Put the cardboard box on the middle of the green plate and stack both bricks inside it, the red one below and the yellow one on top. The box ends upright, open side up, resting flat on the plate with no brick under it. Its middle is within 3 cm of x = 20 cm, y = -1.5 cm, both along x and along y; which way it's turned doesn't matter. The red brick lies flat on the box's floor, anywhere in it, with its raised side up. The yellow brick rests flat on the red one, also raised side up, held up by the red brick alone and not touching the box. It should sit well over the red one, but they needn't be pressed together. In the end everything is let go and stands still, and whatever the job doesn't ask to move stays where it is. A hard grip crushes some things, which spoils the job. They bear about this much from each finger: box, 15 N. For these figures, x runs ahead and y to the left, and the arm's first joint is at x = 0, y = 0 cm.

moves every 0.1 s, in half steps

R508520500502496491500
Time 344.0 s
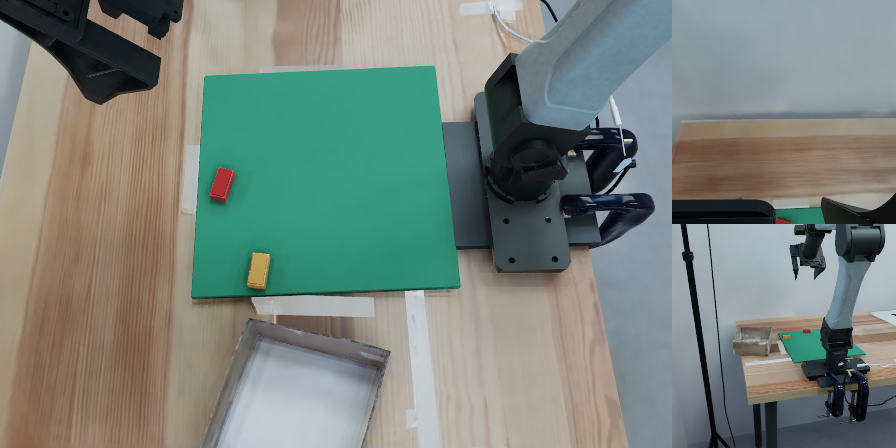C567 R453588319427568500500500600073

R529570502508482470500
R560626505515466442500
R587670505517450421500
R599676505512446418500
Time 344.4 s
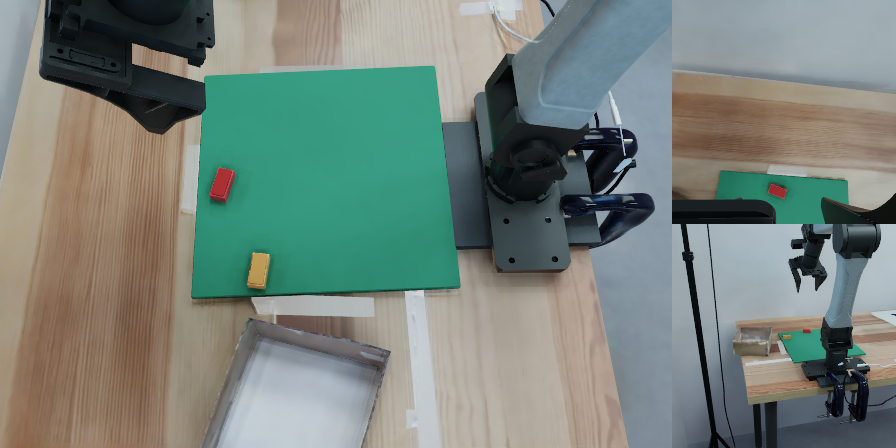C567 R462602319448585496486496599073

R588638503506454436500
R555580501501468463500
R531544500500480482500
R524534499499488486500
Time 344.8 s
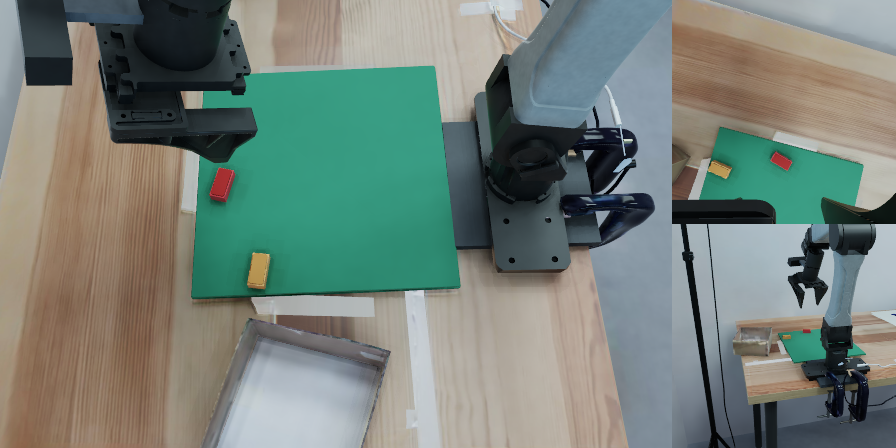C567 R468612320463592491471498596073

R524534499499492486500
R525534501499496486500
R525534501499496486500
R521530502500498488500
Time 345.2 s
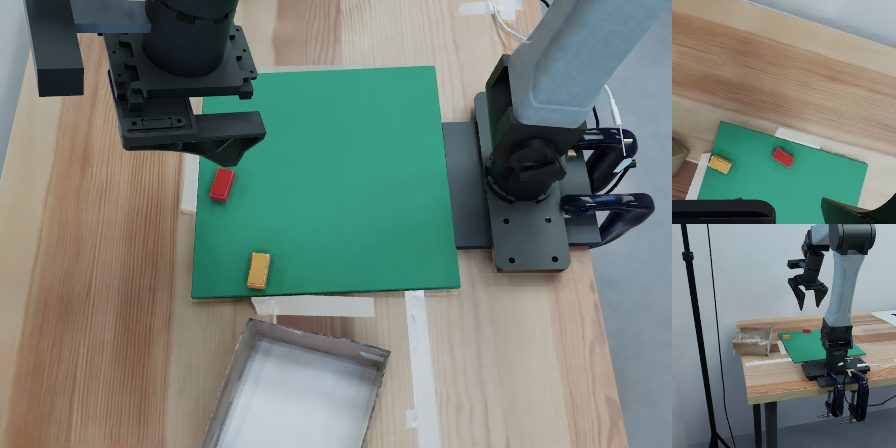C567 R470614320466594490469499595073

R513520502500498490500
R506510501
hold
hold
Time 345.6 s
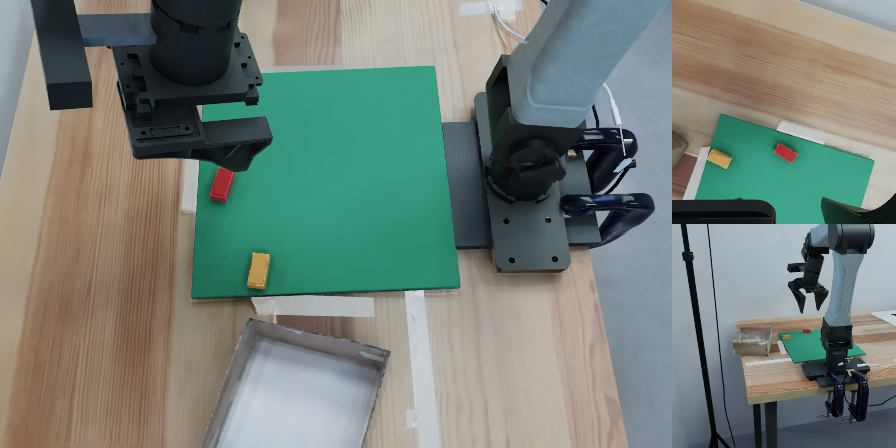C567 R471616320470595490468500595073

hold
R498504498500492500479
R496510499500482500479
R493520497500468500492
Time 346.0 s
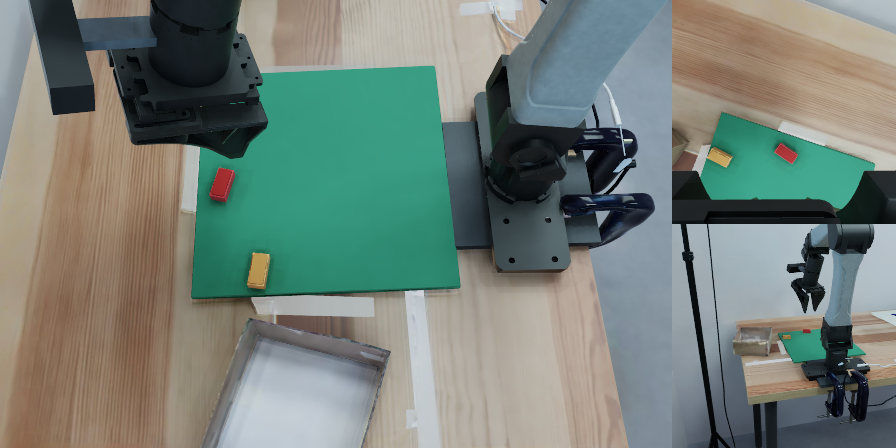C567 R471617320470595488463500593049

R491528498500456500508
R489532496500448500500
R487532496498444502500
R485532497498440502500
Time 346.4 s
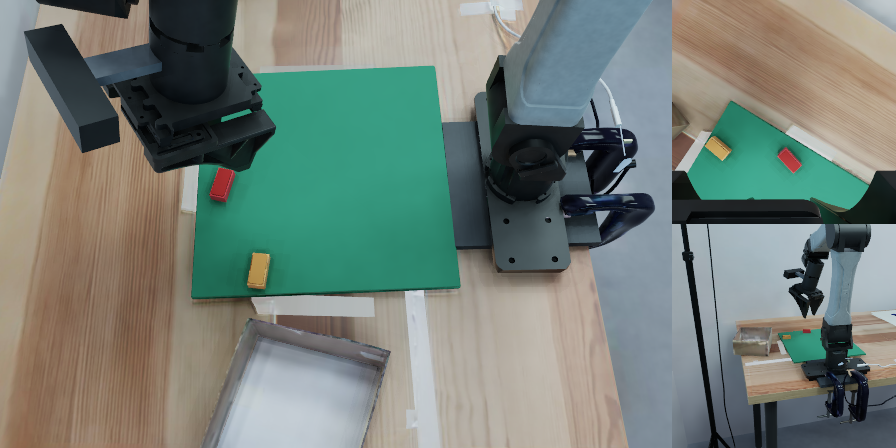C567 R470622319476595481442502582051

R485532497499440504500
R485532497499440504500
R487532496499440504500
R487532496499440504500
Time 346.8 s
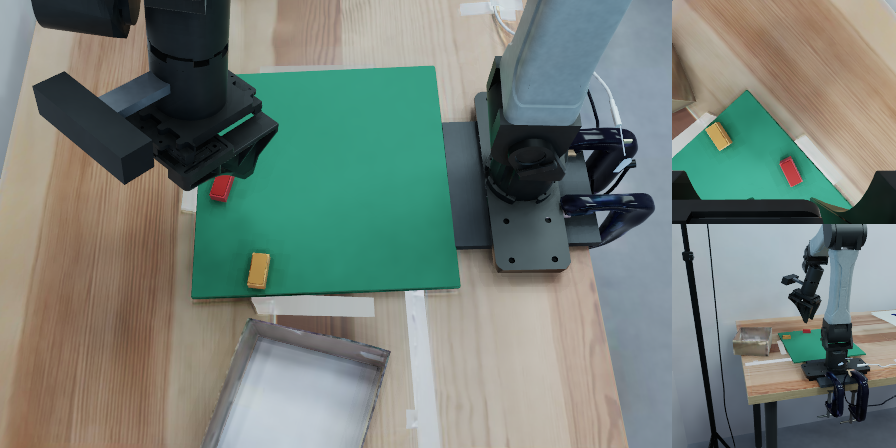C567 R469626319482595474424503565051

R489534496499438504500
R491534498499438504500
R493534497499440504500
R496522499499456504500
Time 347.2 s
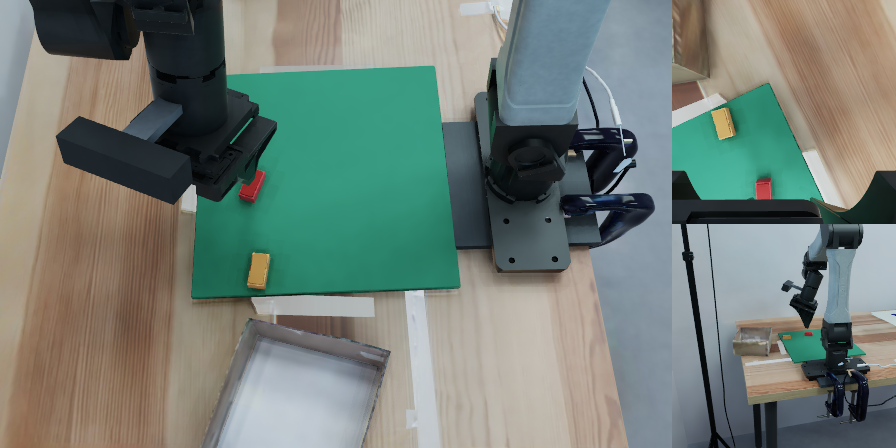C567 R468633319491594469407503537051

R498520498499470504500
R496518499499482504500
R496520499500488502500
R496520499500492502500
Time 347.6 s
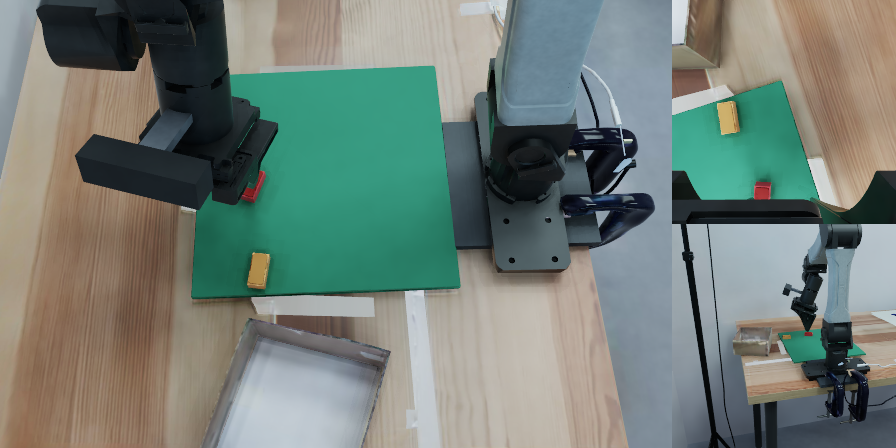C567 R468635319493594467404502527051

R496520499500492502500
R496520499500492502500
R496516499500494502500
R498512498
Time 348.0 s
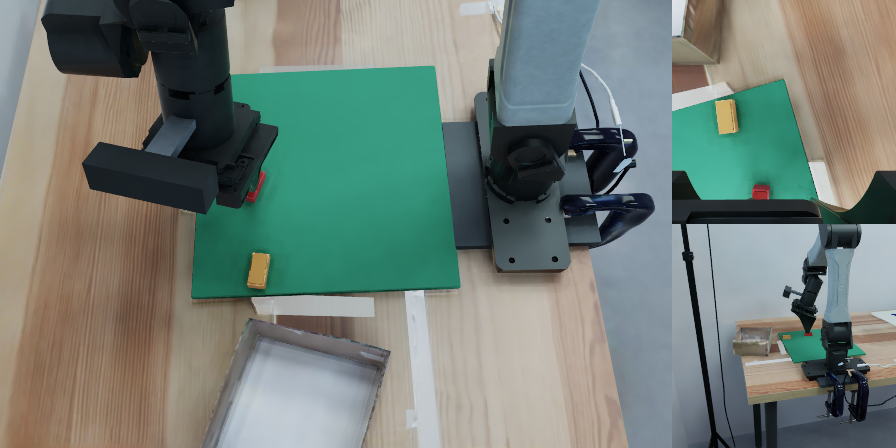C567 R468637319493594467403502525051

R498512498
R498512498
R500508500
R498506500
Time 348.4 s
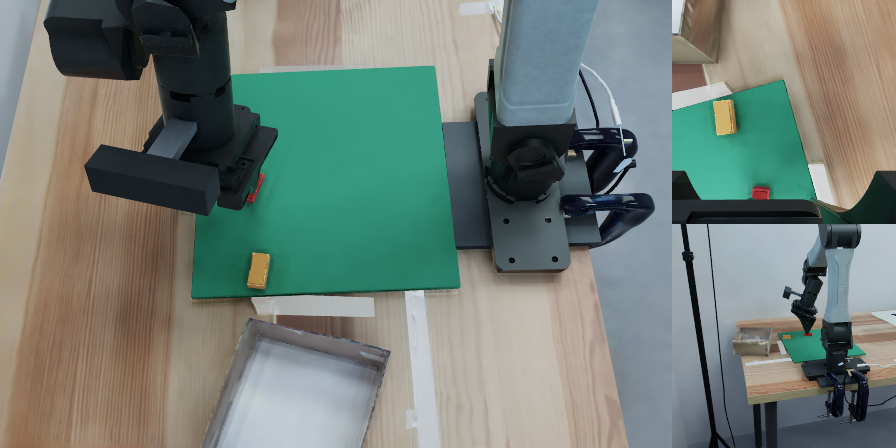C567 R467638319493594467403501524051

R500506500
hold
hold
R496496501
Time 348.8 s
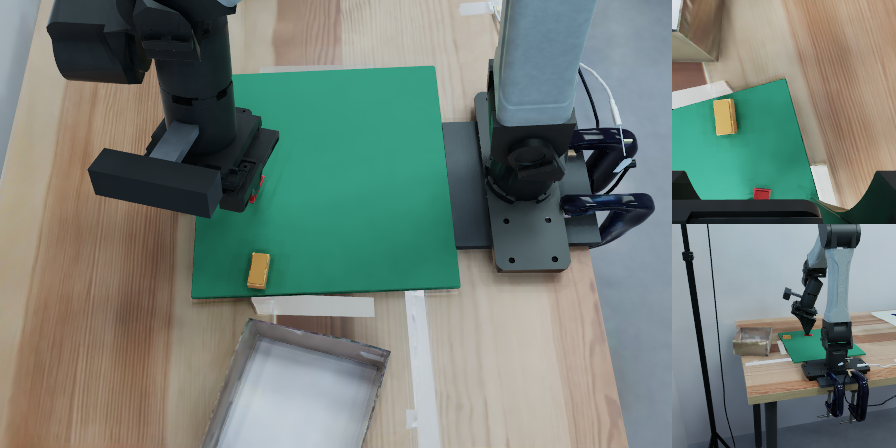C567 R468639319494594467403502524051

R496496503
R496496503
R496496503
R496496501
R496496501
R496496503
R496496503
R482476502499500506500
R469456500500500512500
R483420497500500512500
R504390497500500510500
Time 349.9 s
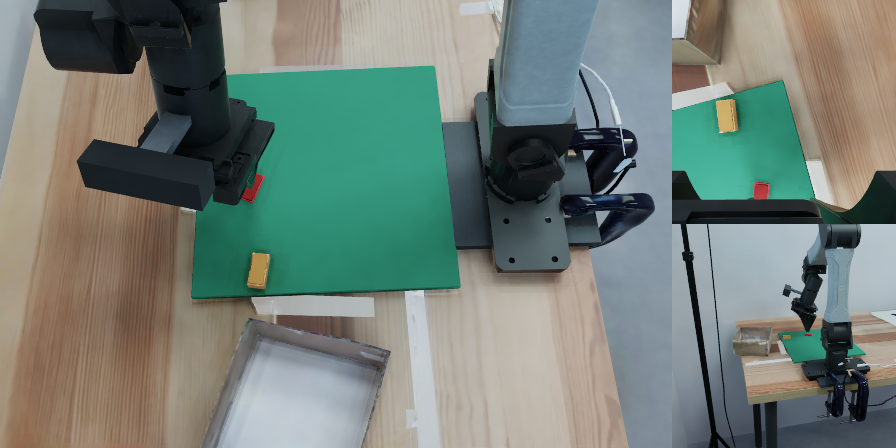C567 R468634319495594467403503524051

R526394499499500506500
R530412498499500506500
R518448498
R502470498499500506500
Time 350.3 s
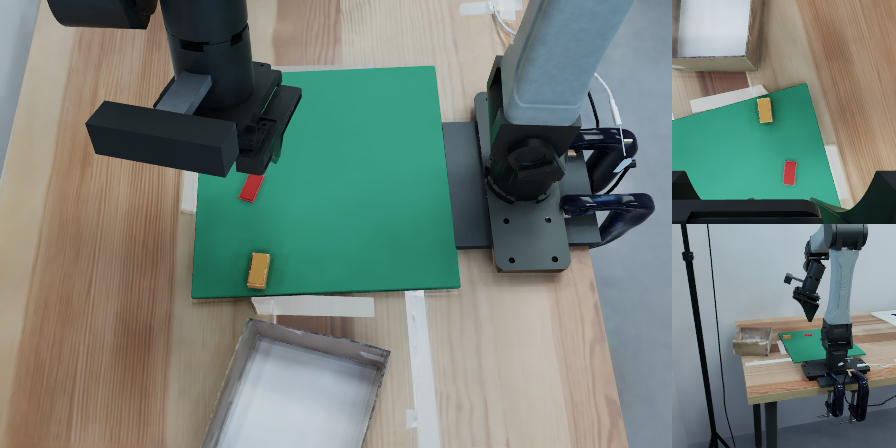C567 R475623319497594467403505524051

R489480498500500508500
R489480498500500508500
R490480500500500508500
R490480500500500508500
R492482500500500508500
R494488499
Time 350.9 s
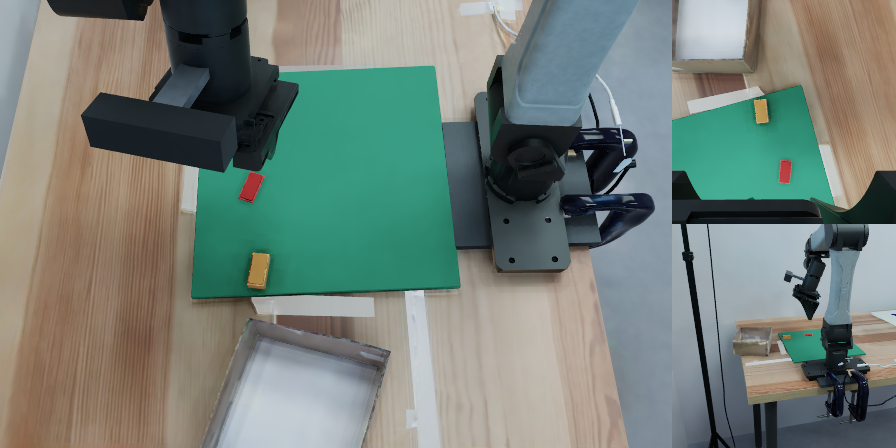C567 R474621319494594467403502524051

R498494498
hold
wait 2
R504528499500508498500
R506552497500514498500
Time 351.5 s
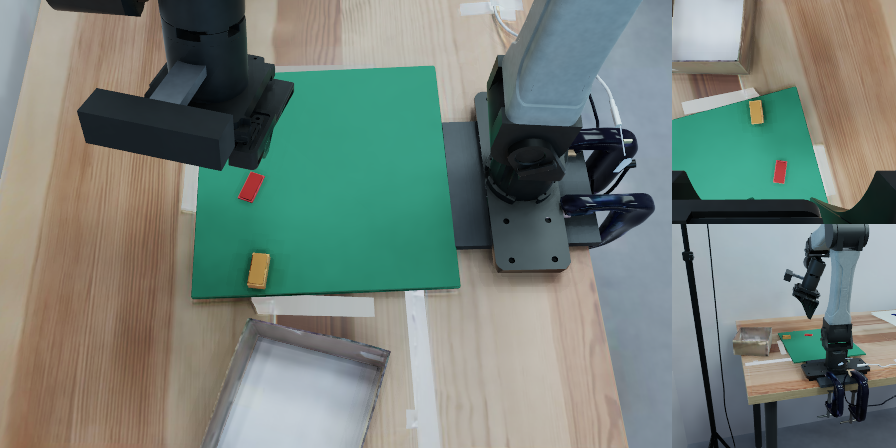C567 R471621319490594467403498524051

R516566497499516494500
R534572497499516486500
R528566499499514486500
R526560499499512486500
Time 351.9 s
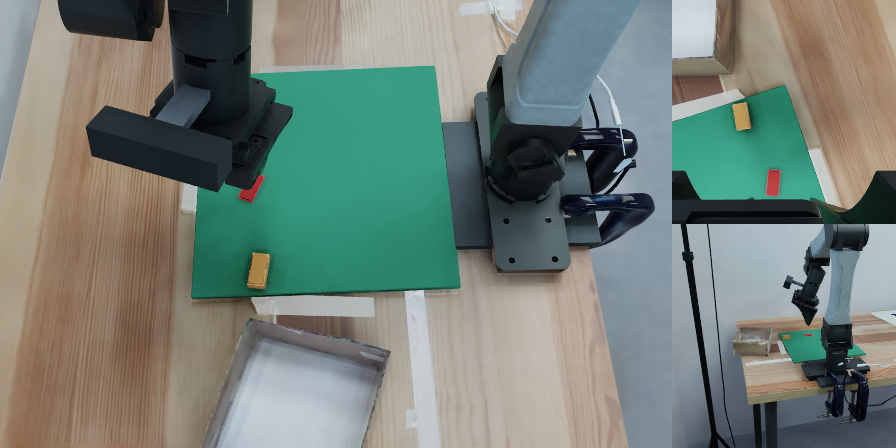C567 R470628319486593467405496530051

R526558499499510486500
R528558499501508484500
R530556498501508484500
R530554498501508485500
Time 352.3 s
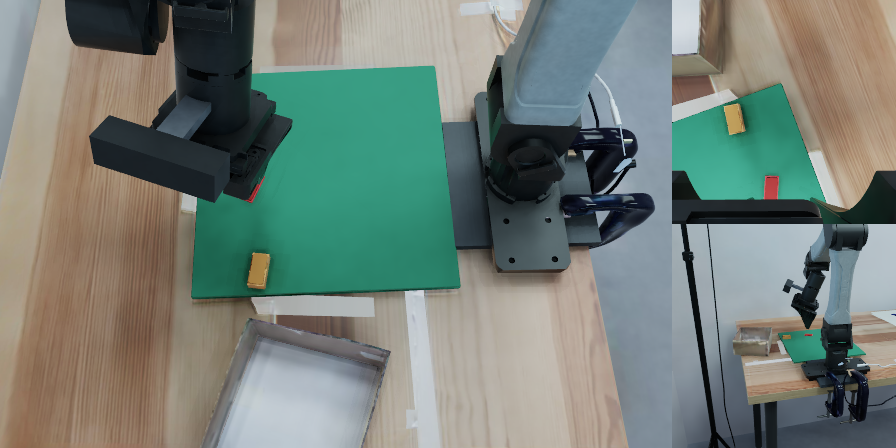C567 R470631319484593468406495533051

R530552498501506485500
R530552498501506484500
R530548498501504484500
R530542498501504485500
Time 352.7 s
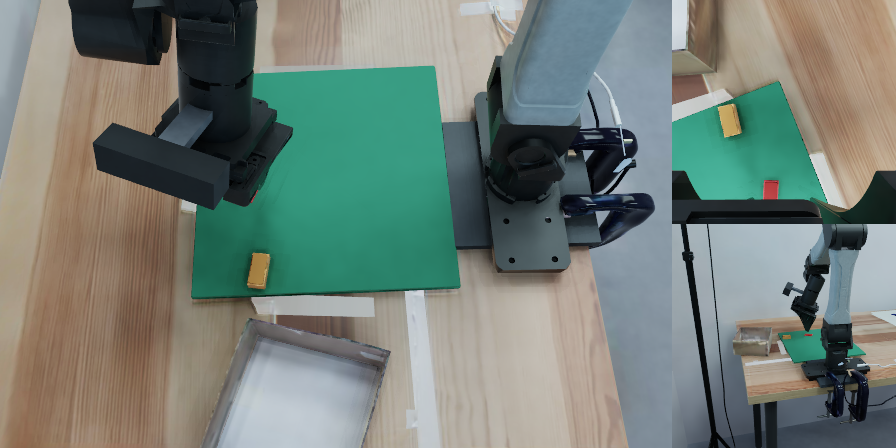C567 R470634319484593468406496534051

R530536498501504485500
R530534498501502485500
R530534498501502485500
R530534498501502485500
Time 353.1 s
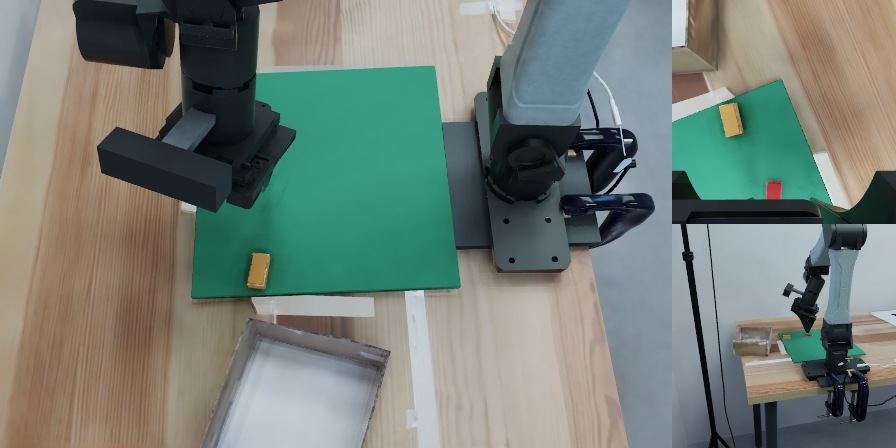C567 R471636318486594468406498535051

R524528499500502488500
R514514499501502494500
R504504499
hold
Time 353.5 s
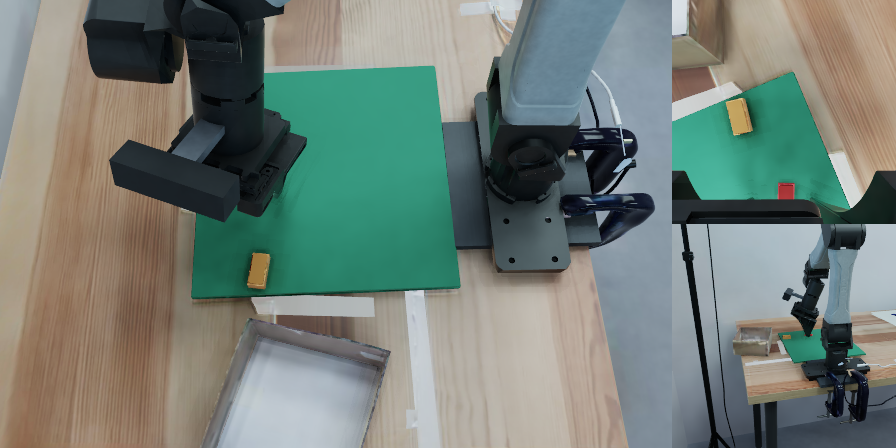C567 R474638318490594468407502536051

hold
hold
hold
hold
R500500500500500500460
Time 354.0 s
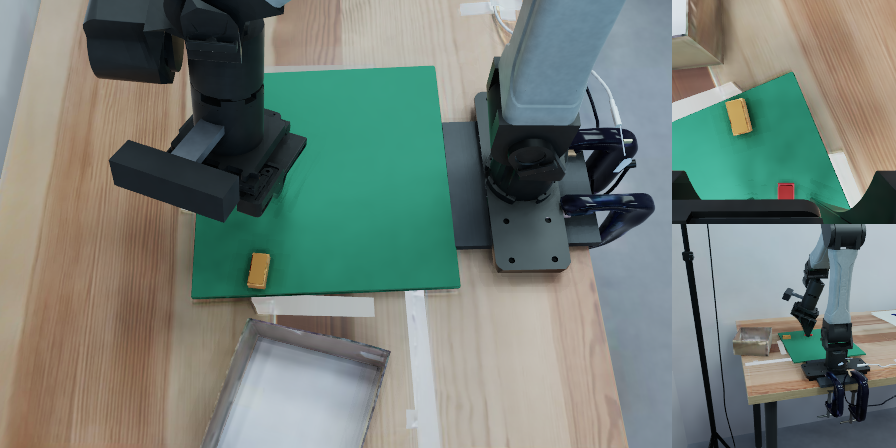C567 R474638318489594468407502536044

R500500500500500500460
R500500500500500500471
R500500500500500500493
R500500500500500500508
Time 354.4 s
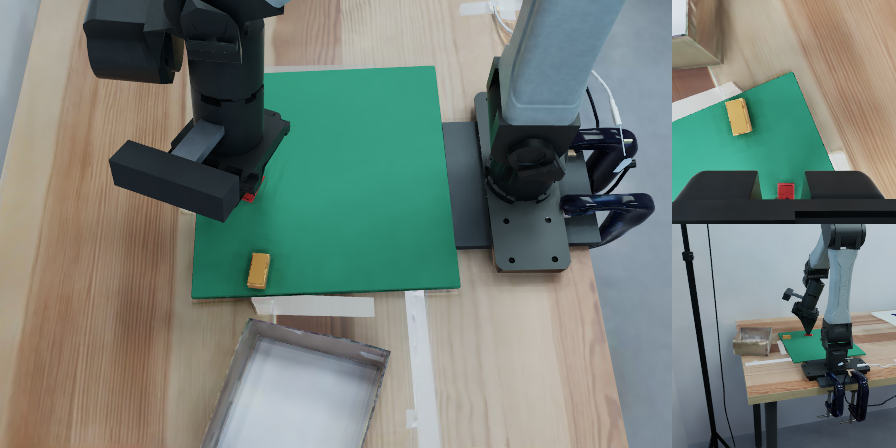C567 R474638318489594468407502536006

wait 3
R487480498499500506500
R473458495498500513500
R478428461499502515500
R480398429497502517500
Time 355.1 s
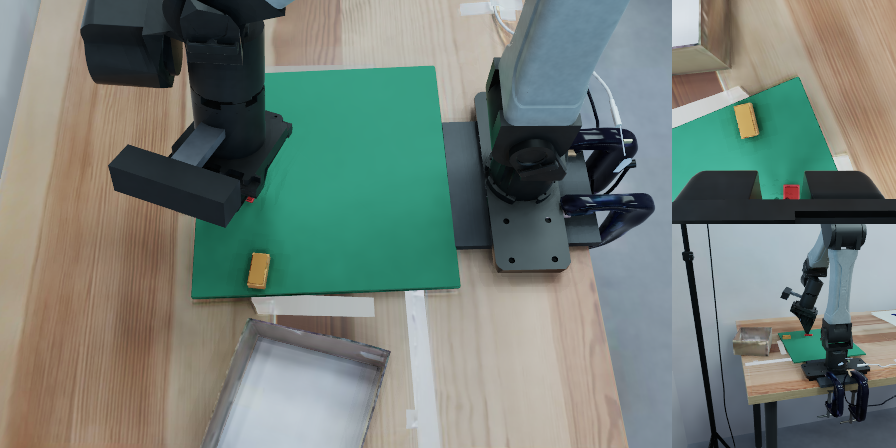C567 R475635315491594469406502534006

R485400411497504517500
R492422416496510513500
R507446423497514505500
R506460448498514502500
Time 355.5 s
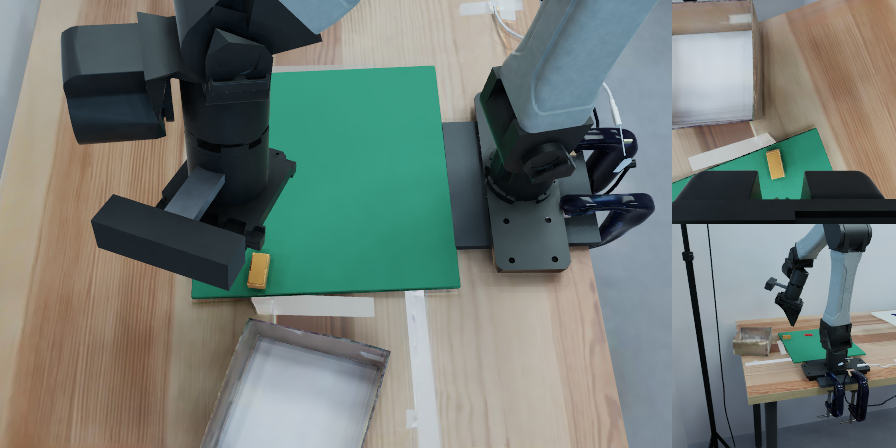C567 R477627301489594468406500533006

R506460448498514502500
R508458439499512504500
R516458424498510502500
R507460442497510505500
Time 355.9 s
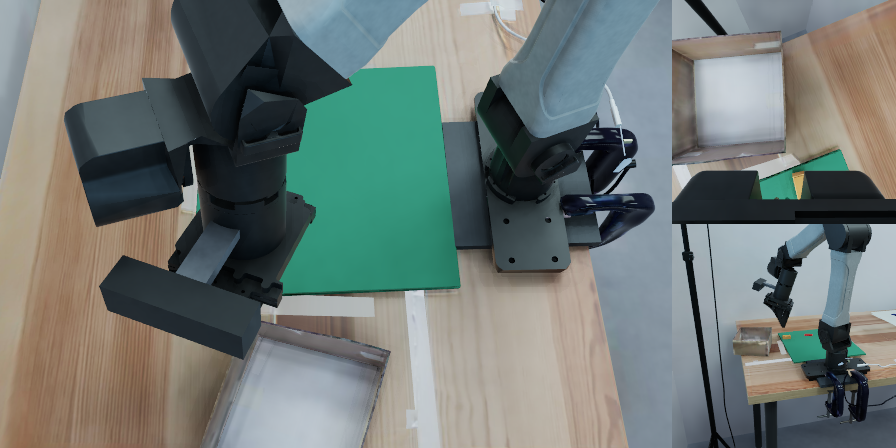C567 R481626290492595470406503534006

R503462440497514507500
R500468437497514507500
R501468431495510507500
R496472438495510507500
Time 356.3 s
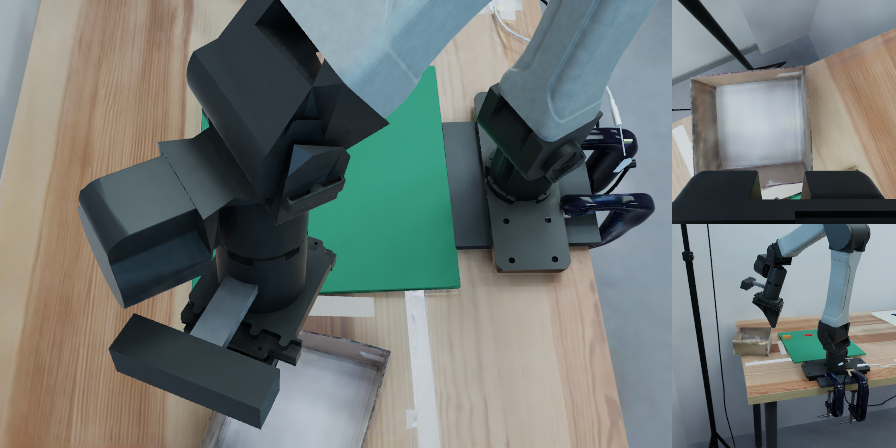C567 R485624281491595470407502536006

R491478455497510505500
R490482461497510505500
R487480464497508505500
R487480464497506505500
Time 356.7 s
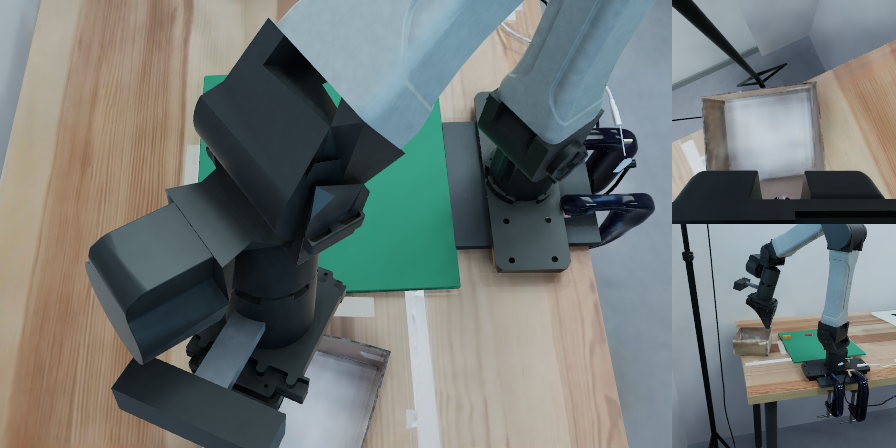C567 R486624276491595471408503539006

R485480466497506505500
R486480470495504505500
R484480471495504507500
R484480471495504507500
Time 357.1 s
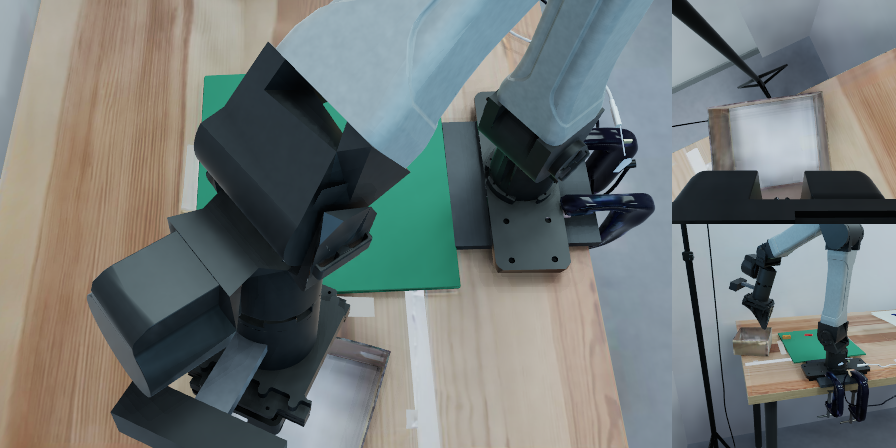C567 R487624273490595472408503540006

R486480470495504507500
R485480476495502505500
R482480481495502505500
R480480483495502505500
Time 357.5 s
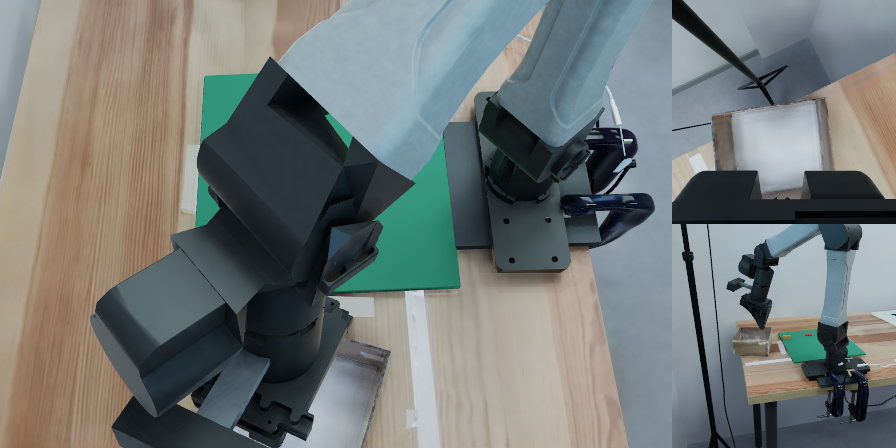C567 R487624271490595472409502541006

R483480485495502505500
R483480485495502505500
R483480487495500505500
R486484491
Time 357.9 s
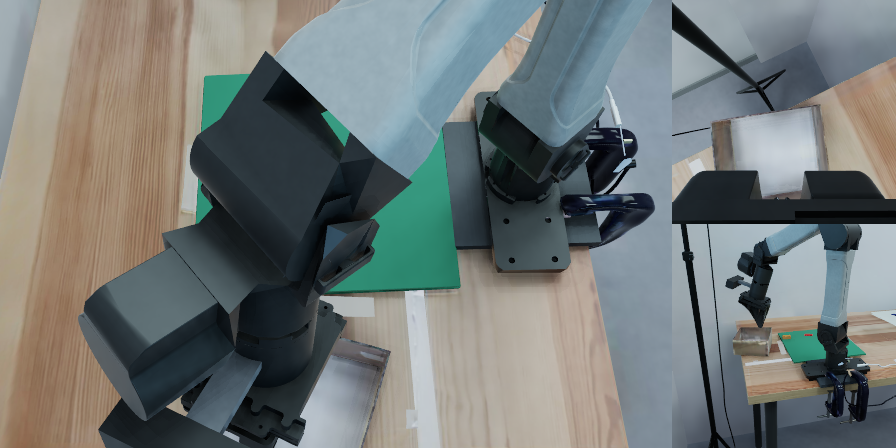C567 R485622270488595470409501541006

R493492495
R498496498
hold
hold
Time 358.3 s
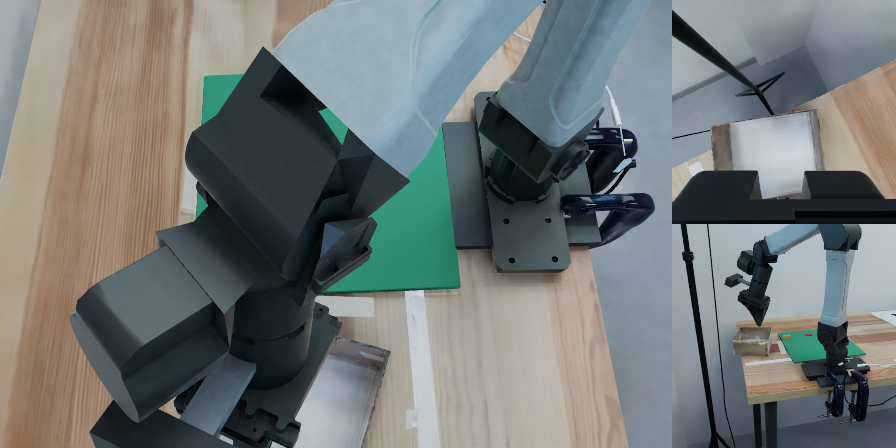C567 R485622269487594469409501541006

hold
hold
hold
R493500528504500499531
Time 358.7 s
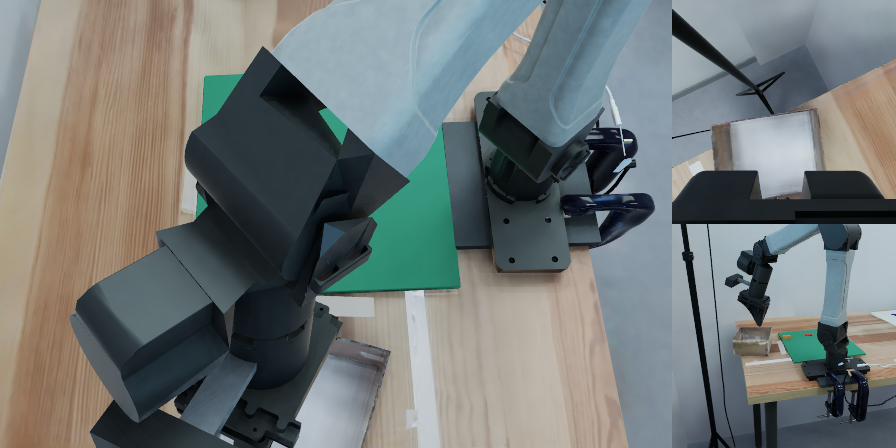C567 R485622270488595470409501541013

R486498556506500499531
R479498578510496498517
R478496586512492498500
R480494585514490497500
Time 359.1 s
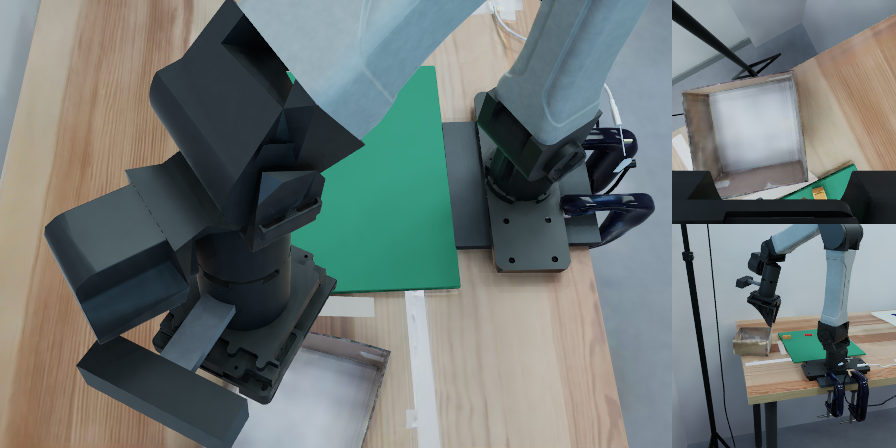C567 R483622282492597477410503543036

R482492563509488502500
R475492562509488502500
R477492572513488502500
R474494585514490499500
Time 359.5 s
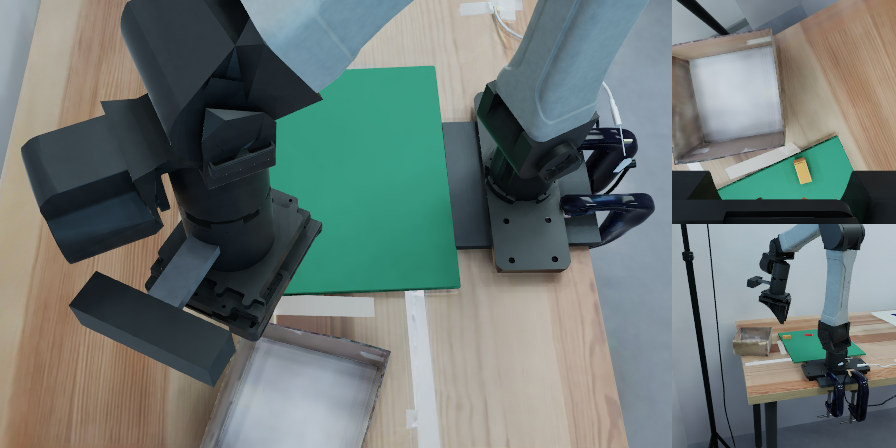C567 R481621292495598482409503542036

R476498566512488500500
R477500568514488499500
R478500574516488499500
R477500580516490499500
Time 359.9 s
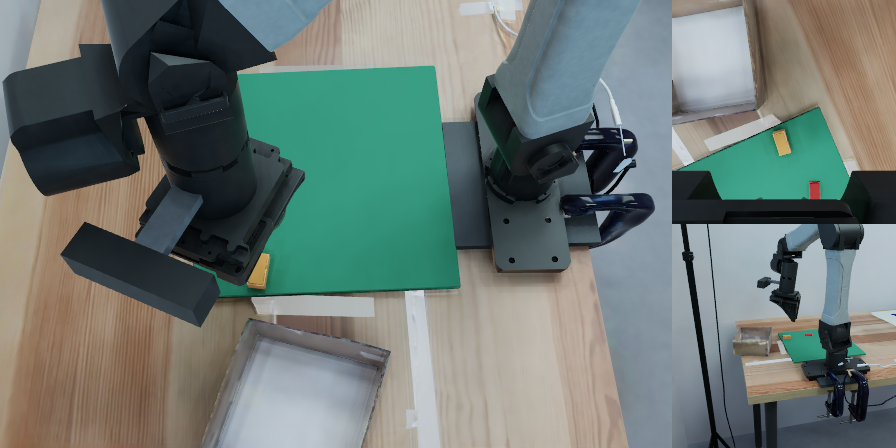C567 R478621305498599489408503540036

R477500572516490499500
R485500546510490500500
R487500539510490500500
R491498536508492498500
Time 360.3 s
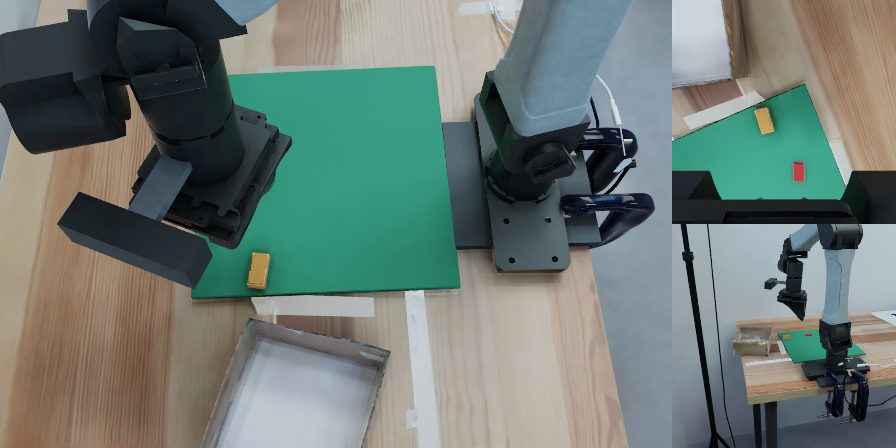C567 R476621312500600494407502537036

R491500538508494498500
R490500534508494498500
R491500528508494498500
R493500526506494499500
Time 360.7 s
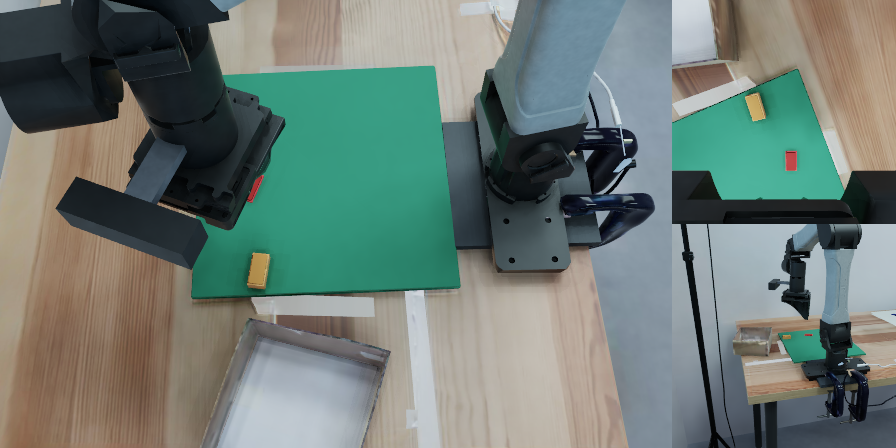C567 R474621316501600497407502536036

R495500525506496499500
R495500525506496499500
R494500524506496499500
R496500519
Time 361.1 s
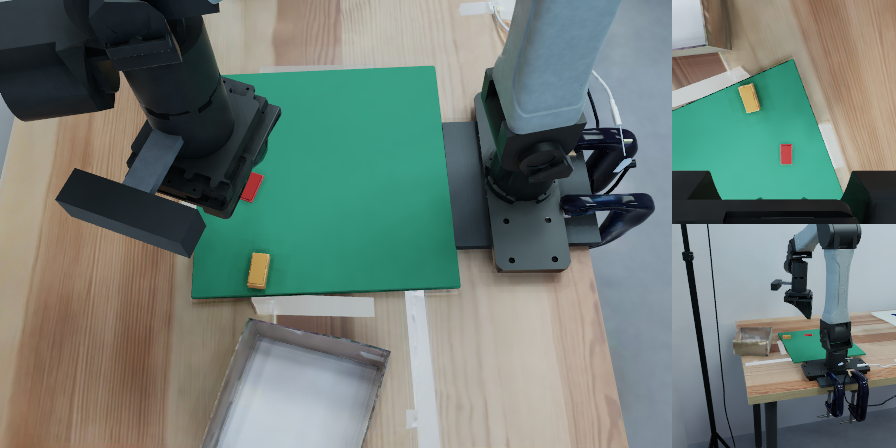C567 R474621319502600499407502535036

R496500513
R498500509
R500500508
R500500508
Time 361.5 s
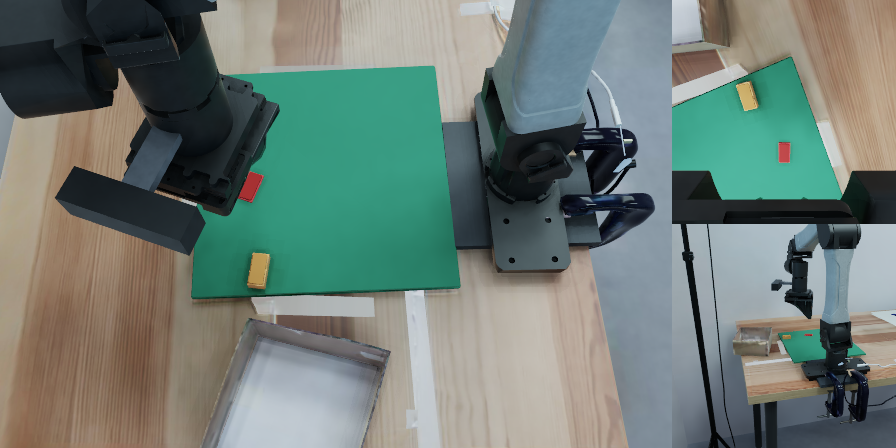C567 R473621320502600499406502535036

R500500508
R501500506
hold
hold
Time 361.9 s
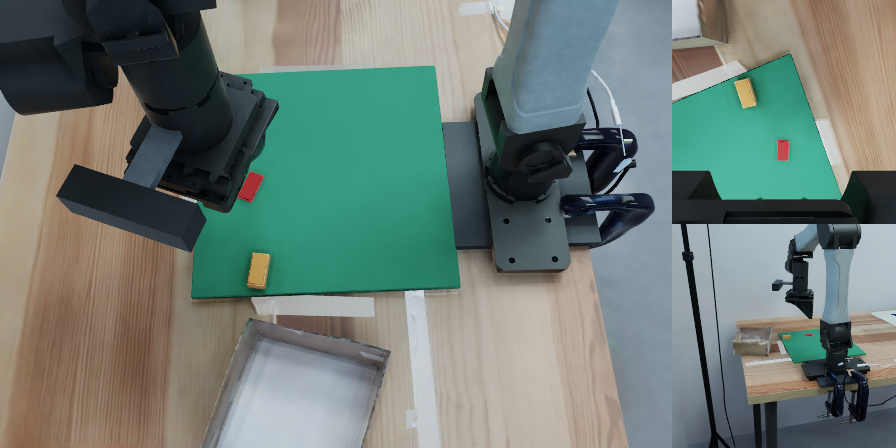C567 R473621320502600500406502534036

hold
R506528499
R507550495500502498500
R515562495
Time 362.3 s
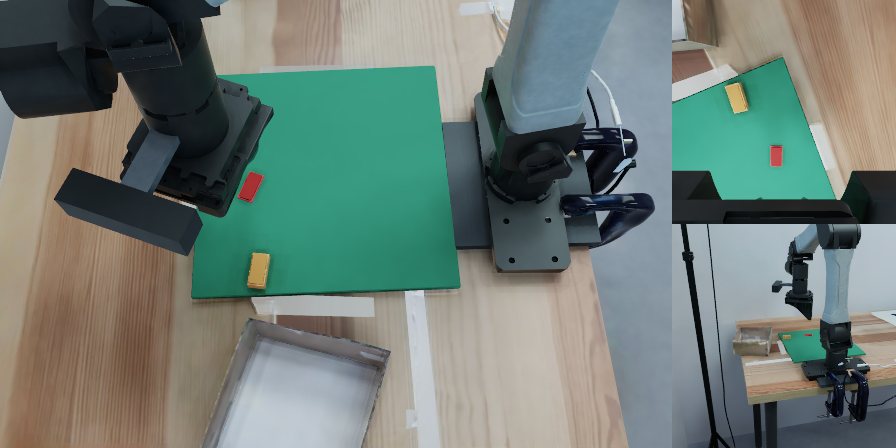C567 R472624320499600500406499534036

R526564497500502492500
R522556496501504494500
R520548496501504494500
R518542497501504494500
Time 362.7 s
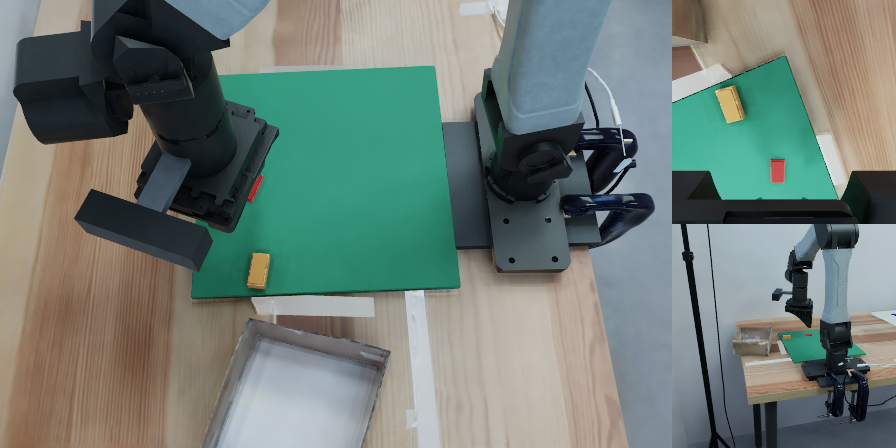C567 R472631320499600500406500534036

R520538498501504494500
R520536498501502494500
R520534498501502494500
R518534497501502494500
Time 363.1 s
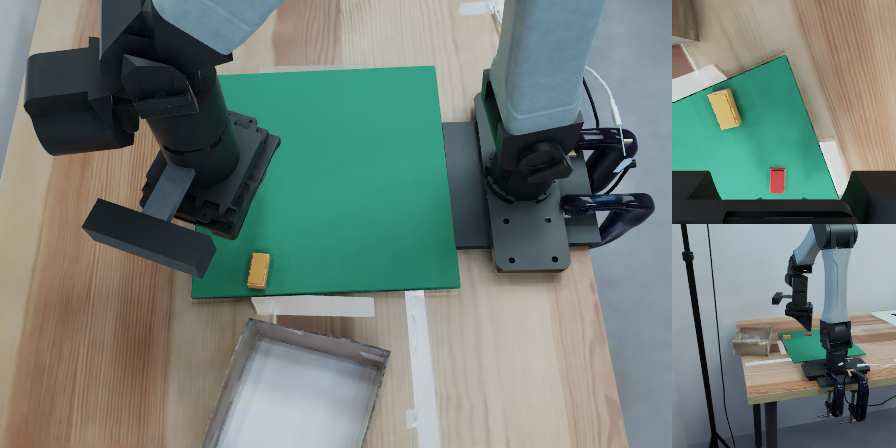C567 R472635320500600500406500535036

R518532497
R520528498501504496500
R520522498501504494500
R520518498501504494500
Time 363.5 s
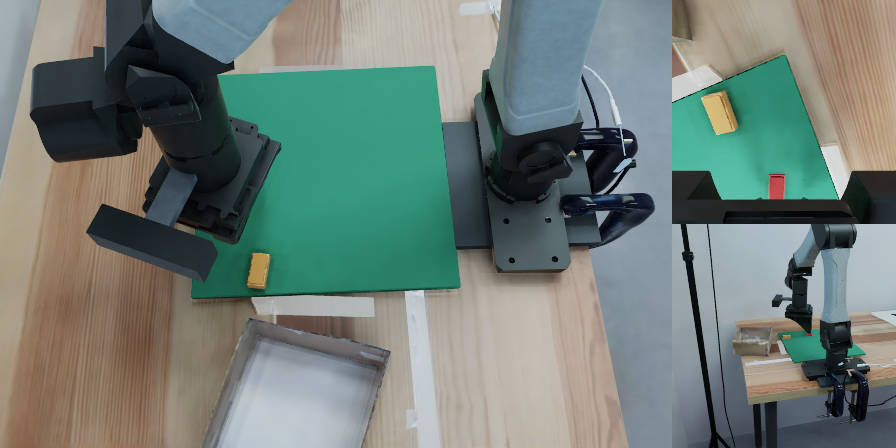C567 R472637320500600500406500535036

R518514497
R518514497
R518514497
R516512497
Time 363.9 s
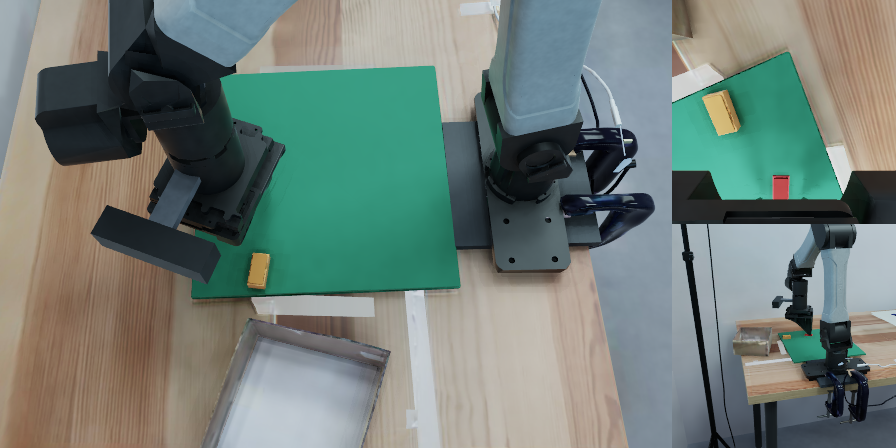C567 R473638321501600500407501536036

R509508496
R504504497
hold
hold
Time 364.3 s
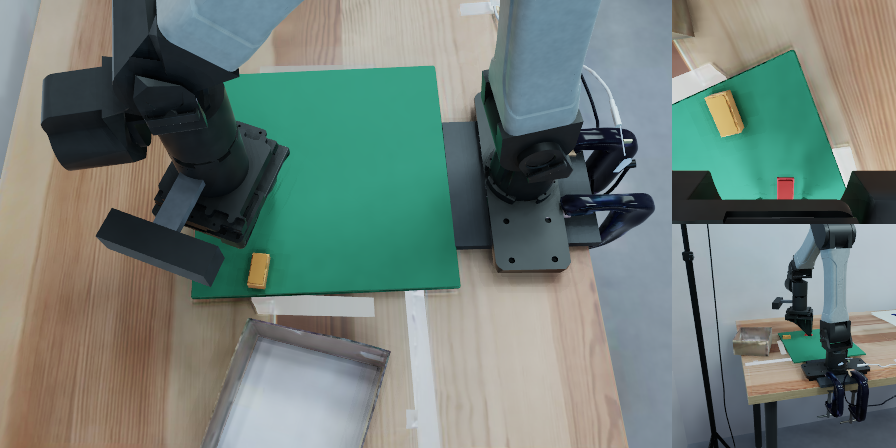C567 R474638320502600500407502536036

hold
R500502498
R495506497
R495508497
R498506498
R498504500
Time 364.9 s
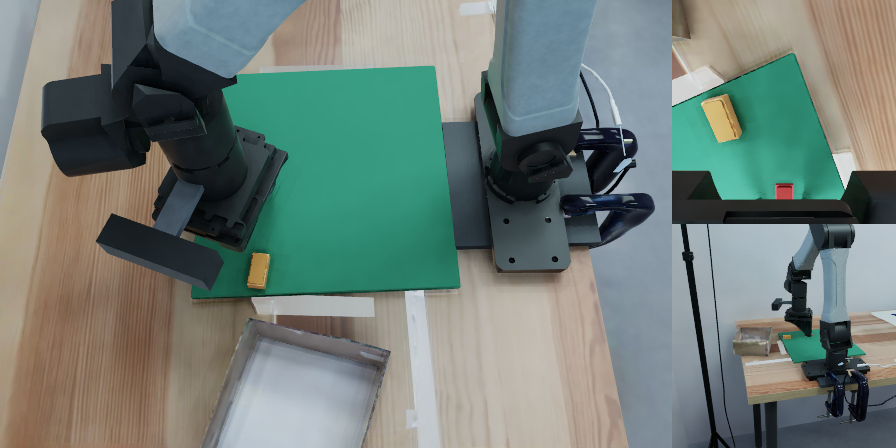C567 R474640320502600500407502536036

R498504500
R500506500
R500506500
R502506500
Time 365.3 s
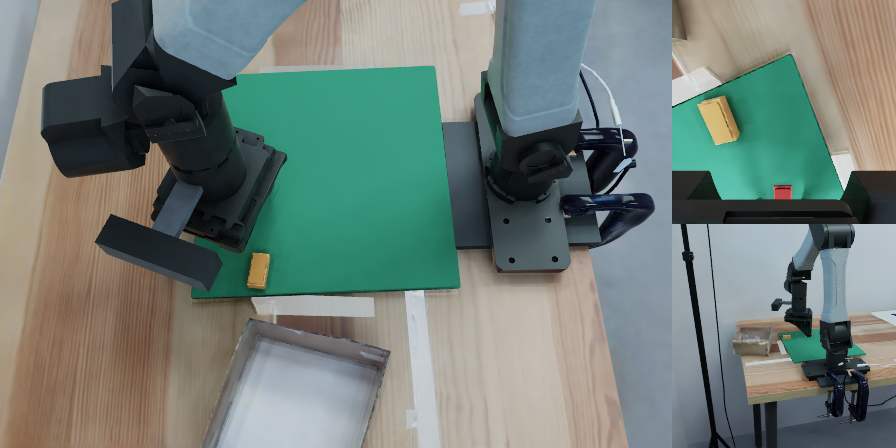C567 R473640320502600500407501537036

R502506500
R500500500
hold
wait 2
R500500500500500500471
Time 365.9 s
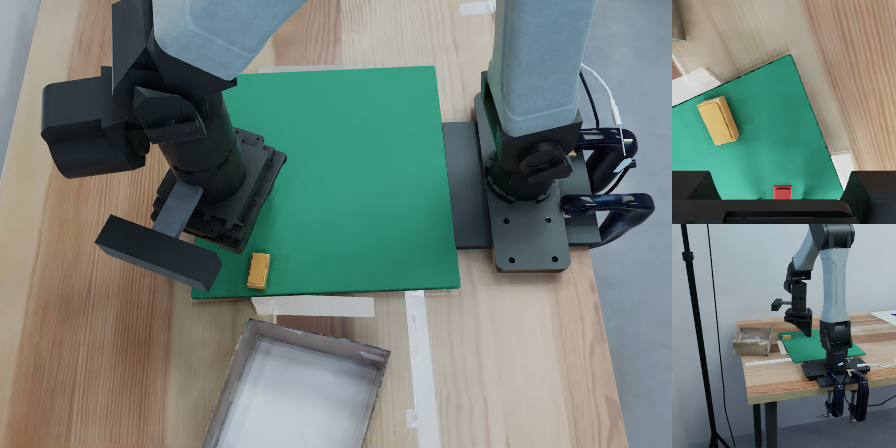C567 R473640320501600501407501537029

R500500500500500500471
R502500500500500500485
R500502500500500500495
R502506500
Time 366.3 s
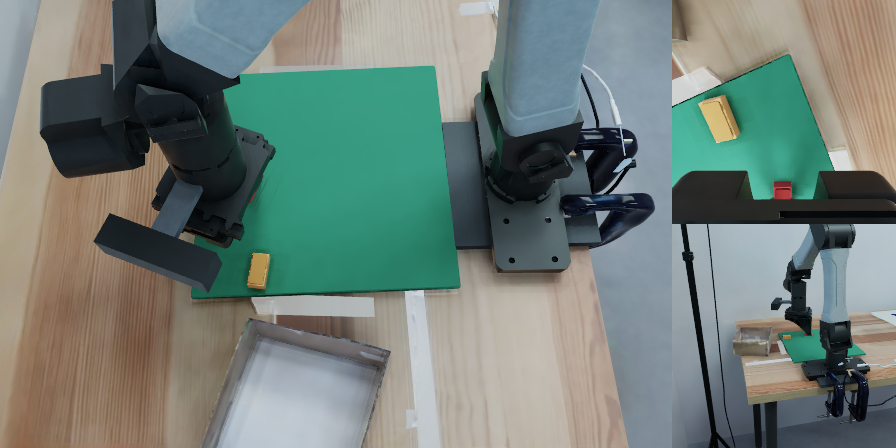C567 R473639320500600502407500537012

R502508500
R502506500
R502502500
R502498500
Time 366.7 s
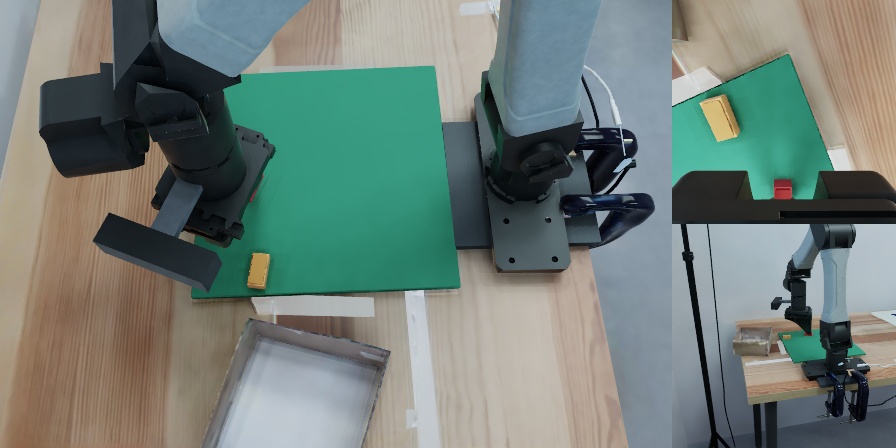C567 R473638320500600502407499537012

R500496500
R500494500
R500494498
R498494498
R498494498
R498494498
R498494498
R500500500500500500490
R500500500
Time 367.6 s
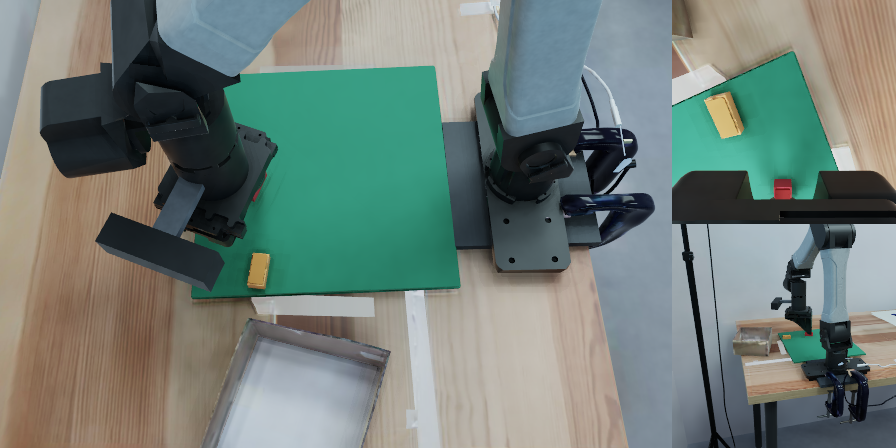C567 R474638320501600502407500537012

hold
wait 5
R487464486499500506490
R473428475499498515490
R478416449497498517490
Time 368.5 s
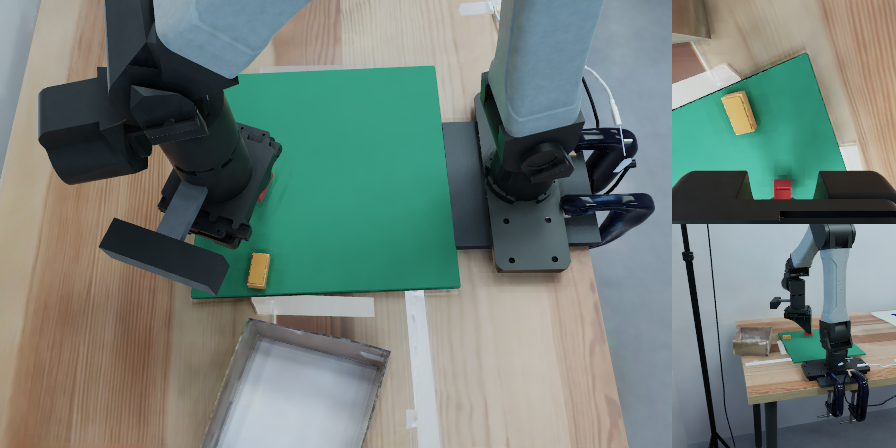C567 R475635318503600503406502535012

R478416431496500519490
R495428423495502515490
R499448443496506509490
R505458442495506507490
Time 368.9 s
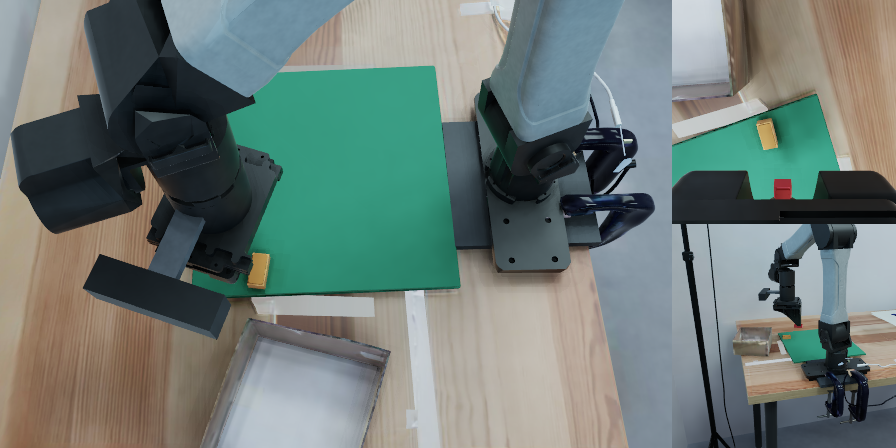C567 R476627308501600503405500533012

R511460433495506507490
R518462417495504505490
R511464433495506505490
R511470433495508505490
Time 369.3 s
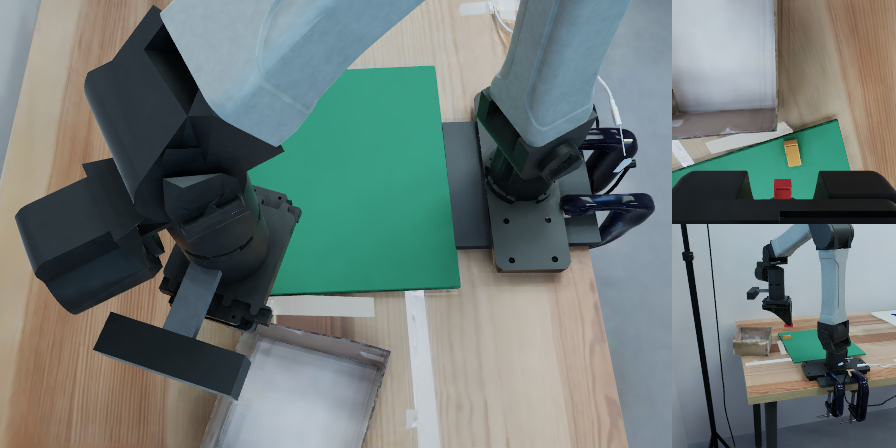C567 R480624297501600503405500531012

R514476428497508505490
R521480418498506502490
R515484432498506500490
R511488441498508500490
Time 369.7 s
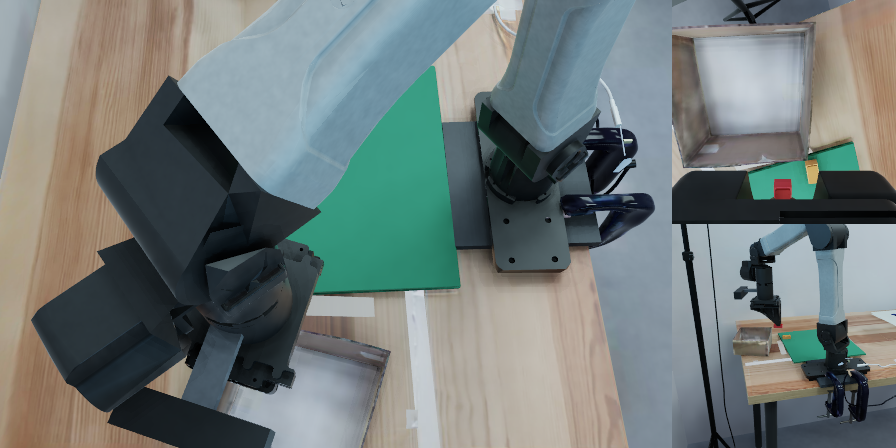C567 R485623287501600503405500531012

R508488447496508501490
R506490450496506501490
R504490456496504501490
R501490461
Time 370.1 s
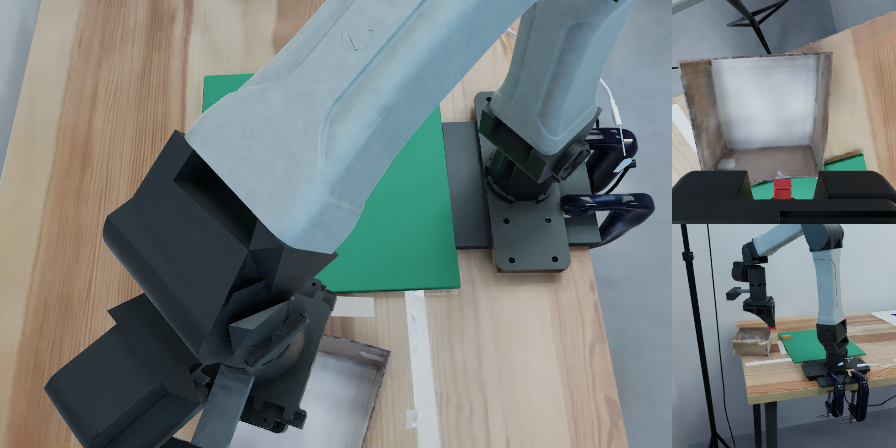C567 R487623281501600503405500532012

R499490465
R500488467
R498490470
R498490470
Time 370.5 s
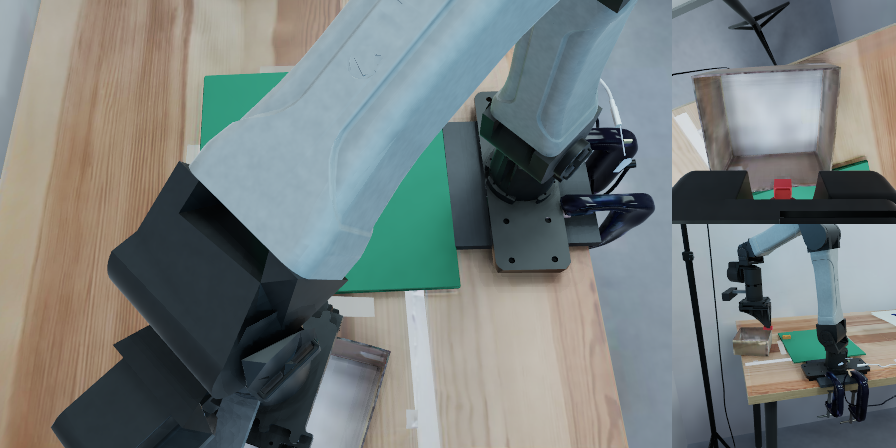C567 R488623278501600503405500532012

R499490472
R497490476
R494490481
R493490485
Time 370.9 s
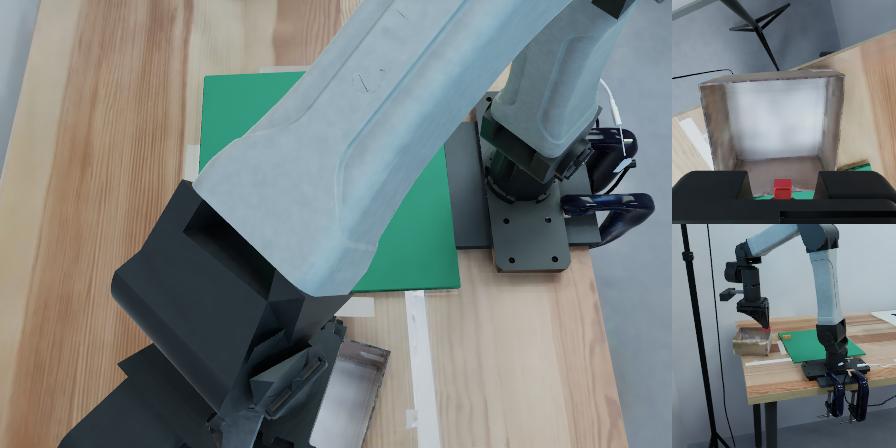C567 R488623276501600503405500533012

R493490485
R493490485
R493490485
R496492489
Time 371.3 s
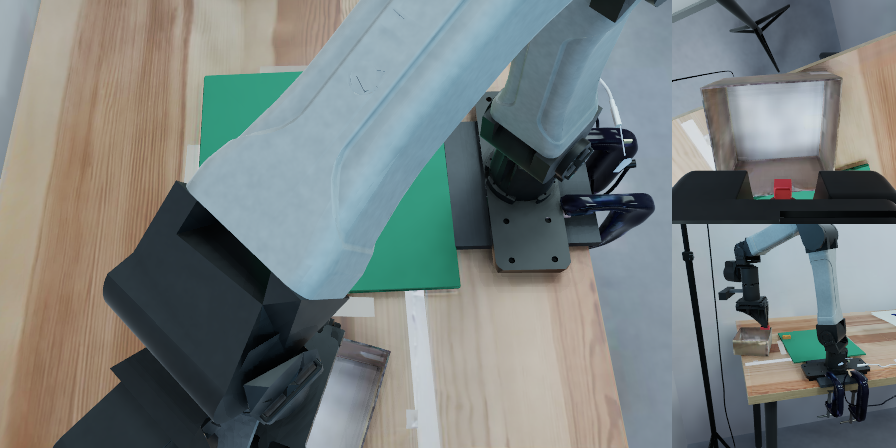C567 R488622275501600503406500533012

R497496494
R500498498
hold
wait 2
R501528494
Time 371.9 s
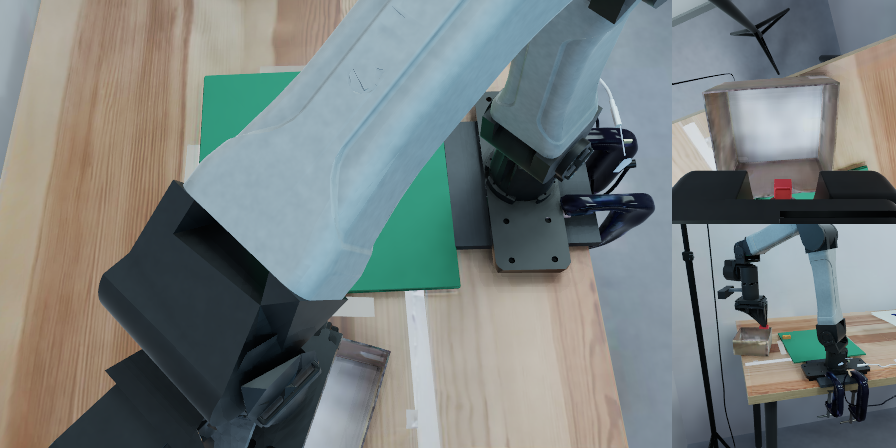C567 R487622274500600502406500533012

R504550487
R508562488504500497490
R518566507507500493490
R517560513507502493490
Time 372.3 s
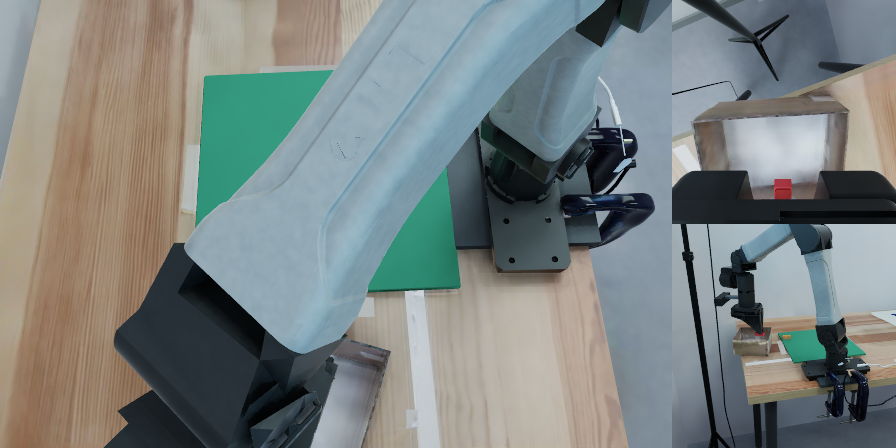C567 R486629270499600500405499533012

R515550515505502495490
R513542514505500495490
R513538514
R513536514
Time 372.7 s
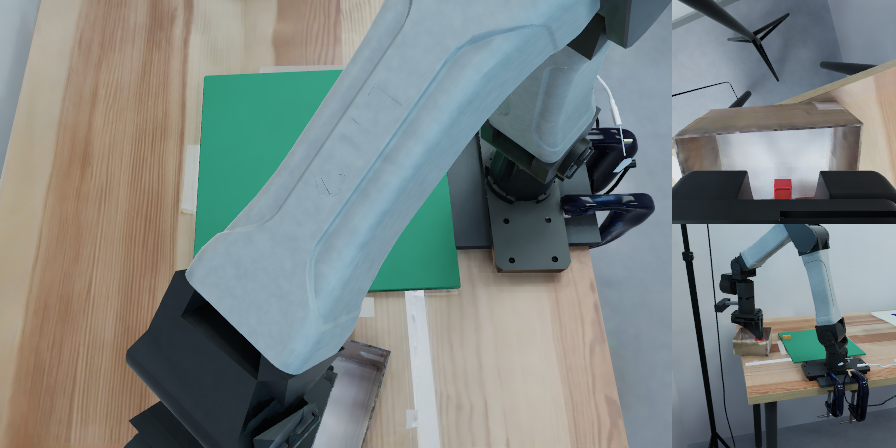C567 R486634270500600500406500533012

R513534516504500497490
R513532516
R516532517
R513528516505500495490
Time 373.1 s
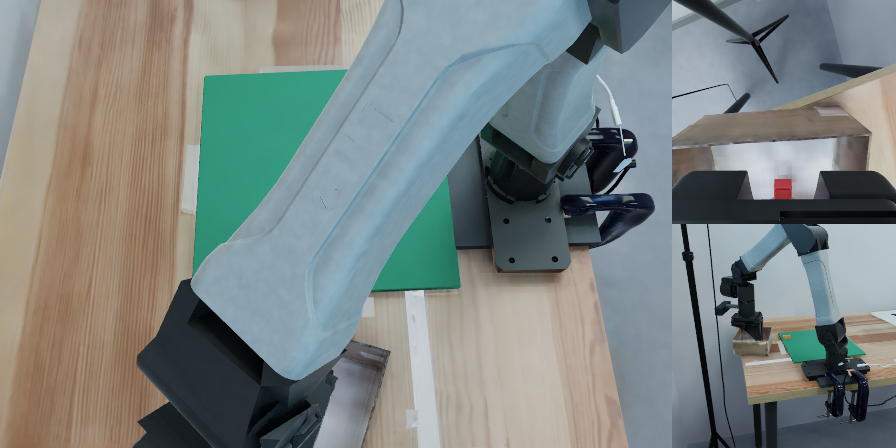C567 R486637270499600500406499533012

R516522517505500495490
R513518516505500495490
R513516516
R513514516
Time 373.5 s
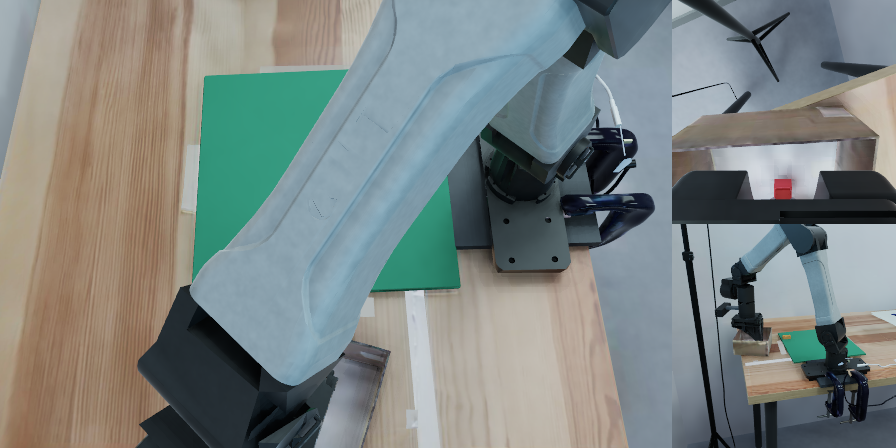C567 R486638270500600500406500533012

R513514516
R511512512
R505506507
R500502502
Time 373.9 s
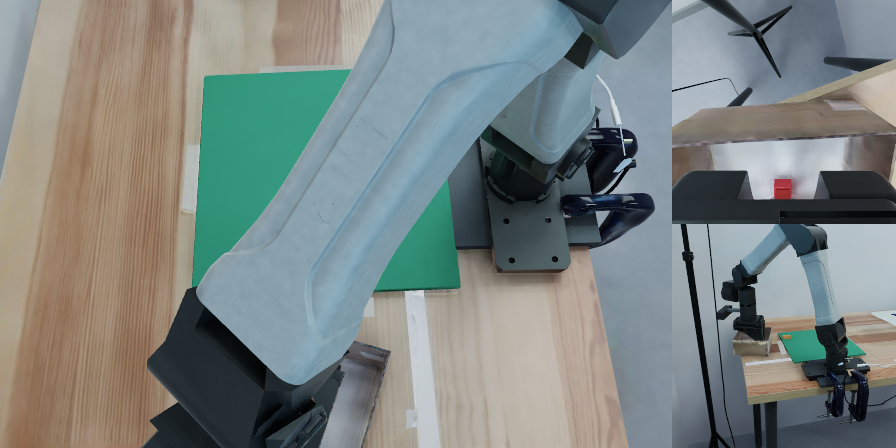C567 R488639271501600502406501533012

R500502502
hold
R500502502500500500521
R500500500500500500521
R500500500500500500519
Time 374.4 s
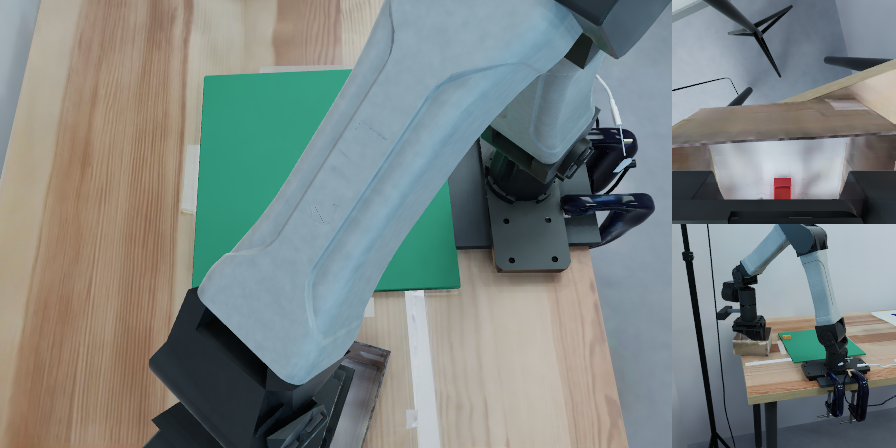C567 R488640272501600502406501533034

hold
hold
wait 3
R486472489491500508500
R471446479480500514500
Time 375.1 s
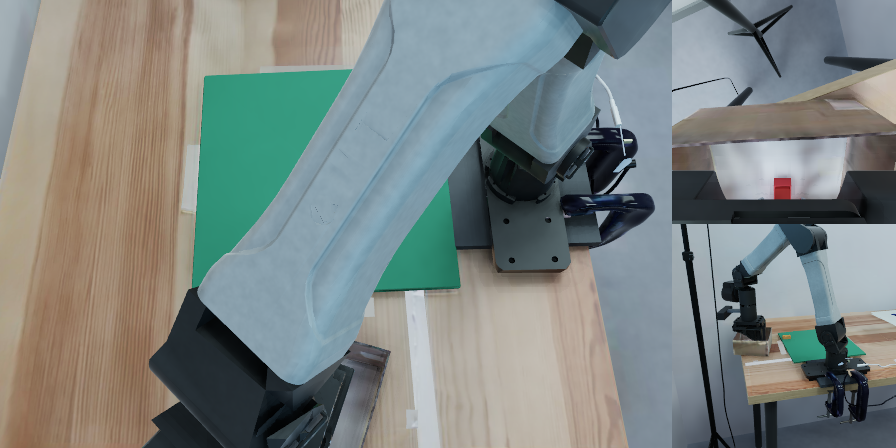C567 R488639272501600502406501533033

R447414480465500519500
R425386482452498526500
R410376499447496523500
R411376511449494518500
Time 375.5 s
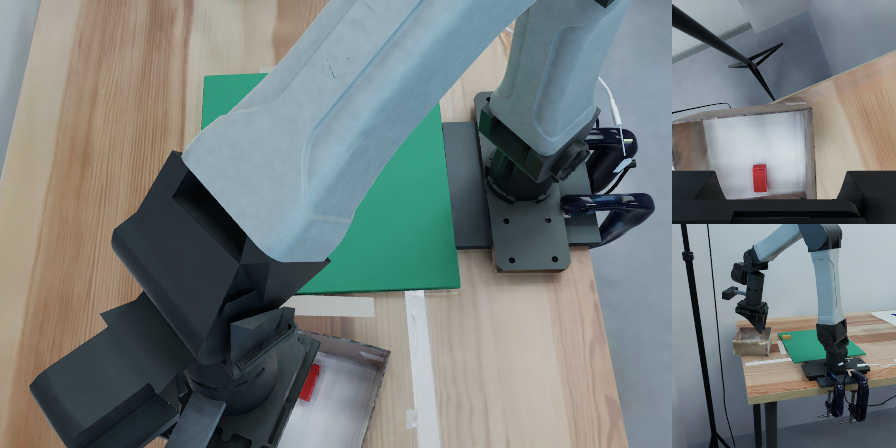C567 R479627272494598482407501537033

R440410506464490513500
R468442494476488511500
R487462486485488509500
R489466488489492508500
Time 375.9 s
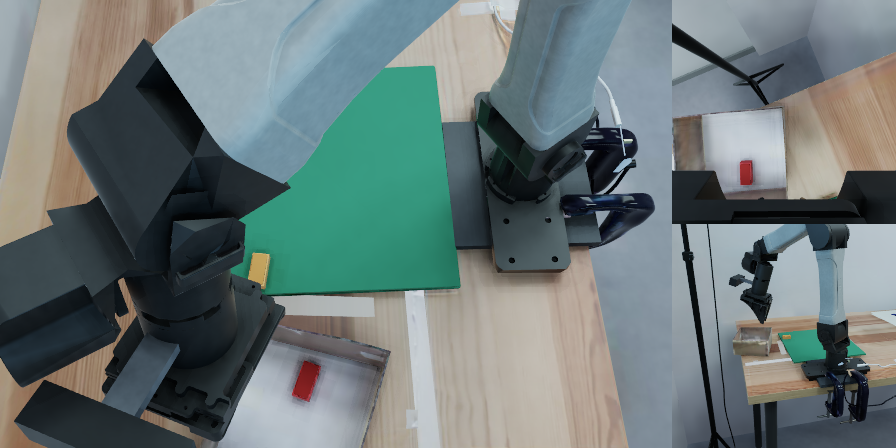C567 R475622274494596473406504535033

R488466490492494510500
R488466492494494509500
R486468493494496509500
R489474494496498509500
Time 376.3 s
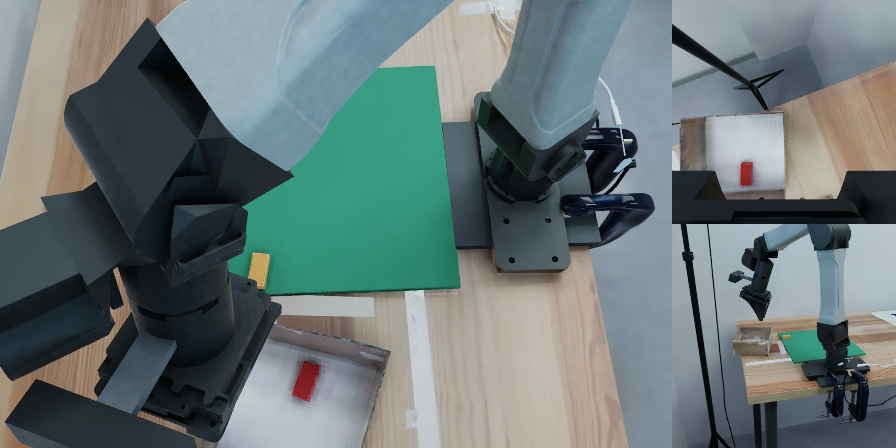C567 R474619273491595470405502532033

R495488497
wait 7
R498502502
R498502502
hold
R497526484
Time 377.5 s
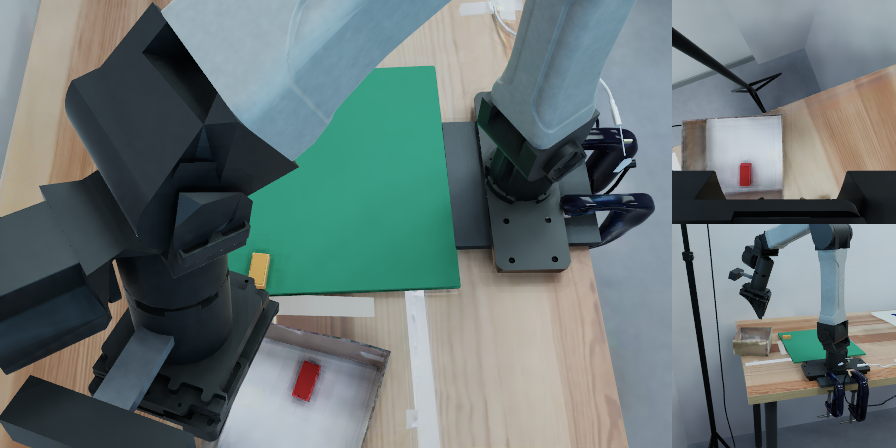C567 R473618272490594468405500532033

R494546471502500498500
R498560468503500493500
R511574484506502489500
R511570496506502491500
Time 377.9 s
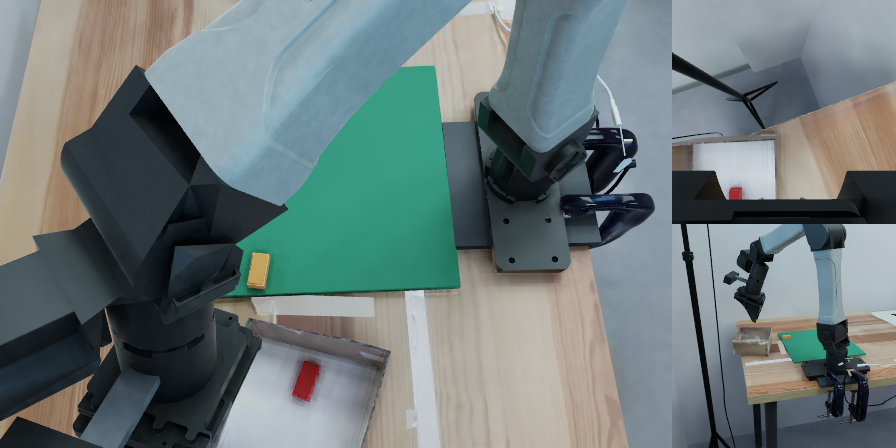C567 R469623267487593466405498532033

R520566506506502491500
R524566509508500488500
R527562511508500488500
R524558509508500488500
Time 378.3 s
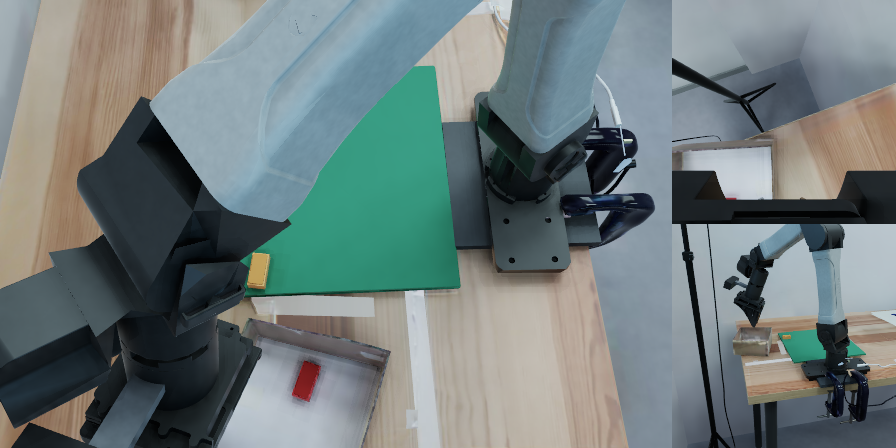C567 R469627266486593465405498532033

R525556511508500488500
R525556511508500488500
R527556511508500488500
R527552511508500488500
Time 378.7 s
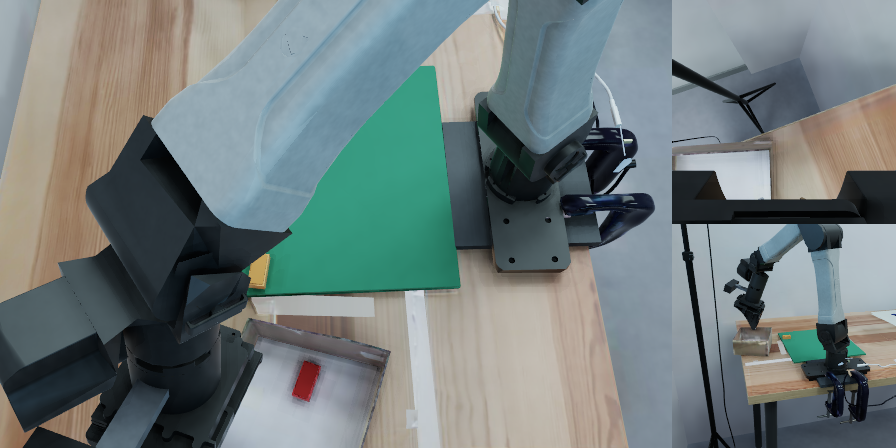C567 R468630266486593465405498532033

R527546511508500488500
R527540511508500488500
R524536509508500490500
R524536509508500490500
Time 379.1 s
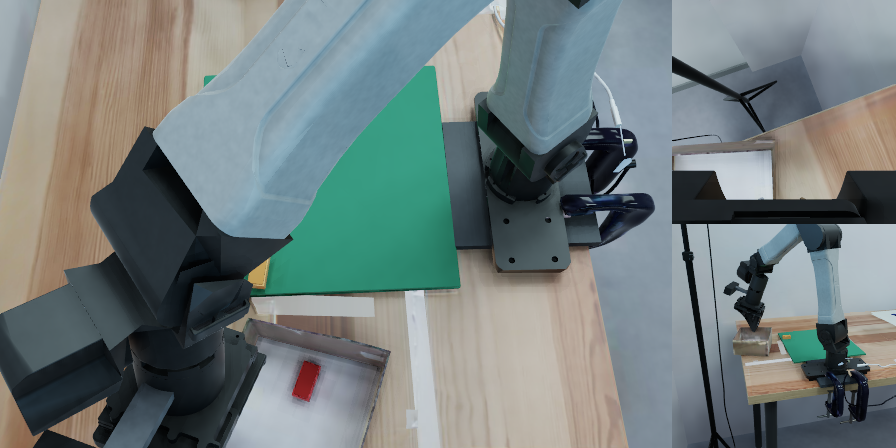C567 R469632266487593466405498532033

R520530510506500491500
R512518508503502495500
R505506503
hold
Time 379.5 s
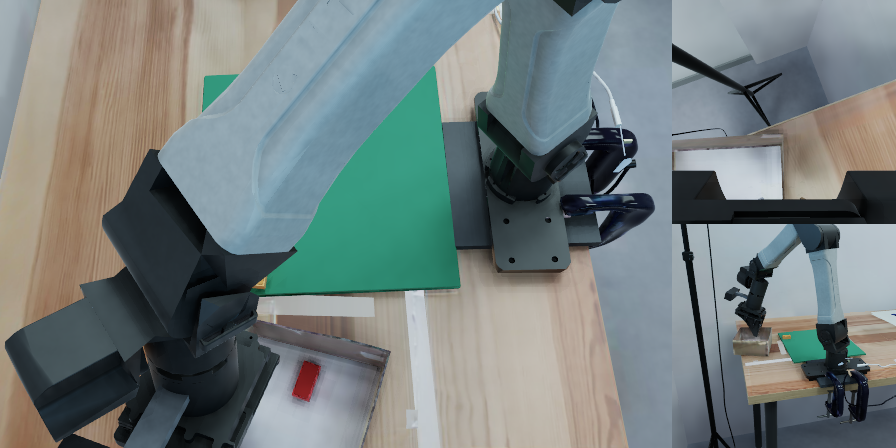C567 R472636268491595469405501532033

hold
hold
R498498500500500500495
R500498500500500500495
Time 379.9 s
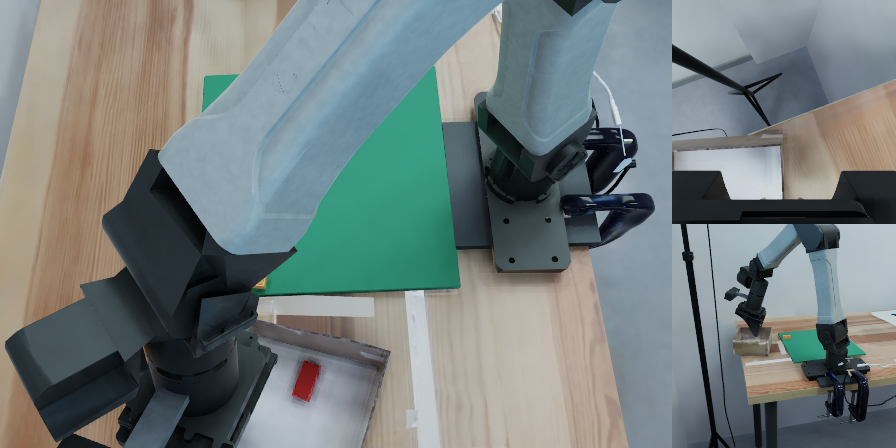C567 R472636268491595469405501532027

R500498500500500500493
R500498498500500500493
R500498500500500500495
R498498500500500500494
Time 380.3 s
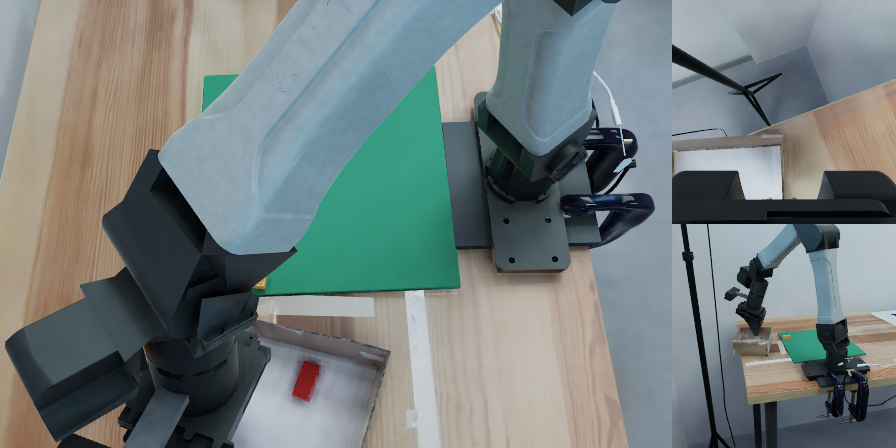C567 R472636268491595469405501533018

R498498498500500500493
R498498498500500500495
R500498498500500500495
R498498498500500500495
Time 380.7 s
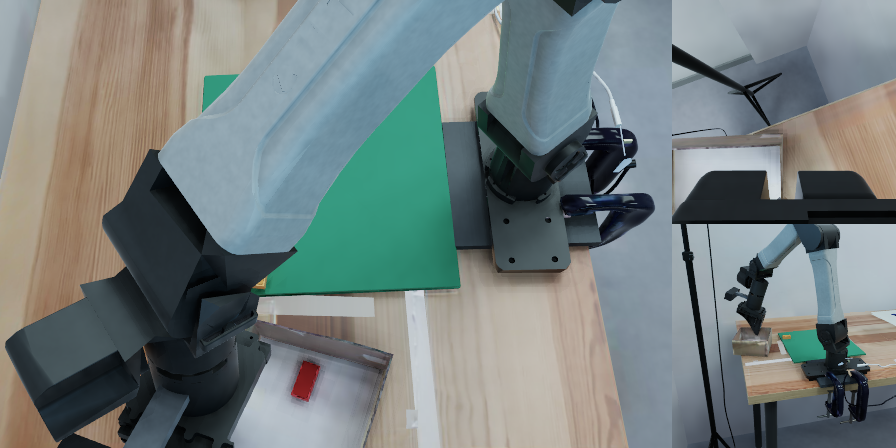C567 R472636268491595469405501533000

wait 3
R488482490495500505500
R476466482492500510500
R476438505492502512500
R478412531492504512500
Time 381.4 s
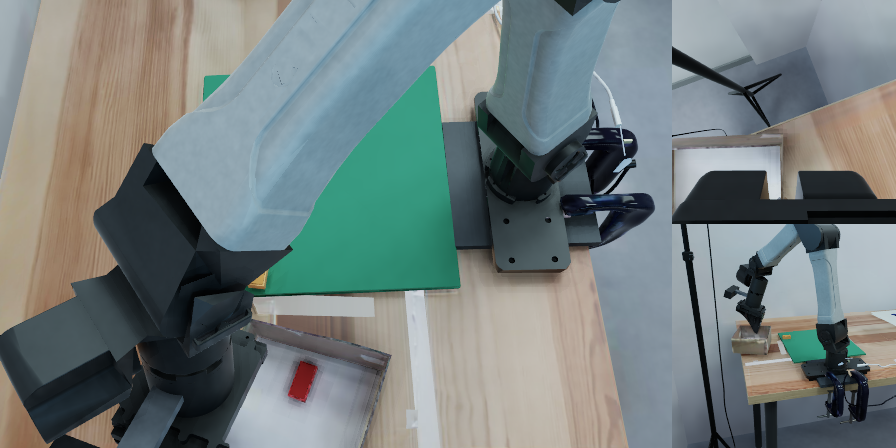C567 R472633268491595470406502533000

R491422557494506509500
R489436569494506509500
R500460571497504507500
R512480579498500502500
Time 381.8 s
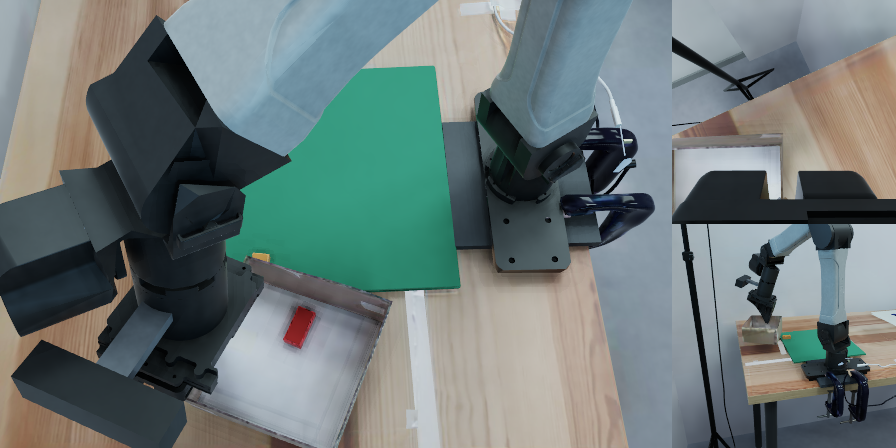C567 R471625280488595471408500539001

R519492584498500500500
R519494586498500498500
R516492582496500501500
R514494581494498503500
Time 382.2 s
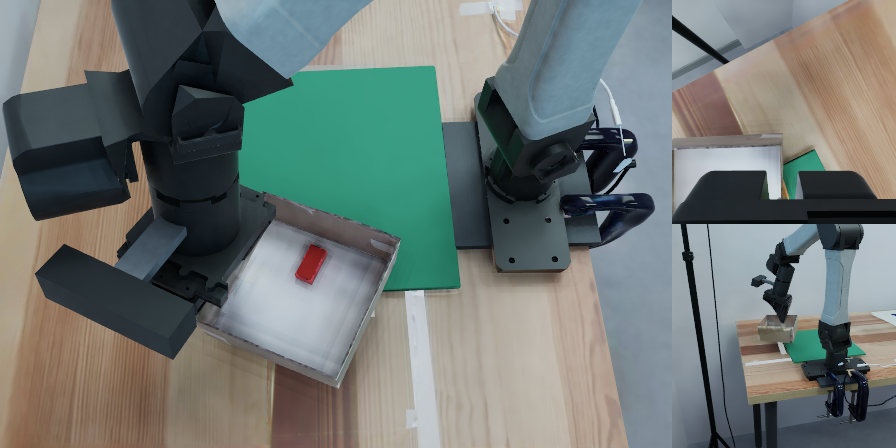C567 R473624293489596473410501543001

R513494579493498504500
R514494581493498505500
R514496581493498505500
R513496577495498505500
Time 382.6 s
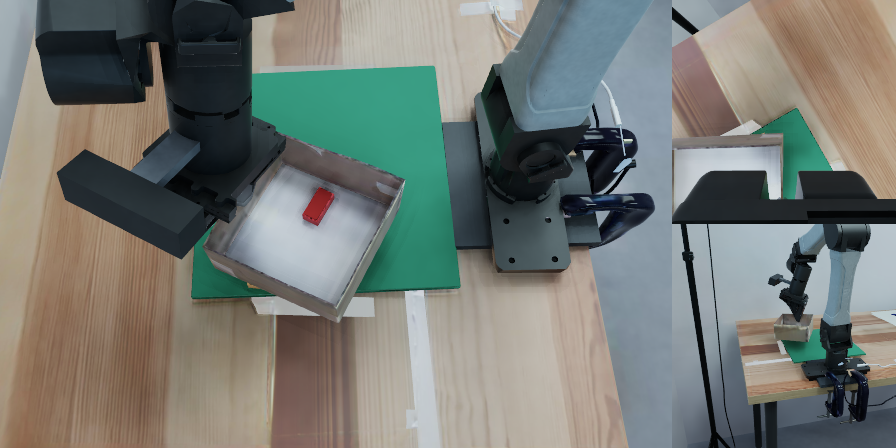C567 R475624309487595473412502548001

R512498573495496505500
R512502563495494505500
R513502555495494505500
R510502543495494505500
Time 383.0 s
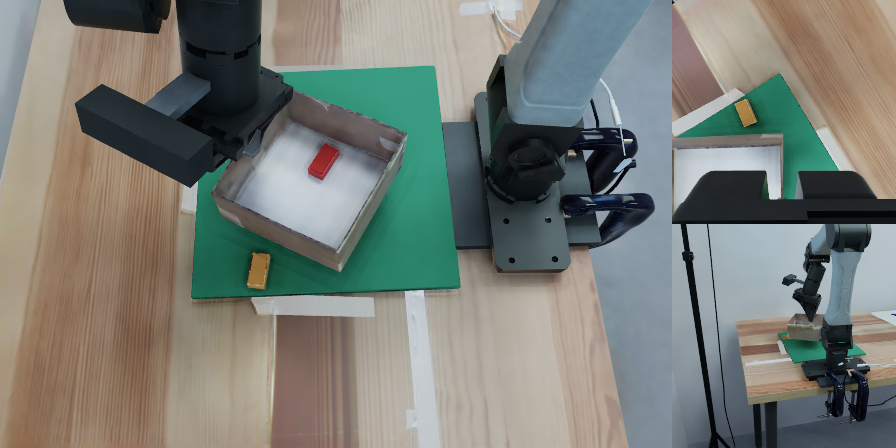C567 R476624320487595473413502550001

R510500533495494505500
R509504525495494505500
R509508517495496505500
R509510513495496505500
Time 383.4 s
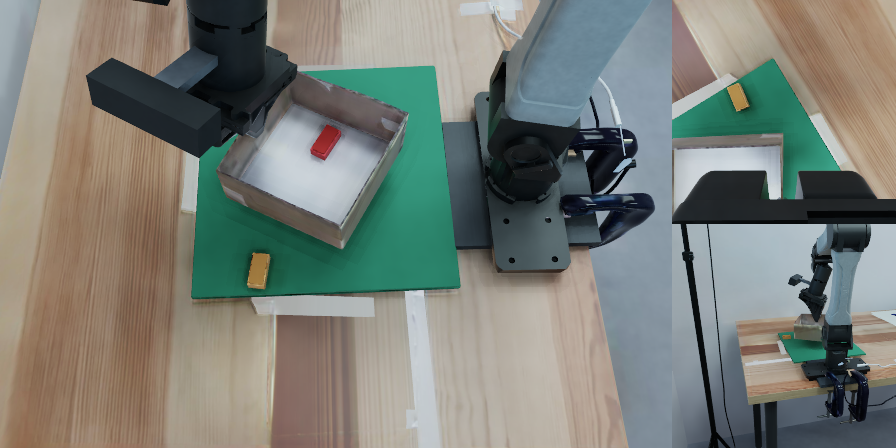C567 R476625325487595473413502549001

R508510511494496503500
R505510513495496505500
R503510514495498505500
R504512509494498503500
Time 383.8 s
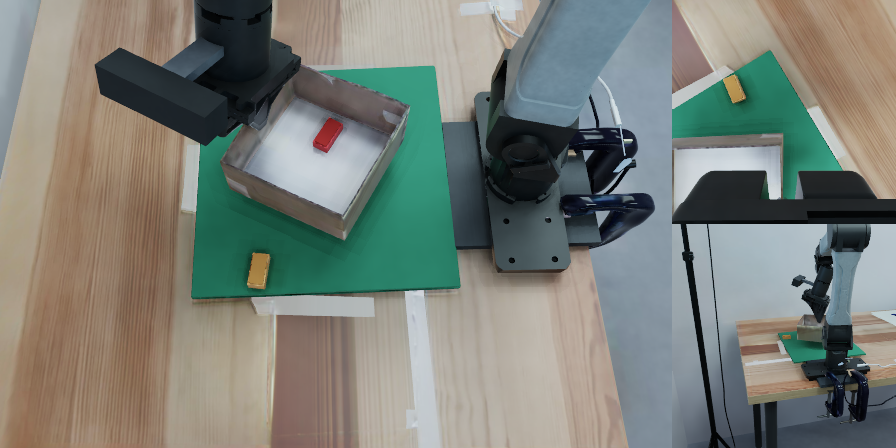C567 R477626328486595473413501549001

R505510503494498503500
R506510499494496503500
R506510497
R506508497
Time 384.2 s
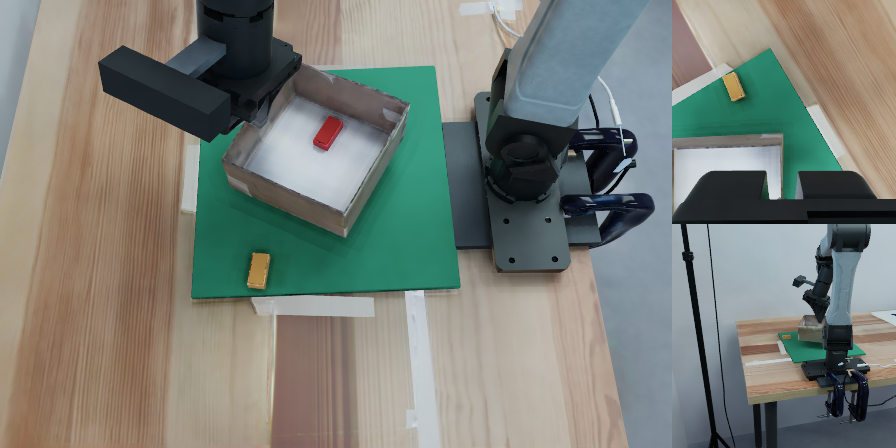C567 R477626328486595472413501548001

R504508497
R504504497
hold
hold
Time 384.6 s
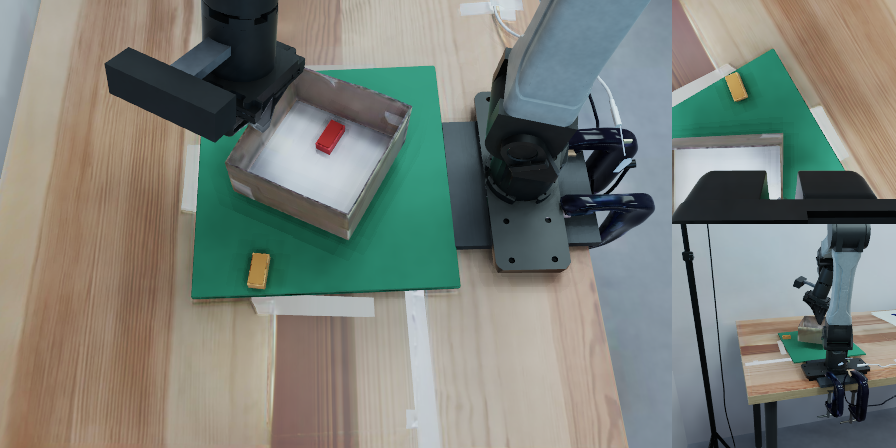C567 R477627328486594470412502548001

hold
hold
hold
R501506504
R501514504
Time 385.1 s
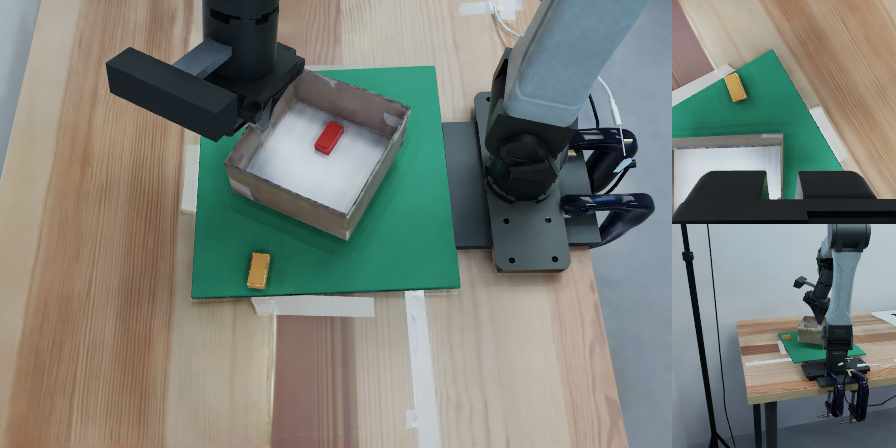C567 R477628328485594470412501548001

R501518504
R503518504
R501518504
R503522504
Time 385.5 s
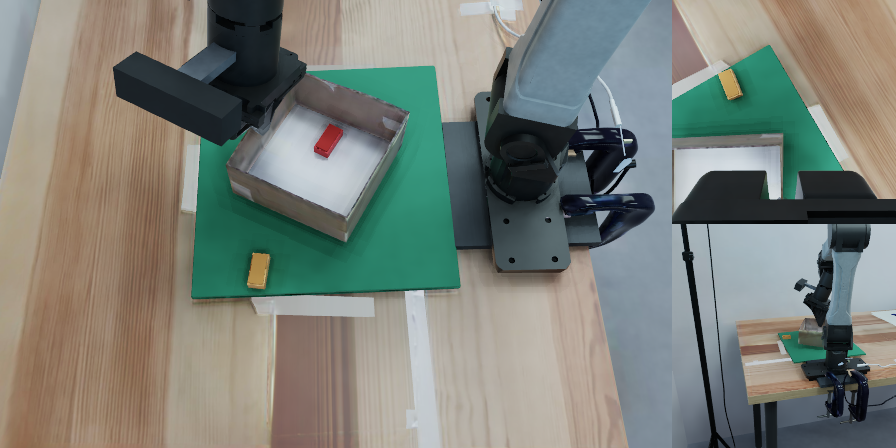C567 R477630329483594470412499548001

R503522504
R504520501501500494500
R506516499498500492500
R506514499498500492500
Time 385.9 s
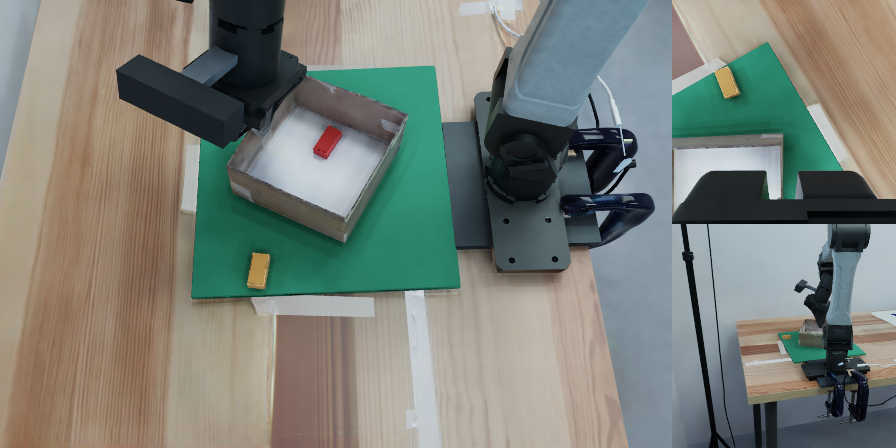C567 R477631329483594470412499548001

R504512499499500494500
R504512499
R504512499499500494500
R504510499
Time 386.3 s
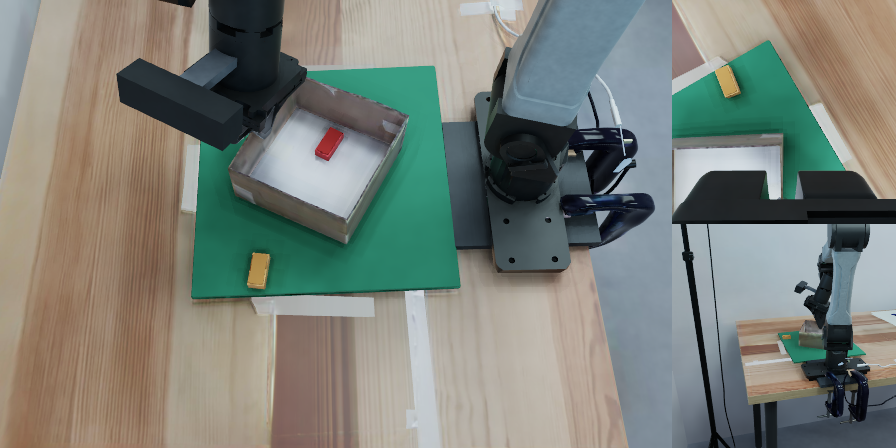C567 R477632329484594470412501548001

R502504500
hold
hold
hold
R500500500502500500530
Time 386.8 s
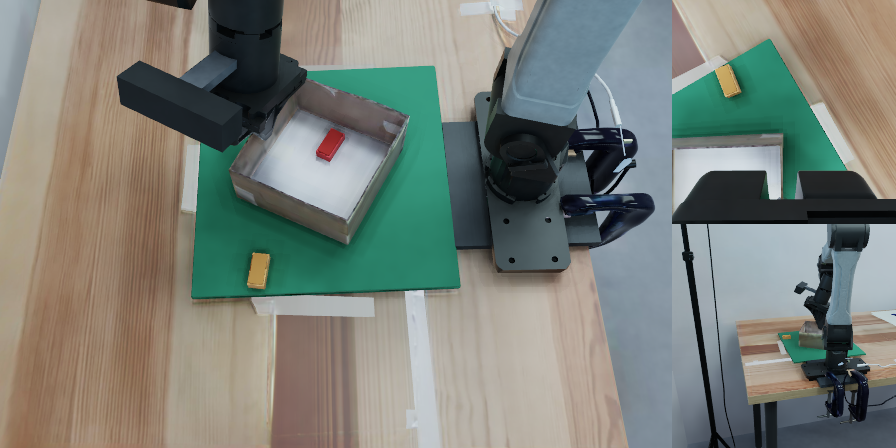C567 R477633329485594470412501548006

R500500500502500500530
R500500500502500500518
hold
hold
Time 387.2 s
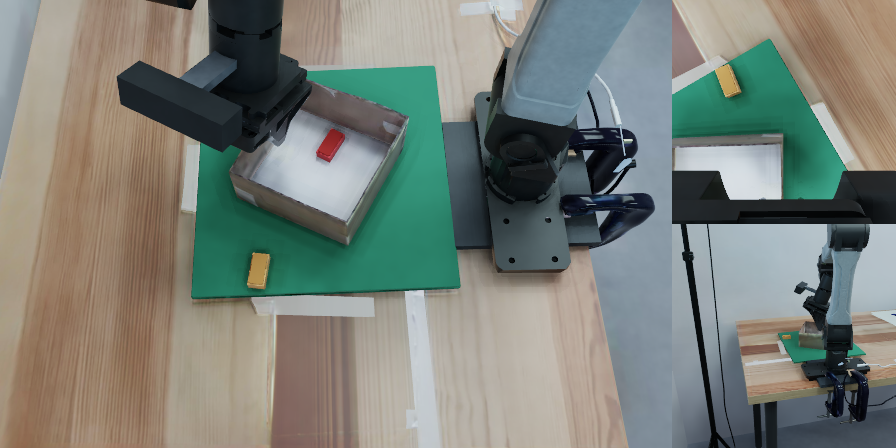C567 R477633329485594470412501548030

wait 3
R487480505501502506500
R472458503502502512500
R466418482503492514500
R460382463502484518500
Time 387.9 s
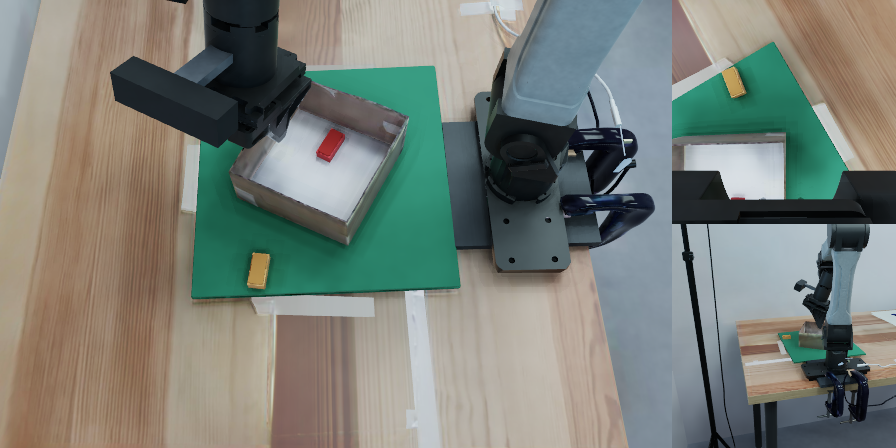C567 R477628328488594470411503546030

R463390438502476520500
R473416426500474518500
R490442418500474508500
R493458444499484506500
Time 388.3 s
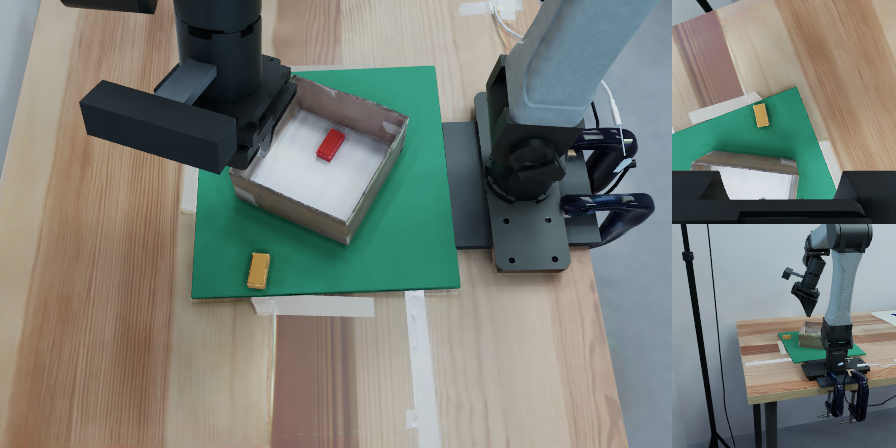C567 R475618316490594468405500532030

R494468446499484506500
R499476445500484502500
R505480440500482500500
R502482449500486502500
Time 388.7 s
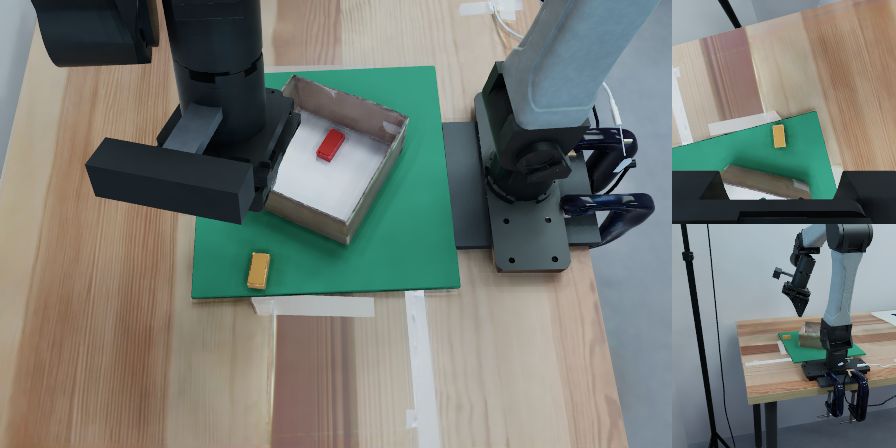C567 R477617307495594467402502521030

R497484464500490502500
R493492473500492502500
R489498478499492504500
R488502480499492504500
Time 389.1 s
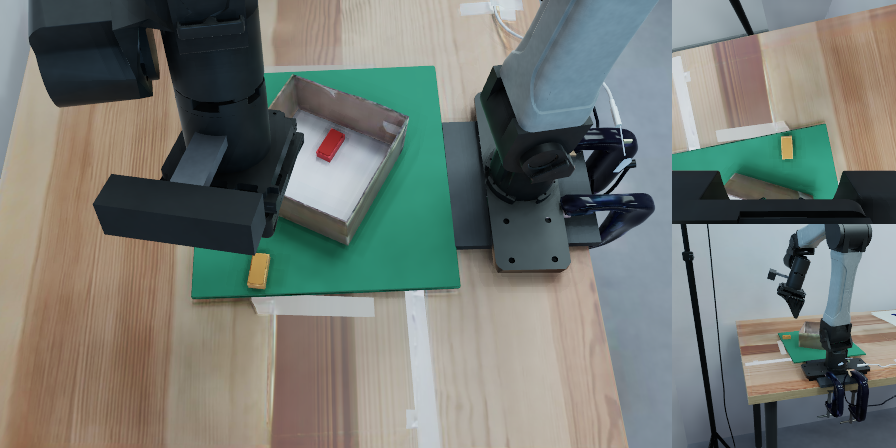C567 R478618303497595468401503517030

R488504482499492504500
R493508485498492502500
R495510485498492502500
R499512484498492502500
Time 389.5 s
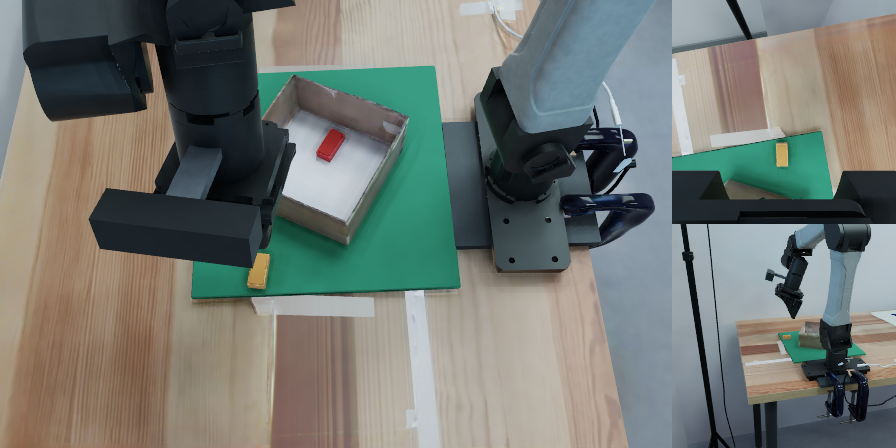C567 R476619301496594467401501514030

R502514487500492500500
R504510491500494498500
R503506495
R501504496
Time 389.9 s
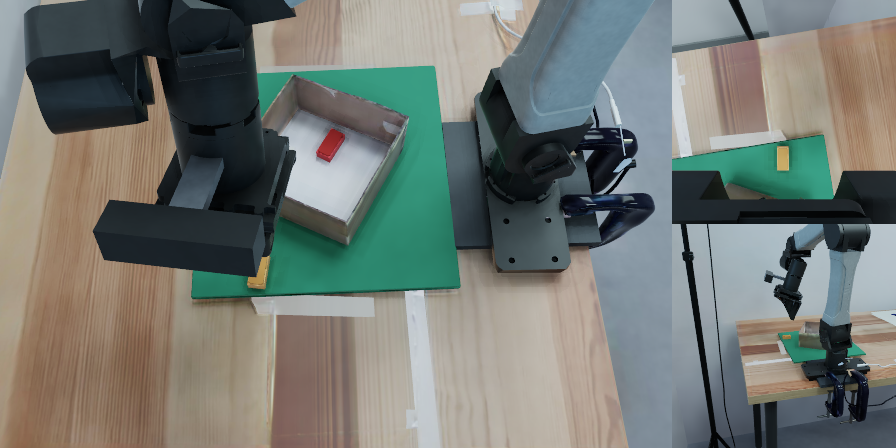C567 R477620301497594467401502513030

R501504496
R501504496
R501502496
R501502496
hold
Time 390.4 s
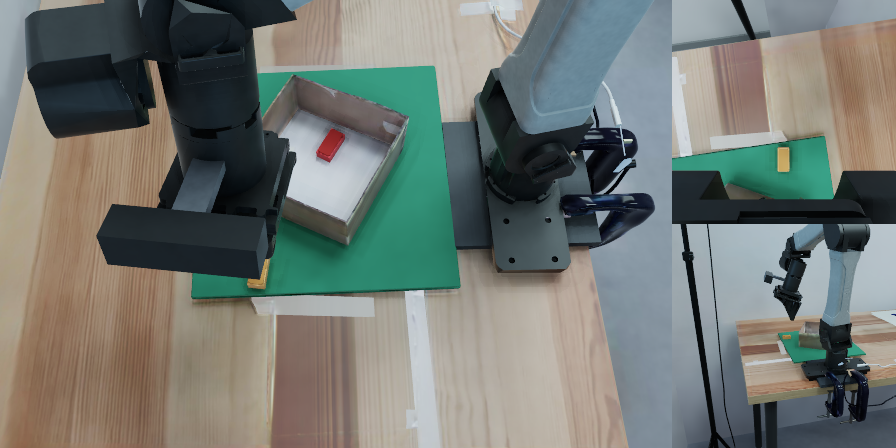C567 R477620300498594467401502512030

hold
hold
R502528489500500500522
R504550481500500498522
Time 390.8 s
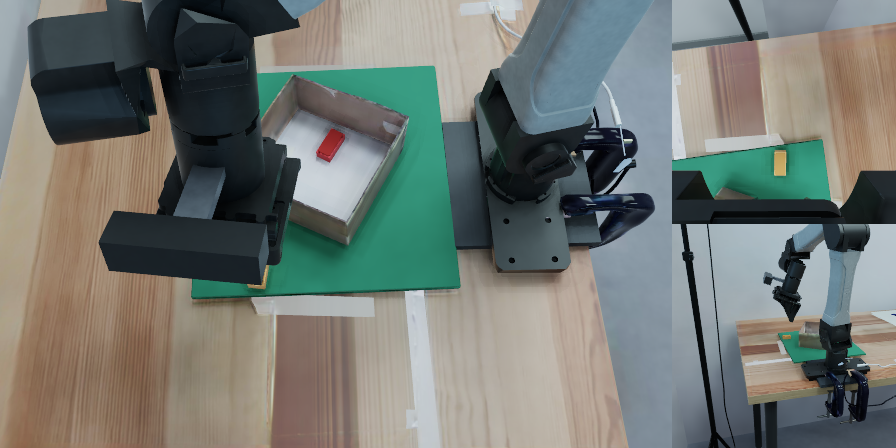C567 R476623299496594467400500510048

R513556481501502494511
R512550489501504494500
R505540493502506498500
R504534497502506498500
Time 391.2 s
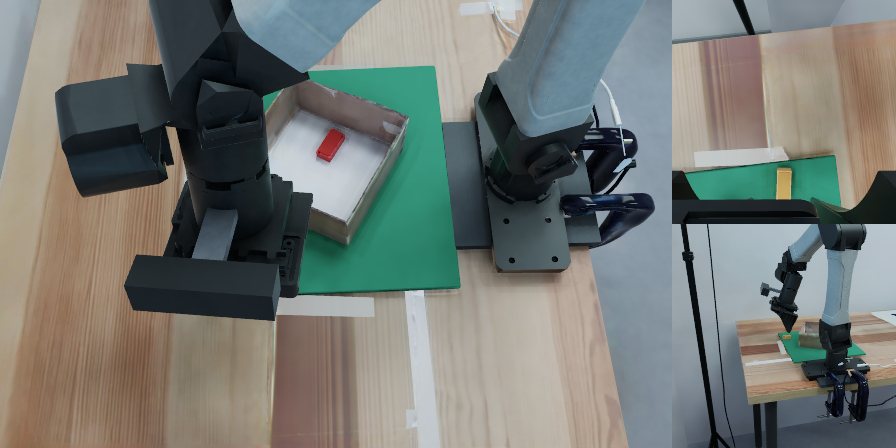C567 R477631297498594467400500509053

R504528499502506498500
R502522502502506498500
R502518502
R502518502
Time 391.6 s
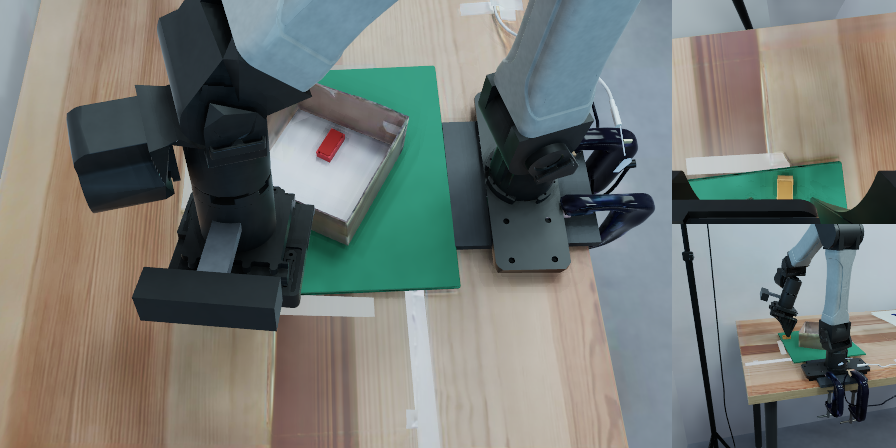C567 R477636296498594467400501509053

R502518502
R502516502
R502512502
R500506502
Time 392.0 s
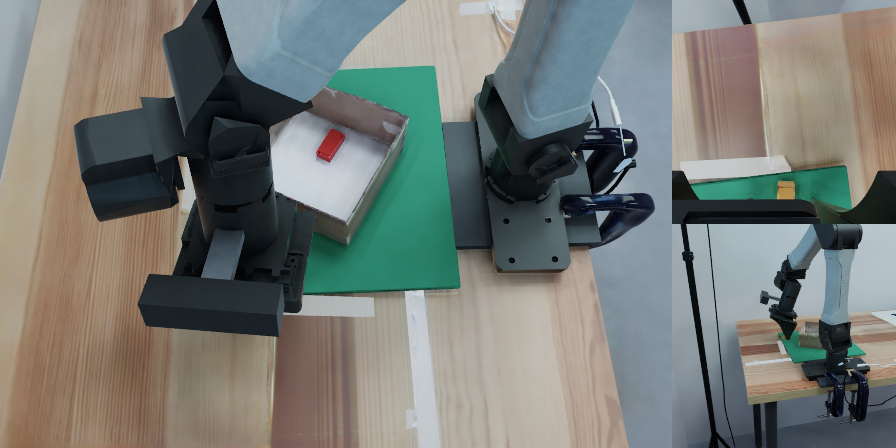C567 R477638296498594467400501509053

hold
hold
hold
hold
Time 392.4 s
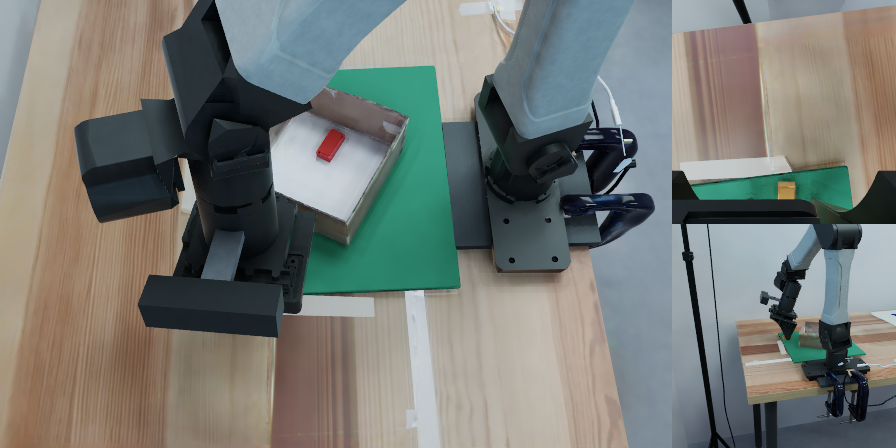C567 R477638296498594467400502510053

R498500502500504500460
R498500502500502500460
R500500502500502500471
R500500502500502500492
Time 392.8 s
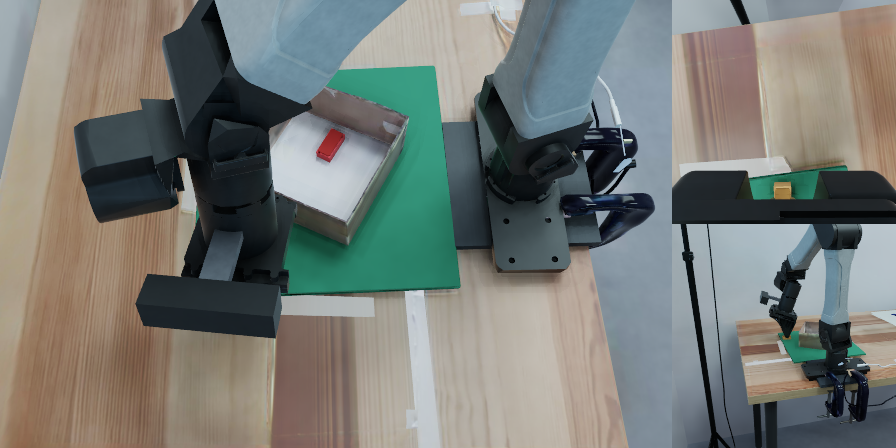C567 R477638296498594467401502511012

hold
hold
hold
R483464497498506509504
R468426494495512515500
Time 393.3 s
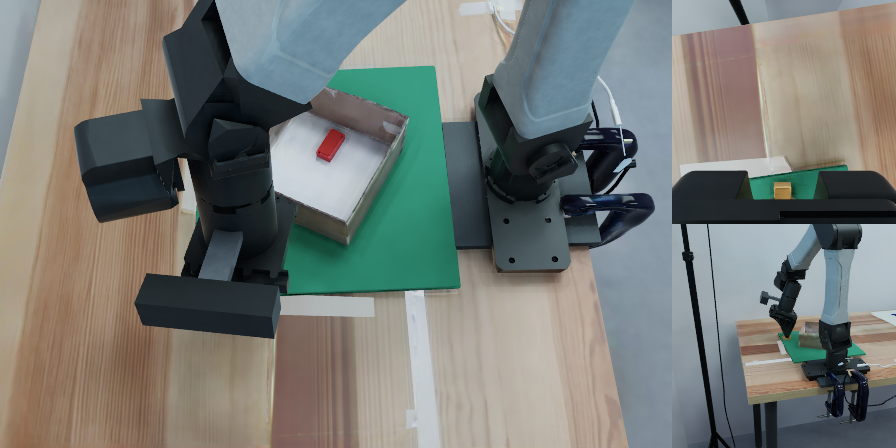C567 R478638296499594467401503512012

R476386515495522515500
R476354531494530522500
R490382553496530519500
R504422564498526513500
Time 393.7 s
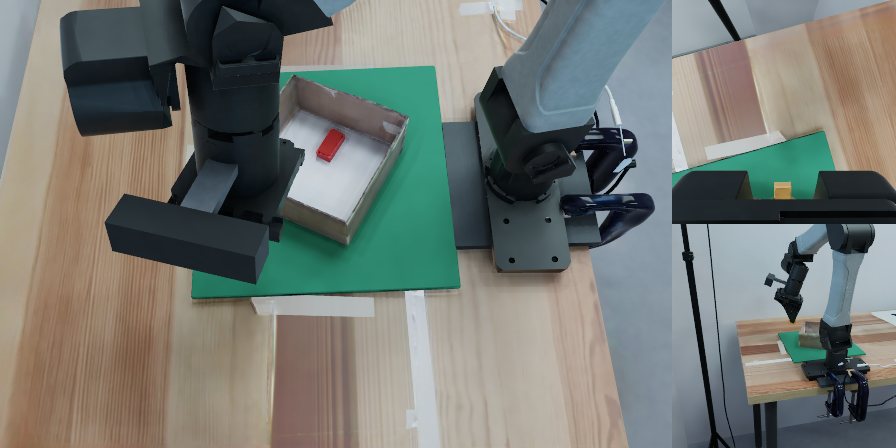C567 R479622302491594467403500526012

R522456569501522504500
R516468550501514504500
R522478551499510506500
R534488559500510502500
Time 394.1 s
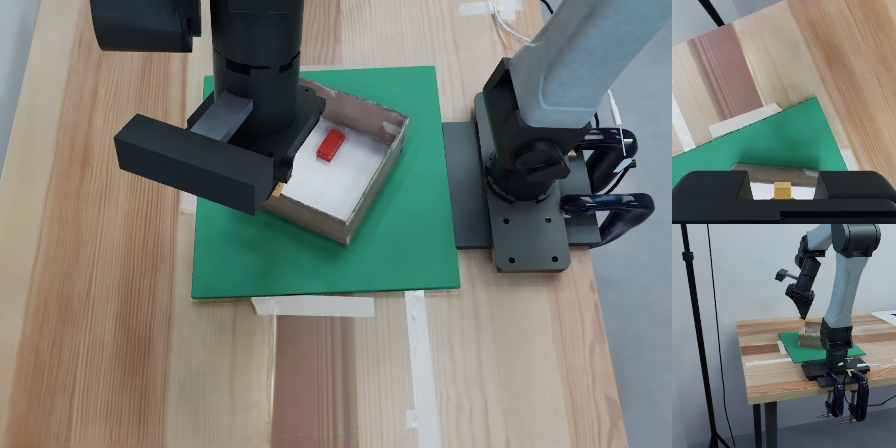C567 R483619312488594469407501538012

R545494564500510498500
R534494548500506500500
R524494540499502504500
R519494535499502506500
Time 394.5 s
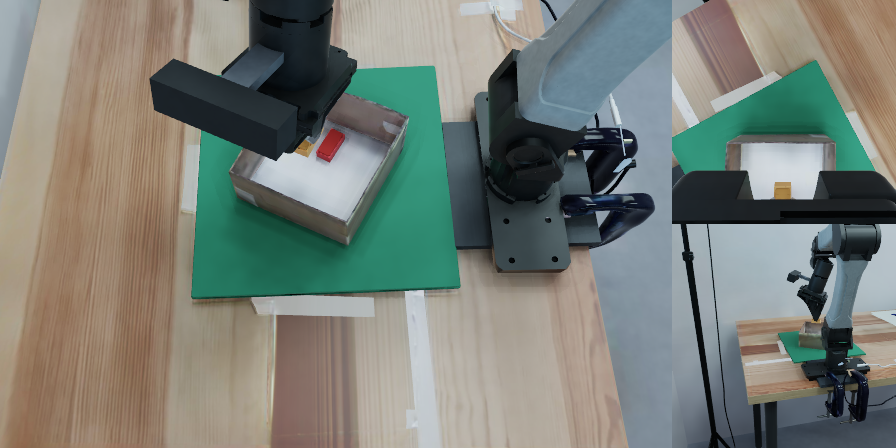C567 R489619322488595471411503545012

R519494533497502507500
R513494526497500505500
R510492520497500505500
R509494513497498505500
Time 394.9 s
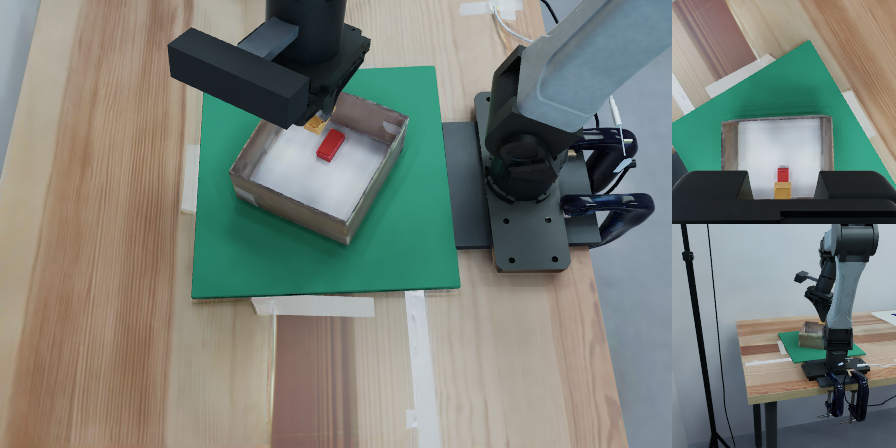C567 R491619327487595472413503549012

R508494511497498507500
R510494510497498507500
R510492510495500505500
R508492509495500505500
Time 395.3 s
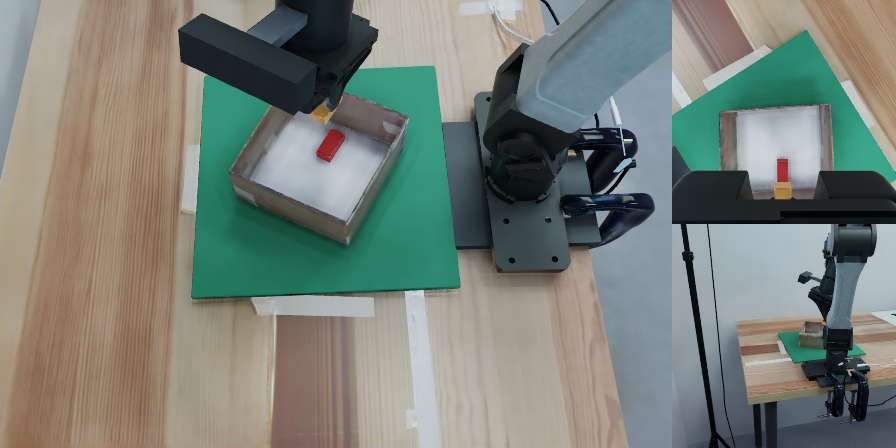C567 R493620330486595472414503551012

R502492502495498505500
R501492496497496505500
R501492494497496505500
R501492494497496505500
R501492494497496505500
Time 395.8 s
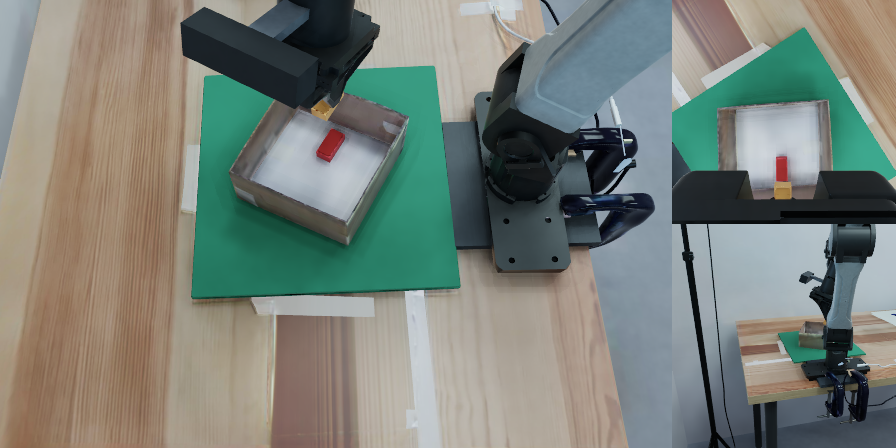C567 R493620330486595472414502551012

R501492494497496505500
R501494496497498505500
R499496496
hold
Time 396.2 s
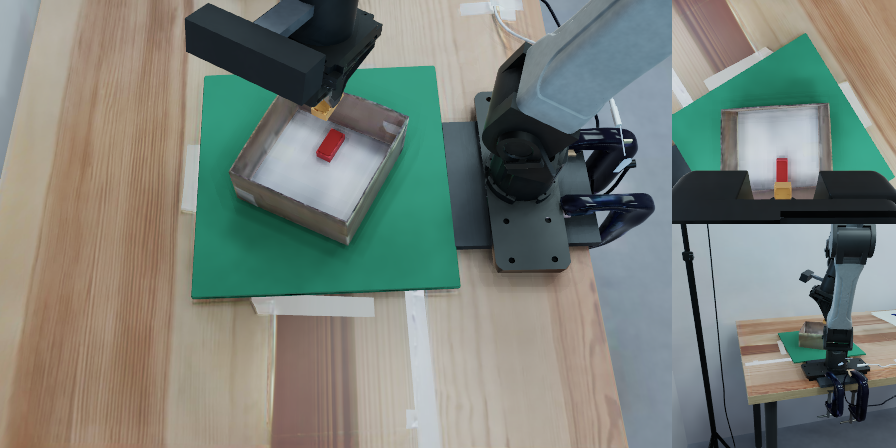C567 R493619330484594471413501550012

hold
hold
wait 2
R502524502
R504544501500500498500
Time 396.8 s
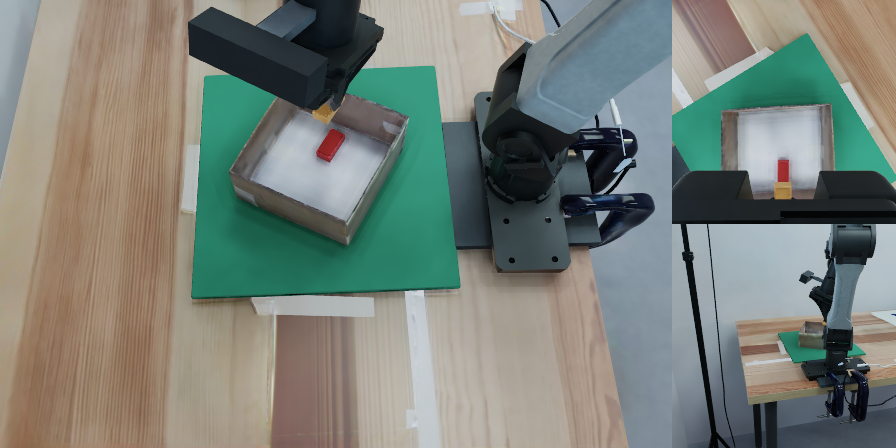C567 R493621330484594470413501550012

R504546499
R500542500
R496538501
R496536501
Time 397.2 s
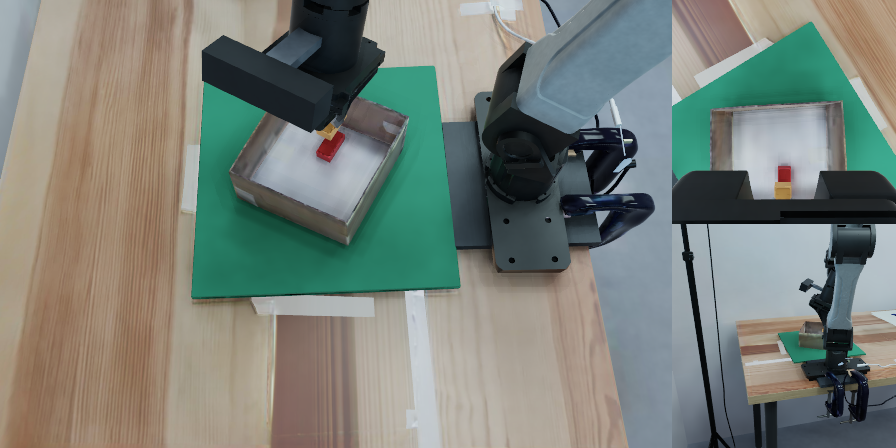C567 R494627330484594471413501550012

R498532500
R496526501
R496524501
R496522501500498500500
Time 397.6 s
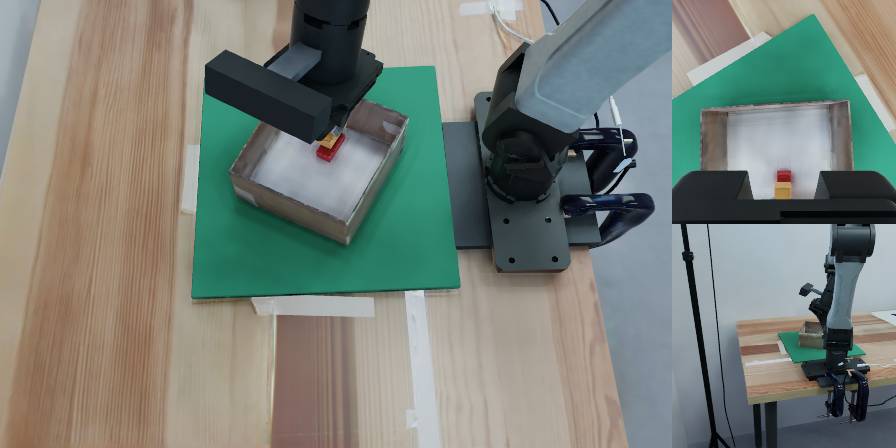C567 R493631330484594471413501550012

R498524500
R498522500
R496516501
R496510501
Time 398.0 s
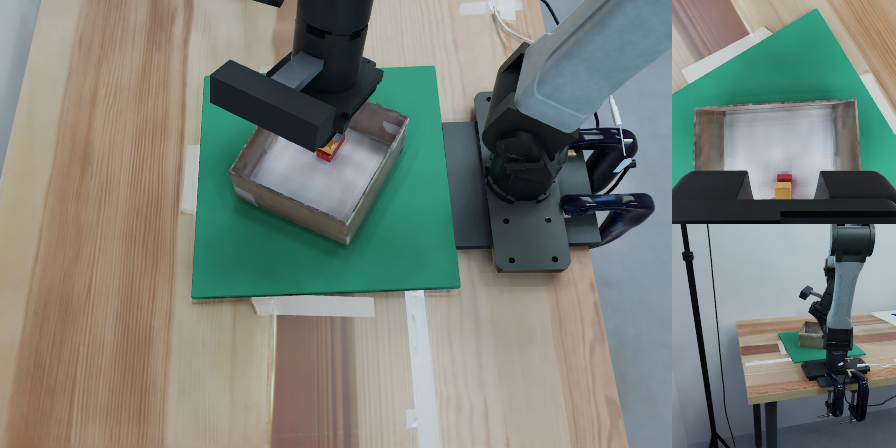C567 R494633330484594470413501549012

R496508501
R496506501
R496506501
R496506501
R498504500
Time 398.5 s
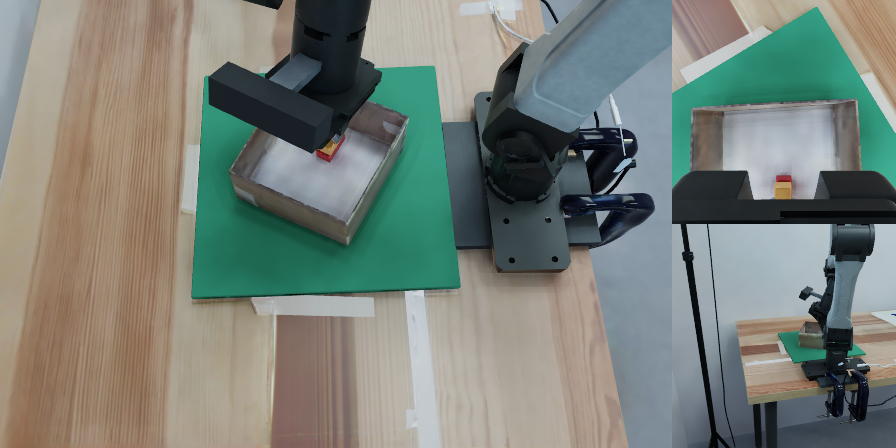C567 R493634330485594470413501549012

hold
hold
hold
R498500500500500500521
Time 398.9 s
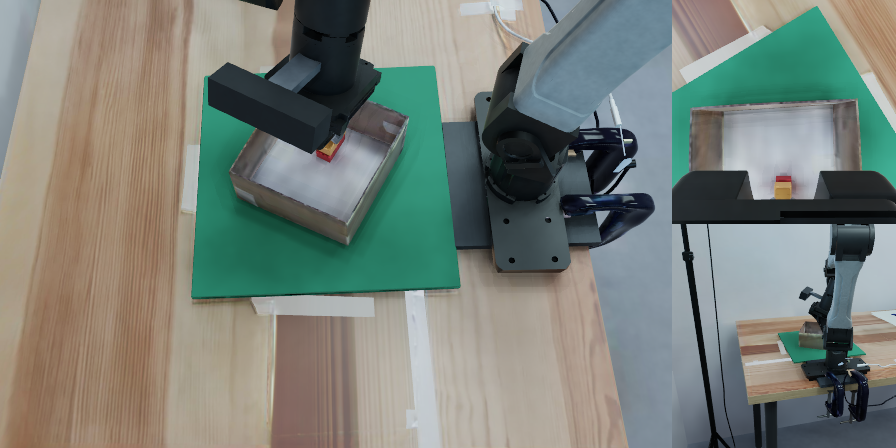C567 R493634330485594470413501549016

R498500500500500500521
R498500500500500500513
hold
hold
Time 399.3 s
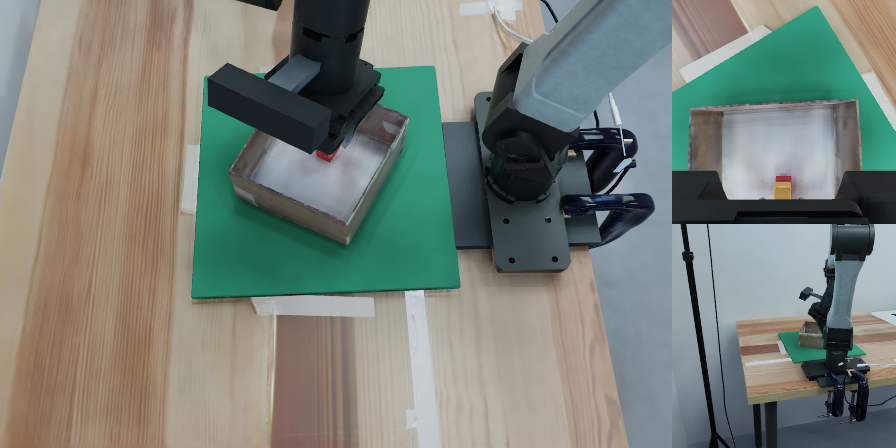C567 R493634330485594470413502549031

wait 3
R484476503502500508500
R471454506503500514500
R471408510503500514500
R474366513505500513500
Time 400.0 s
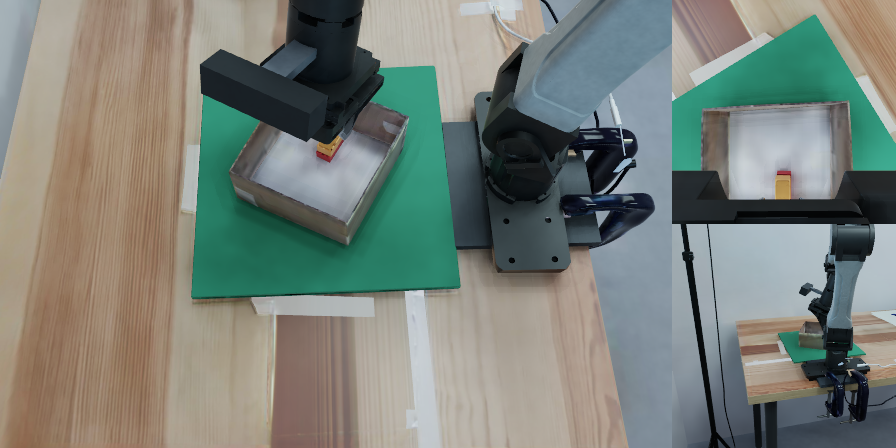C567 R493627330486594469413503549031

R491362514504500509500
R507378513503500504500
R508424511
R496458509504500507500
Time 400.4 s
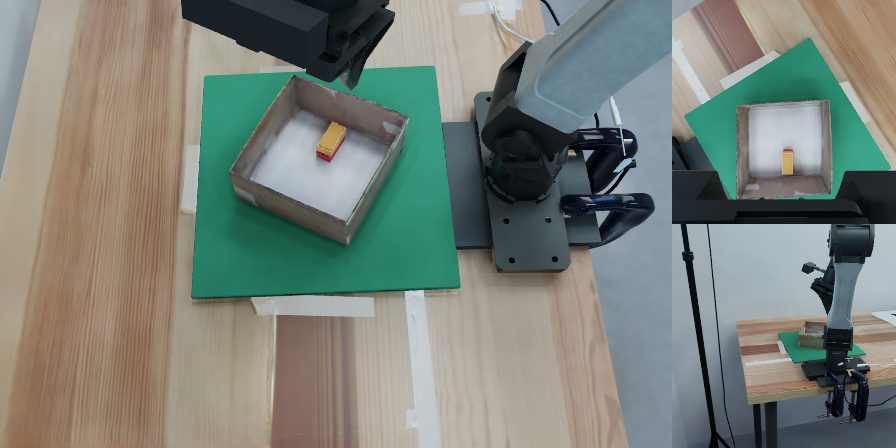C567 R495612331488594469413505549031

R493480507504500507500
R497482505503500506500
R497482505503500506500
R497482505503500506500
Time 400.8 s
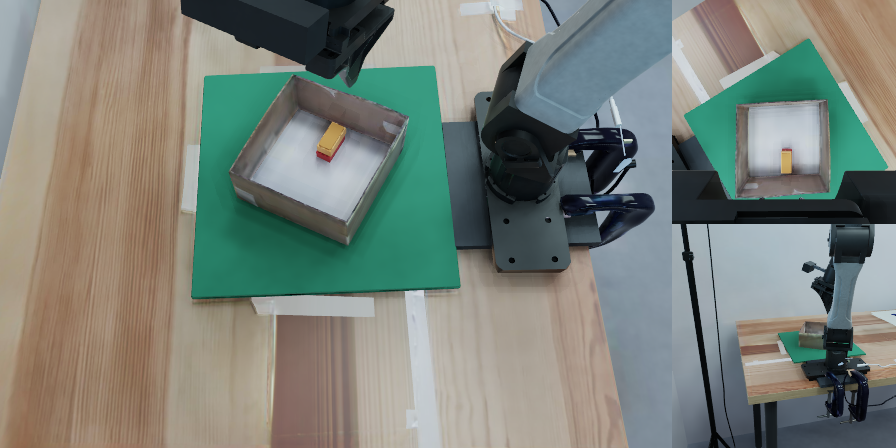C567 R494611331487594469413504549031

R495484505503500506500
R496490503
R498494502
hold
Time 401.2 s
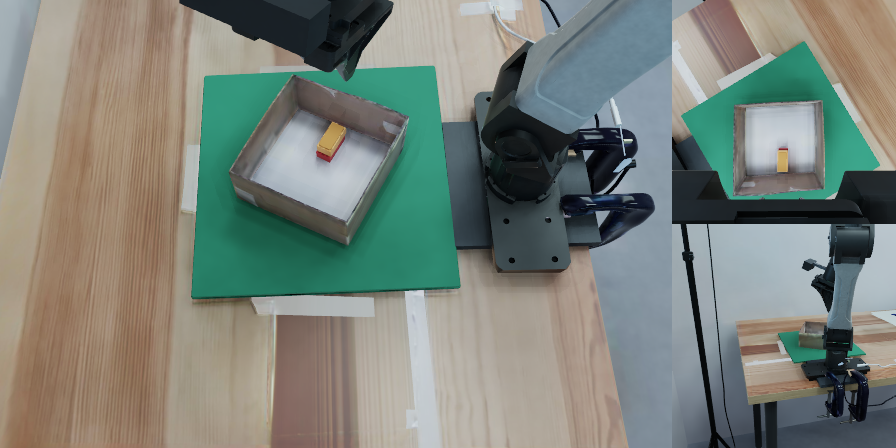C567 R494609331485594470413502549031

hold
hold
hold
hold
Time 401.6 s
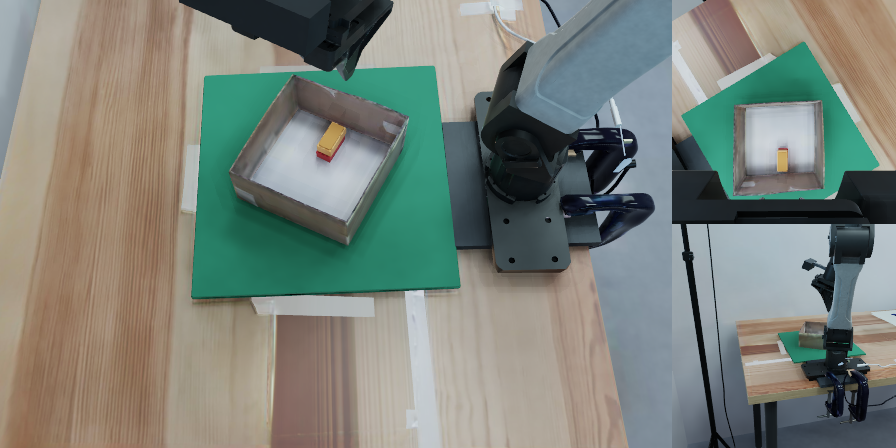C567 R494609331485594470413502549031

hold
hold
hold
hold
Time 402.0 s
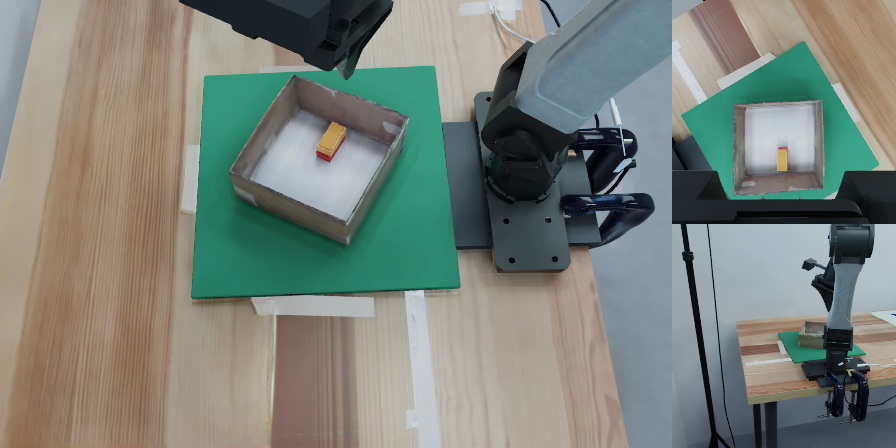C567 R494609331485594470413502549031

hold
hold
hold
hold
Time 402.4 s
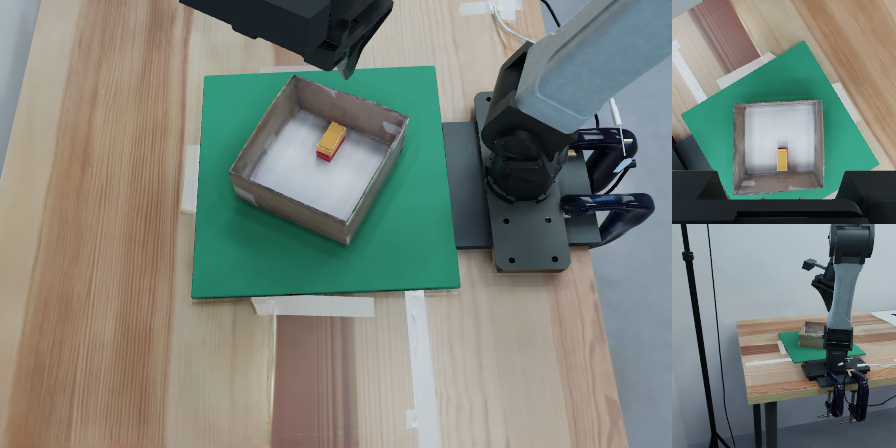C567 R494609331485594471413501549031

done
